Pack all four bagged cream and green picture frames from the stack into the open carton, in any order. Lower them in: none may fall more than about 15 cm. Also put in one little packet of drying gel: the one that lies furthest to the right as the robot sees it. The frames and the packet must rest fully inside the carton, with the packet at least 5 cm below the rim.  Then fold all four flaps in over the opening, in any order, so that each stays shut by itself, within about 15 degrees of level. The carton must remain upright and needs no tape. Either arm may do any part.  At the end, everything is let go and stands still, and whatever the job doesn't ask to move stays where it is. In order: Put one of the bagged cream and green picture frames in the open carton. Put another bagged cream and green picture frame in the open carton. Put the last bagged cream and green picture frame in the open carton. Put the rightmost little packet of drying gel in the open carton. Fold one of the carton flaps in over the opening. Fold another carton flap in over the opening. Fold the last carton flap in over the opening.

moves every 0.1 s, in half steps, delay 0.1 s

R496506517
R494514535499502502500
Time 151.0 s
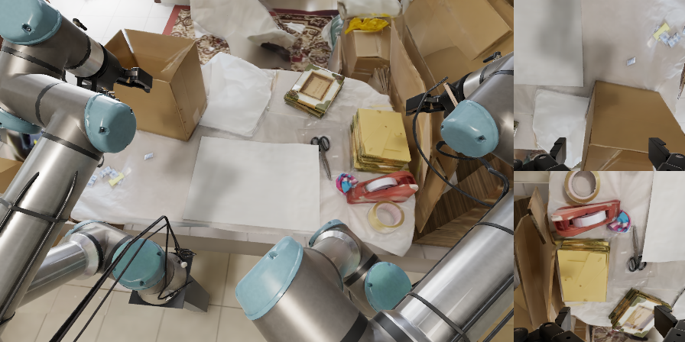C560 R608627369503588548400500507087 L426626385506587549400502508088

R484532584496506505489
R476552624494510508489
R468568664492514509480
R462578693491516508480
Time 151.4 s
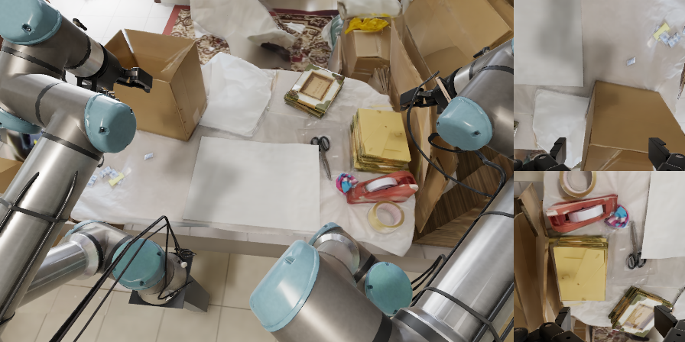C560 R607631377503588547400498509085 L426626385506587549400502508088

R457582711489518509476
R452586719489518509483
R451588724489520509477
R451588724491520511483
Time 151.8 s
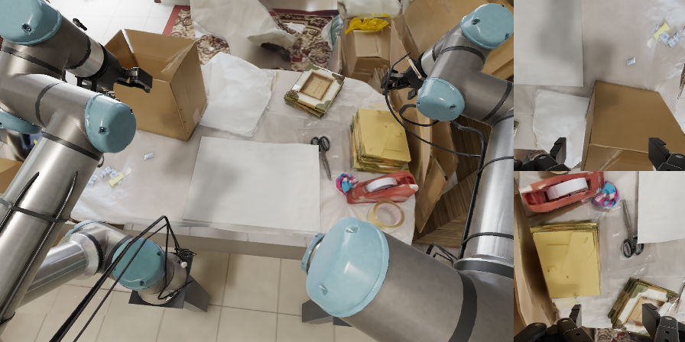C560 R603640401502591542402495517065 L426626385506587549400502508088

R453590725491520511477
R453590725491518511482
R453592725491518511477
R453592725489518509483
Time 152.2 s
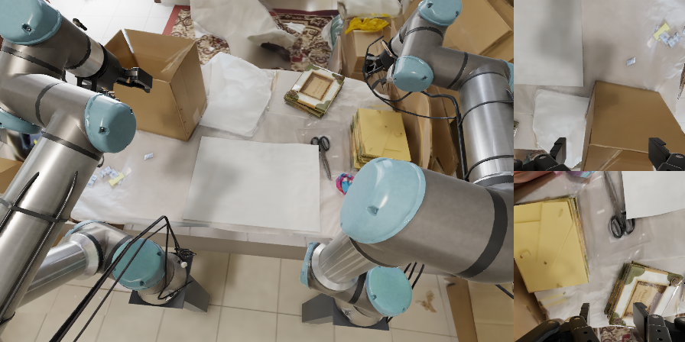C560 R598650427502592539404491525048 L426626385506587549400502508088

R453592725489518509477
R453592725489518509483
R453592725488518511477
R454592724488520511482
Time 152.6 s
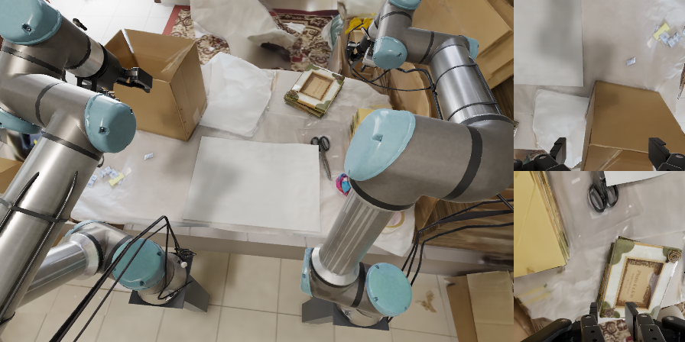C560 R592661455500594535406489532031 L426626385506587549400502508088

R455592719490520512477
R455592716491518511483
R459582693491516511481
R464574672492514509487
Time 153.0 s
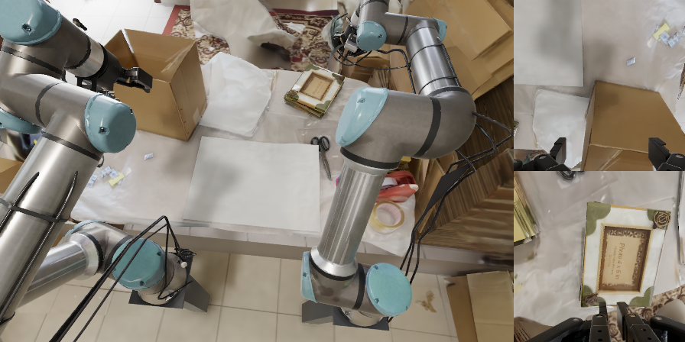C560 R587671481499595530410486540013 L426626385506587549400502508088

R472558631492512506488
R477546598493508505493
R484530562497506503495
R490520536
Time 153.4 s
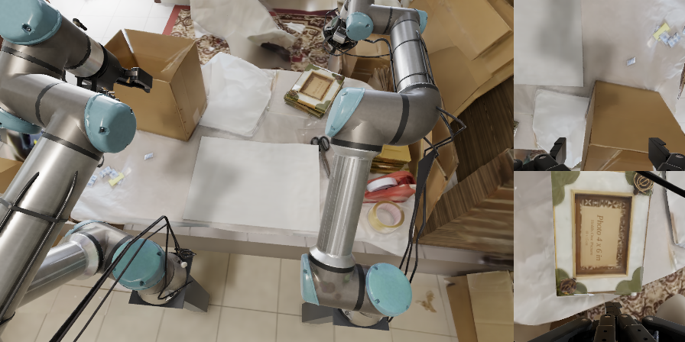C560 R584678499497596528412484545001 L426626385506587549400502508088

R494512519
R498508509
R499504504
hold
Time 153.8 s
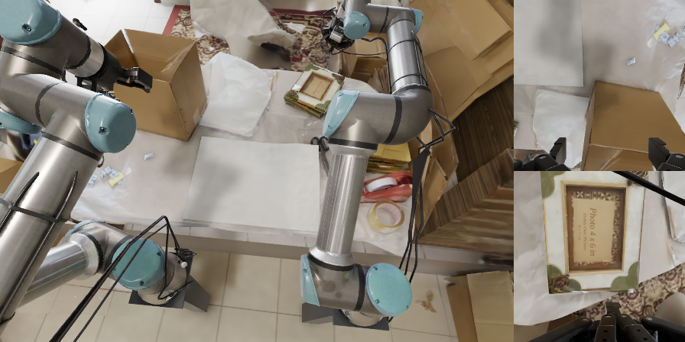C560 R583680502497596528413484546000 L426626385506587549400502508088

hold
hold
hold
hold
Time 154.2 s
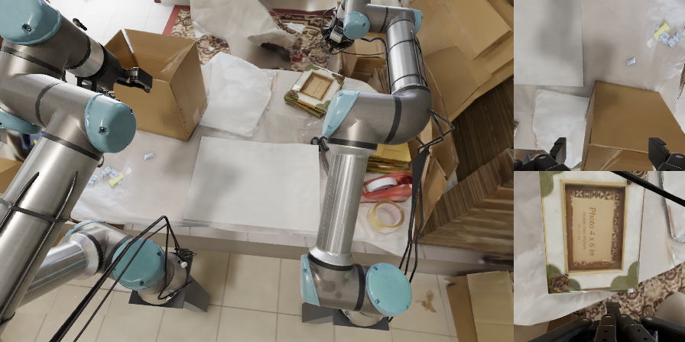C560 R583680502497596528413484547000 L426626385506587549400502508088

R505512507
R508524515503498500500
R521554537510498501500
R533580557517496501500
R541606569520496501500
R545626577523496501500
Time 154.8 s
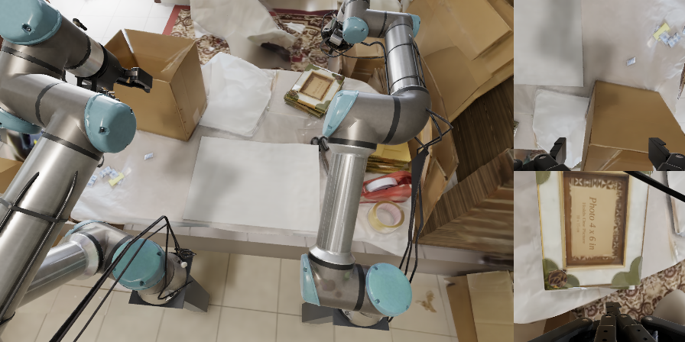C560 R585685506497595531413482545000 L426626385506587549400502508088

R539630565520498501500
R531630550516498500500
R521616531510498501500
R513602516
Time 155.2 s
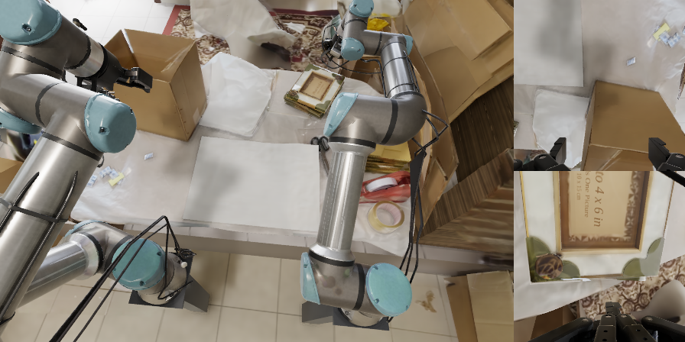C560 R589700514496592538412478543000 L426626385506587549400502508088

R503574500
R495550488
R488530474 L516508509500496497500
R480516465 L533516517499494492500
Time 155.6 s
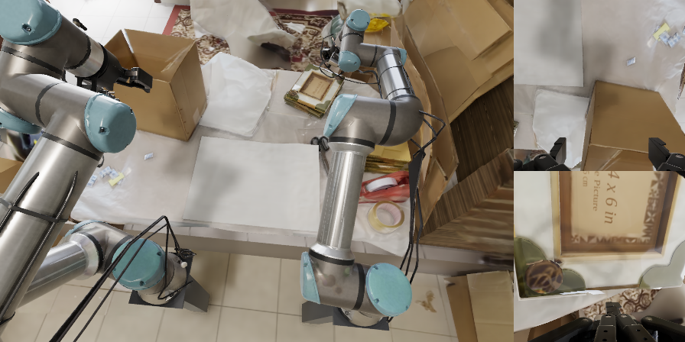C560 R590710515496592540412478542000 L426626385506587549400502508088

R475500458 L576538544500486482500
R472496455 L613558565499480473500
R474496457 L650576583499472465500
R478496461 L675586597499468457500
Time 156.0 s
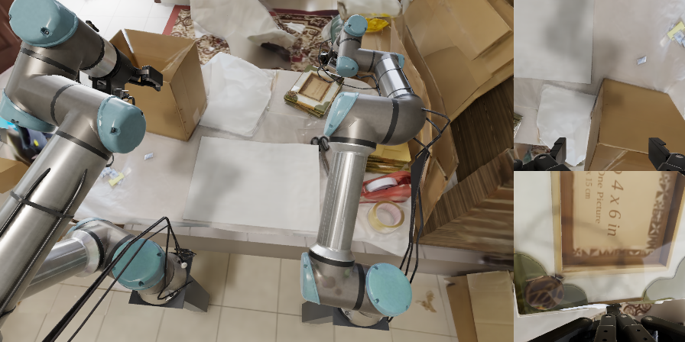C560 R587712511495592540412478542000 L434629389509586550400508503088

R487488476 L690594604499464455500
R495480490 L697598608499464452500
R500444500 L699600609499464452500
R502410504 L702600609497464451500
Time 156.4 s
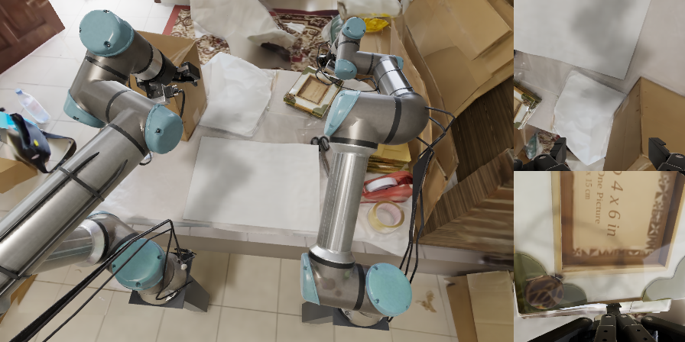C560 R585711507495592540412478542000 L455640402517584552404526489088

R507372495 L702602609497462451500
R513346485501498498500 L702602609497462451500
R531338451501490496500 L702602609497462451500
R550336422502484491500 L700602610499462452500
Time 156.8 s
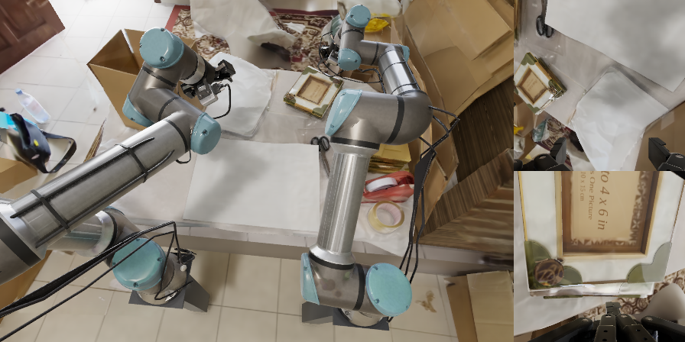C560 R586699507496592540412478541000 L479651415526580554414545474088

R572340388502476488500 L700602610499462452500
R588350360502470486500 L702600611499462452500
R599354340502466486500 L702600611499462452500
R605356330501464483500 L702600611497464451500
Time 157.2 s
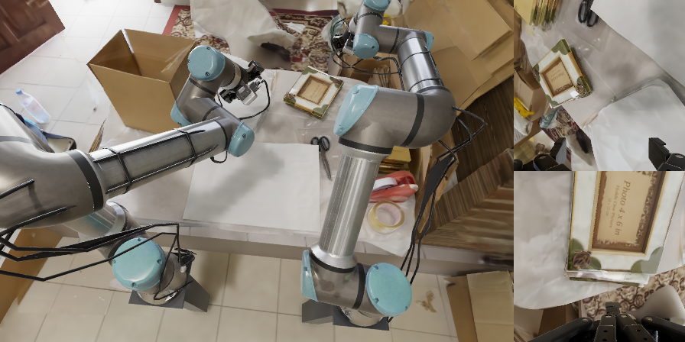C560 R593680495496592540408482533000 L503663429532574559430560462088

R607360325501464483500 L699598609499464452500
R607364325501464483500 L697598608499464452500
R595378342503468484500 L677588598499468457500
R585390357502472486500 L659580588500470460500
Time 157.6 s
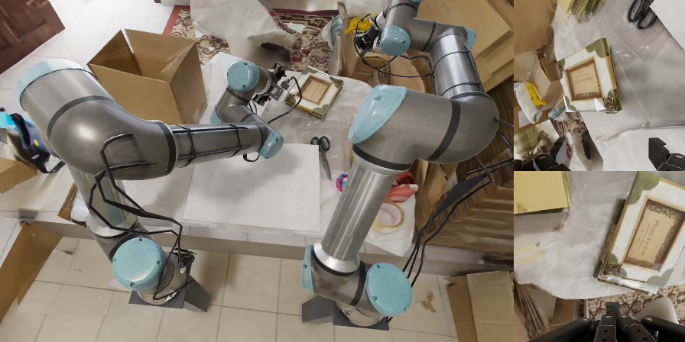C560 R606663475497592540403488519000 L527675442537568564450572452088

R566414388502478488500 L622564567499478470500
R549436415501484493500 L593548551499482476500
R531458445501488496500 L559532532499488486500
R519474466501494498500 L536520520499494492500
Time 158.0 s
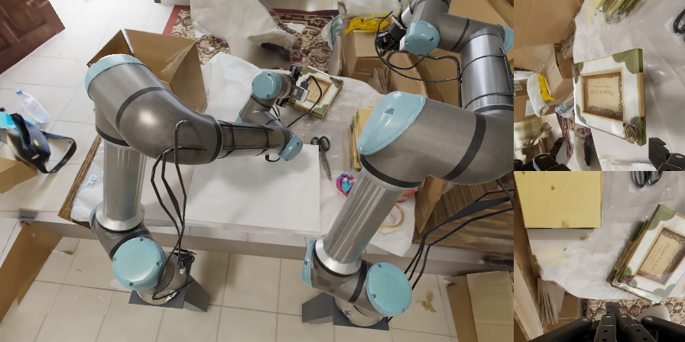C560 R615652461497592540401493509000 L543683451539563567466578448088

R508486481 L519510508
R503492490 L509506505
R502496494 L506504502
R501496496 L504502501
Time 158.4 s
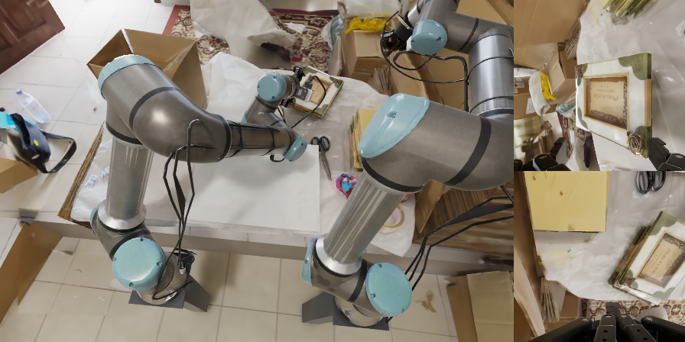C560 R617650458497592540400493507000 L546684453540562568469579447088

R500498497
hold
hold
hold
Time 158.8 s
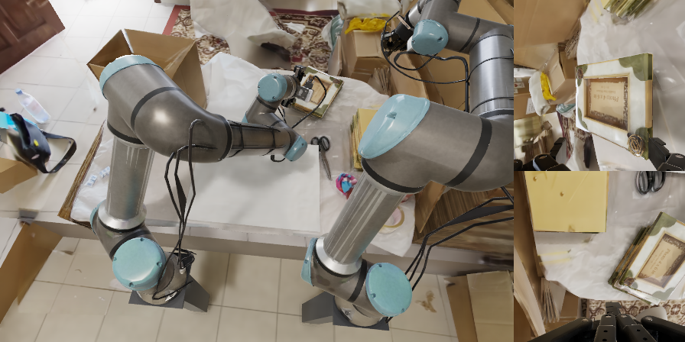C560 R617650458497591540400493507000 L547685453540562568469579447088

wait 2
L503512500504500498500
L506524500505500497500
L517560499514500493500
L526592501520500488500
L534618500526500485500
L540636500531502482500
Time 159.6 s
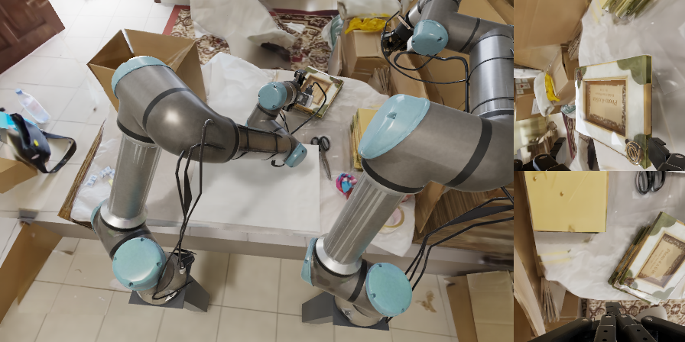C560 R617650458497591540400493507000 L549690453542557571471582451088

L542626509527502484500
L541610519524502487500
L540578534516500490500
L539550547510500495500
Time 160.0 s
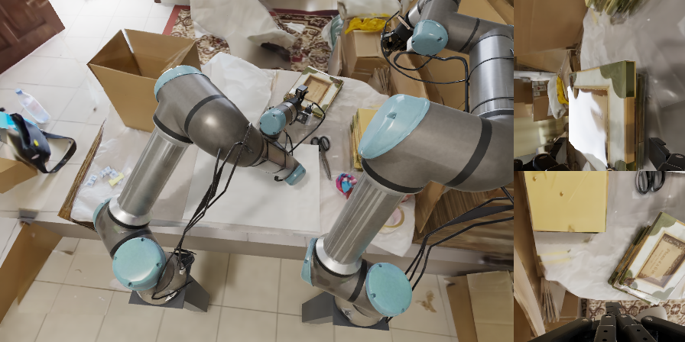C560 R617650458497591540400493507000 L554705454546546576477589461088

L535530551505500497500
L531516553
L523508541
L515506529
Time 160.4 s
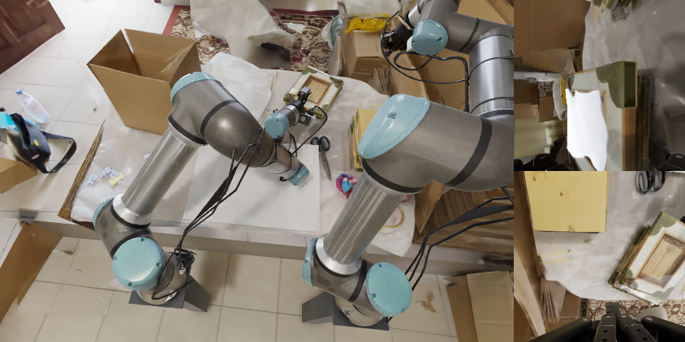C560 R617650458497591540400493507000 L559710459547542578479591464088

L509504518
L504502511
L500502506500500500460
L499502504500500500460
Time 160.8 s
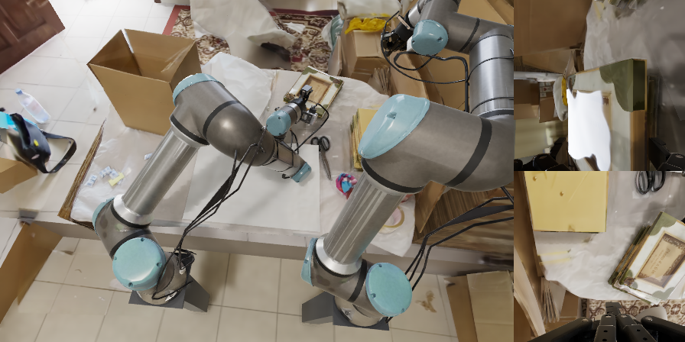C560 R617650458497591540400493507000 L560710462547542578479591464088

L499502502500500500460
hold
L498500499500500500460
L498500499500500500460
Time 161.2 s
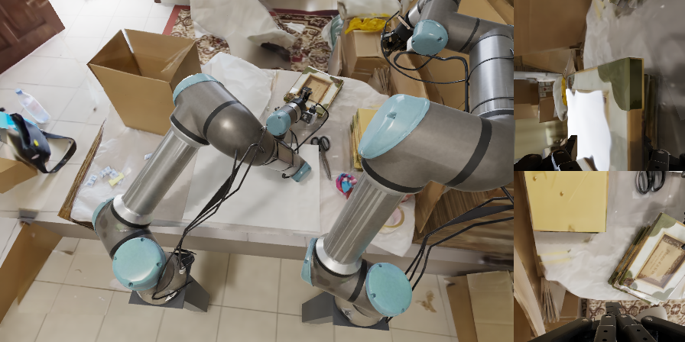C560 R617650458497591540400493507000 L560710462547542578479591464059

L498498499500500500460
L500498500500500500460
L500498500500500500460
L500498500500500500463
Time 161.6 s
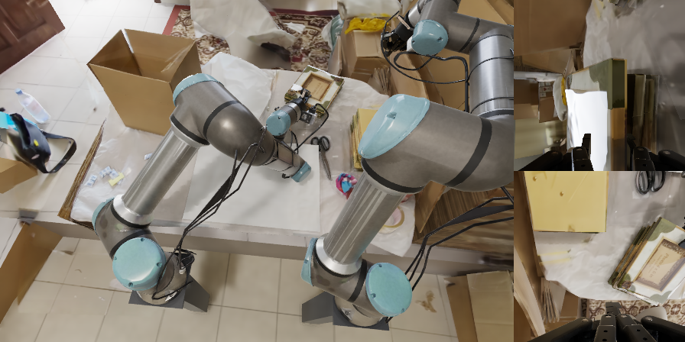C560 R617650458497591540400493507000 L560710462547542578479591464038

L500498500500500500463
L500498500500500500463
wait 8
L502492501
L502484501
L503460505
L503438508
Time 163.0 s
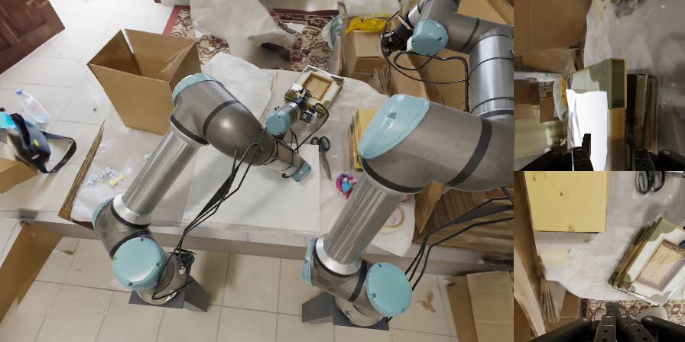C560 R617650458497591540400493507000 L560709462547542578479591464038

L507418511
L508406512
L507390511500500500466
L505378510500500500469
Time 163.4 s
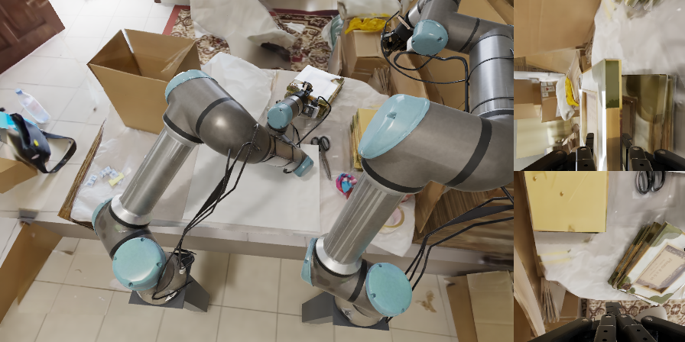C560 R617650458497591540400493507000 L561701464547542578478591464029

L500354503500500500474
L494336498500500500480
L464328490499500502481
L432324484497502503481
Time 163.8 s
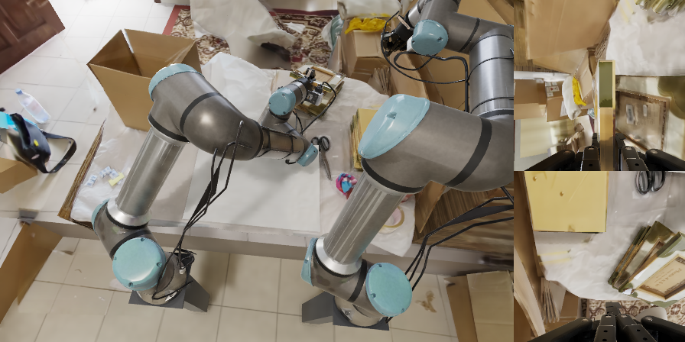C560 R617650458497591540400493507000 L561685464547543578478590463019

L385336478492504506481
L346350474488506508490
L317362471487508510490
L300370469485508511490
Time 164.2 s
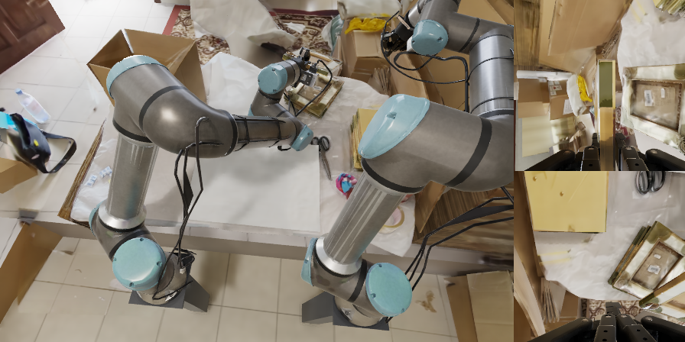C560 R617650458497591540400493507000 L549665462547546576476589461019

L290374469485508511490
L286376468485508511490
L285376469484510510490
L283376468484510510490
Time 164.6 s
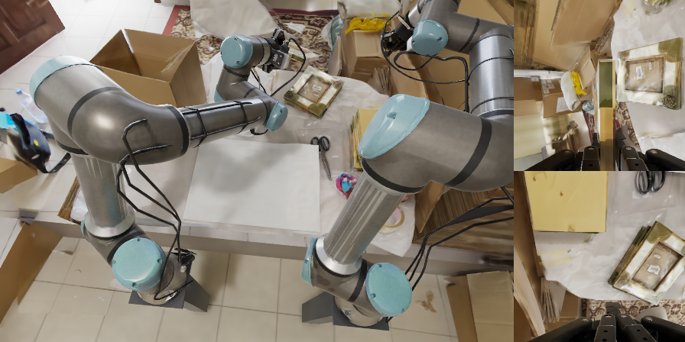C560 R617650458497591540400493507000 L525650459547552571470585457019

L284376466484510510490
L284376466484510510490
L284374466485508511490
L284374466485508511490
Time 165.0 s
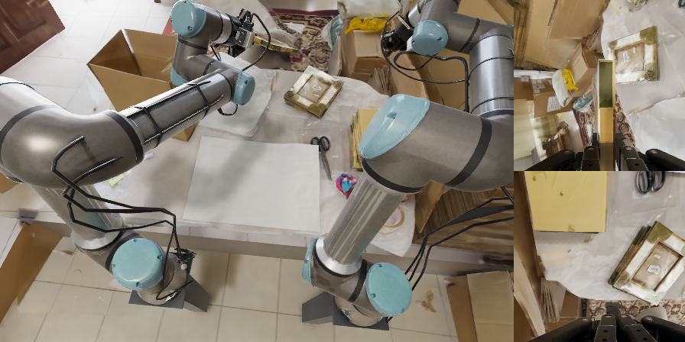C560 R617650458497591540400493507000 L499635456547559565465580452019

L284378466485510511490
L284382466484510513490
L283388465484512513490
L281394464483512514490
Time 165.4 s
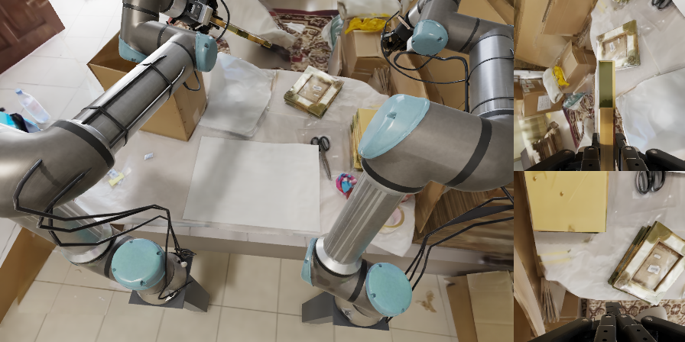C560 R617650458497591540400493507000 L473621452546566559459575448019

L280402462481514516490
L280410460480514517490
L278418458480516517490
L278430458479516519490
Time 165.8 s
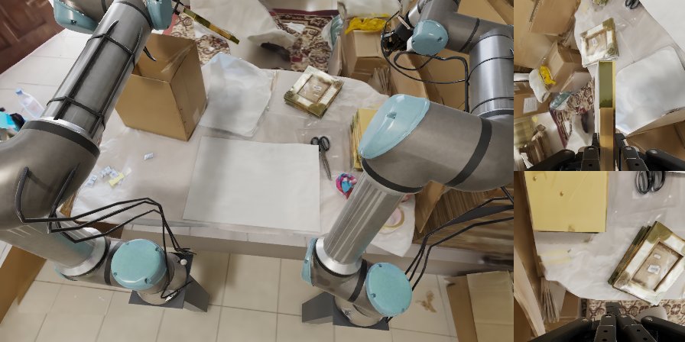C560 R617650458497591540400493507000 L446609448544573551451568445019

L280438460478518520490
L281446458478518520490
L302456461479516519490
L323462465480516517490
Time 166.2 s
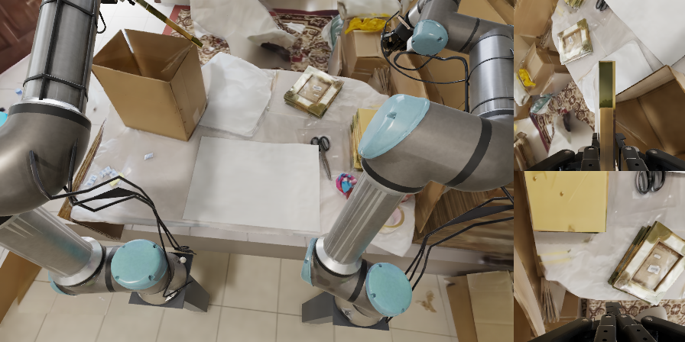C560 R617650458497591540400493507000 L420601443541581541442558443019

L361472471484512513490
L396480480488510511490
L432488487492506506490
L461494493496504505490
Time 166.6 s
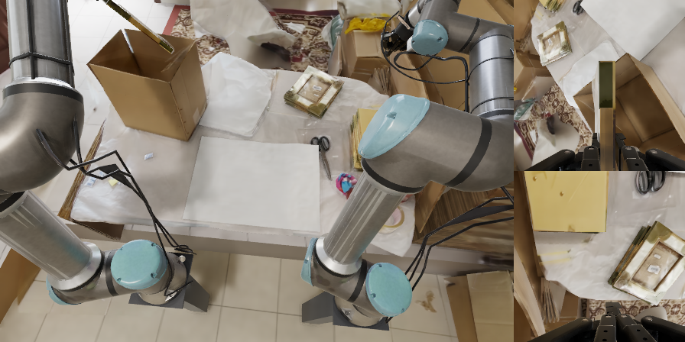C560 R617650458497591540400493507000 L402598440538586533435550443019

L480498496
L490500499
L494500500
hold
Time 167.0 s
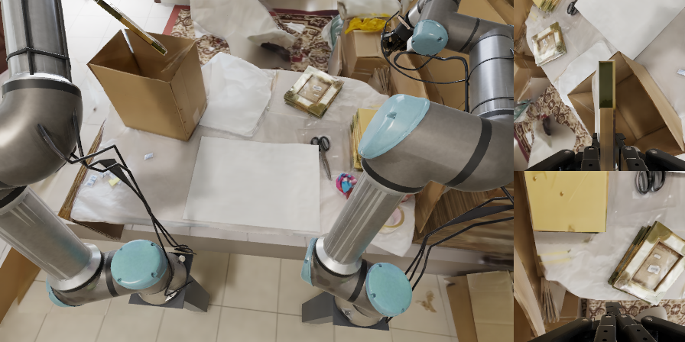C560 R617650458497591540400493507000 L398597439537587532434549443019

hold
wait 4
R492510512499502502500 L505512504499506502490
R483518523497506503500 L508522509497510503490
R459546557493516505500 L516552524494526508490
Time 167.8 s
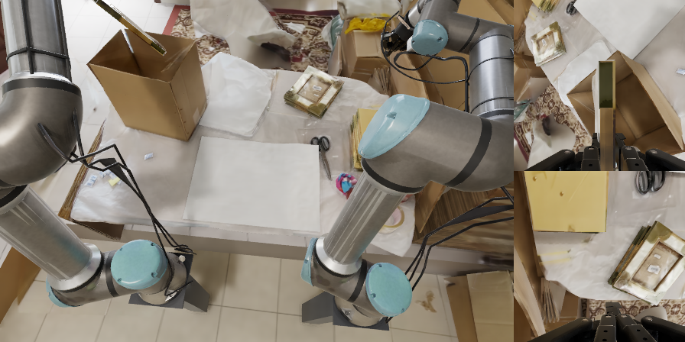C560 R616650458497591540401493507000 L398597439537587531433548444019

R438572589491524508500 L524580536491538513490
R416596617488534511500 L535606548489554517490
R399612637487538512500 L543626555489564519490
R390622648487542515500 L550640556492572519490
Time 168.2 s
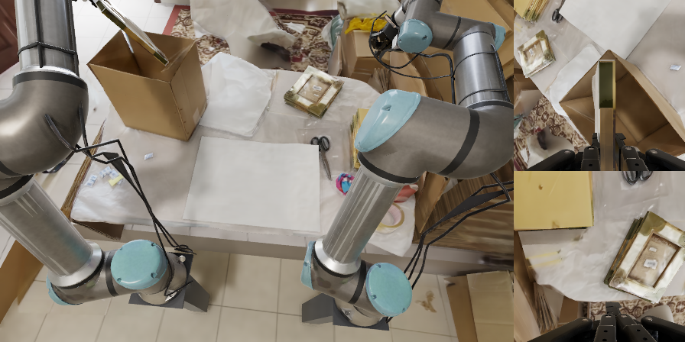C560 R610657467497593538402491516000 L400606443537590523424543452019

R385628654486544517500 L554648557493578518490
R383630653486544517500 L555654549494578513490
R384628651484544515500 L556660542497578510490
R396616635486540514500 L551664533497572503490
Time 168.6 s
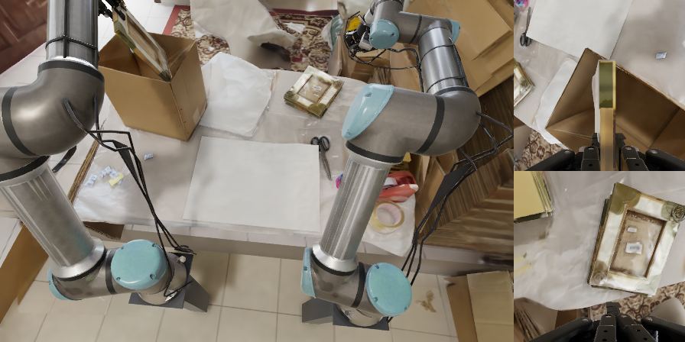C560 R597671485497594533407486534000 L406623450535593509410536477019

R409604619488536511500 L546666526498566499490
R429582589491528508500 L538666520498556496490
R447564568492520506500 L531666513498546493490
R467542542496512505500 L526664509499540492490
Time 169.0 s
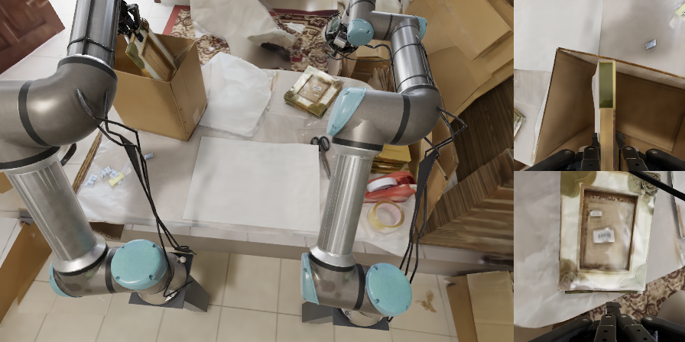C560 R586683500497596529414483549000 L412642453535594499406535502019

R479528524497508503500 L523664507498534490490
R488516514 L520660504499530489490
R494510508 L517658504499528489490
R497508503 L516642503499522489490
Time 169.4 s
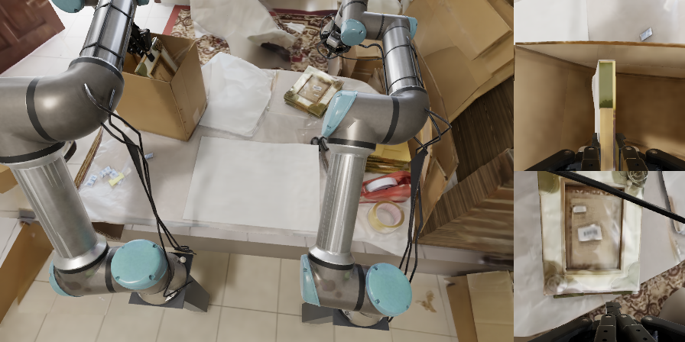C560 R583687504497596528417482552000 L414662455538592493409539516019

R499506502 L512628502498518490490
R500504500 L508608499498512490490
R498504499 L506592500498506490490
L504568498498504493490
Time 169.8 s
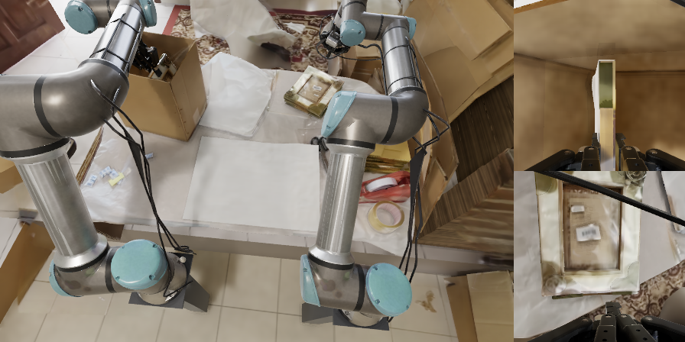C560 R583688504497596527417482553000 L416677455541590489413543523019

L501550498498502493490
L501536498498500499490
L501528498
L500524500500500503515
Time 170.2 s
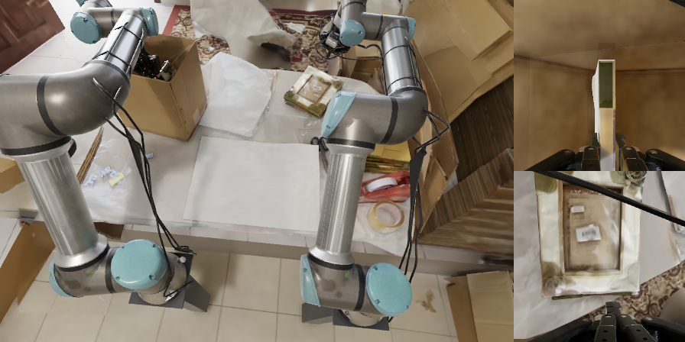C560 R582688504497596527417483553000 L416684455543589488414545524019

L500522500502500504515
L500520500500500506532
R502496501 L500520497500500506531
R502494501 L501524496499500507540
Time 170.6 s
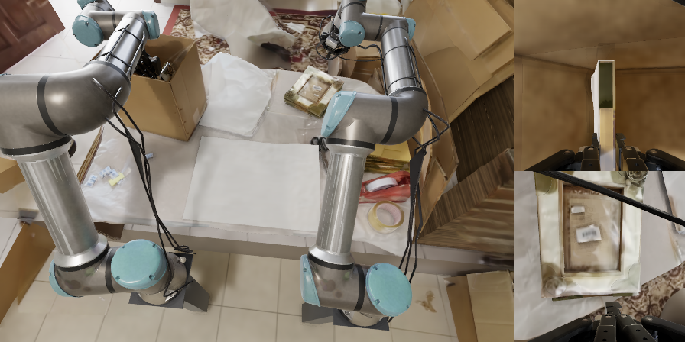C560 R582688504497596527417483553000 L416686455542590489413543524026

R502494501 L500520497500500506535
R502494501 L498520499502500507540
R502496501 L497520500502500507534
L489526504504500514534
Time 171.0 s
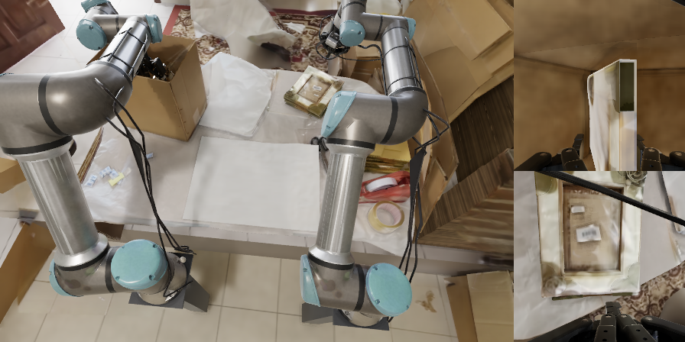C560 R582688504497596527417483553000 L416689455540591489412541524058

L480532504506500518525
L469542508506500526515
L461548509510500532506
L454554511511500536500
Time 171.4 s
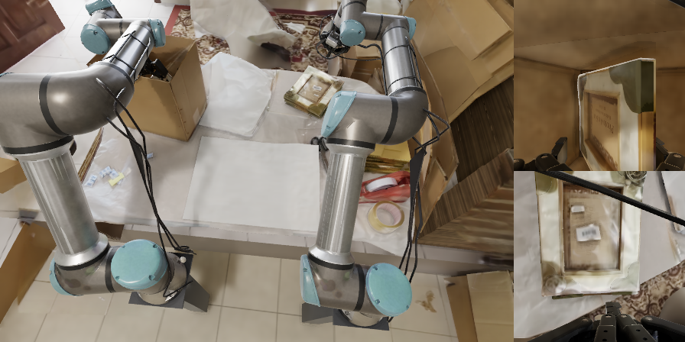C560 R583688504497596527417483553000 L413693456533594491409534525087

L450558513512500539500
L450558513512500542500
L451560514512500542500
L463552510510500540500
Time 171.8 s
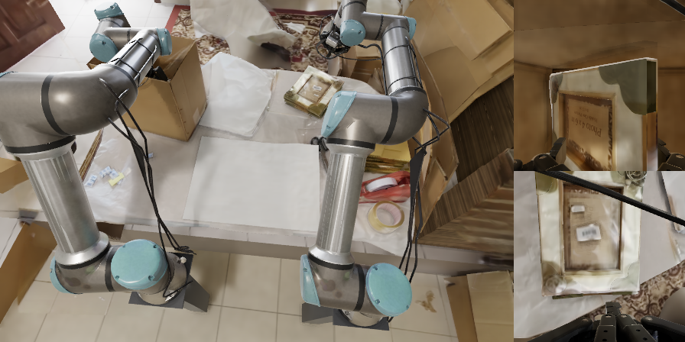C560 R583688504497596527417483553000 L408700457518598495405518526088

L472544508510500537500
L487530502509500529500
L498520499507500522500
L505512497505500515500
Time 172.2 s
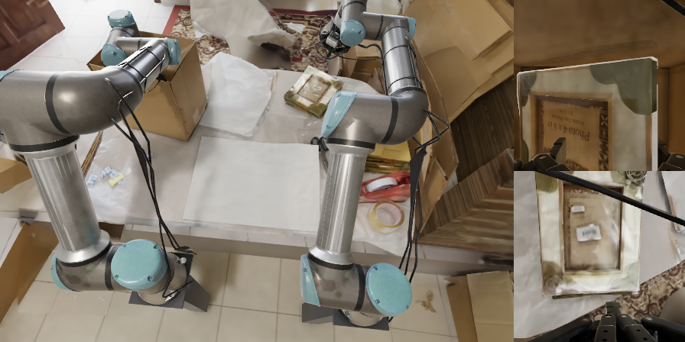C560 R583688504497596527417483553000 L404706459502600499404503527088

L508506497502500510500
L507502498502500507500
L505500497
L504500498
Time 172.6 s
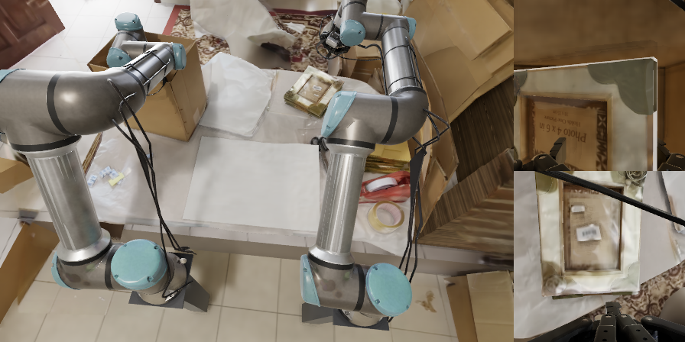C560 R583688504497596527417483553000 L404707458497600501404497527088

L504500498
L504500498
hold
hold
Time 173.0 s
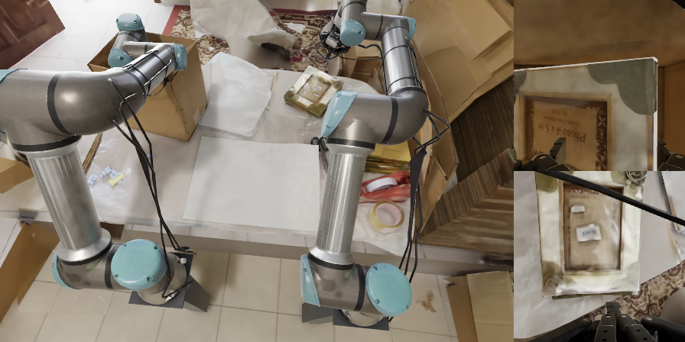C560 R583688504497596527417483553000 L404707458496600501404496527088

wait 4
R505510507 L498492499
R510520513504498501500 L497484500
R522550532510498501500 L497460500
R537572550517498501500 L496438502
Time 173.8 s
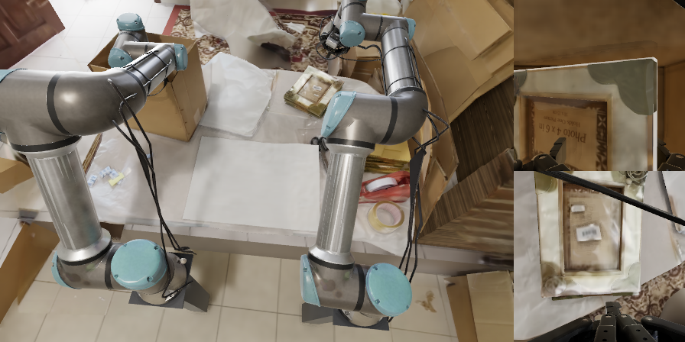C560 R583689505497596528417482553000 L405707458496600501404496527088

R546600560520498501500 L504394501
R551616567523498501500 L511360499
R544622556520498501500 L522322495500498494500
R536622544516498500500 L533298492499496492500
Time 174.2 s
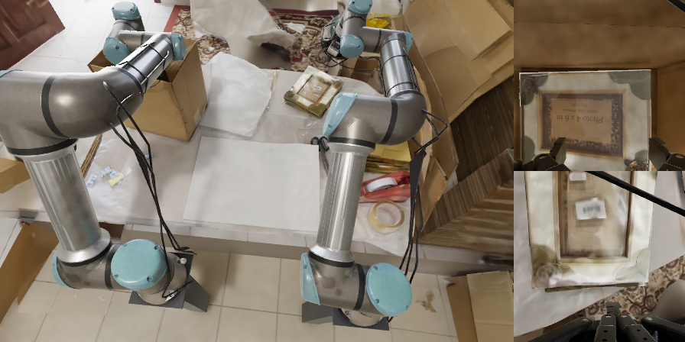C560 R588699512496594535416478550000 L405696458497600501404497527088

R524610528510498501500 L540278490495488478500
R514600514 L547266488494482466500
R503574500 L558266481493472452500
R495550490 L566270478494464442500
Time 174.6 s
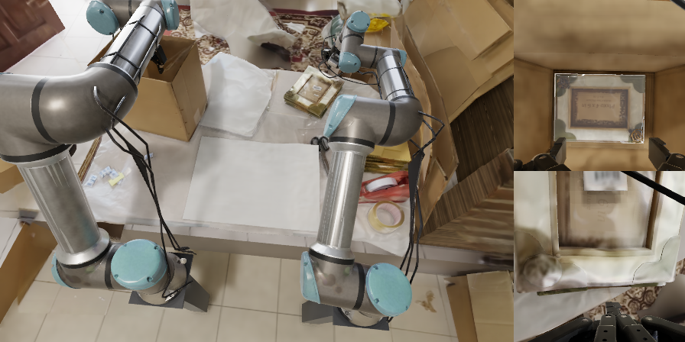C560 R591713516496592540416475548000 L410671457505600499403505523088

R487530478 L594298464495456441500
R482516472 L615324454497448442500
R474502465 L652368435500442448500
R470494461 L682404421502436454500
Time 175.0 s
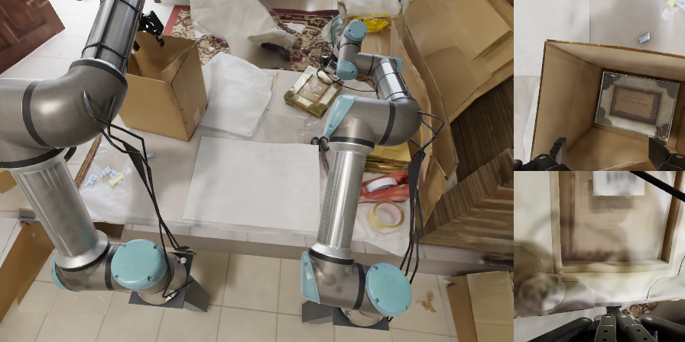C560 R590718514495592540416475548000 L421646453528596500404528506088

R478494468 L708446417505434460500
R483494477 L722474415506432463500
R494474492 L727508431507434467500
R502458504 L728532445509438468500
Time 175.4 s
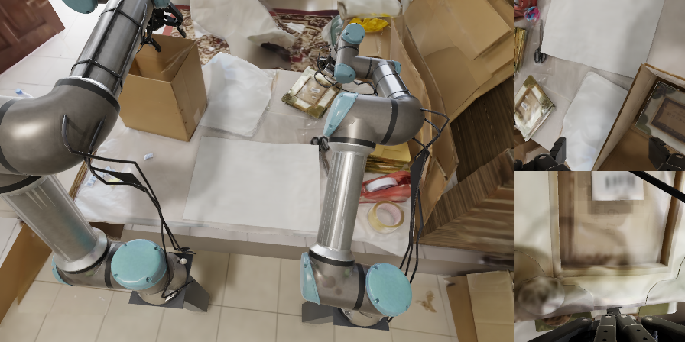C560 R587718510495592540416475548000 L445638444543590511412545481088

R505418507 L725562473512442471500
R505382507 L722584495512448473500
R512356489501496498500 L719608518514452475500
R519342469501492496500 L716624534515456476500
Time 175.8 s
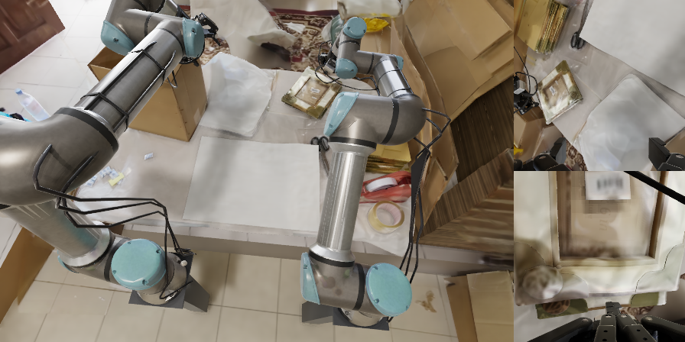C560 R587711510495592539416475548000 L472644440549583526425556463088

R538340430502484491500 L714636548517456477500
R554344399502476488500 L713644555517458477500
R570354368502470486500 L713648558518458479500
R583360347501464483500 L713648558518458479500
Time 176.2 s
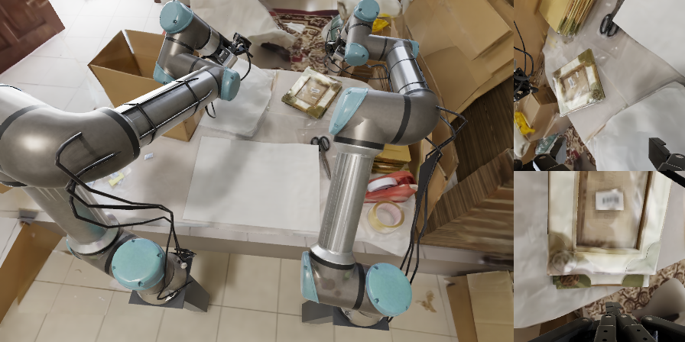C560 R591693504496592540413477543000 L498660446550576541439565455088

R589364334503460481500 L709648557518460479500
R592366327503458481500 L706646557518460479500
R594370325503458481500 L687634552516464482500
R592374327503460481500 L667620548514468483500
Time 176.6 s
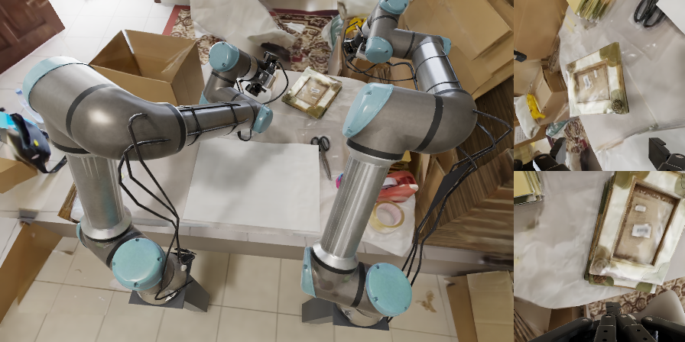C560 R601677485496592540406483529000 L523677453548569554452573451088

R583388344503464481500 L629592536512474486500
R573400362501468483500 L597570528509480489500
R555422392500476487500 L563546519505488494500
R540440419501482490500 L536526513504492495500
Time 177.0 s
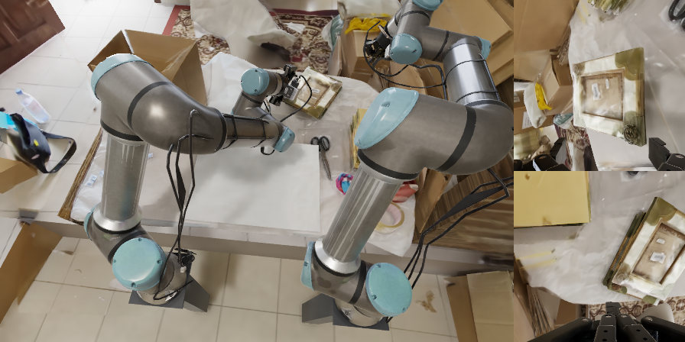C560 R612663466497592540401490513000 L540689457546563563462578449088

R526460448500488494500 L519514508
R516476469501492496500 L508508506
R509486484 L503504505
R505492491 L502502504
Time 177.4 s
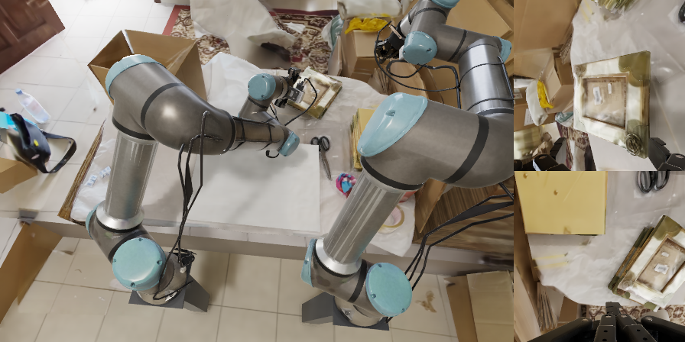C560 R615658459497592540400494507000 L544692458545562565465579449088

R502494494
R501494496
R500496497
hold
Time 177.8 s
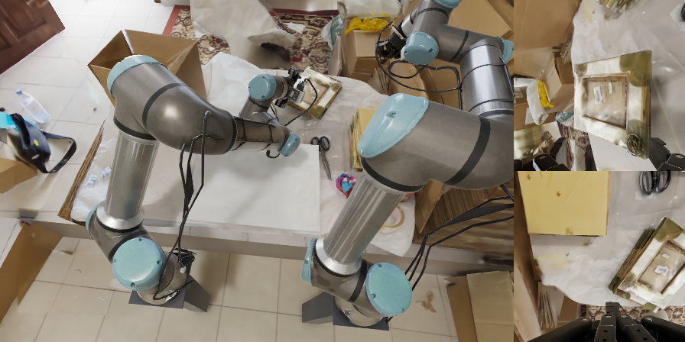C560 R616657458497592540400494506000 L544692459545561565465579450088

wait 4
L503512500501500498500
L507524498505500497500
L518558497512500492500
L529590496519500487500
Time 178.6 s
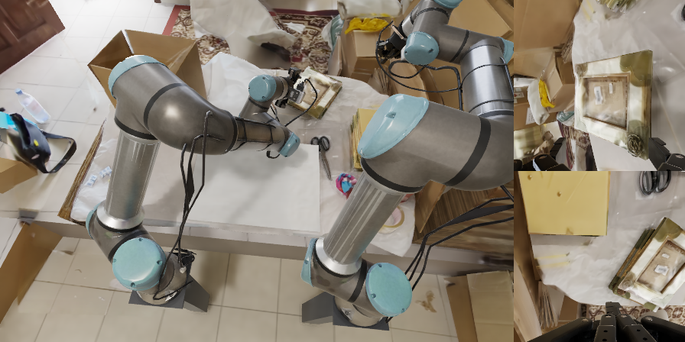C560 R616657458497591540400494507000 L544693459545560566466580450088

L538616496526500482500
L544634495530500481500
L544622506526500482500
L545606518521500484500
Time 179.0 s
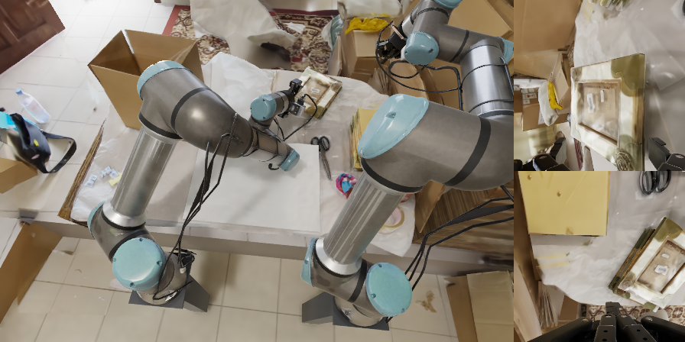C560 R616657458497591540400494507000 L549705459549551571471586458088

L544572532515500489500
L543548542509500492500
L539528547505500497500
L538516548
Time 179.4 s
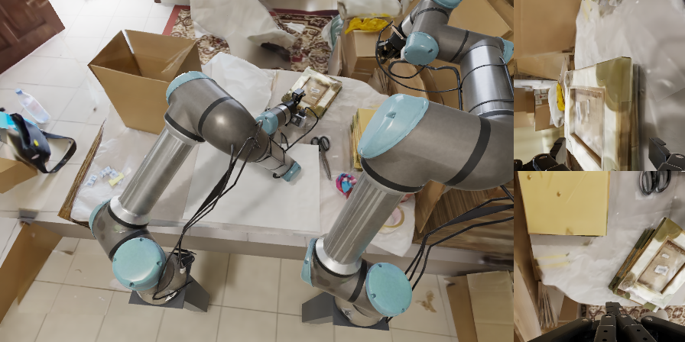C560 R616657458497592540400494507000 L554715462551543574476590464088

L526508538
L518506526
L510504516
L505502510
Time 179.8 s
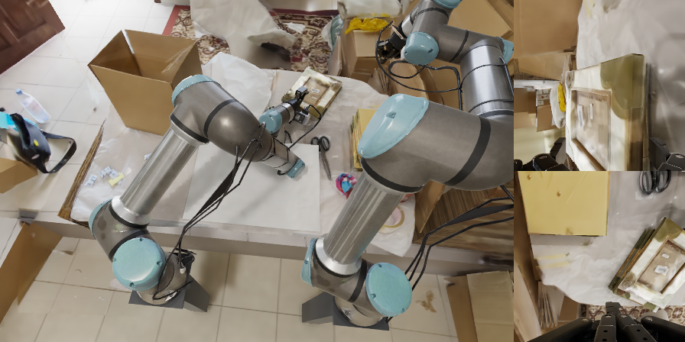C560 R616657458497592540400494507000 L558716466552542575476591465088

L502502504500500500460
L500502503500500500460
L500502500500500500460
hold
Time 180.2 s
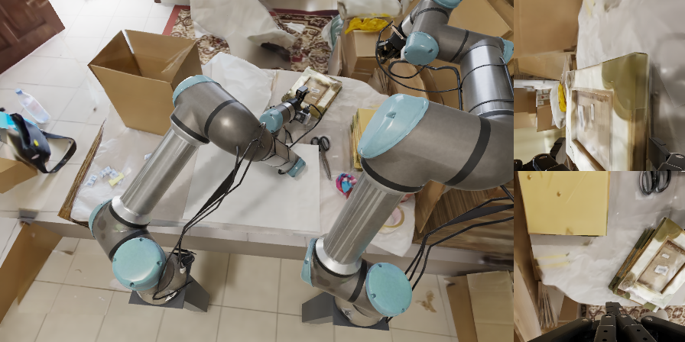C560 R616657458497592540400494506000 L558716467552542575476591465084

L500502500500500500460
L500500500500500500460
L500500500500500500460
L500498500500500500460
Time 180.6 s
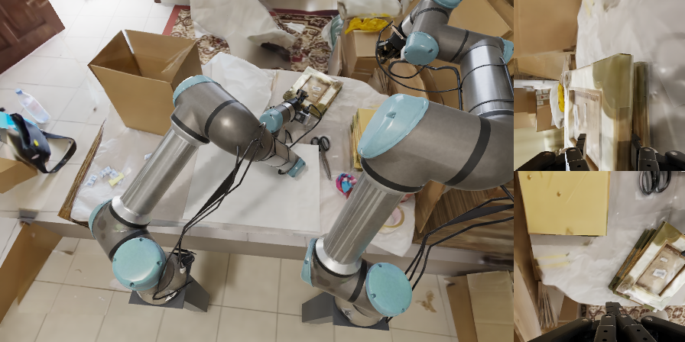C560 R616657458497592540400494506000 L558717467551542574476591465046

L500498500500500500460
L500500500500500500463
L500500500500500500463
L500500500500500500463
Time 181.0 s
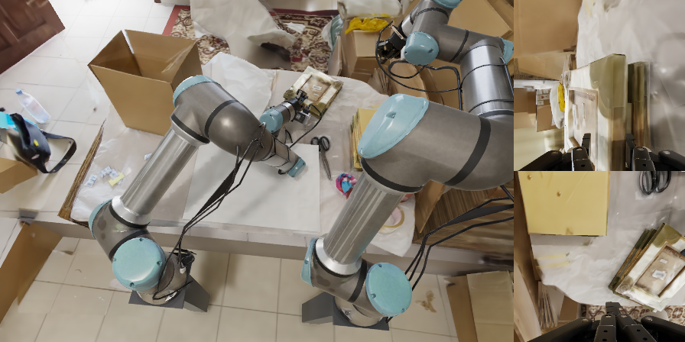C560 R616657458497592540400494506000 L558717467552542575476591465038

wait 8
L500492500
L502484501
L502462504
L505440507
L505420510
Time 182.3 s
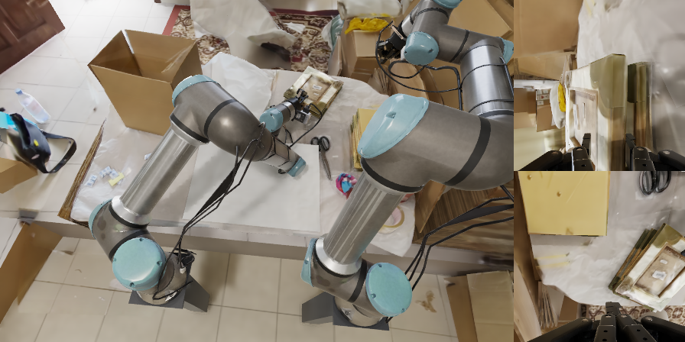C560 R616657458497592540400494506000 L558715467551543574476591465037

L507408511500500500464
L507394511500500500465
L508384509501500498468
L503364505501500498473
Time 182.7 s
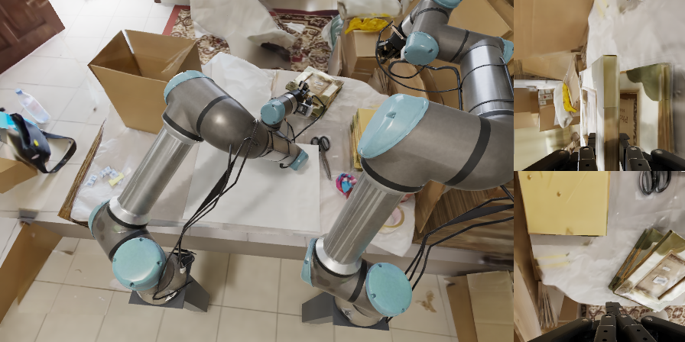C560 R616657458497592540400494506000 L559705469551543574476590465024

L500346500501500498479
L475334492499502502481
L454322487499502502481
L409332480493504505481
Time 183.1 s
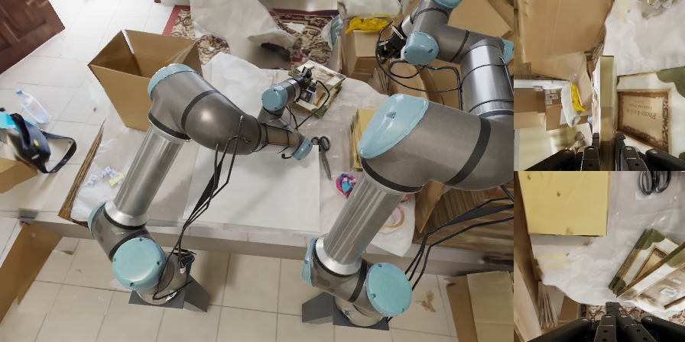C560 R616657458497592540400494506000 L559688469551543574476590465019

L372342475492504506490
L340352472488506508490
L320360468488506508490
L309364466487506510490
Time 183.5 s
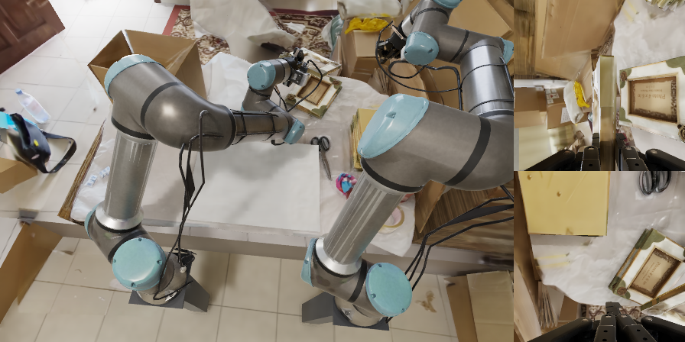C560 R616657458497592540400494506000 L546669466552547572472588462019

L303368466487506510490
L301368465487506510490
L299370465487506510490
L299370465487506510490
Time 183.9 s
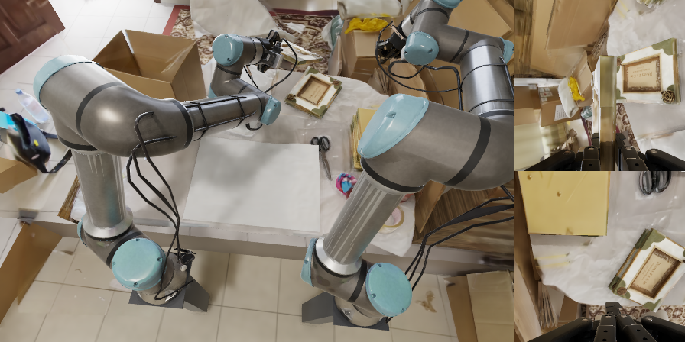C560 R616657458497592540400494506000 L522654463551553568468585458019

L299370465487506512490
L300370464487508512490
L300366464488508511490
L300366464487508510490
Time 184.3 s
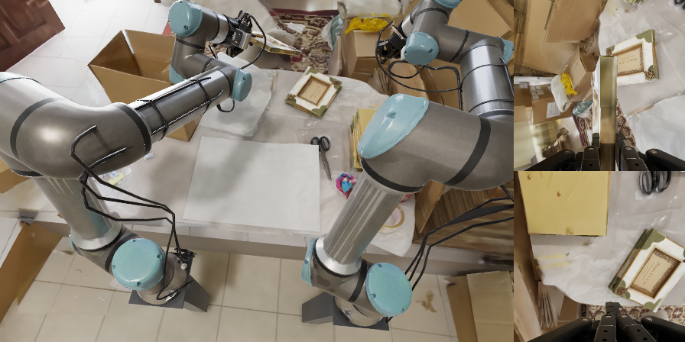C560 R616657458497592540400494506000 L498639459550560563462580454019

L298368462487508510490
L298374462485508511490
L297378461485508511490
L295388460486508514490
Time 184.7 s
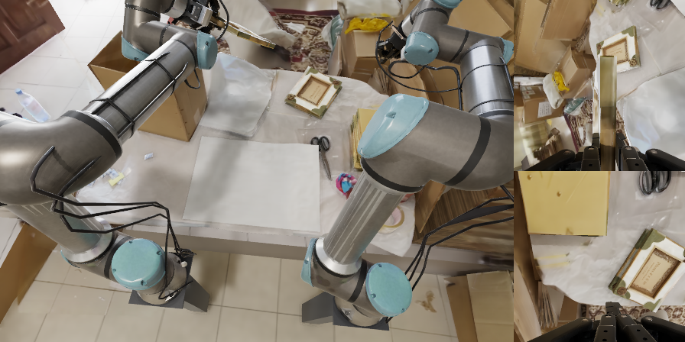C560 R616657458497592540400494506000 L474624455549566557457575450019

L294394458484508515490
L294404456483510517490
L292410454483510517490
L290420453482512519490
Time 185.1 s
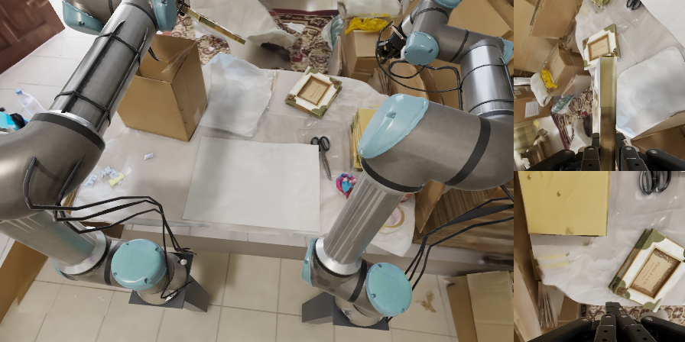C560 R616657458497592540400494506000 L449611451546573551450569447019

L289430452479512519490
L292440451479514519490
L293448450478514520490
L315458455482514519490
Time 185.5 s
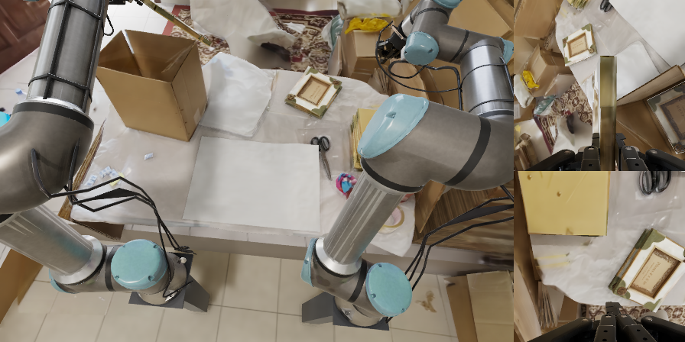C560 R616657458497592540400494506000 L424603445543580542442560444019

L335464459483512517490
L373474468488510514490
L403480475491508511490
L438488484494504508490
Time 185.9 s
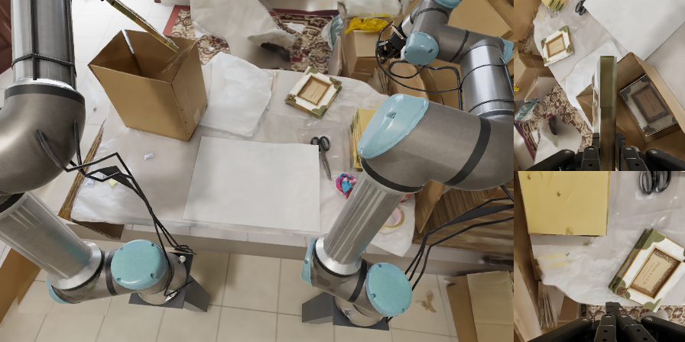C560 R616657458497592540400494506000 L404598441539586534436551443019

L462492492496502505490
L481496497
L490498499
L496500502
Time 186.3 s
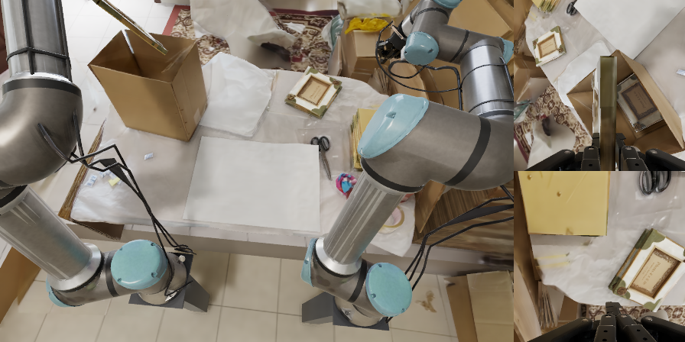C560 R616657458497592540400494506000 L398597439537587531434549443019

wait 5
R493508515499504502500 L505510504499506502490
R484518528497508503500 L509520508497510503490
R460546566495516506500 L520550520495524506490
R440572598492524509500 L532578530492536512490
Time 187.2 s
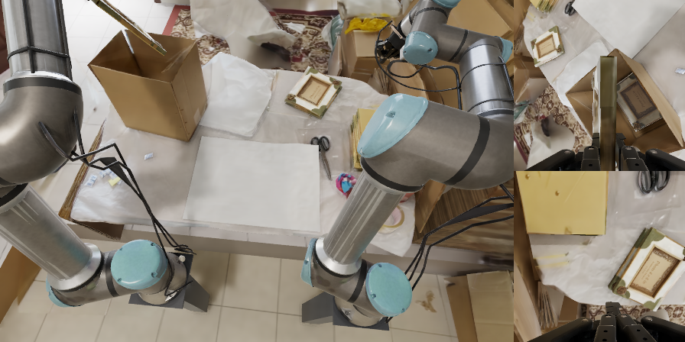C560 R615658459497592540401494508000 L398598440537588530432548444019

R418594630490530512500 L542606541490550515490
R404610650487536512500 L549624547490562518490
R395620663486538514500 L554638551490570518490
R391626668484540515500 L557646554492576519490
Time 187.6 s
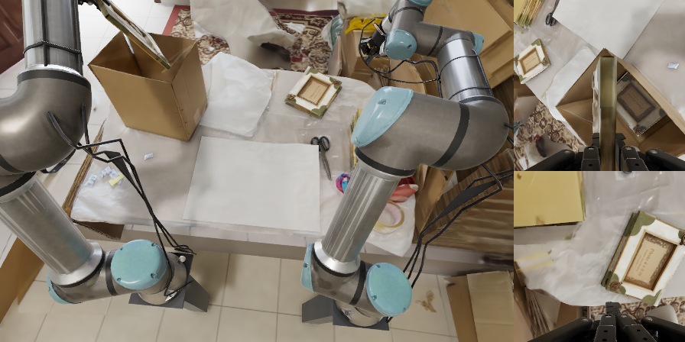C560 R607667473498593537402490520000 L402609444536591521420542456019

R390626669484540515500 L556654548494578513490
R390626666486540514500 L556658542497578510490
R401616650487536512500 L552662534498574506490
R411604632488532511500 L548666527499568502490
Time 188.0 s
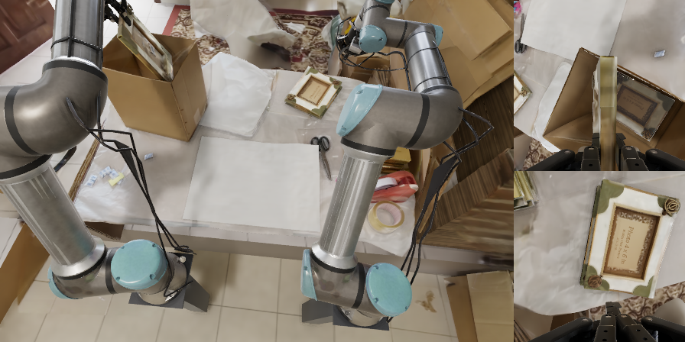C560 R594681494497595532408485536000 L409627450535594507408535483019

R431582599491524508500 L538666520498558496490
R448564574492518506500 L532666514498550493490
R467542545495512503500 L526664509498542490490
R479528527497508503500 L522662508498538487490
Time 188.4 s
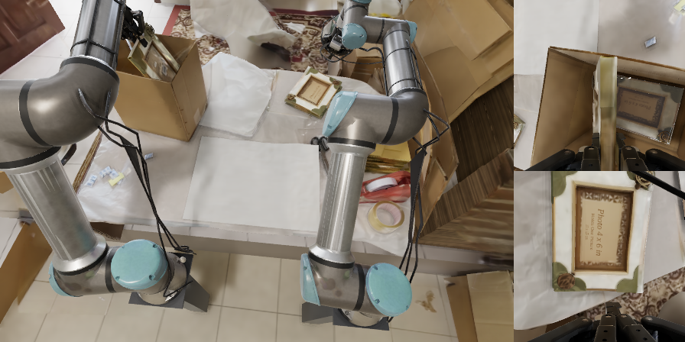C560 R585691507497596528413484547000 L413647453536593498407536507019

R488518514 L519656506498532487490
R495512506 L515648505498528487490
R497508503 L512630502498522487490
R499506502 L507612501496514489490
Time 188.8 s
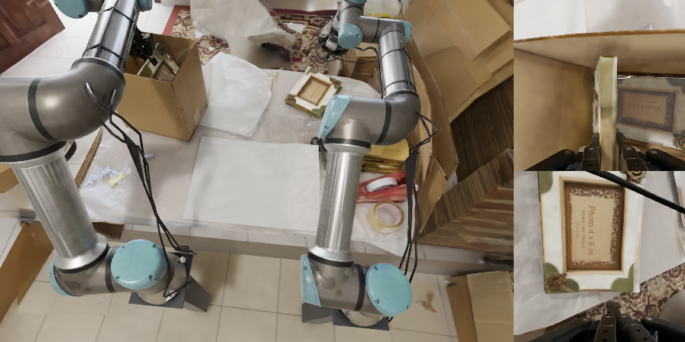C560 R584693509497596528414483549000 L416665455539592491411540519019

R497504500 L506592500498510490490
R497504500 L504580498497504492490
L503558497498502493490
L503540497
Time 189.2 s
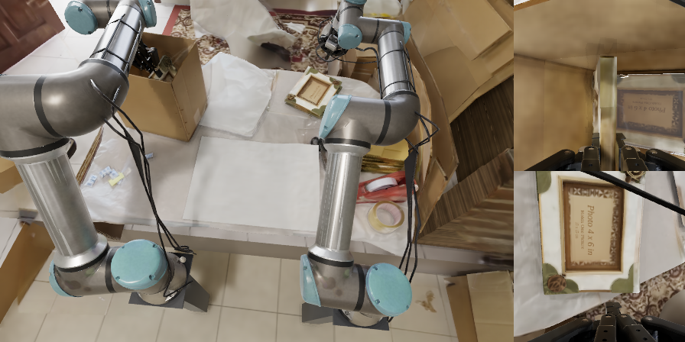C560 R583694510497596527415483549000 L416677455543590489413544523019

L503528497498500499514
L503520497499500502500
L503518497500500503520
L503518497500500506520
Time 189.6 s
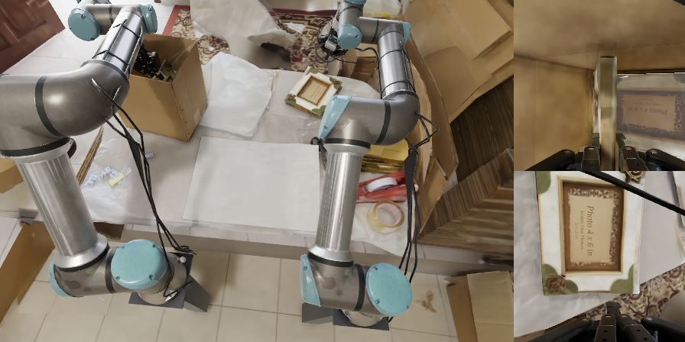C560 R583694510497596527415483549000 L417681455543589488414545523019

L504518498500500506537
L504516498500500506524
L504514498502500504538
L503514497502500504534
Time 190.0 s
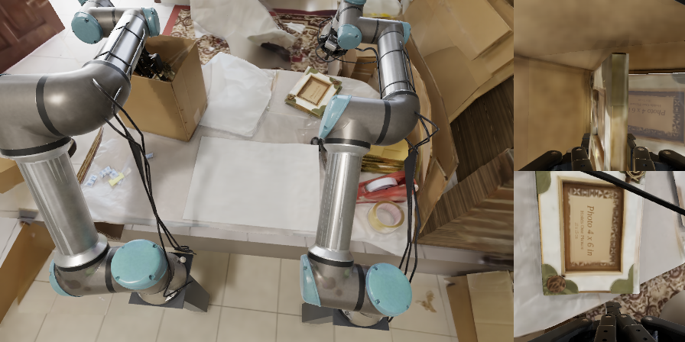C560 R583694510497596527415483549000 L417683455541590489413543523042

L500516497502500504540
L497520497502500507532
L486530501502500510525
L478538505502500513515
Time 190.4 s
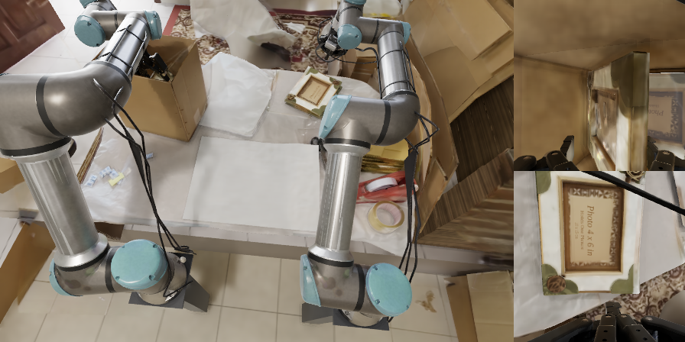C560 R583694510497596527415483549000 L417686455540591489412541524076

L468546507503500515510
L461554509504500517500
L457562511504500520500
L455566509504500520500
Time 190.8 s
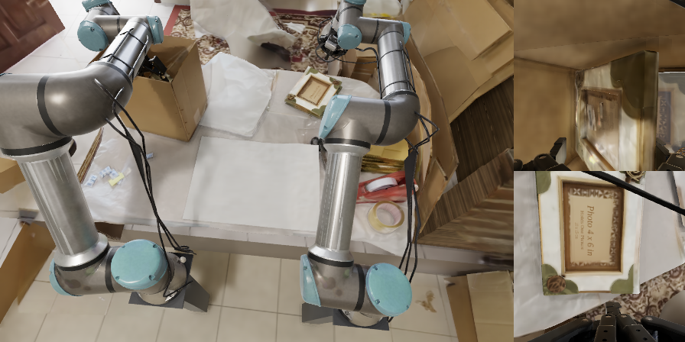C560 R583694510497596527415483549000 L413690456534594491410535524088

L455568509504500520500
L458568509504500520500
L465562507504500517500
L469556505503500515500
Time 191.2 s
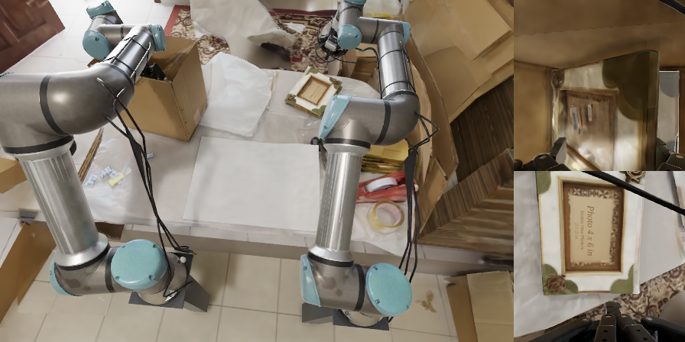C560 R583694510497596527415483549000 L408698457526596493407527525088

L478544505502500513500
L483534501501500508500
L490522499
L496514499
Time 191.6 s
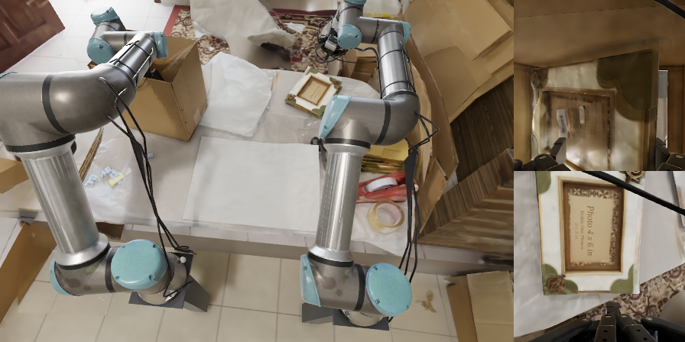C560 R583694510497596527415483549000 L404703458521598495406522526088

L498510499
L500506497
L501504498
hold
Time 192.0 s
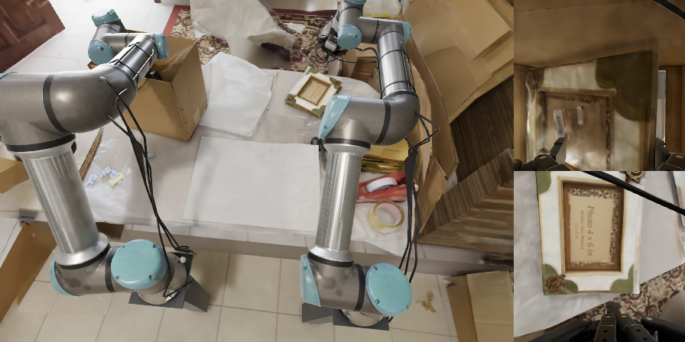C560 R583694510497596527415483549000 L404705458520598495406521525088

hold
hold
R506510508 L501492498
R511522515504498501500 L500484500
R526552535510498501500 L500462500
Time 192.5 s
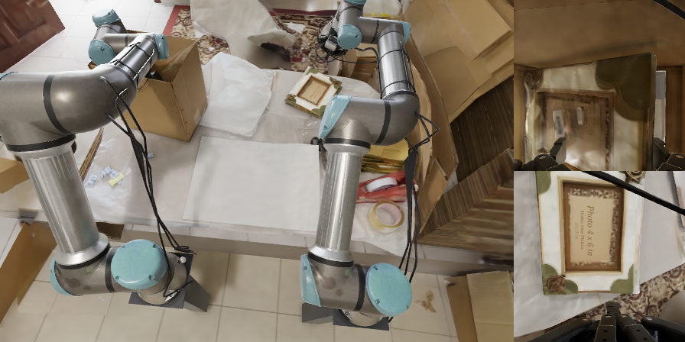C560 R583694510497596527415483549000 L404705458520598494406521525088

R537584552517498501500 L497442503
R545610564520496501500 L504400501
R548628570523496501500 L510366501
R540632558519498503500 L521330497
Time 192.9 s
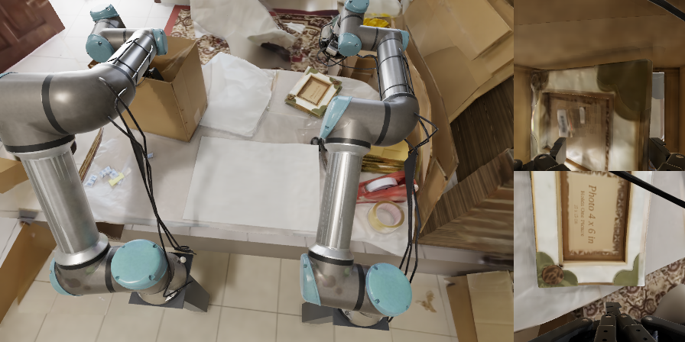C560 R587702515496594533414480547000 L404699458520598493406521525088

R530632542514498502500 L529304493501496498500
R518616526509498502500 L539284491502490494500
R510602513 L544272488501482490500
R500574497 L553270484500474484500
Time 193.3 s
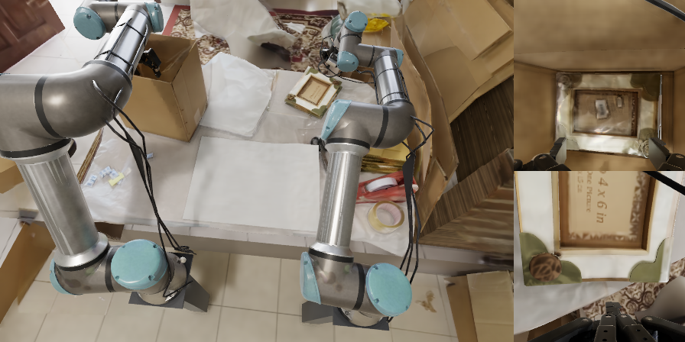C560 R591716521496592540414476545000 L407678457521598494405522524088

R492550485 L561272481500466479500
R484532473 L586296470499458476500
R477518465 L607320460501452472500
R473502461 L643362443502446470500
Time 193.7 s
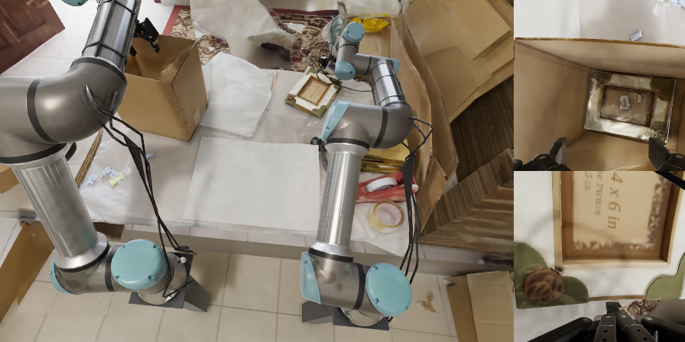C560 R591724520495592540414476545000 L415653455529596496405530511088

R469500456 L672396428505442470500
R474500462 L696436420505438470500
R481500470 L712462415506436471500
R492482488 L719490424508436472500
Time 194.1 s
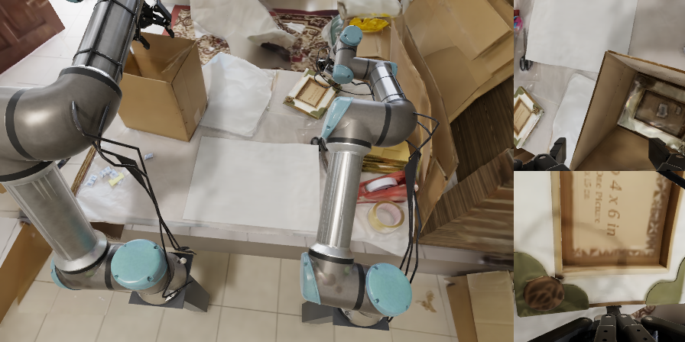C560 R588724515495591540414476545000 L435639448540591506409541489088

R500466503 L720512435508438472500
R503424505 L718540457511442472500
R503388505 L714562477512446473500
R510360485500496497500 L709588502514450475500
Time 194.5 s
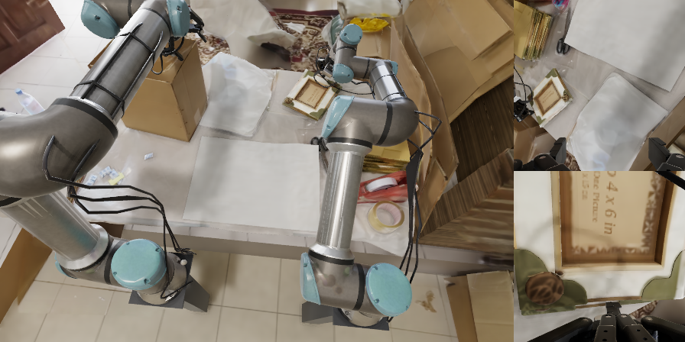C560 R587720514495592540414476545000 L461641440547586520420551468088

R519346466501494496500 L705606522515454476500
R538348425501486493500 L700622536517458477500
R558354389502478488500 L698632548517458480500
R575364356502472486500 L699640554517460480500
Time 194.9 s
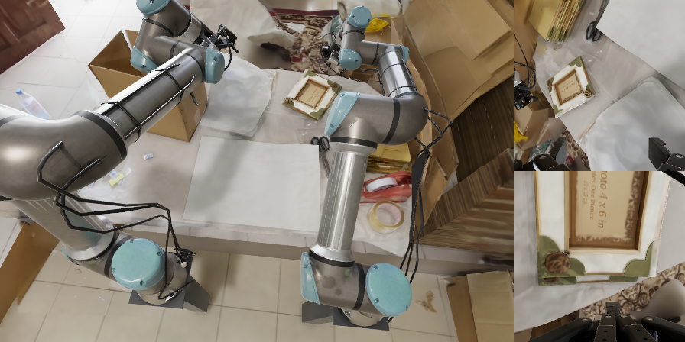C560 R589703511495591540412477542000 L486653443549580534433560457088

R585370336500468484500 L698644558517460480500
R591372322501464483500 L698646558517460480500
R593376317501464483500 L696646559517460480500
R593378314501462483500 L692644558517460480500
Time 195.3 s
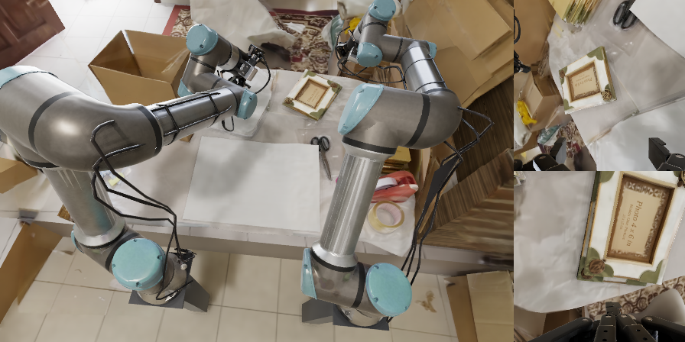C560 R599686493496592540406483531000 L510671450548574548445568451088

R593380317501462483500 L690642557517462480500
R583394334503466484500 L670626553516466482500
R575406351502470486500 L654612547514470483500
R556428385501478490500 L618586537512476486500
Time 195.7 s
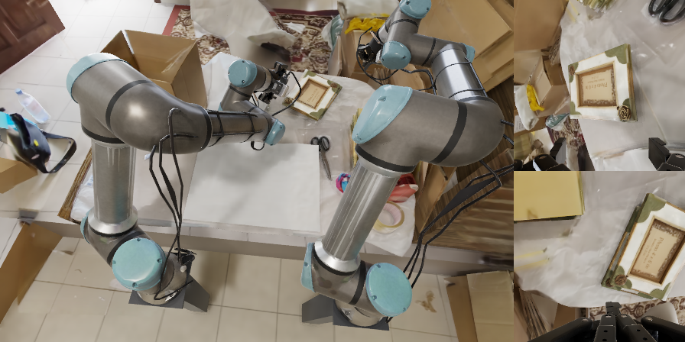C560 R610672471497592540402490516000 L532688456545567559458574448088

R543446413501482493500 L589564528509482489500
R527466444500488494500 L555538518505488494500
R516480466500494497500 L532520512505492497500
R507490482 L516508509
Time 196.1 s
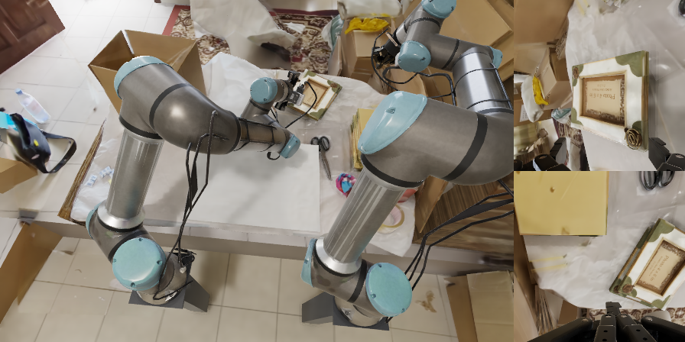C560 R616664460497591540401493508000 L544697460543563565466578448088

R502496491 L508502506
R501500496 L505498504
L502496504
L500496503
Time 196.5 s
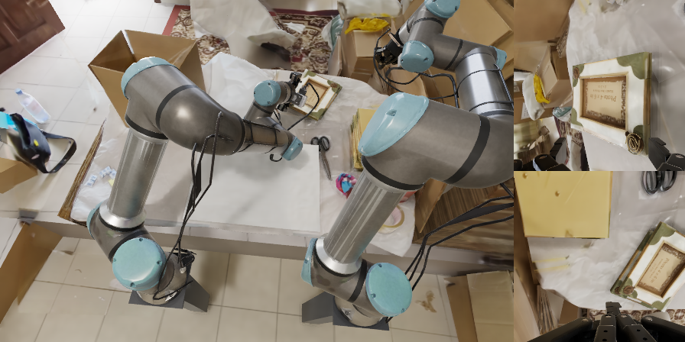C560 R617663458497591540400494507000 L546699460542562567467579448088

L499496502
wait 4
L503512500501500498500
L508524499503500497500
L520558498511500493500
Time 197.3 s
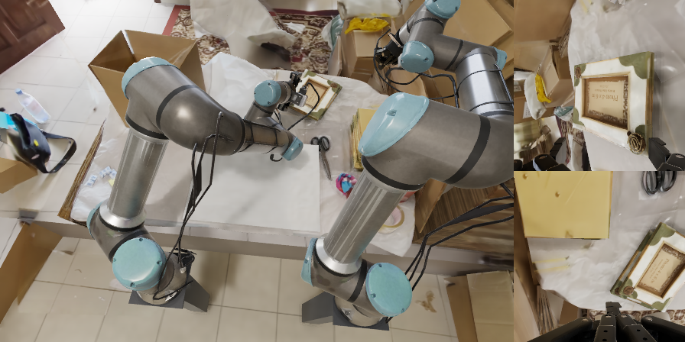C560 R617663458497592540400494507000 L546698461542561567467579449088

L529590496516500490500
L541616495522500487500
L546632495524500484500
L547622506523500485500
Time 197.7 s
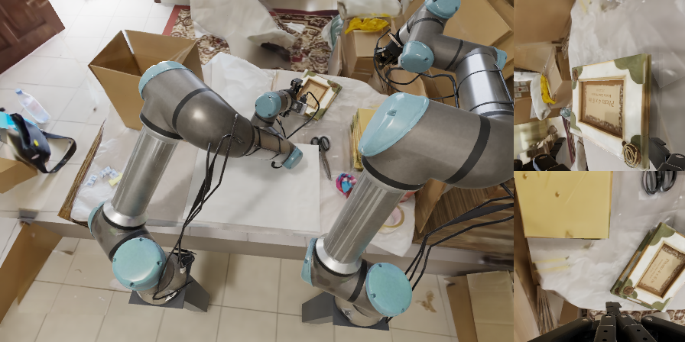C560 R617663458497592540400494507000 L549707461544555571471583453088

L548602517519500487500
L545574533512500492500
L542550543507500495500
L538530548
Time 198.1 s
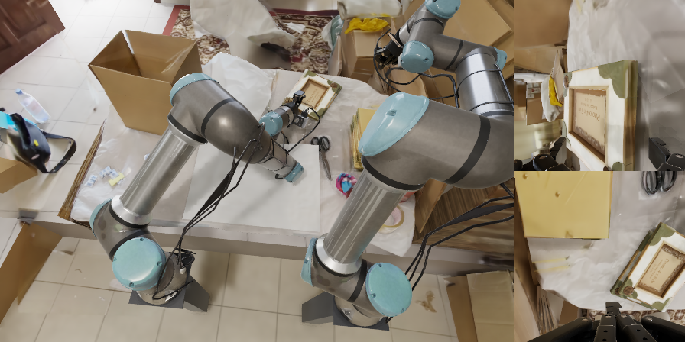C560 R617663458497592540400494507000 L555719463547547575475588460088

L535516548
L526510538
L518506526
L511506515
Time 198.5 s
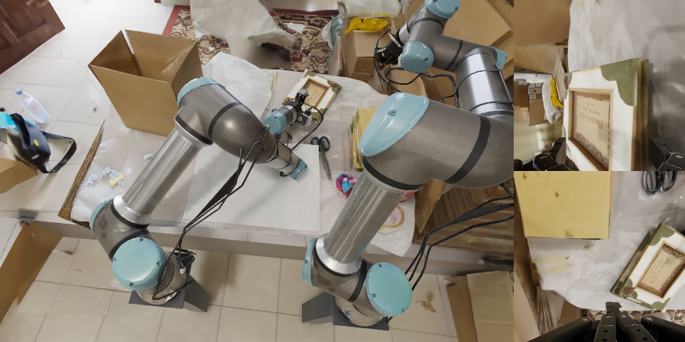C560 R617663458497592540400494507000 L559722468547546575476589461088

L506504508
L502504504500500500460
L502504501500500500460
L500504500500500500460
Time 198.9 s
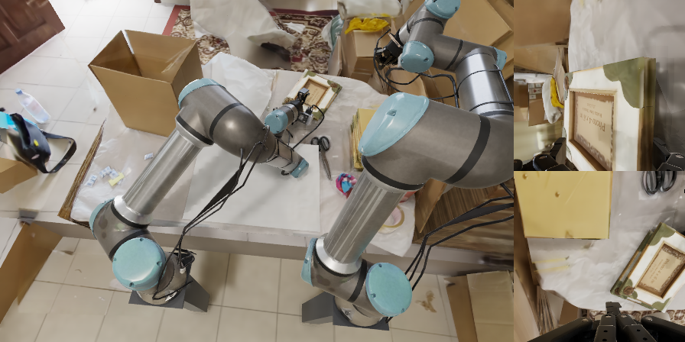C560 R617663458497592540400494507000 L560722470547546575476589461088

hold
L498500499500500500460
L498498499500500500460
L498498499500500500460
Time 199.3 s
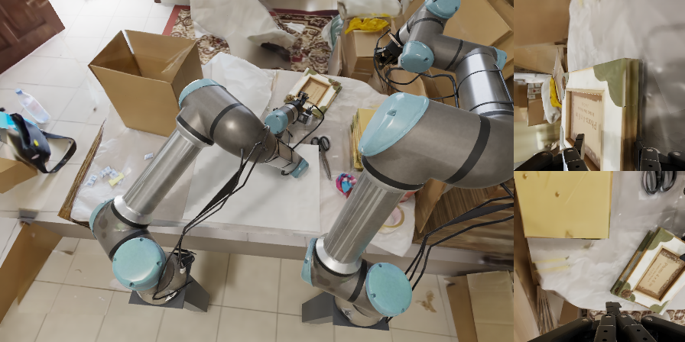C560 R617663458497592540400494507000 L560722470547546575476589461050

L498498499500500500460
L500498500500500500460
L500496500500500500466
L500496500500500500472
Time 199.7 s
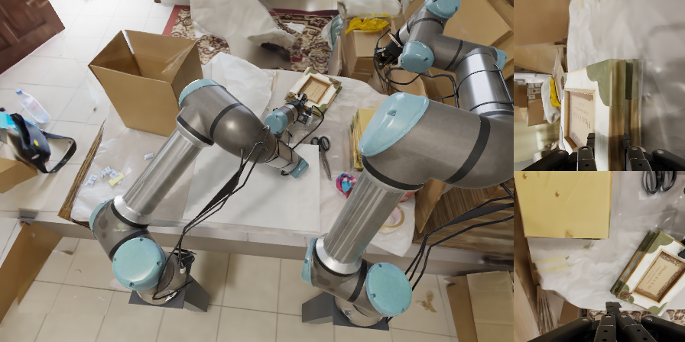C560 R617663458497592540400494507000 L560723469547546575476589461029

L500498500500500500472
L500500500500500500472
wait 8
L502492501
L502484501
L503462505
L505440507
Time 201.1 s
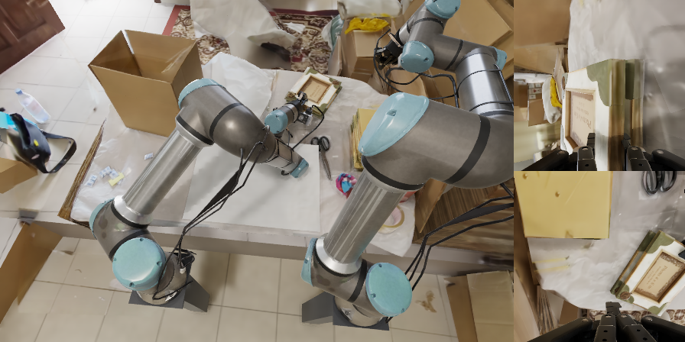C560 R617663458497592540400494507000 L560722469547546575476589461028

L507418511
L508404512
L508392512500500500474
L507382511500500500476
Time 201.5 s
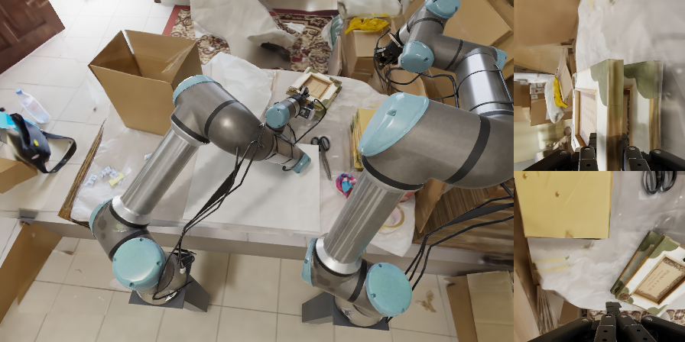C560 R617663458497592540400494507000 L560714471547546575476589461024

L502360504500500500477
L497340497500500500478
L472326489500500500480
L448320484499502502481
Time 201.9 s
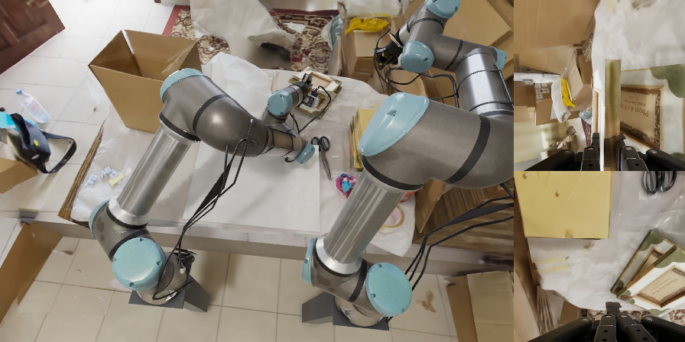C560 R617663458497592540400494507000 L561699471547546575476589461019

L403328478496502505481
L367336474492504506481
L337346469491506508490
L319352466488506508490
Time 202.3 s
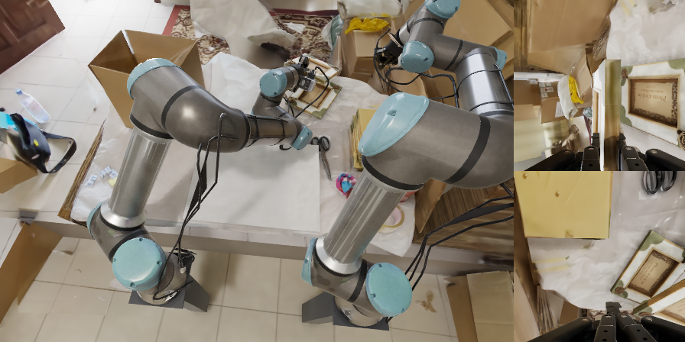C560 R617663458497592540400494507000 L552678469547548574474588460019

L308356463488508508490
L303358463488508508490
L301360462488508508490
L300360461488508508490
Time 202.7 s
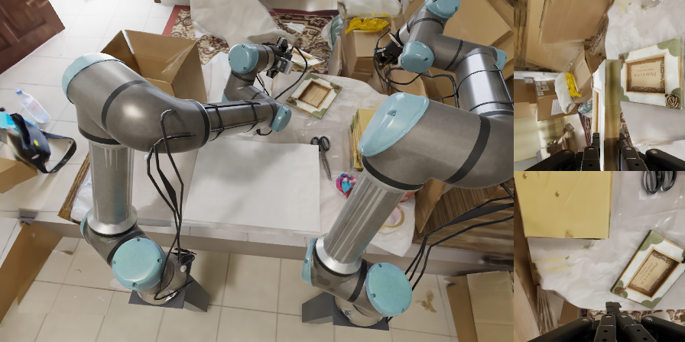C560 R617663458497592540400494507000 L529661466547554570469584456019

L300360461487508510490
L300360461487508510490
L300360461487508510490
L300358461488508508490
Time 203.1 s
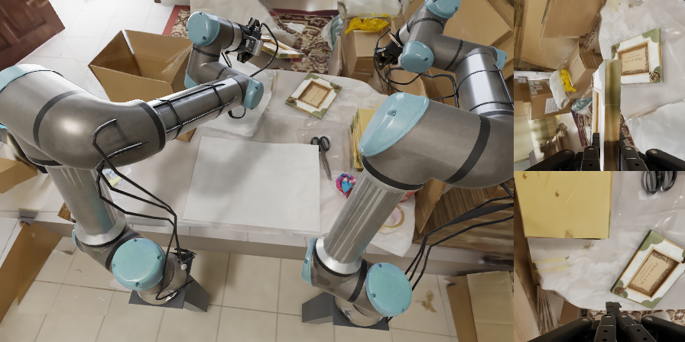C560 R617663458497592540400494507000 L505645462547559565465580452019

L300358461488508508490
L300360461488508508490
L298366459487508510490
L298372457485508511490
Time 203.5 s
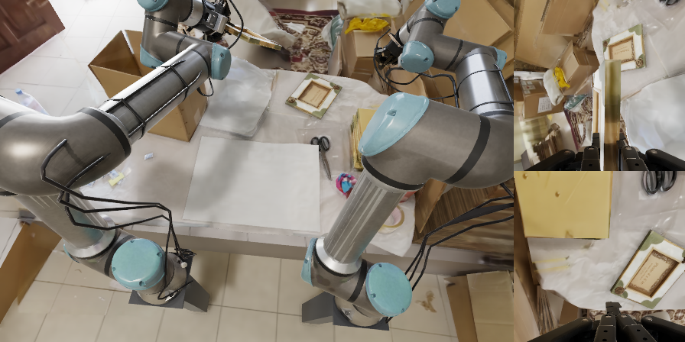C560 R617663458497592540400494507000 L481629458547565560460576449019

L296380455486510514490
L296388453486512514490
L293398450484512515490
L292406449481514516490
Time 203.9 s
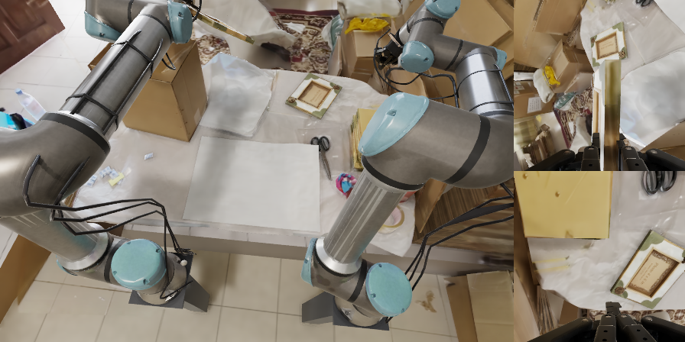C560 R617663458497592540400494507000 L457615453545571554454570446019

L290416445480514517490
L287426445479514519490
L290438445479516519490
L291446443479516519490
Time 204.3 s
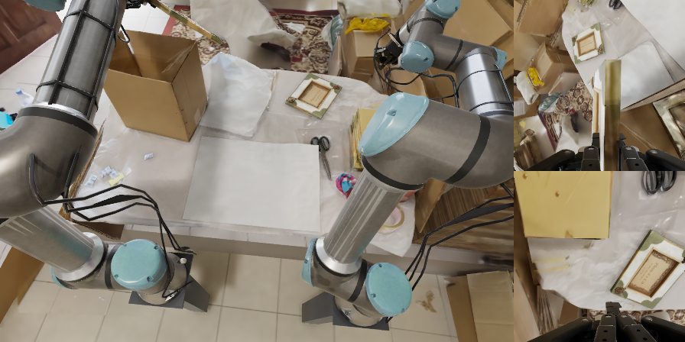C560 R617663458497592540400494507000 L432605447543578545446562444019

L313454446482516519490
L331462451483514517490
L371472461486512514490
L402480470489508509490
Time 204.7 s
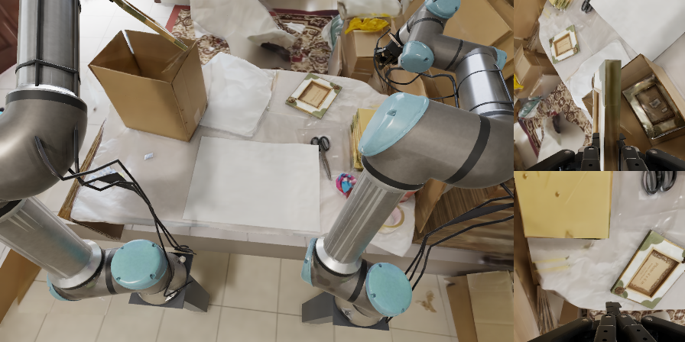C560 R617663458497592540400494507000 L409599441539585536437553443019

L437486481492506506490
L464492487496502505490
L481494494
L490498497
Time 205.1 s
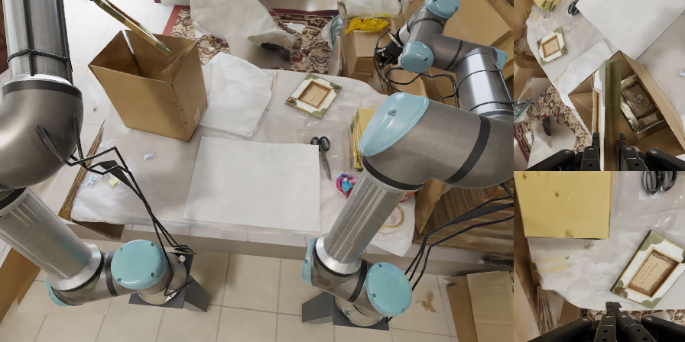C560 R617663458497592540400494507000 L400597439537587532434549443019

L496498499
hold
hold
hold
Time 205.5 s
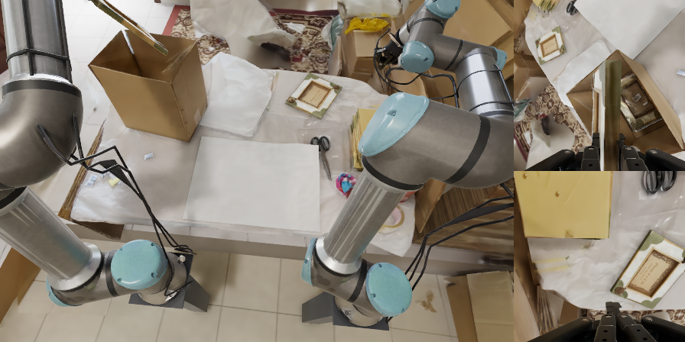C560 R617663458497592540400494507000 L399597439536588532434548443019

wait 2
R494508510499502502500 L505512504499506502490
R488518524499506502500 L508522509497512503490
R472544558498514506500 L517554523494528508490
R456568589495522509500 L527582536491542513490
R440592620492530512500 L538610548489558517490
R430608640491536513500 L547628556489568519490
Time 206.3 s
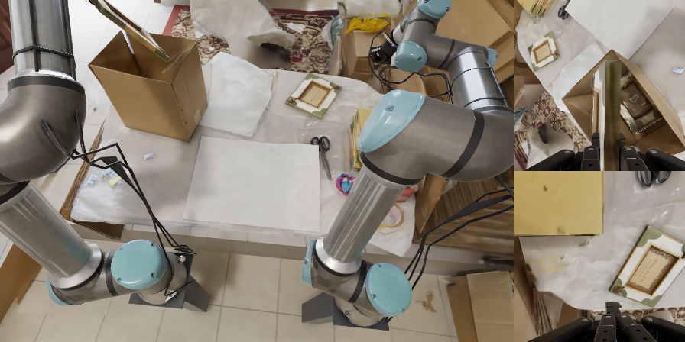C560 R614668463497592539401492512000 L400602441536589526427545448019

R423618652490538515500 L553642558490576518490
R419624660491540516500 L557652556493580518490
R418626658491540516500 L556658548495580512490
R419624654491540516500 L556664542498580509490
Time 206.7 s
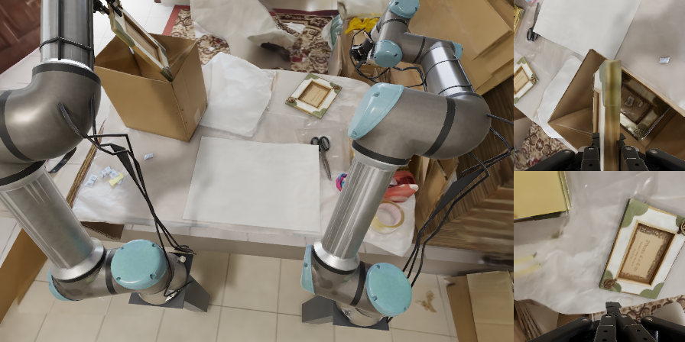C560 R605681481497593536405486527000 L406619448535593512412537471019

R427612638491536513500 L551668533499574502490
R437598620492532512500 L545670528500568497490
R451576592494524510500 L537668521499560492490
R463558568495518506500 L531668516498552487490
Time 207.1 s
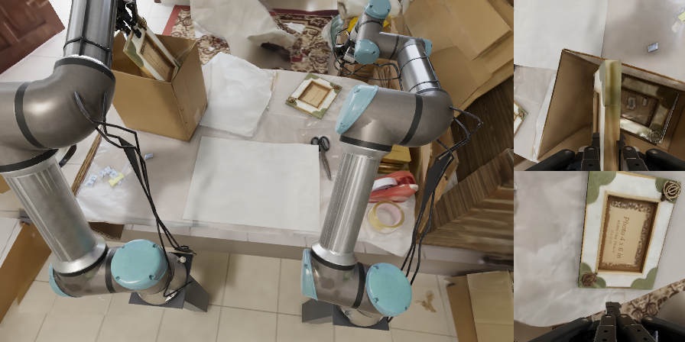C560 R596694498497594533411482542000 L412638452535594500406535499019

R477538543496512505500 L524660512496544486490
R486524525497506503500 L521654510497538485490
R494514513 L515634507498528487490
R498508506 L510616503498520487490
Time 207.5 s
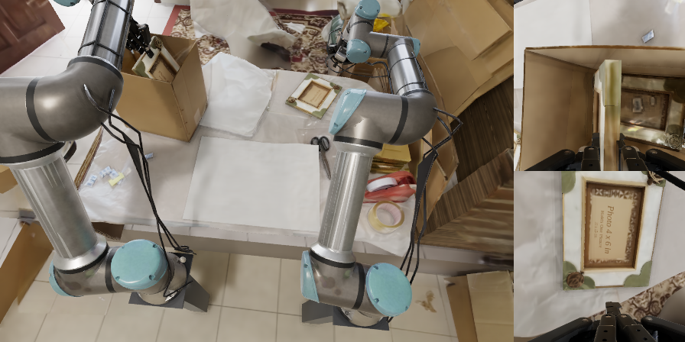C560 R593699505496595532414481547000 L415657454539592492410540517019

R497504503 L506596502498512490490
L504582501498508490490
L503560500498504493490
L503542500
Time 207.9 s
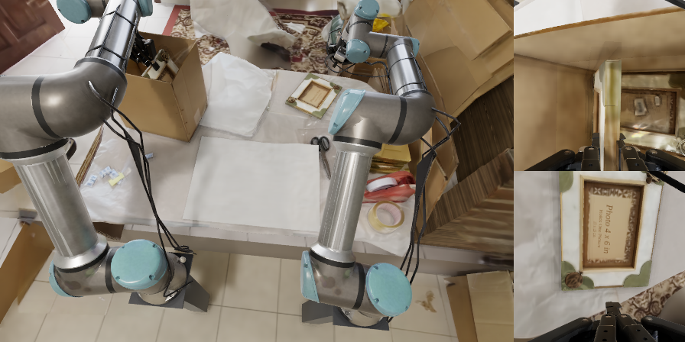C560 R593700505496595532414481548000 L416669455542590489413544523019

L503532500498500499514
L504526498
L504524498500500503522
L504524498502500504522
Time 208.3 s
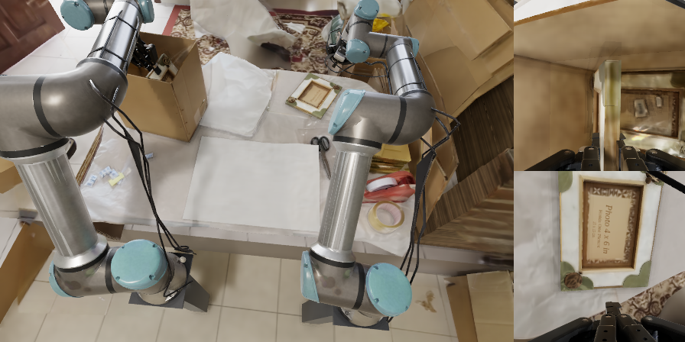C560 R592700505496595532414480548000 L416673455543589488414545523019

L504524498500500506539
L505520497502500504525
L505518497502500504539
L505520497502500504534
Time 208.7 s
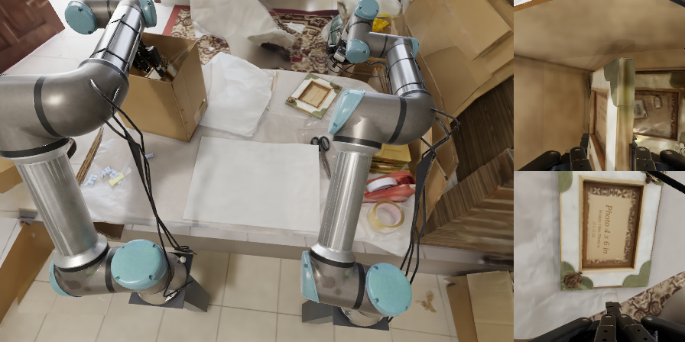C560 R592700505496595532414480548000 L417676454542590489413543523044

L501522498502500507540
L497526500502500507530
L486536504502500510524
L476544506504500511513
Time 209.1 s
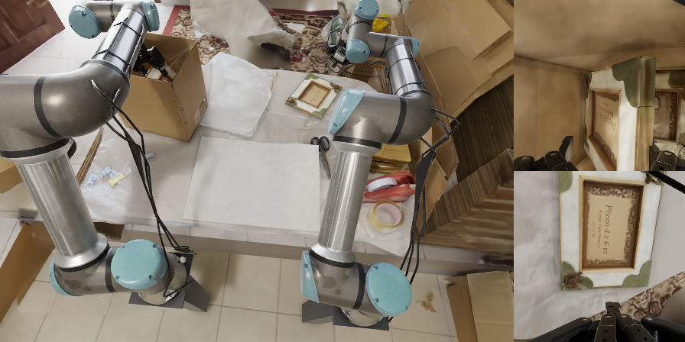C560 R592700505496595532414480548000 L417679454540591489412541523077

L467552508504500514508
L458560509504500514500
L454566511503500515500
L451568511503500515500
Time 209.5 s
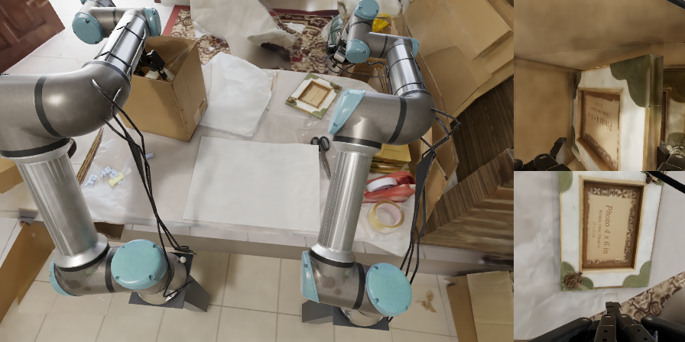C560 R592700505496595532414480548000 L413684455535593491410536524088

L454572511503500515500
L458574509504500517500
L461574509504500517500
L464574509504500517500
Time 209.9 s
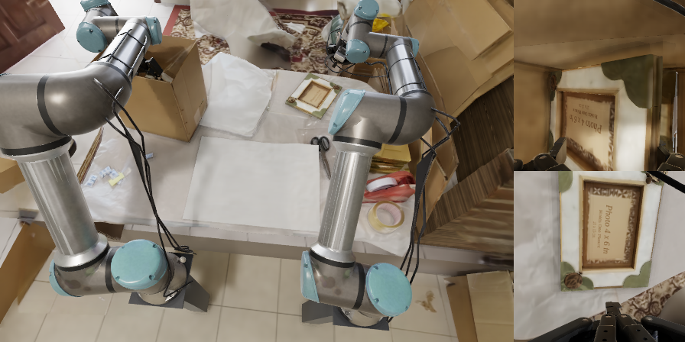C560 R592700505496595532414480548000 L407692457529596492408530525088

L468568507504500514500
L472562505502500513500
L479548503502500510500
L485538503502500507500
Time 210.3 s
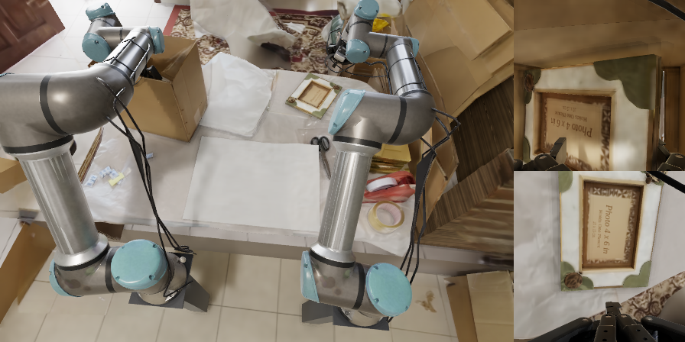C560 R592700505496595532414480548000 L403700458523597494406523525088

L492524501
L494516500
L498510499
L500508500
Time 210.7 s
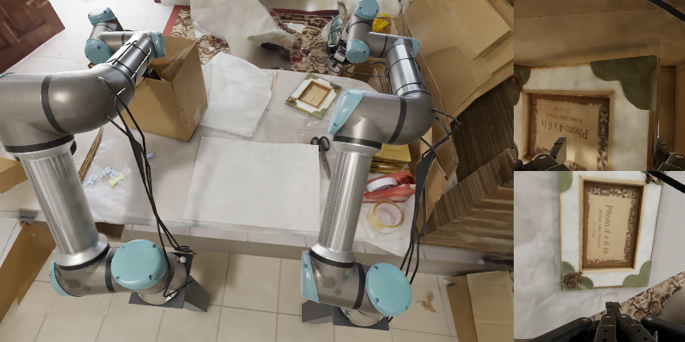C560 R592700505496595532414480548000 L402703458520598495406521525088

L501506498
L501504498
L501504498
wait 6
R509510505503500500500 L500490500
R516520509 L500482500
R540548521510498501500 L500460500
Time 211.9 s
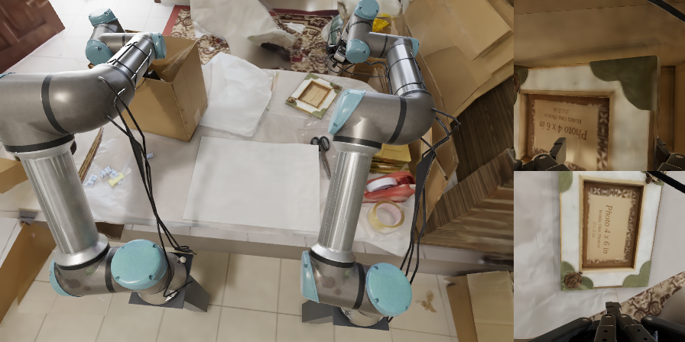C560 R593700505496595532414480548000 L402704458520598495405521525088

R559576529516498500500 L499438502
R575604538520496501500 L506394502
R584620543523496501500 L513358500
R574626537520496501500 L524322497501498498500
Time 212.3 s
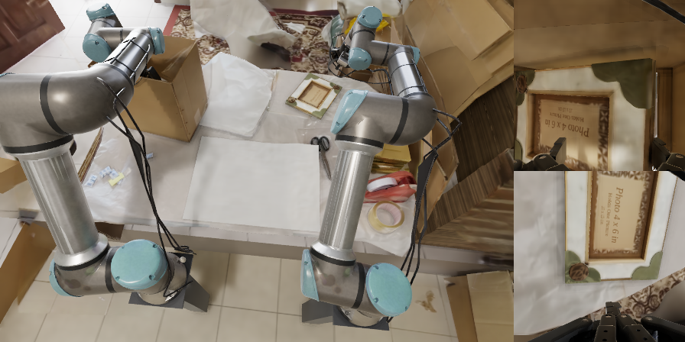C560 R599707509496593538414478546000 L402699458520598494405521525088

R562628529516498500500 L532296493500496497500
R540618518510498501500 L542276491499488492500
R525610511 L547264488498480487500
R510586498 L560266482498470480500
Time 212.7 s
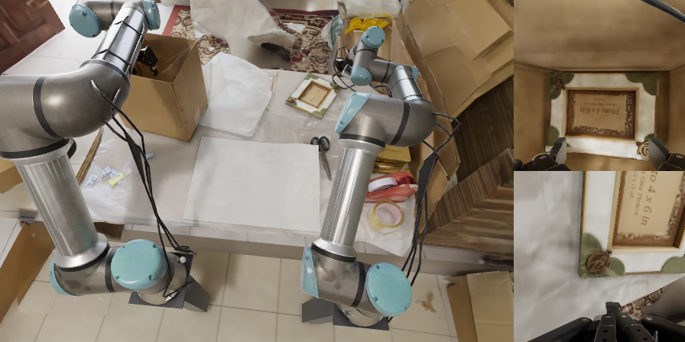C560 R606721513495590544413474543000 L405677458522597494405522523088

R499562489 L569270477498464477500
R491540477499502502500 L599300464501456474500
R486526467 L624330453502450473500
R484514460499506504500 L661374435503444471500
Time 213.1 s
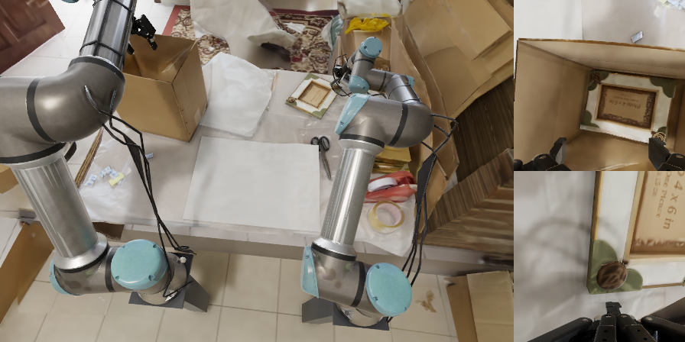C560 R607729512495589545413474543000 L414651455531595497405531509088

R484502455500508506500 L691412421503440471500
R483502452500512506500 L712448415508440472500
R482502450499512507500 L724474412509444474500
R484502455500512506500 L725504424517456477500
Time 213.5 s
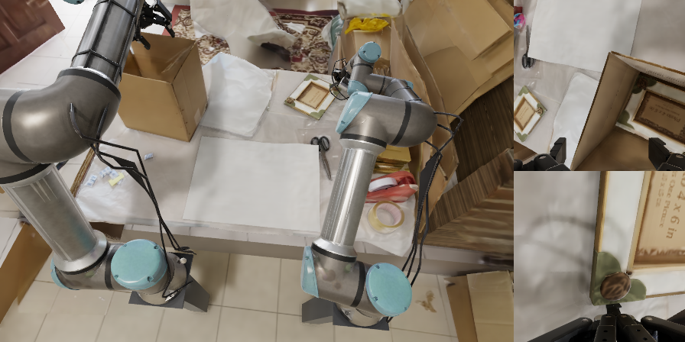C560 R605730507495589545415472545000 L435639447541591507410541487088

R485502459499510504500 L725526437521468481500
R486500467499508504500 L718558457532486488500
R490500475500506503500 L712580476539500497500
R493500484 L704610498549518505500
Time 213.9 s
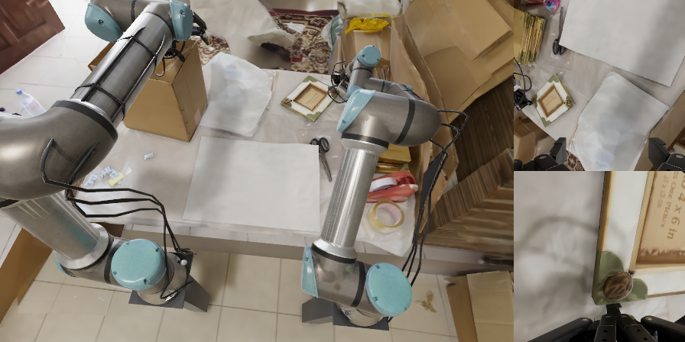C560 R604730502495589545418471549000 L463642440545587521416549478088

R495500490 L698630514556532511500
R497502495 L695646527561542518500
R498502496 L693658536564548520500
L692666540566552524500
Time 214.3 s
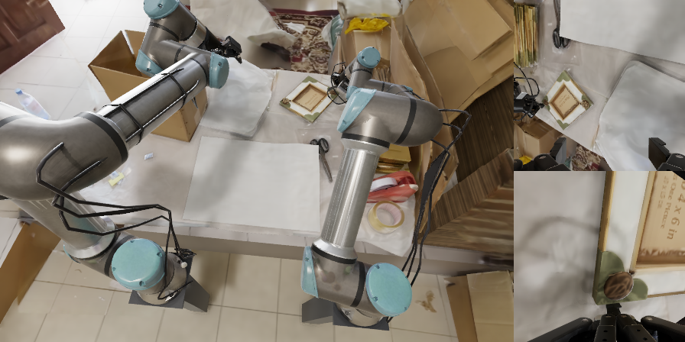C560 R603730500495589545419470550000 L487657441545582534413549498088

L691668544566554524500
L691670544567554526500
L691670544567554526500
L688668544566554524500
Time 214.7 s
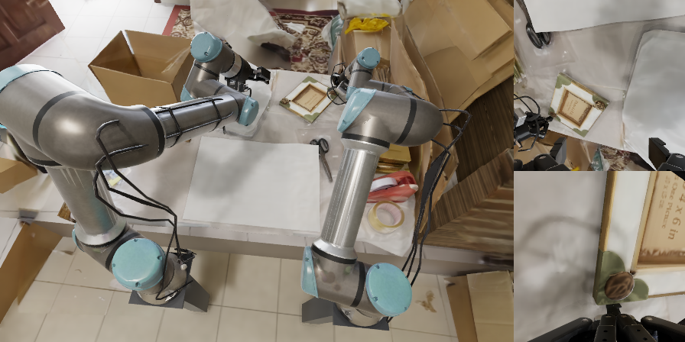C560 R603730500495589545419470550000 L510678447546576546411536530088

L684668543566554524500
L666650539559548524500
L650634536554544520500
L616602528541532517500
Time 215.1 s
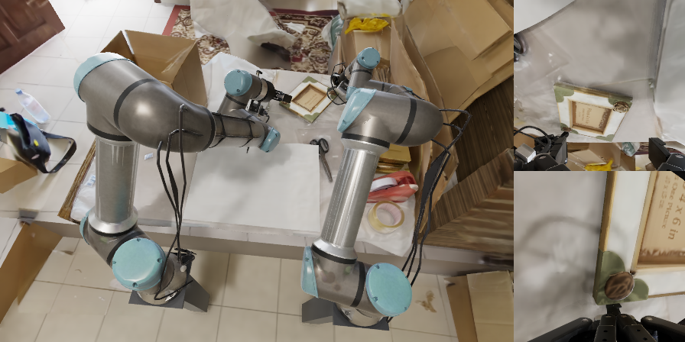C560 R603730500495589545419470550000 L532698452550568554418515556088

L587576521532524512500
L556548514520516507500
L533526510513510503500
L518512507507506501500
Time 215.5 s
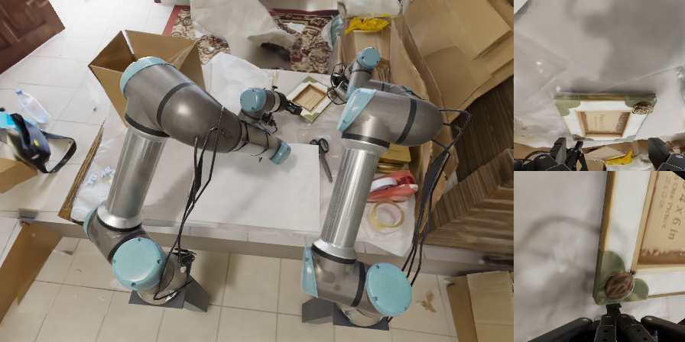C560 R603730500495589545419470550000 L544709455552563558425502566088

L509502505
L505498504
L503496503
L502496501
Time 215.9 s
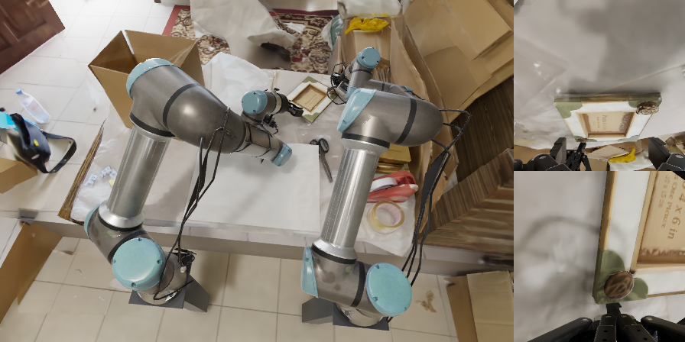C560 R603730500495589545419470550000 L545710455553562558426500567088

L502496501
hold
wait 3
L500508500493496505500
L503518500489496509500
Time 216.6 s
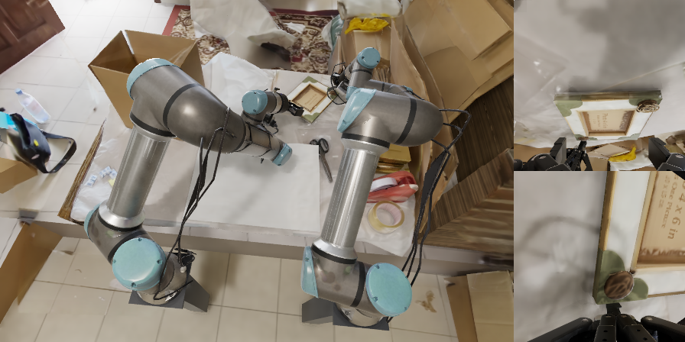C560 R603730500495589545419470550000 L545710455554561558426500568088

L507542501473490522500
L514562502460486532500
L518582500448482542500
L521596500440480549500
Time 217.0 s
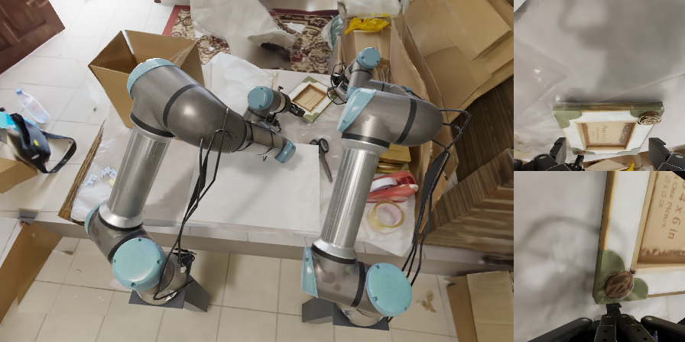C560 R603730500495589545419470550000 L546714455547571553424501565088

L521598500441480547500
L518602500444482544500
L514588502460486532500
L513576506473490522500
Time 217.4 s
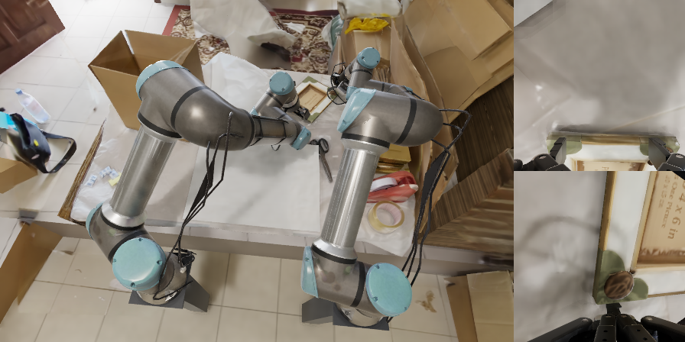C560 R603730500495589545419470550000 L549726456528589537419501559088

L512558508484494513500
L511544509492498506500
L509528508
L508518506
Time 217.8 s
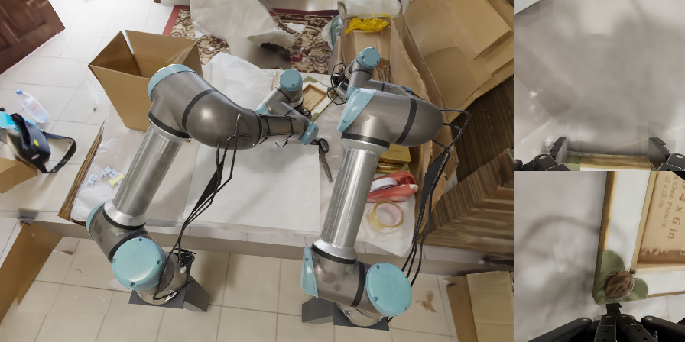C560 R603730500495589545419470550000 L551733457520593530417500556088

L506510508
L506506508
L506504508
L506504508
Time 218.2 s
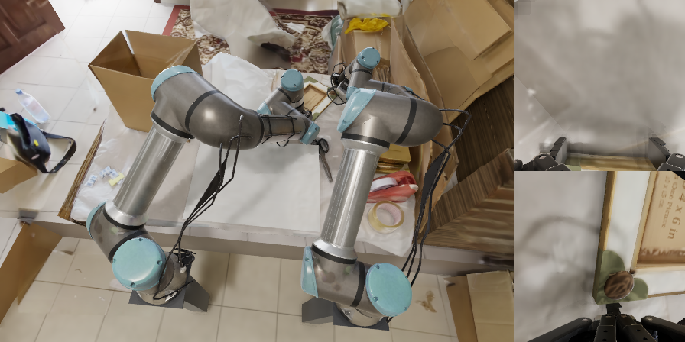C560 R603730500495589545419470550000 L552734458520593529417500556088

L505504507
L505504507
L503502505
L503502505
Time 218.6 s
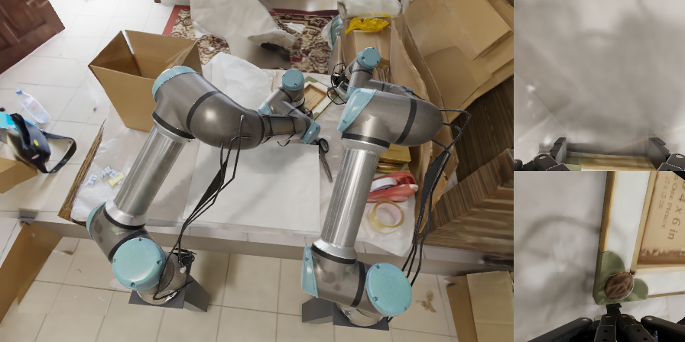C560 R603730500495589545419470550000 L552735458520594529417500556088

L502502504
L502500504
L502500504
R496500499
R496500499
R496500499
R496500499
R496500499
R496500499
R496500499
R496500499
R496500499
R496500499 L500498503503498497500
R496500499 L502494504504498495500
R496500499 L502490504506498492500
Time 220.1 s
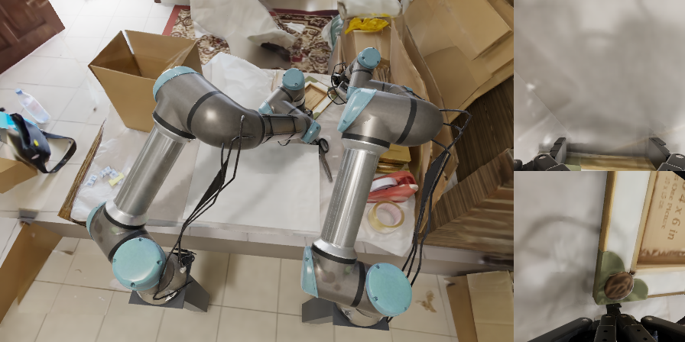C560 R603730500495589545419470550000 L553735458520594529417500556088

R496502499 L502484504509500489500
R494502500 L502480504510500488500
R494502500 L503472505513500485500
R494500500 L505470507513500482500
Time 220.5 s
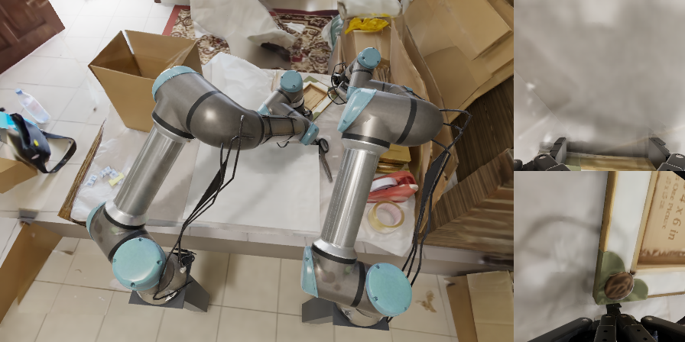C560 R604730500495589545419470550000 L553734459523592532417501556088

R494500500 L506466508515500479500
R496502499 L506466508516500475500
R494502498 L506464508516500472500
R494502498 L508464509516500472500
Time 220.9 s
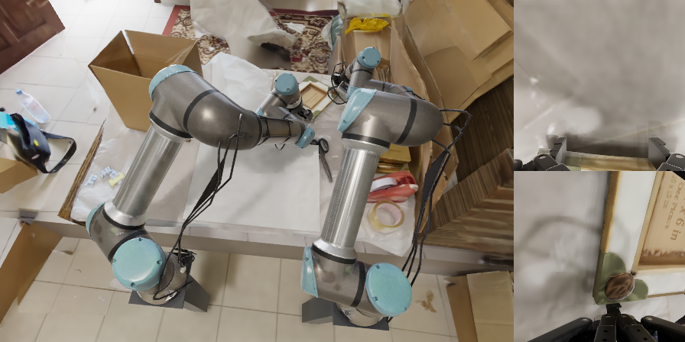C560 R604730500495589546419470550000 L553731459530588536417505556088

R494502498 L509466508515498470500
R494502498 L509468508513498469500
R494502498 L511470509512498471500
R494502498 L511472509510498469500
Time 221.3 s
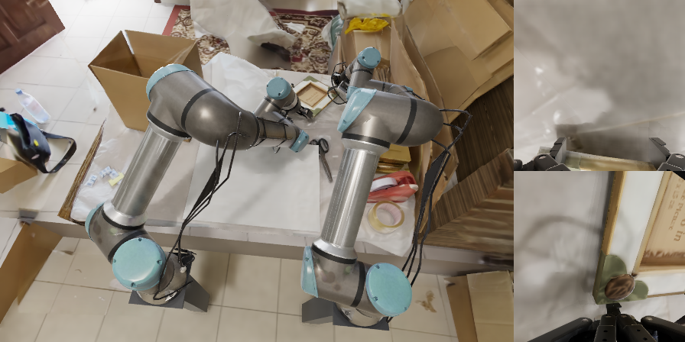C560 R604730501495589546419470550000 L554728460540582542418511557088

R494504498 L511474509510498469500
R493504496 L508478509510500469500
R491504498 L509482511512504471500
R491504498 L509486511512508471500
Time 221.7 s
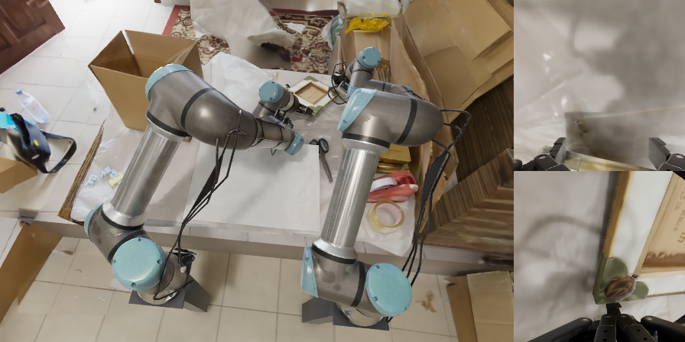C560 R604730501496589546419470550000 L556724461550574545420519557088

R491504498 L509492511512514471500
R491504498 L511494512513518472500
R493504499 L511494509509518471500
R493504499 L509490508505516470500
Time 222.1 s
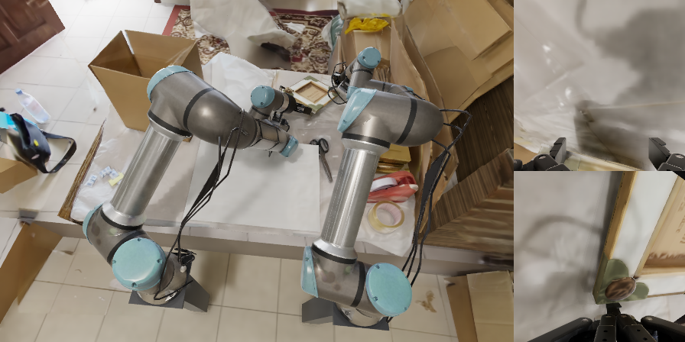C560 R604730501496589546419470550000 L557723462560565546426526562088

R494504500 L507484504495512469500
R496504502 L504480501486508470500
R497504503 L504478498479502469500
R499502504 L504476498473498470500
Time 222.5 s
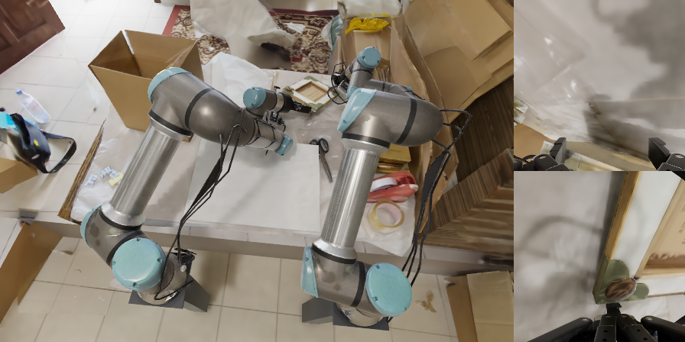C560 R603730501495589545419470550000 L558721462571557542433535565088

R502500504 L506478502465488470500
R502498504 L509478505459480471500
L511482512454466471500
L513484519449454470500
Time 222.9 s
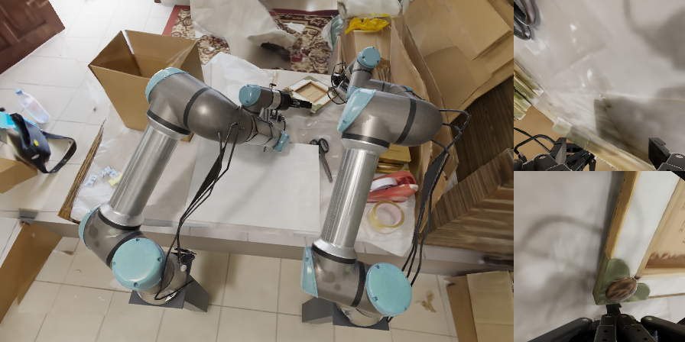C560 R603730501495589545419470550000 L559718463576553537436552557088

L513484524448440469500
L515486529446430467500
L512486532448424466500
L511484533449420464500
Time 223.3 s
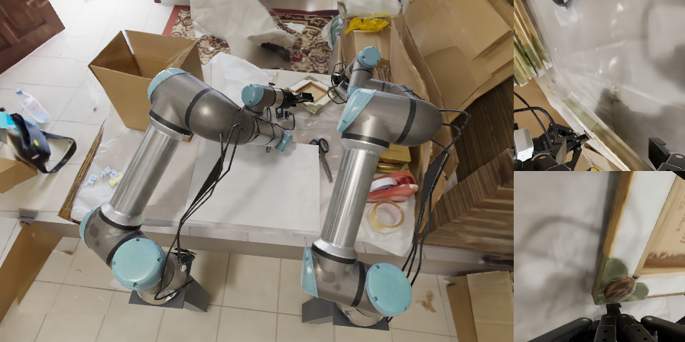C560 R603730501495589545419470550000 L560717465574552543434569529088

R502496501 L504482535451420461500
R503494503 L499484536453420457500
R505462507 L494484535455422457500
R508434509 L490486533458426457500
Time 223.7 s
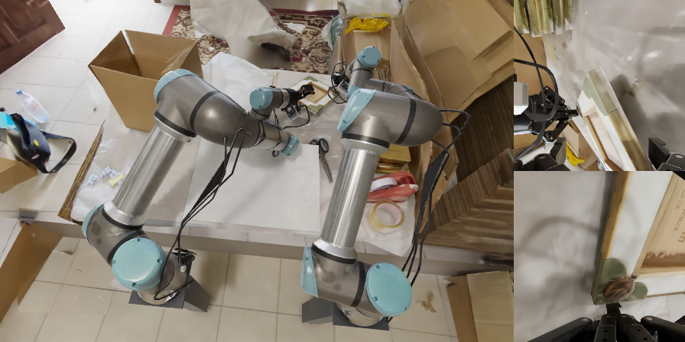C560 R604730501495589545419470550000 L561715470565552555442581492088

R507392504 L489488528466438463500
R505356497500498497500 L492488522473450470500
R511338465500488494516 L495490515483466480460
R518328436499480489516 L498492509489480488460
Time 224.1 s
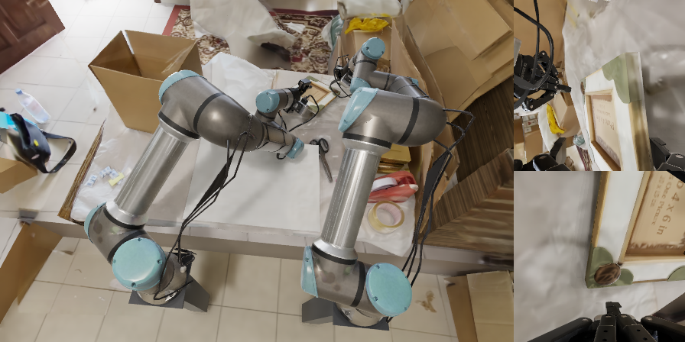C560 R604720502495589545419470550000 L560714473557552564461585466088

R528326396499468483538 L499494504495490493460
R536332362497458479538 L500496503498494496490
R542334339498452475540 L500496503500498497460
R547336325496448473540 L502496501500498500460
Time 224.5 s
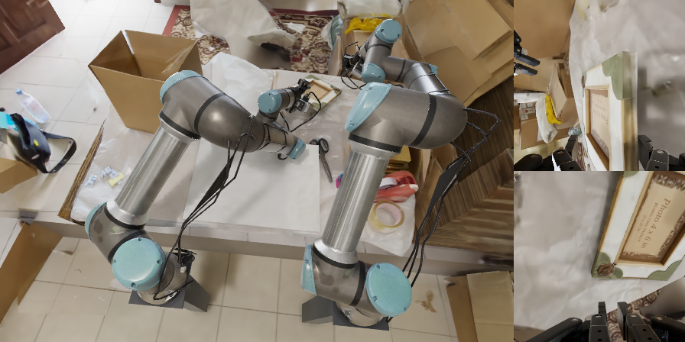C560 R608699491495590543412476540019 L560714474555552566467585460059

R547340322498446472540 L502496501500500500460
R545346320498446472540 L500498500500500500460
R537372348498454477540 L500498500500500500460
R530396376497462482538 L500498500500500500466
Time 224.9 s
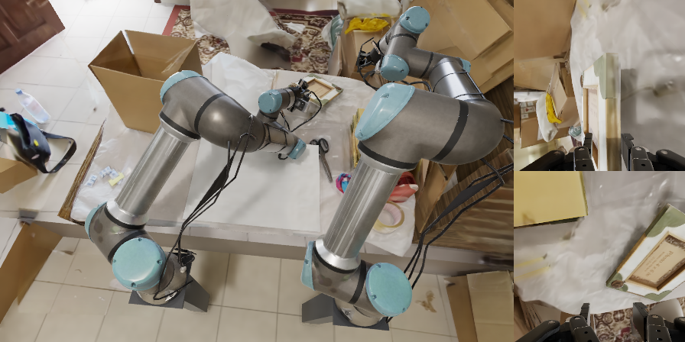C560 R613680471496591541403487520054 L560714474555552566467586460028

R519430416498476487529 L500500500500500500479
R512458449499486492519 L500500500500500500479
R506476471500492494508 L500500500500500500479
R503488484
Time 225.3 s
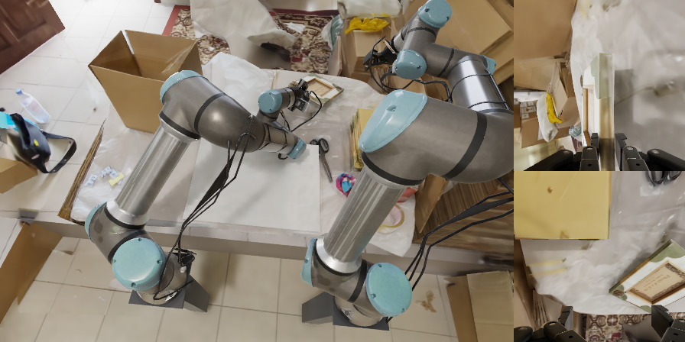C560 R616670460497591540401493508085 L560713474555552566467586460021

R502494491
R500496494
hold
hold
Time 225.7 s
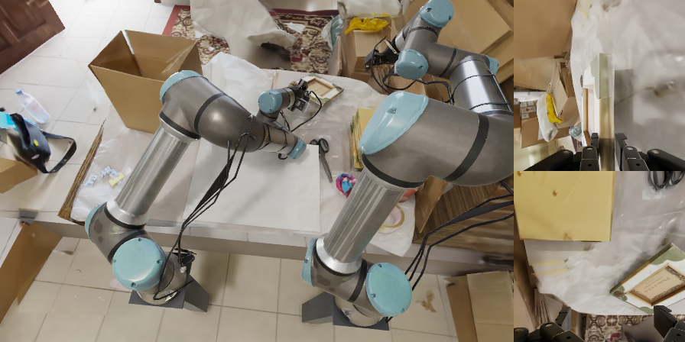C560 R617669458497592540400494507087 L560713474555552566467586460021

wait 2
L500494500
L500486500
L500464500
L500442500
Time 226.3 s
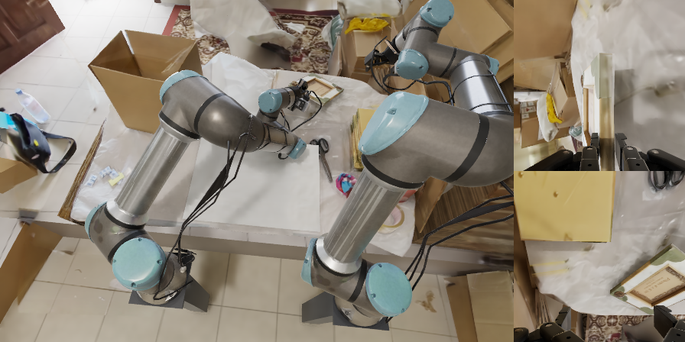C560 R617669458497592540400494507087 L560713474555552566467586460021

L500424500
L500412500
L502400501
L502390501
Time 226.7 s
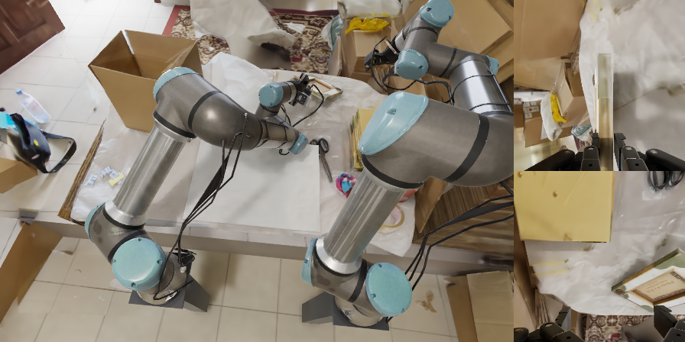C560 R616669458497592540400494507087 L560704474555552566467586460019

L500368503
L502346504
L480334499
L457328495499502502490
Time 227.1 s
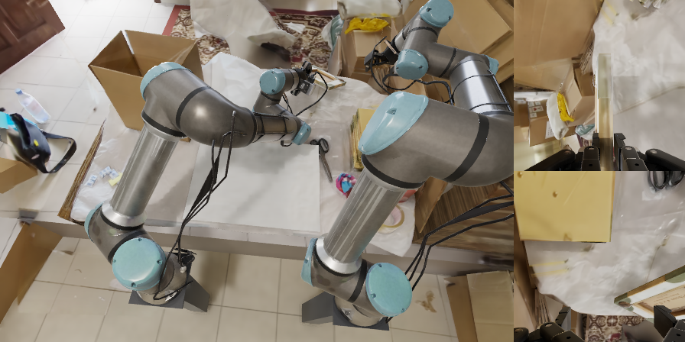C560 R616669458497592540400494507087 L560690474555552566467586460019

L412336486496502505490
L372348478495504506490
L339362470492504506490
L317370465491504508490
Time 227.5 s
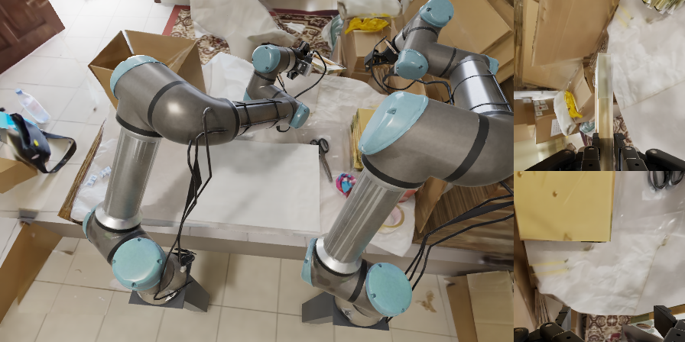C560 R616669458497592540400494507087 L552670473554553565466585459019

L307374462491504508490
L301376459491504508490
L299378458491504508490
L297378458491504508490
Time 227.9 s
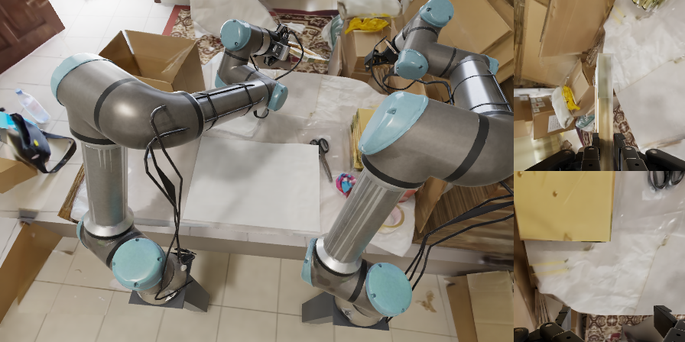C560 R616669458497592540400494507087 L529654469554557562462582457019

L297380458489504509490
L297380458489504509490
L297380458489504509490
L297378458491504508490
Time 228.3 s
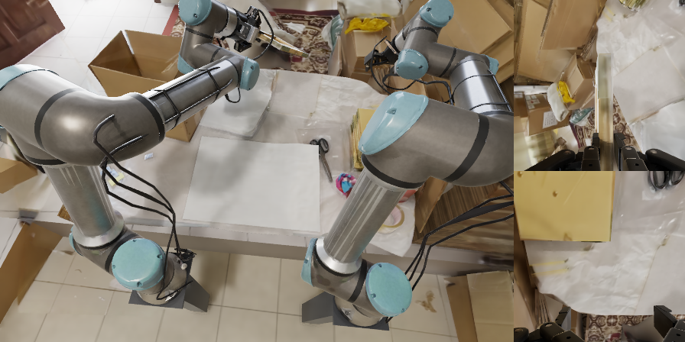C560 R616669458497592540400494507087 L505640464552562558458578454019

L297376458491504508490
L298378457491504508490
L296384455489506509490
L296390453488506511490
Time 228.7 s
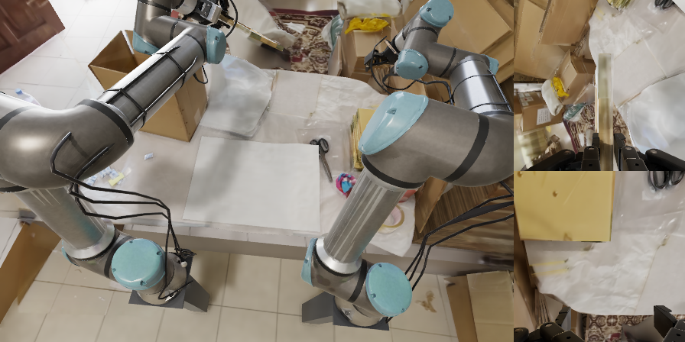C560 R616669458497592540400494507087 L481625460551566555455575452019

L295398451487506512490
L294404448486506514490
L293412447484506515490
L293420444484506515490
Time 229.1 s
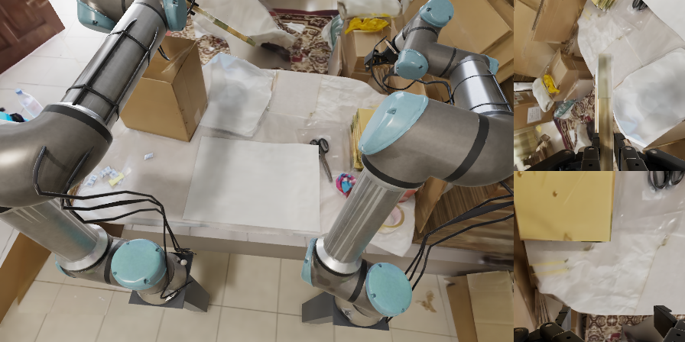C560 R616669458497592540400494507087 L456613454549572550450570449019

L291428440483508517490
L289436439482508519490
L292448439480508520490
L295454438480508520490
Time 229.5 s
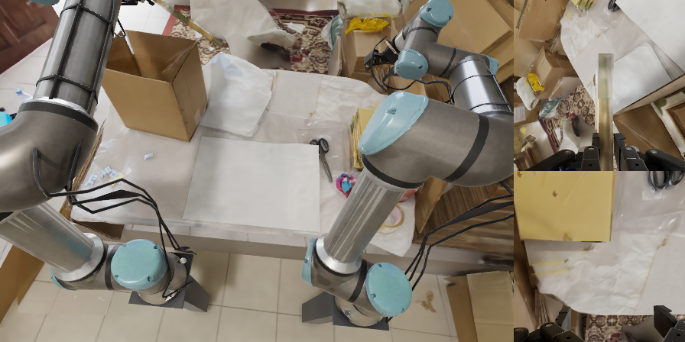C560 R616669458497592540400494507087 L431604448544578543443562446019

L317464444482508519490
L338470449483508517490
L373478461486506514490
L405486469489504509490
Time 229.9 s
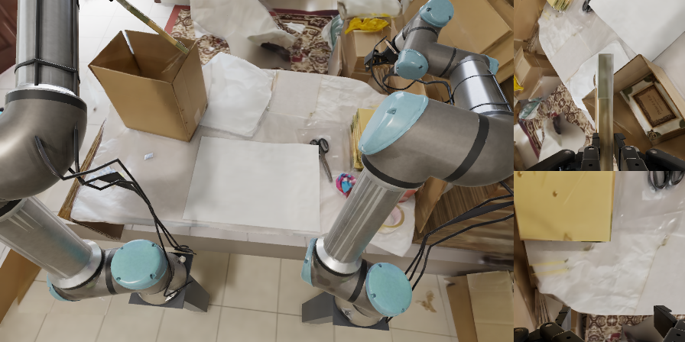C560 R616669458497592540400494507087 L409599441539585536437553443019

L439492482492502506490
L464496490
L480500496
L490502499
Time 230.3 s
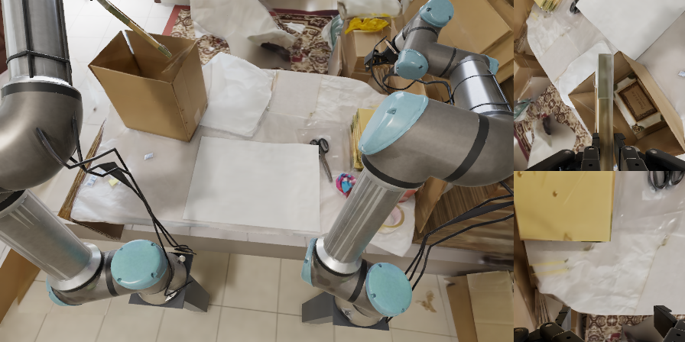C560 R616669458497592540400494507087 L400597438537587532434549442019

L494502500
L496502502
hold
hold
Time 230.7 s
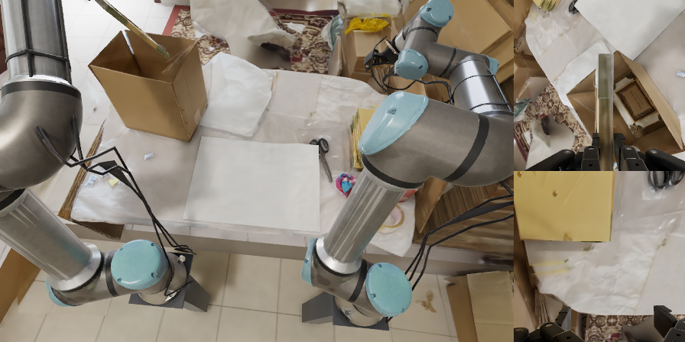C560 R616669458497592540400494507087 L399597438536588532434548442019

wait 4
L505512507499508502490
L508522512497514503490
L518554528495530509490
L526580543491544513490
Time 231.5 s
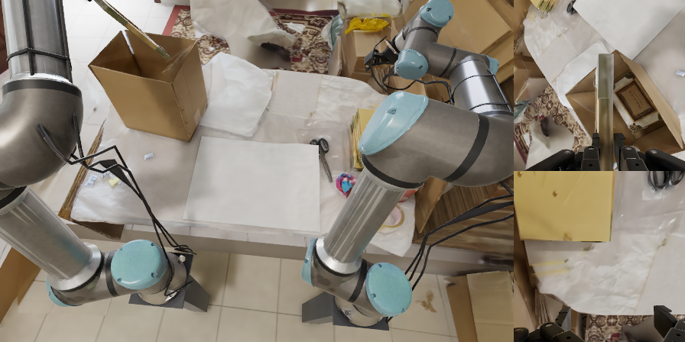C560 R616669458497592540400494507087 L399598439537588530433548443019

L537608555490560518490
L545628564490570521490
L552642563492578519490
L556652561493580518490
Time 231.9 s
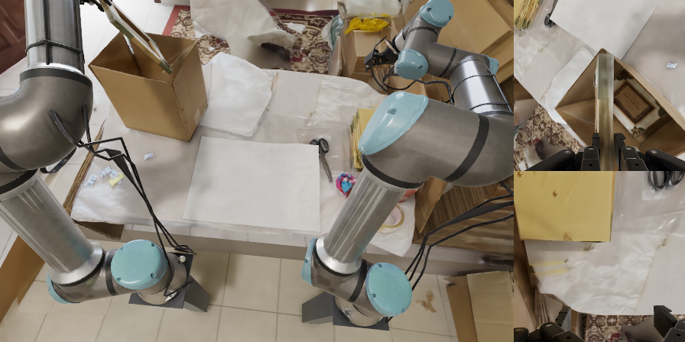C560 R616669458497592540400494507087 L403610445536591519419541458019

L558660552495580512490
L557664544496580507490
L552668534497576500490
L548670527500572494490
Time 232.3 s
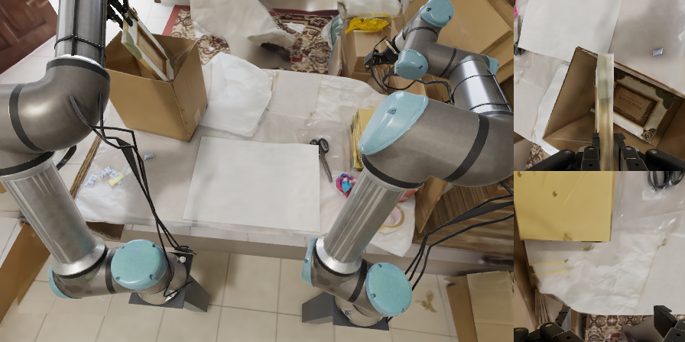C560 R616669458497592540400494507087 L409628451535594505407535487019

L540666521499564489490
L535662517497558485490
L527644512497546485490
L519626508497534485490
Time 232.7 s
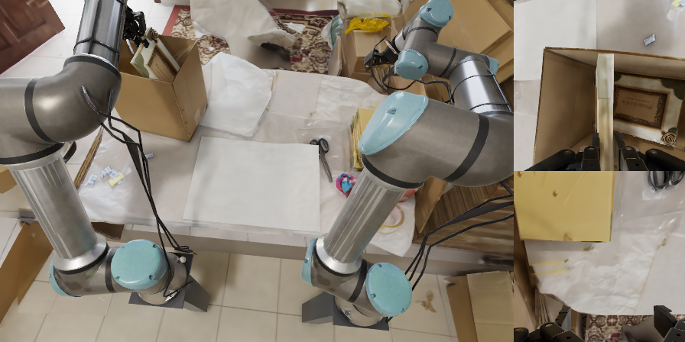C560 R616669458497592540400494507087 L414648455538592495408538512019

L513606506498522487490
L509590502498512487490
L504568501498506490490
L503548500498502493490
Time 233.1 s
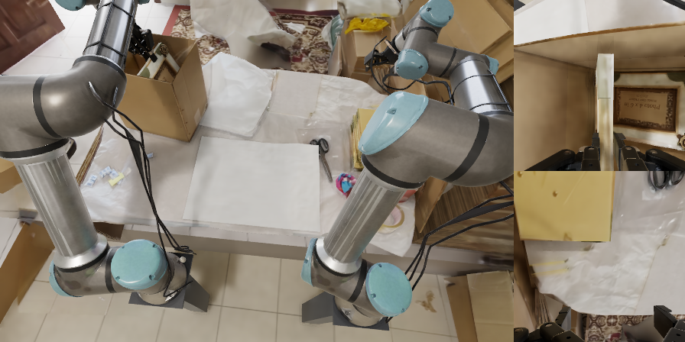C560 R616669458497592540400494507087 L416661456542590489413543522019

L503536500500502497514
L504528498
L504526498500500503519
L505526497500500503519
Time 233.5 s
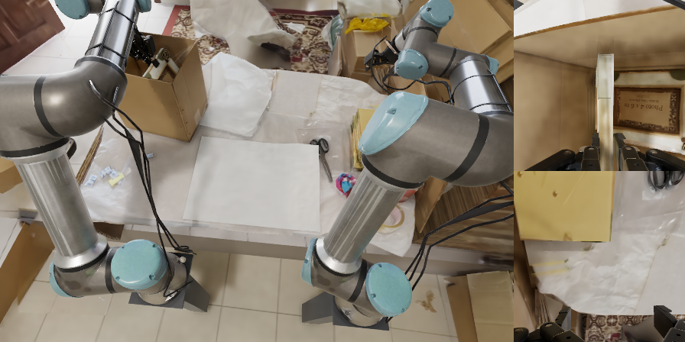C560 R616669458497592540400494507087 L416666456544589489414545523019

L505528494499500504536
L507522495500500506523
L508522497500500506538
L508522497500500506535
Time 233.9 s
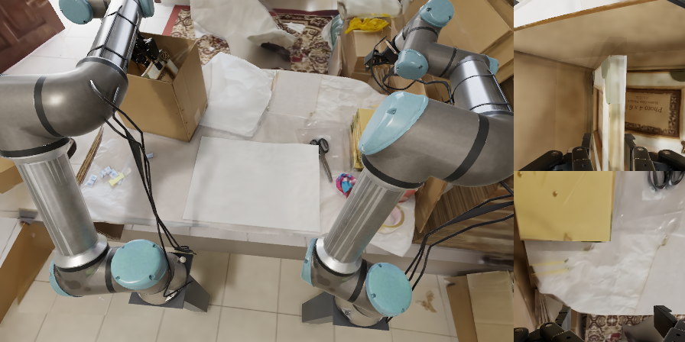C560 R616669458497592540400494507087 L417670455542590489413544523041

L504524498502500507540
L501526498502500507533
L489534501503500508526
L476542503504500511515
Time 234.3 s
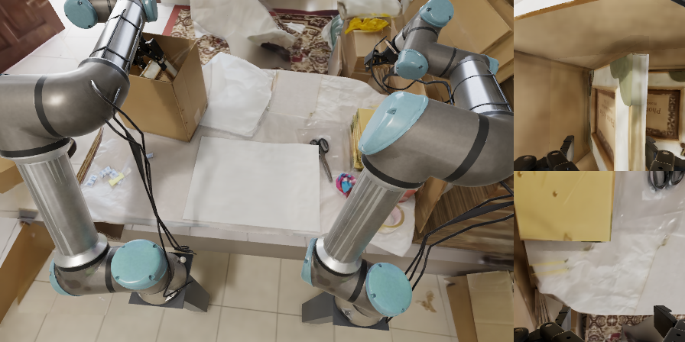C560 R616669458497592540400494507087 L417673455540591489412541523075

L466550506504500514510
L457556508504500514500
L452562507504500517500
L451568508504500517500
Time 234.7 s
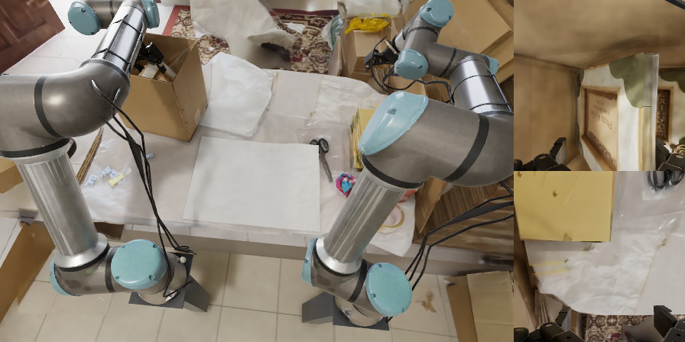C560 R616669458497592540400494507087 L414678456535593491410536524088

L452572507504500517500
L455574506504500517500
L458574506503500515500
L461574506503500515500
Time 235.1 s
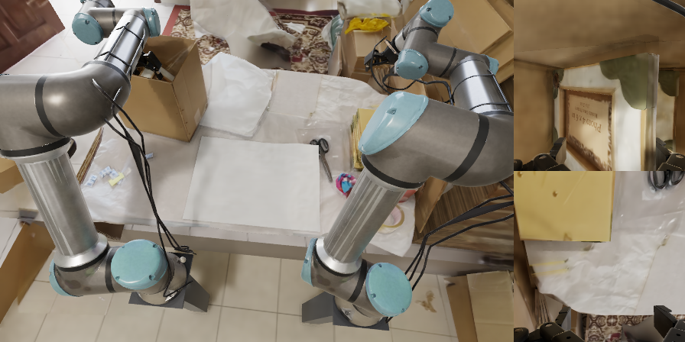C560 R616669458497592540400494507087 L408686457529596493408529524088

L465568504503500515500
L469562502502500513500
L477548502502500510500
L483538501502500507500
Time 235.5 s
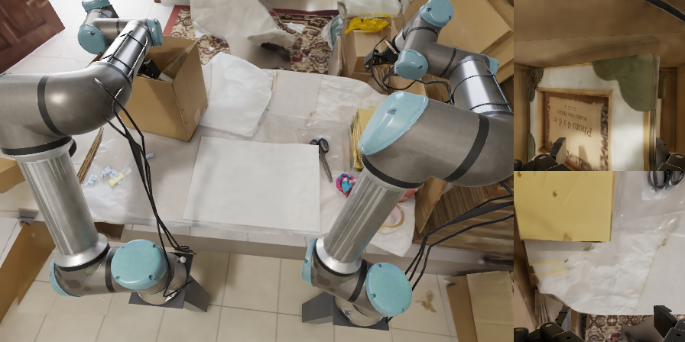C560 R616669458497592540400494507087 L404694458523597494406523525088

L490524499
L493516499
L496510499
L498506499
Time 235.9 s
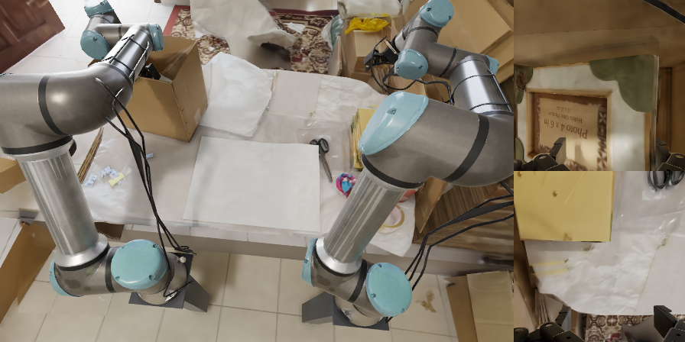C560 R616669458497592540400494507087 L402697458521598495406521525088

L498504499
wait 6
L501492498
L500484500
L500460500
L499436502
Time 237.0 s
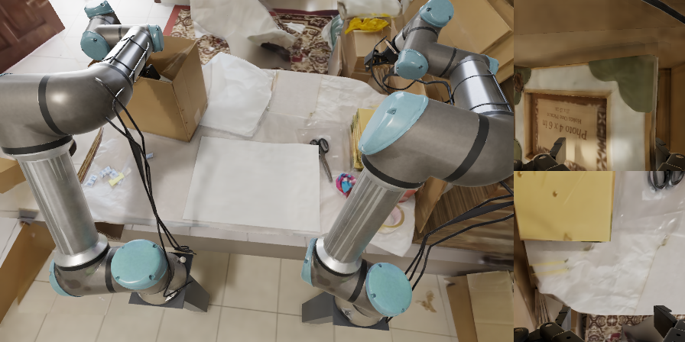C560 R616669458497592540400494507087 L402698458520598494405521525088

L507392501
L514356499
L527320496503500503500
L538294493506500505500
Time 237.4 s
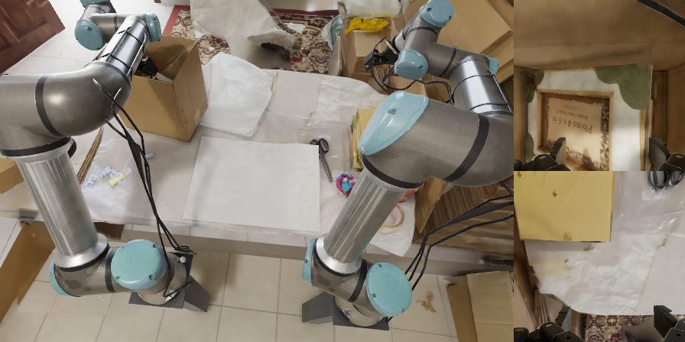C560 R616669458497592540400494507087 L402688458520598494405521525088

L546276489514500514500
L553264487520498522500
L547278466525504526500
L541294448527508530500
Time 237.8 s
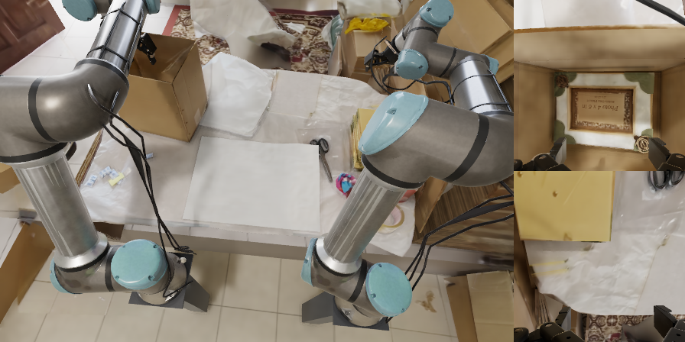C560 R616669458497592540400494507087 L407663457516599498405516525088

L516344401523524525493
L493388360517536520493
L471438321508548515488
L455472296504556511488
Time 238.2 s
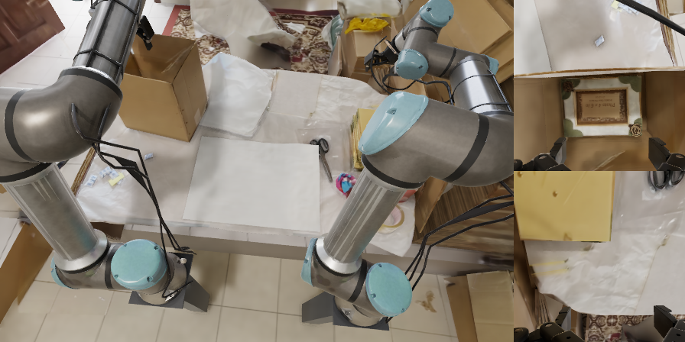C560 R616669458497592540400494507087 L410643447505600506406503534086

L451512298499558507486
L449542307498560506490
L457582335496558505487
L465612360496558505490
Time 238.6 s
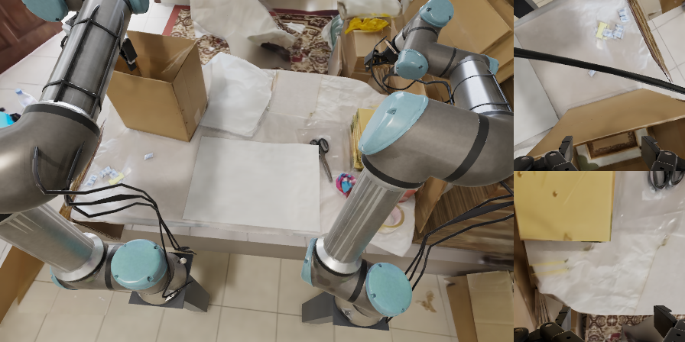C560 R616669458497592540400494507087 L405643423503600505416500555075

L478652397496554505488
L485682425496552505491
L493708449497548503488
L497726466497548503491
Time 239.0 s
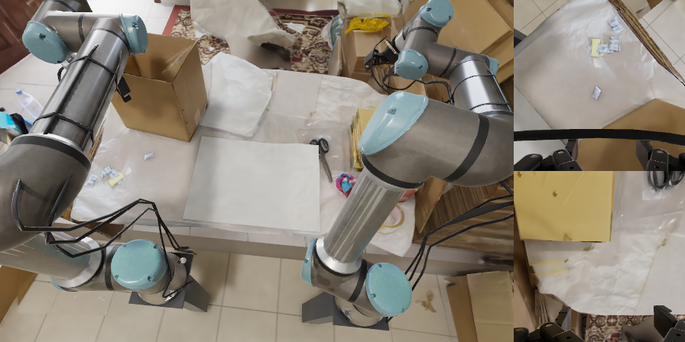C560 R616669458497592540400494507087 L402660409502600503431500572065

L499734476497546503488
L503738481497546503491
L505718485497540503490
L503696487497536503492
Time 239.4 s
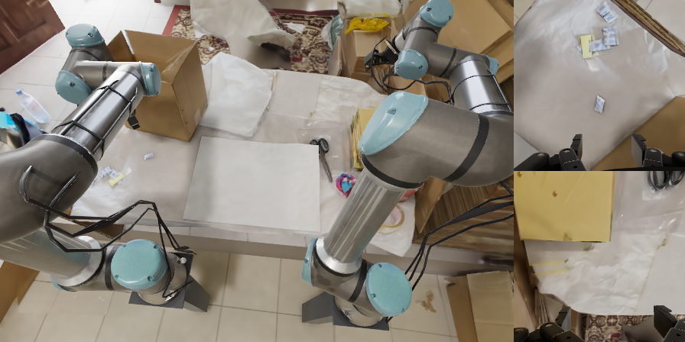C560 R616669458497592540400494507087 L402687406501600501446500584056

L503650490497528503494
L501612493499522502500
L501572496499514502500
L501542498502508501500
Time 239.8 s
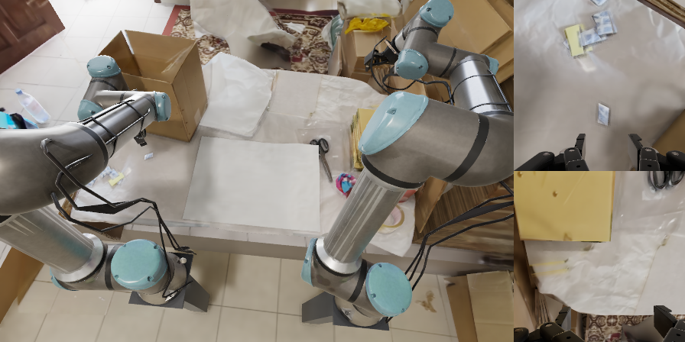C560 R616669458497592540400494507087 L402707405500600500457501590049

L500522500
L500510500
hold
hold
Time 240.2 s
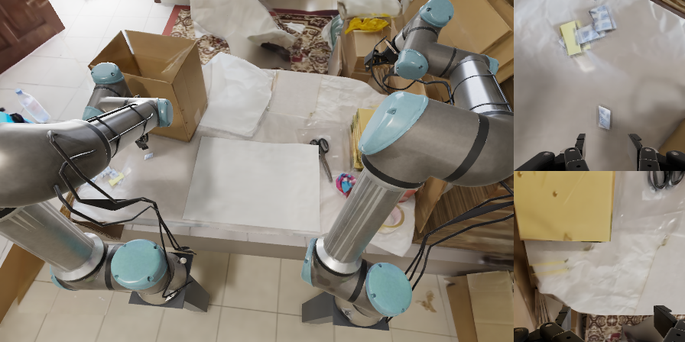C560 R616669458497592540400494507087 L402711404500600500459500591049

hold
hold
hold
hold
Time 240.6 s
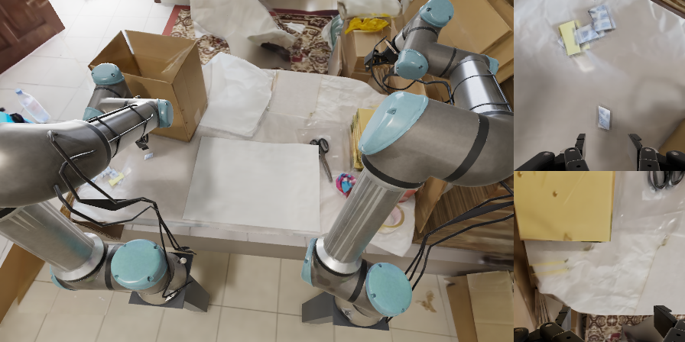C560 R616669458497592540400494507087 L402712404500600500460500591049

hold
L500508500
L497518500500502500500
L494548498500506500500
L491576495498508499500
L490594494498508499500
L490604494498508499500
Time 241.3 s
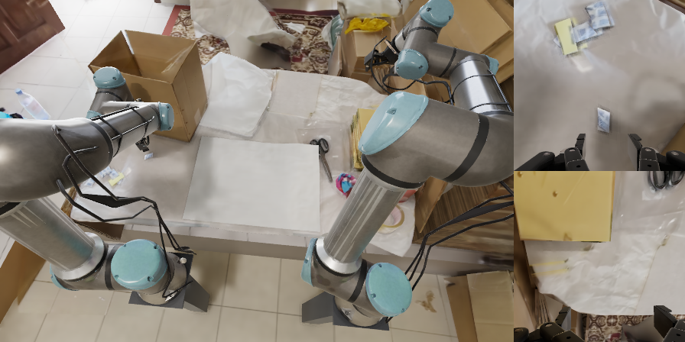C560 R616669458497592540400494507087 L402716405500600500461500592049

L492596494
L494586495
L498568496
L498554496
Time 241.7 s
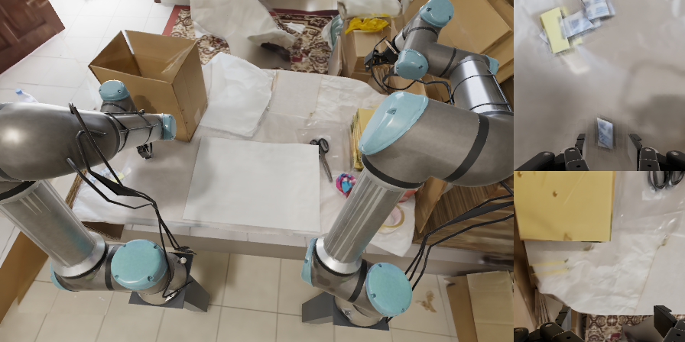C560 R616669458497592540400494507087 L401727404500600500464500593049

L500536497
L500524497
L498514499
L498508499
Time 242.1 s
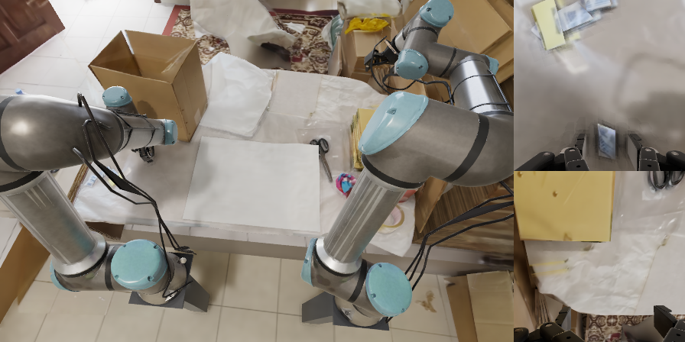C560 R616669458497592540400494507087 L401732404500600500464500593049

L498506499500498500460
L500504497500498500460
L501502498500498500460
hold
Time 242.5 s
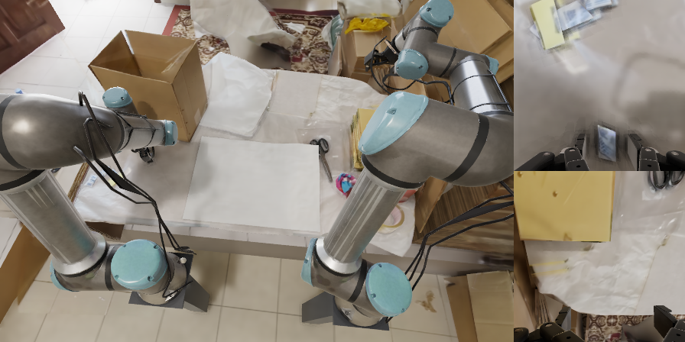C560 R616669458497592540400494507087 L400733404500600500464500593045

L500500500500500500460
L500500500500500500473
L500500500500502500485
L500500500500502500485
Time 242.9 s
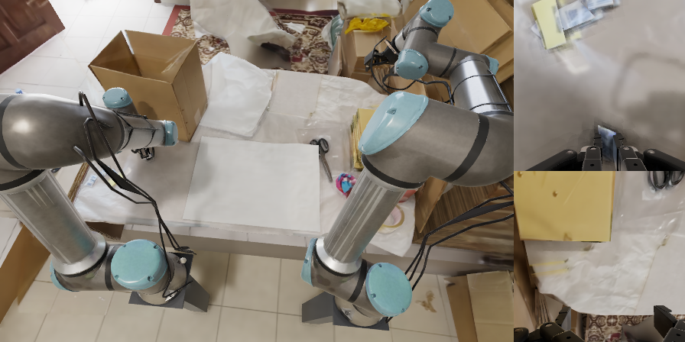C560 R616669458497592540400494507087 L400733404500600500463500593015

L500500500500500500485
hold
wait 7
L500490500
L500480500
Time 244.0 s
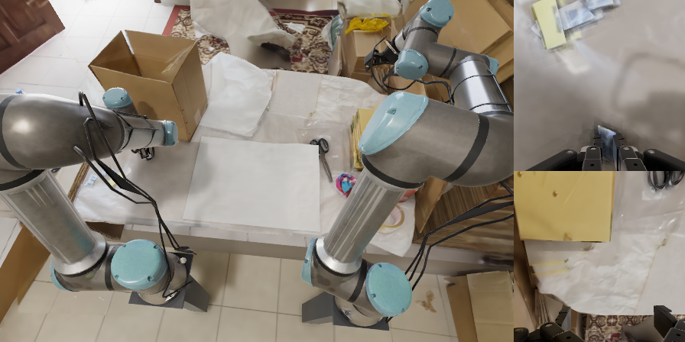C560 R616669458497592540400494507087 L400733404500600500463500593015

L500452500
L500426503
L500380506505486497490
L501340508508474494490
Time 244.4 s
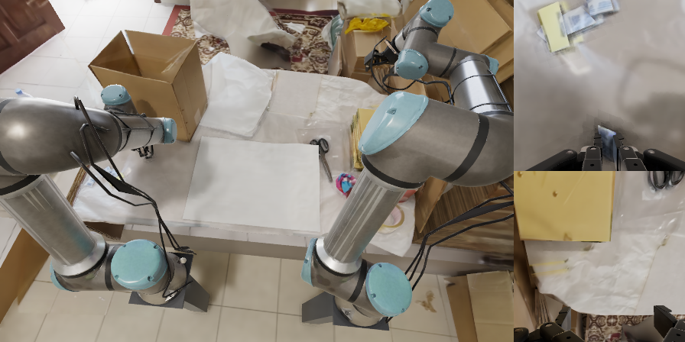C560 R616669458497592540400494507087 L400729403500600500463500593015

L501300511512460489490
L502274513516448487490
L502256513517442486490
L502246513519438484490
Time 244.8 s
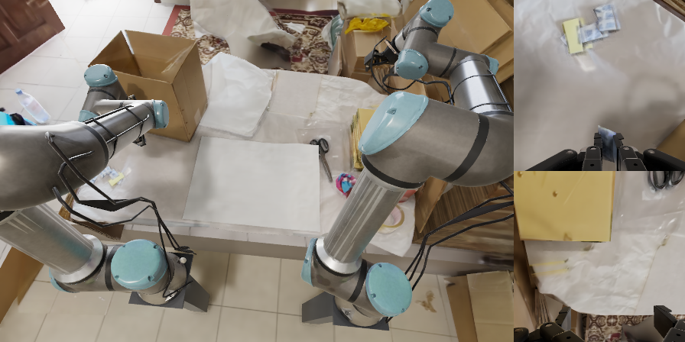C560 R616669458497592540400494507087 L401707405503600504450498587015

L502242513520436483490
L502240513520434483490
L503248521520434483490
L504256529520436483490
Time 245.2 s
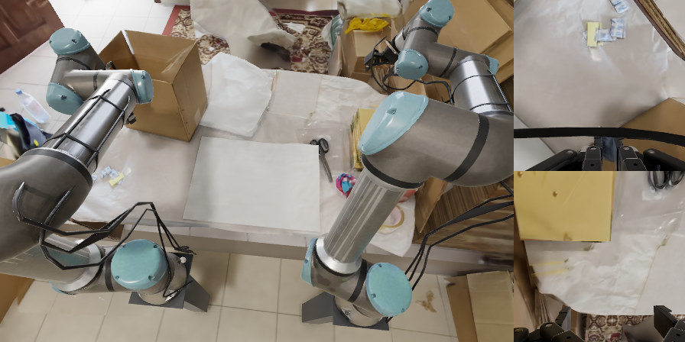C560 R616669458497592540400494507087 L401677407508599514429496570015

L509282555519438484490
L513306577517442483490
L520344609516446485490
L527376635514450486490
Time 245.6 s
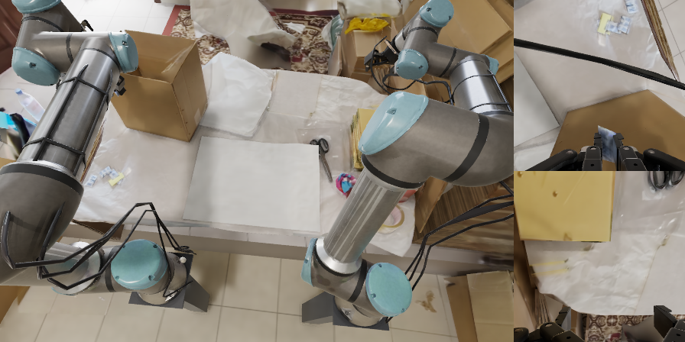C560 R616669458497592540400494507087 L402651413509597524413497549015

L529412645512458489490
L529440648511464491490
L524462623508474494490
L519476598507480495490
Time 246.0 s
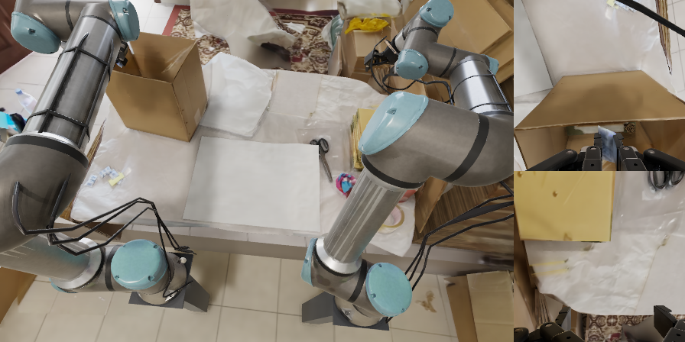C560 R616669458497592540400494507087 L405639429509595530405499532015

L512486563504488498490
L507492538501494498490
L503494521
L501496511
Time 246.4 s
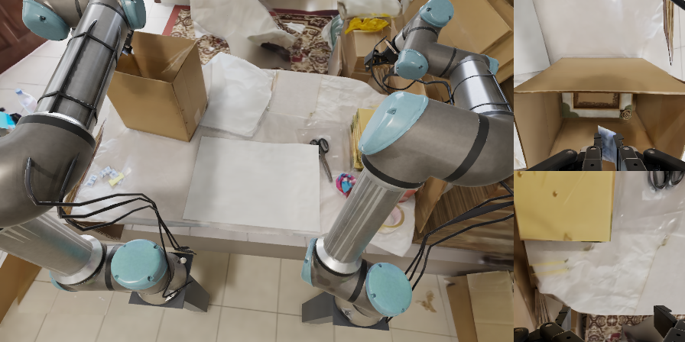C560 R616669458497592540400494507087 L407637438509594533403500526015

L500498506
hold
hold
hold
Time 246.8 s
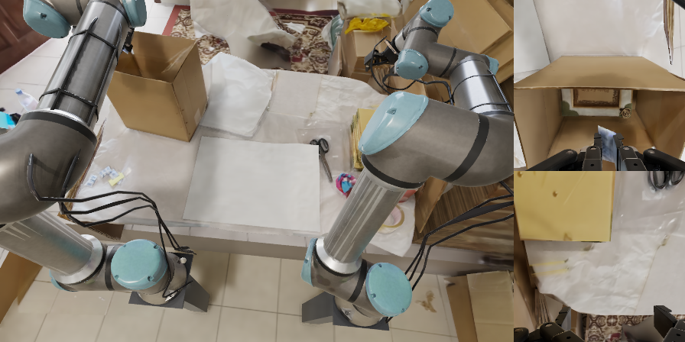C560 R616669458497592540400494507087 L407636439509594532403500526015

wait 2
L505508510496500502490
L510516519492500503490
L524538546479498506490
L537558571468498510490
L542588583463498510490
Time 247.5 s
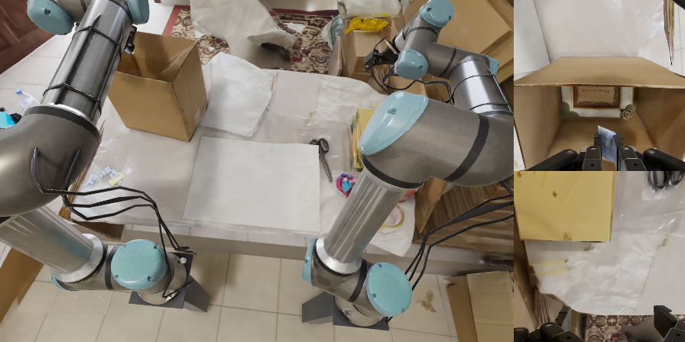C560 R616669458497592540400494507087 L408638442508595529403500526015

L545610589458500512490
L540638576465500510490
L533658563469500508490
L522680542480500504490
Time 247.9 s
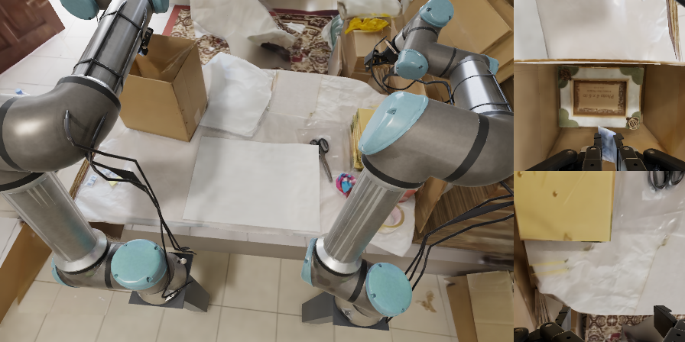C560 R616669458497592540400494507087 L413650452504599514403500525015

L513694524487500502490
L507704514493500502490
L503710505
L502698501
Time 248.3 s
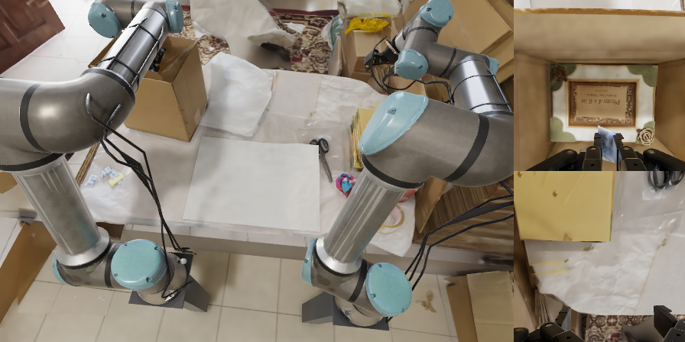C560 R616669458497592540400494507087 L415672456502600507403500525015

L500682497
L500648497
L501620496
L500588497
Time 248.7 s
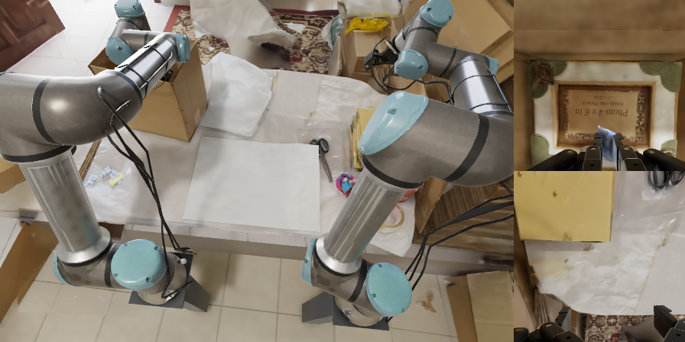C560 R616669458497592540400494507087 L415694456502600507403500525015

L500566497
L500546497
L500532497
L500522497500500500520
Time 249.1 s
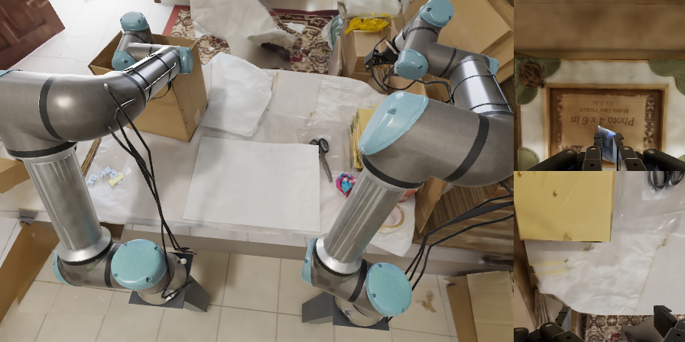C560 R616669458497592540400494507087 L415703456502600507403500525015

L500514497500500500520
L498508499500500500520
L500506500500500500520
L500504500500500500519
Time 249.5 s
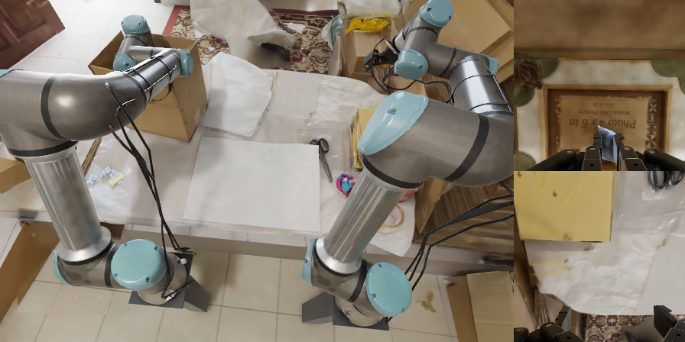C560 R616669458497592540400494507087 L415705456502600507403500525023

hold
hold
hold
hold
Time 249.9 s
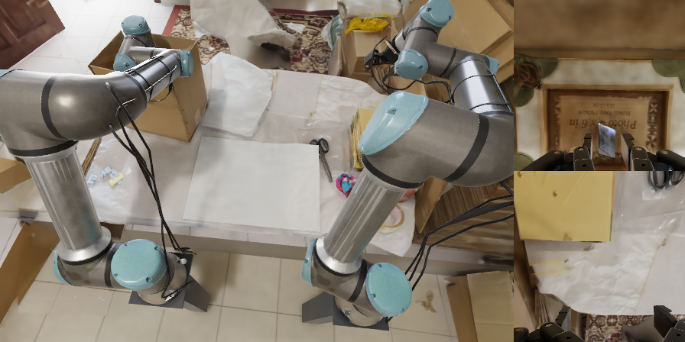C560 R616669458497592540400494507087 L415705456502600507403500525035

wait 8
L500486500
L500472500
L500428500
L500386500
L500326500502500501485
L500278500502500501485
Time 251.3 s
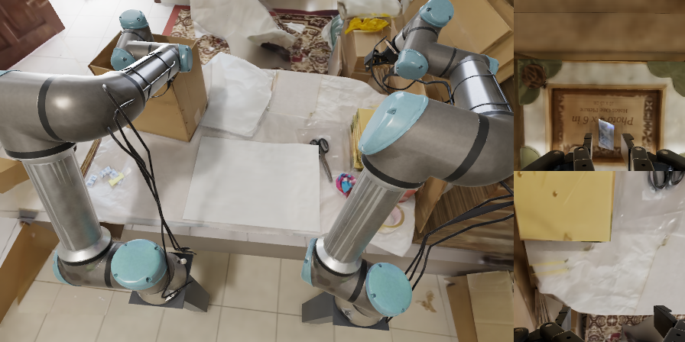C560 R616669458497592540400494507087 L415699456502600506403500525035

L504248498502500501473
L508230497500500500473
L533250489500498500472
L558274481501498498480
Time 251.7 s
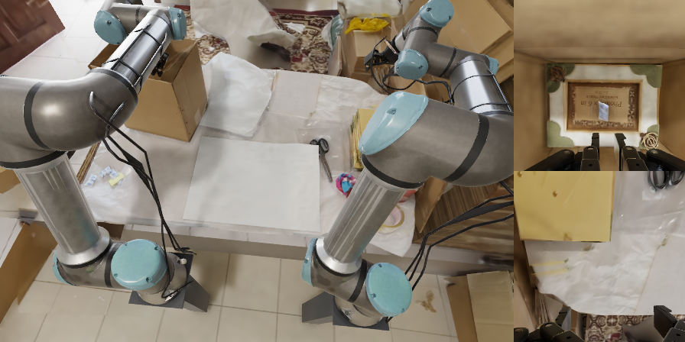C560 R616669458497592540400494507087 L416671456502600506403500526017

L602326469503500500486
L642370460503500500492
L679414450
L704446442503500500500
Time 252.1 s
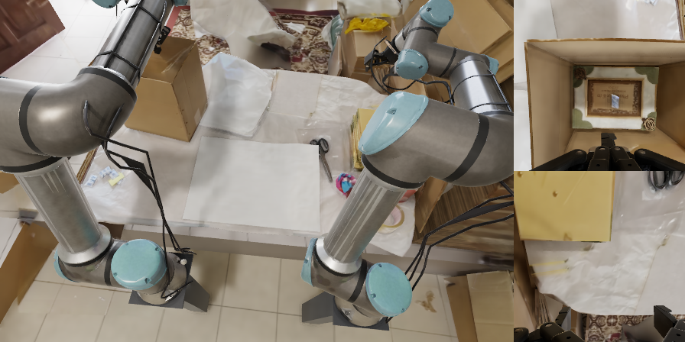C560 R616669458497592540400494507087 L426649453502600507403500525000

L686498448
L661542453
L604580470
L554606483
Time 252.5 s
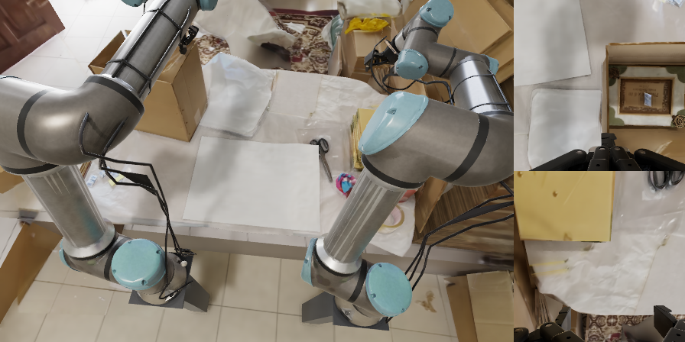C560 R616669458497592540400494507087 L449646448502600507403500525000

L493594499
L444574513
L407556523
L383546529
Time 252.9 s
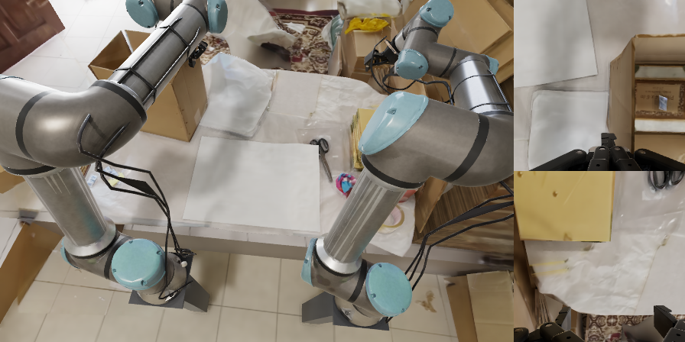C560 R616669458497592540400494507087 L451657447502600508403500525000

L379556531
L379566531
L397576525
L414582521
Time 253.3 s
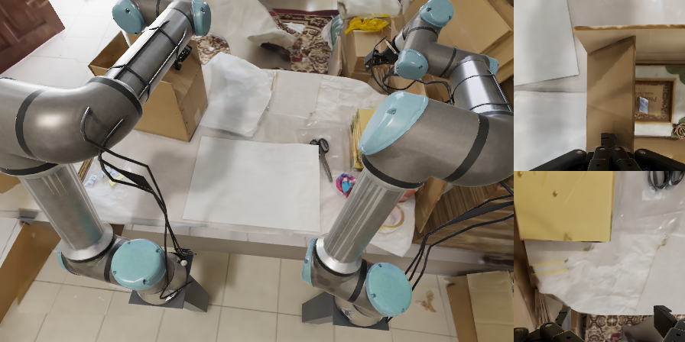C560 R616669458497592540400494507087 L437664450502600508403500525000

L437582515
L454580511
L468574507
L475570505
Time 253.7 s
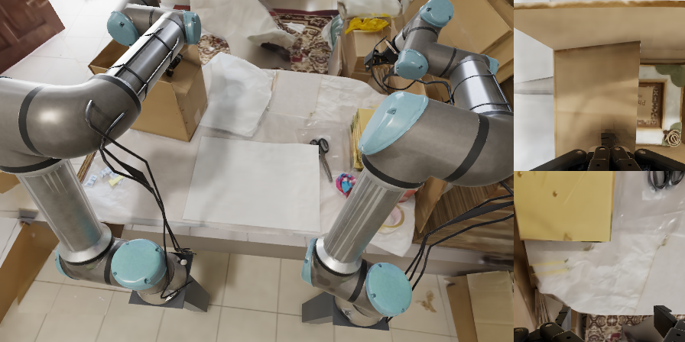C560 R616669458497592540400494507087 L428673453502600508403500525000

L480540504
L480512504
L463440510
L443376515
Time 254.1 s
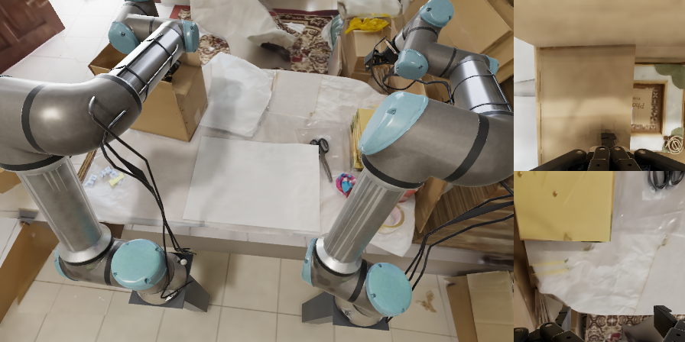C560 R616669458497592540400494507087 L426678453502600508403500525000

L421330522
L403304525
L376320531
L352346535
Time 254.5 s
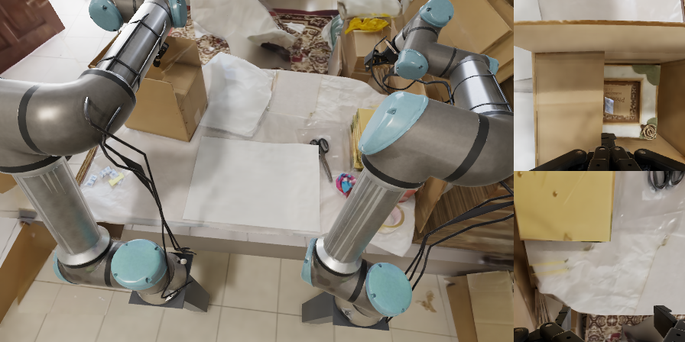C560 R616669458497592540400494507087 L417661456502600508403500525000

L322390543
L298426549
L280456555
L270472557
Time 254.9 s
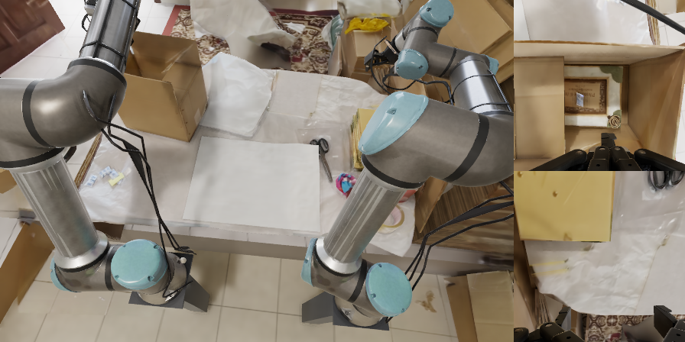C560 R616669458497592540400494507087 L398646461502600508403500525000

L293510549
L319544543
L379582528
L429608516
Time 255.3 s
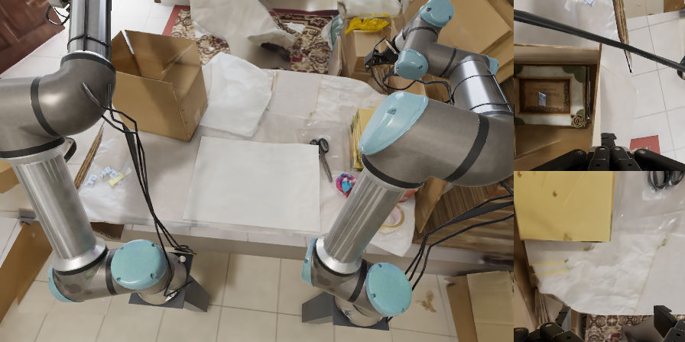C560 R616669458497592540400494507087 L373646467502600508403500525000

L496598499
L546582486
L587556475
L615534469
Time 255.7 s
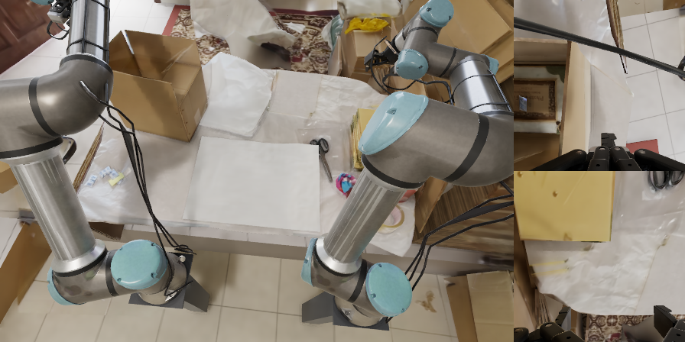C560 R616669458497592540400494507087 L369658468502600507403500525000

L624538466
L626544466
L617560468
L606574472
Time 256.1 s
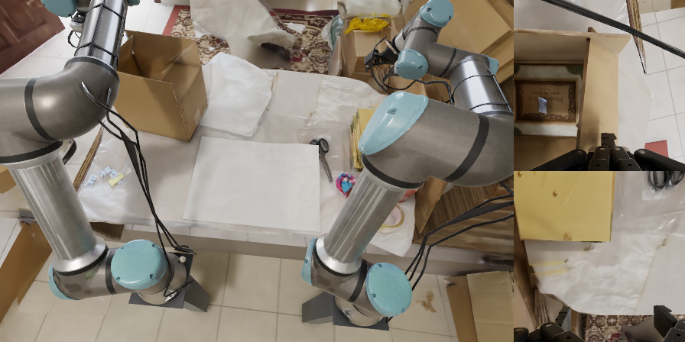C560 R616669458497592540400494507087 L383663464502600507403500525000

L582578478
L562578482
L543570487
L532562490
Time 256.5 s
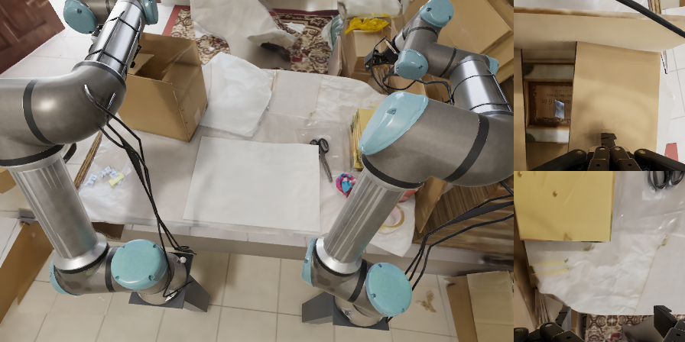C560 R616669458497592540400494507087 L394672462502600507403500525000

L521544494
L512528495
L507514498
L503506500
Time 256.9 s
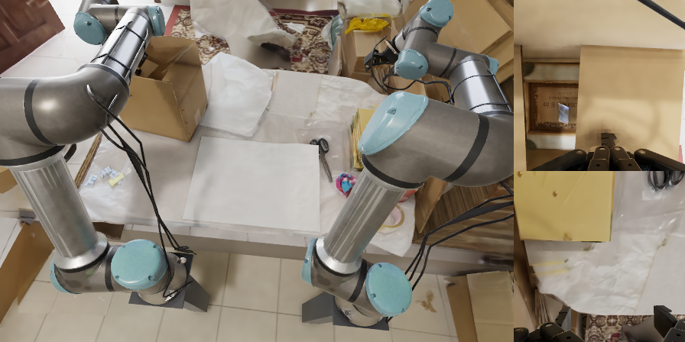C560 R616669458497592540400494507087 L397678461502600507403500525000

hold
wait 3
L501478493
L502458488
L505402475
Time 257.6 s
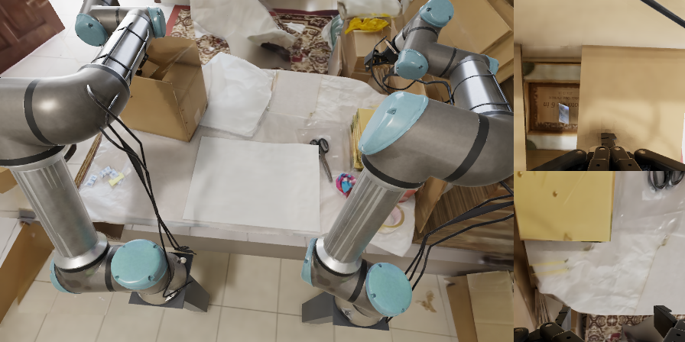C560 R616669458497592540400494507087 L397678460502600508403500525000

L507352464
L511318444503500500500
L514302425
L519328388507500498500
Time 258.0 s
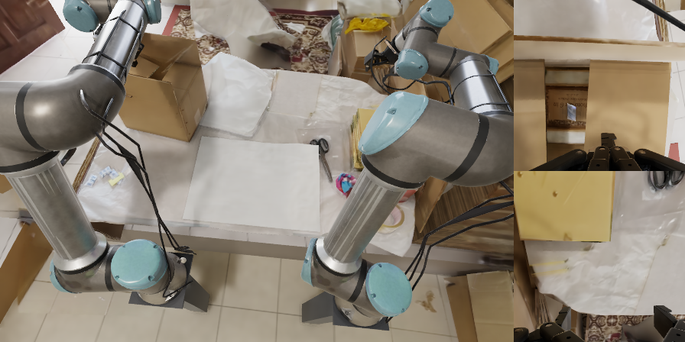C560 R616669458497592540400494507087 L398663456502600508403500525000

L527358355511500496500
L528408322514500496500
L528450298515500495500
L518512331514500496500
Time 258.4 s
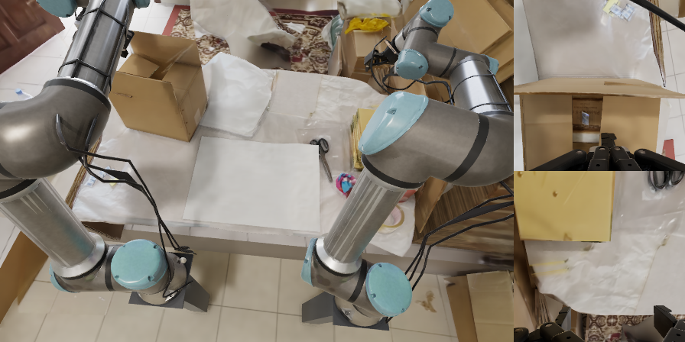C560 R616669458497592540400494507087 L401645441503599512403500525000

L509564369508500497500
L507594433
L509606484
L517586538
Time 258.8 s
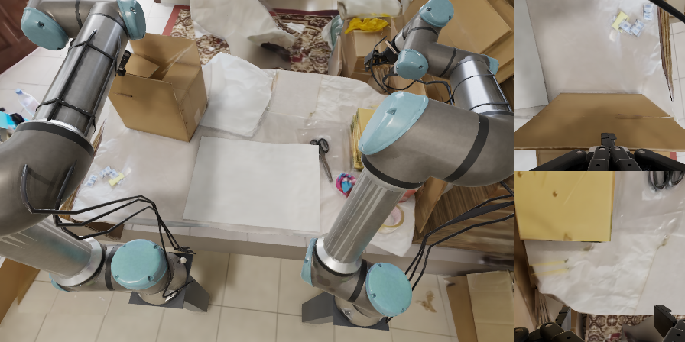C560 R616669458497592540400494507087 L402649424504599516403500525000

L523564580
L530554607
L533550622
L531560621
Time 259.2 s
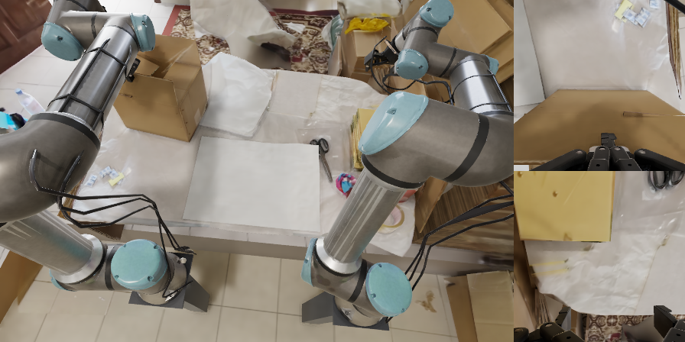C560 R616669458497592540400494507087 L405658431505599516403500525000

L529574614
L524582592
L518584571
L514582551
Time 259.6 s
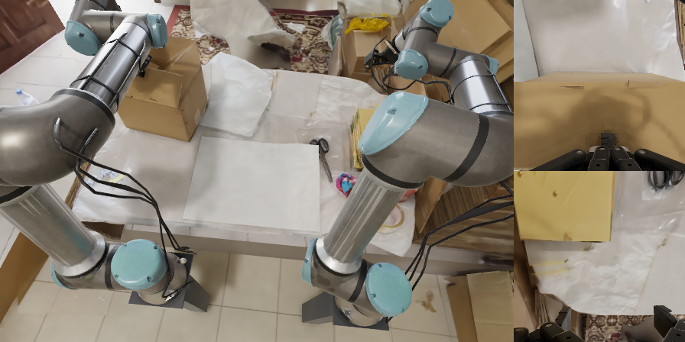C560 R616669458497592540400494507087 L408666444505599517403500525000

L509578539
L506564526
L504552517
L506488524
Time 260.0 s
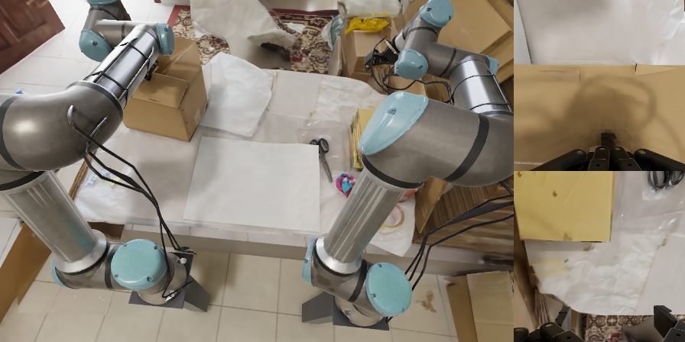C560 R616669458497592540400494507087 L410675450505598517403500525000

L508430531
L511364546
L516318558
L522314585503500500500
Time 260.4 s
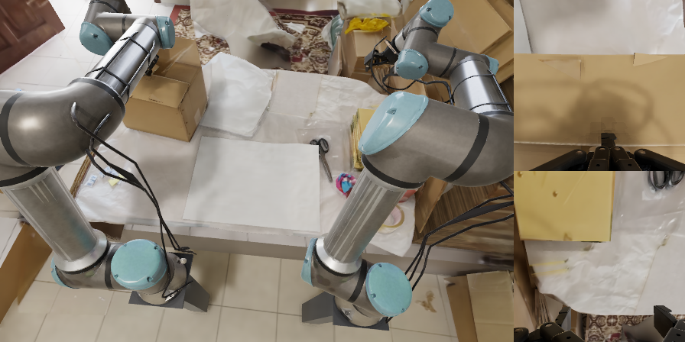C560 R616669458497592540400494507087 L411669453505598517403500525000

L529324608507500498500
L539366649513500498500
L547406679517500496500
L549460689517500496500
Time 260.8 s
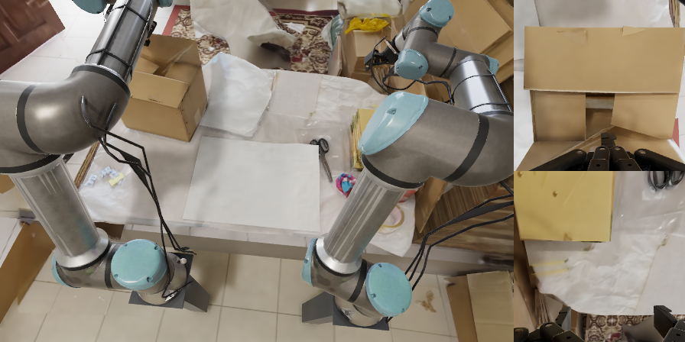C560 R616669458497592540400494507087 L414648466505598519403500525000

L551502687514500496500
L537556639510500498500
L526598590507500498500
L508602525
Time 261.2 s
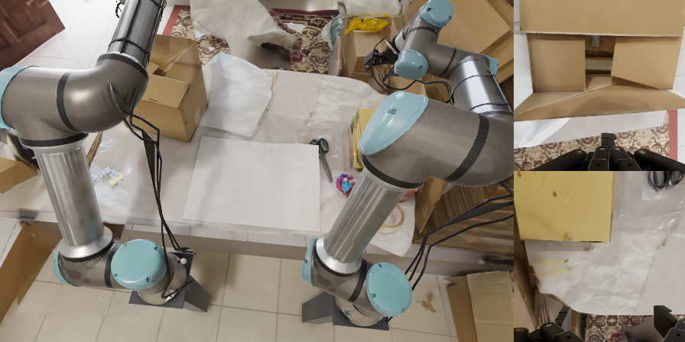C560 R616669458497592540400494507087 L419646487506596525403500525000

L493594471
L481574426
L472550394
L468550381
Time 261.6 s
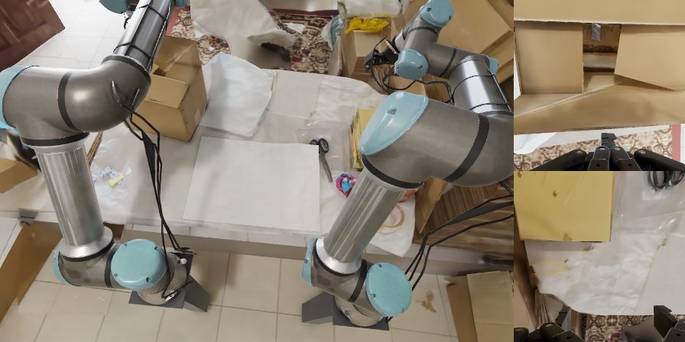C560 R616669458497592540400494507087 L419657487507596527403500525000

L467556375
L470570388
L473580399
L480582422
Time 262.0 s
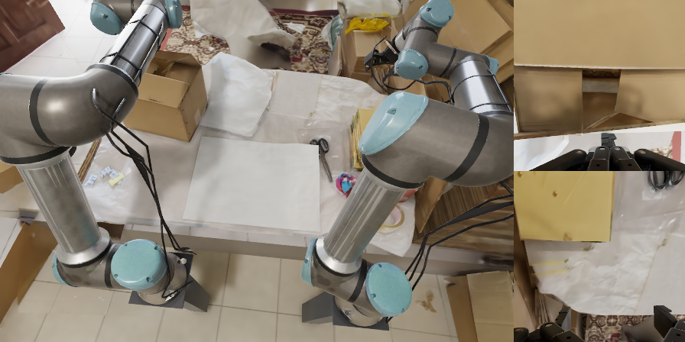C560 R616669458497592540400494507087 L416663473507596527403500525000

L484580442
L490572460
L491566471
L494548482
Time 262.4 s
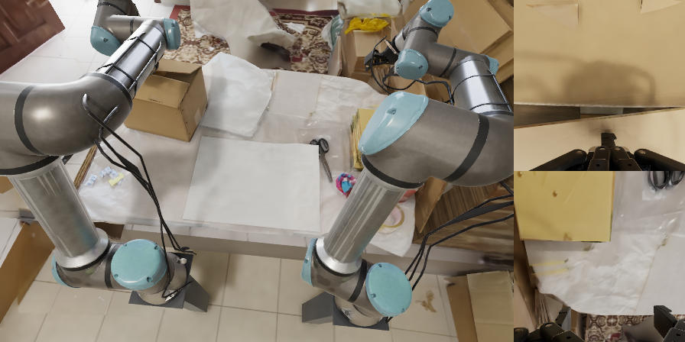C560 R616669458497592540400494507087 L414673465507596527403500525000

L496532489
L498518493
L498508496
hold
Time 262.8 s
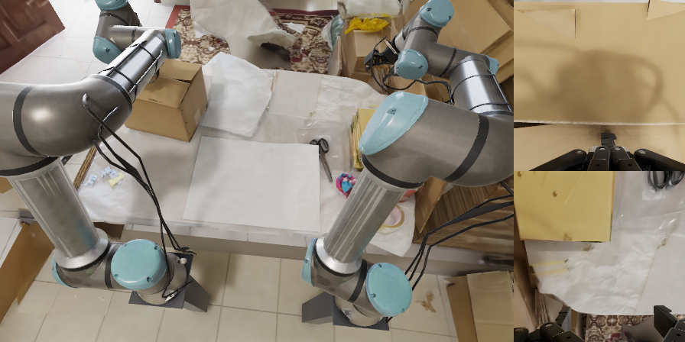C560 R616669458497592540400494507087 L413678463507596527403500525000

hold
hold
hold
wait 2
L500496503
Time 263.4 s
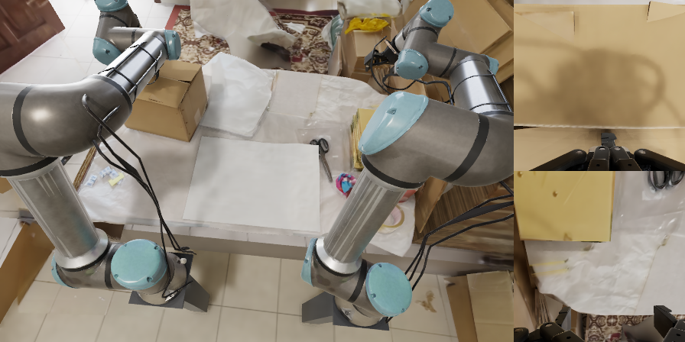C560 R616669458497592540400494507087 L413678463507596527403500525000

hold
hold
hold
hold
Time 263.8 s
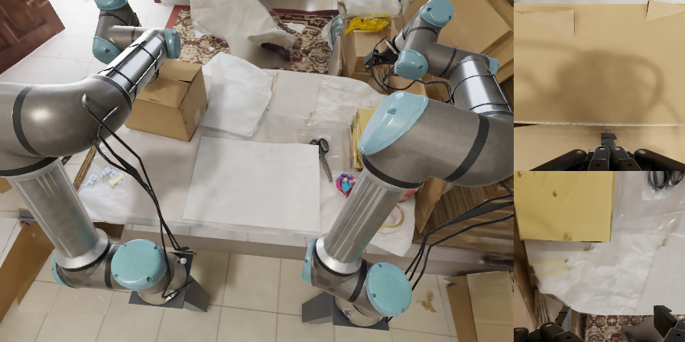C560 R616669458497592540400494507087 L413677463507596527403500525000

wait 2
L501490498
L501476498
L498438487
L494402479503500500500
L488370453507500498535
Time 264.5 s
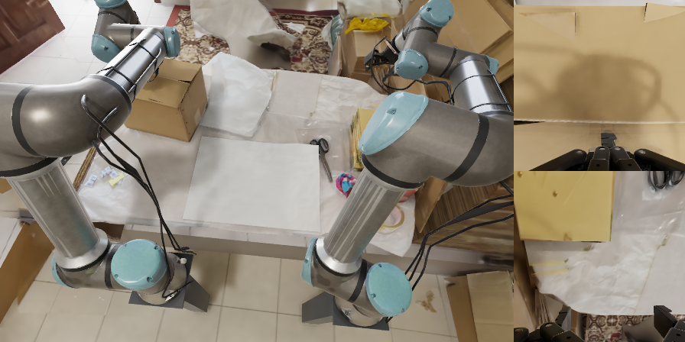C560 R616669458497592540400494507087 L413675462507596527403500525000

L481348426511500496534
L474342401517500496540
L469342385518500494540
L469362385518500494540
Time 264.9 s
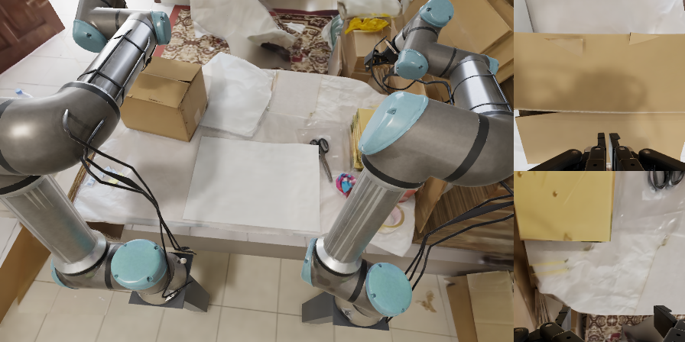C560 R616669458497592540400494507087 L411658455508595531403500525015

L473378393517500496540
L479408414514500496540
L485432435510500498540
L489456457507500498540
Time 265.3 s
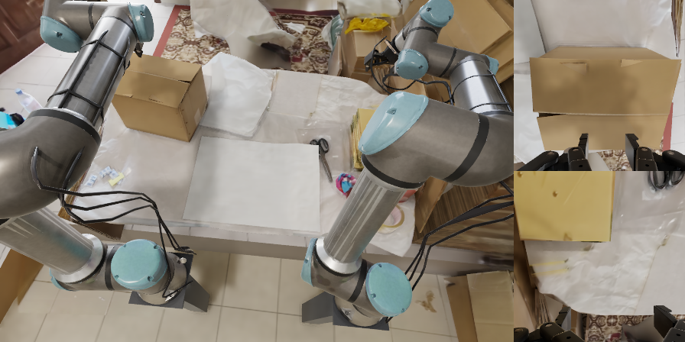C560 R616669458497592540400494507087 L408643443510592537403500525049

L494474474503500500534
L497486485503500500520
L499494492500500500509
L500498494500500500506
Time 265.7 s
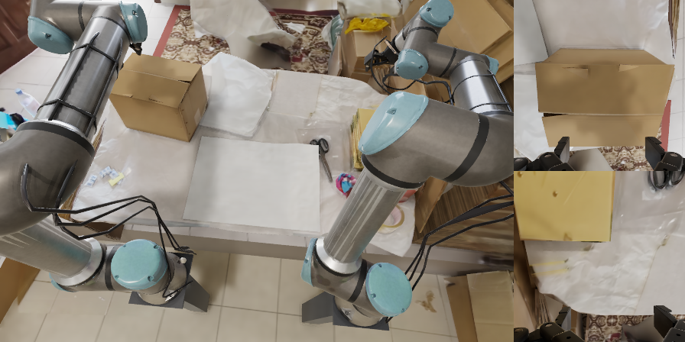C560 R616669458497592540400494507087 L407639439510591539403500525084

hold
hold
hold
hold
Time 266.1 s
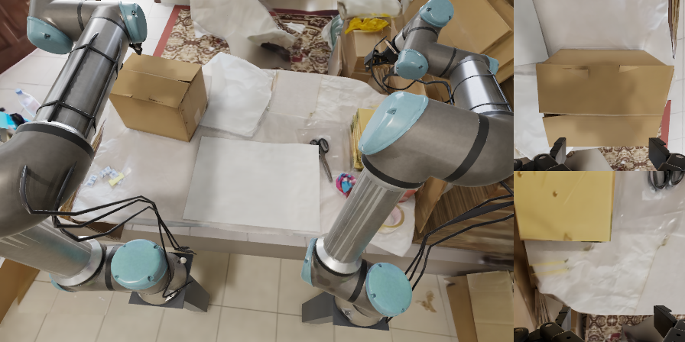C560 R616669458497592540400494507087 L407639438510591539403500525088

hold
hold
hold
hold
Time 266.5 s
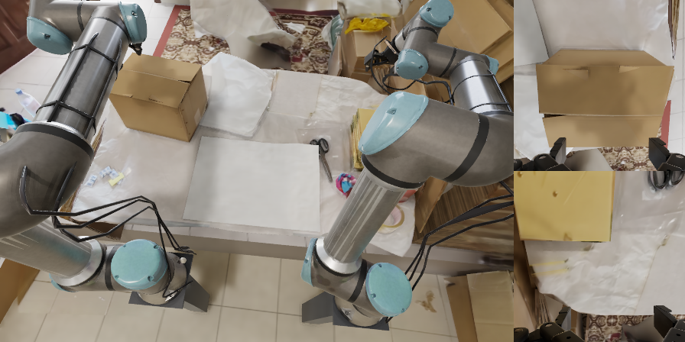C560 R616669458497592540400494507087 L407639438510591539403500525088

hold
hold
hold
hold
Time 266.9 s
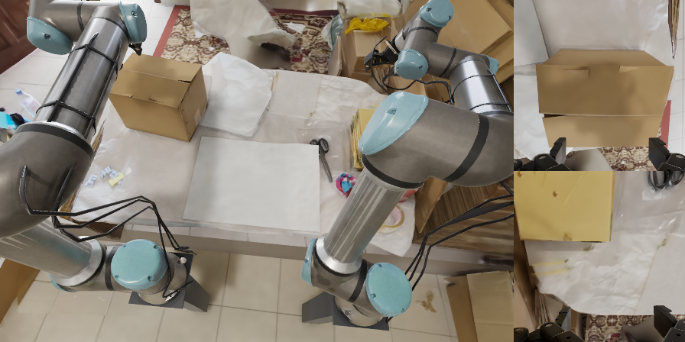C560 R616669458497592540400494507087 L407639438510591539403500525088

hold
hold
hold
hold
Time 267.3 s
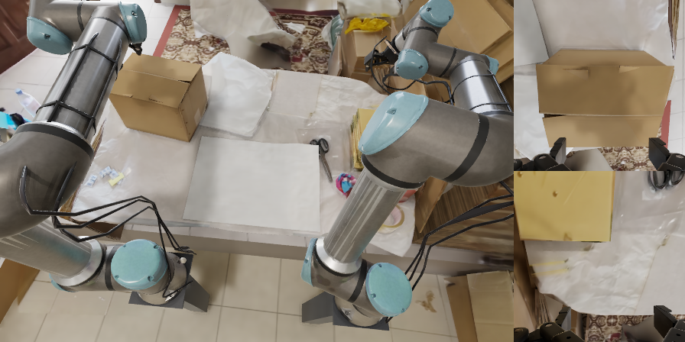C560 R616669458497592540400494507087 L407639438510591539403500525088

done
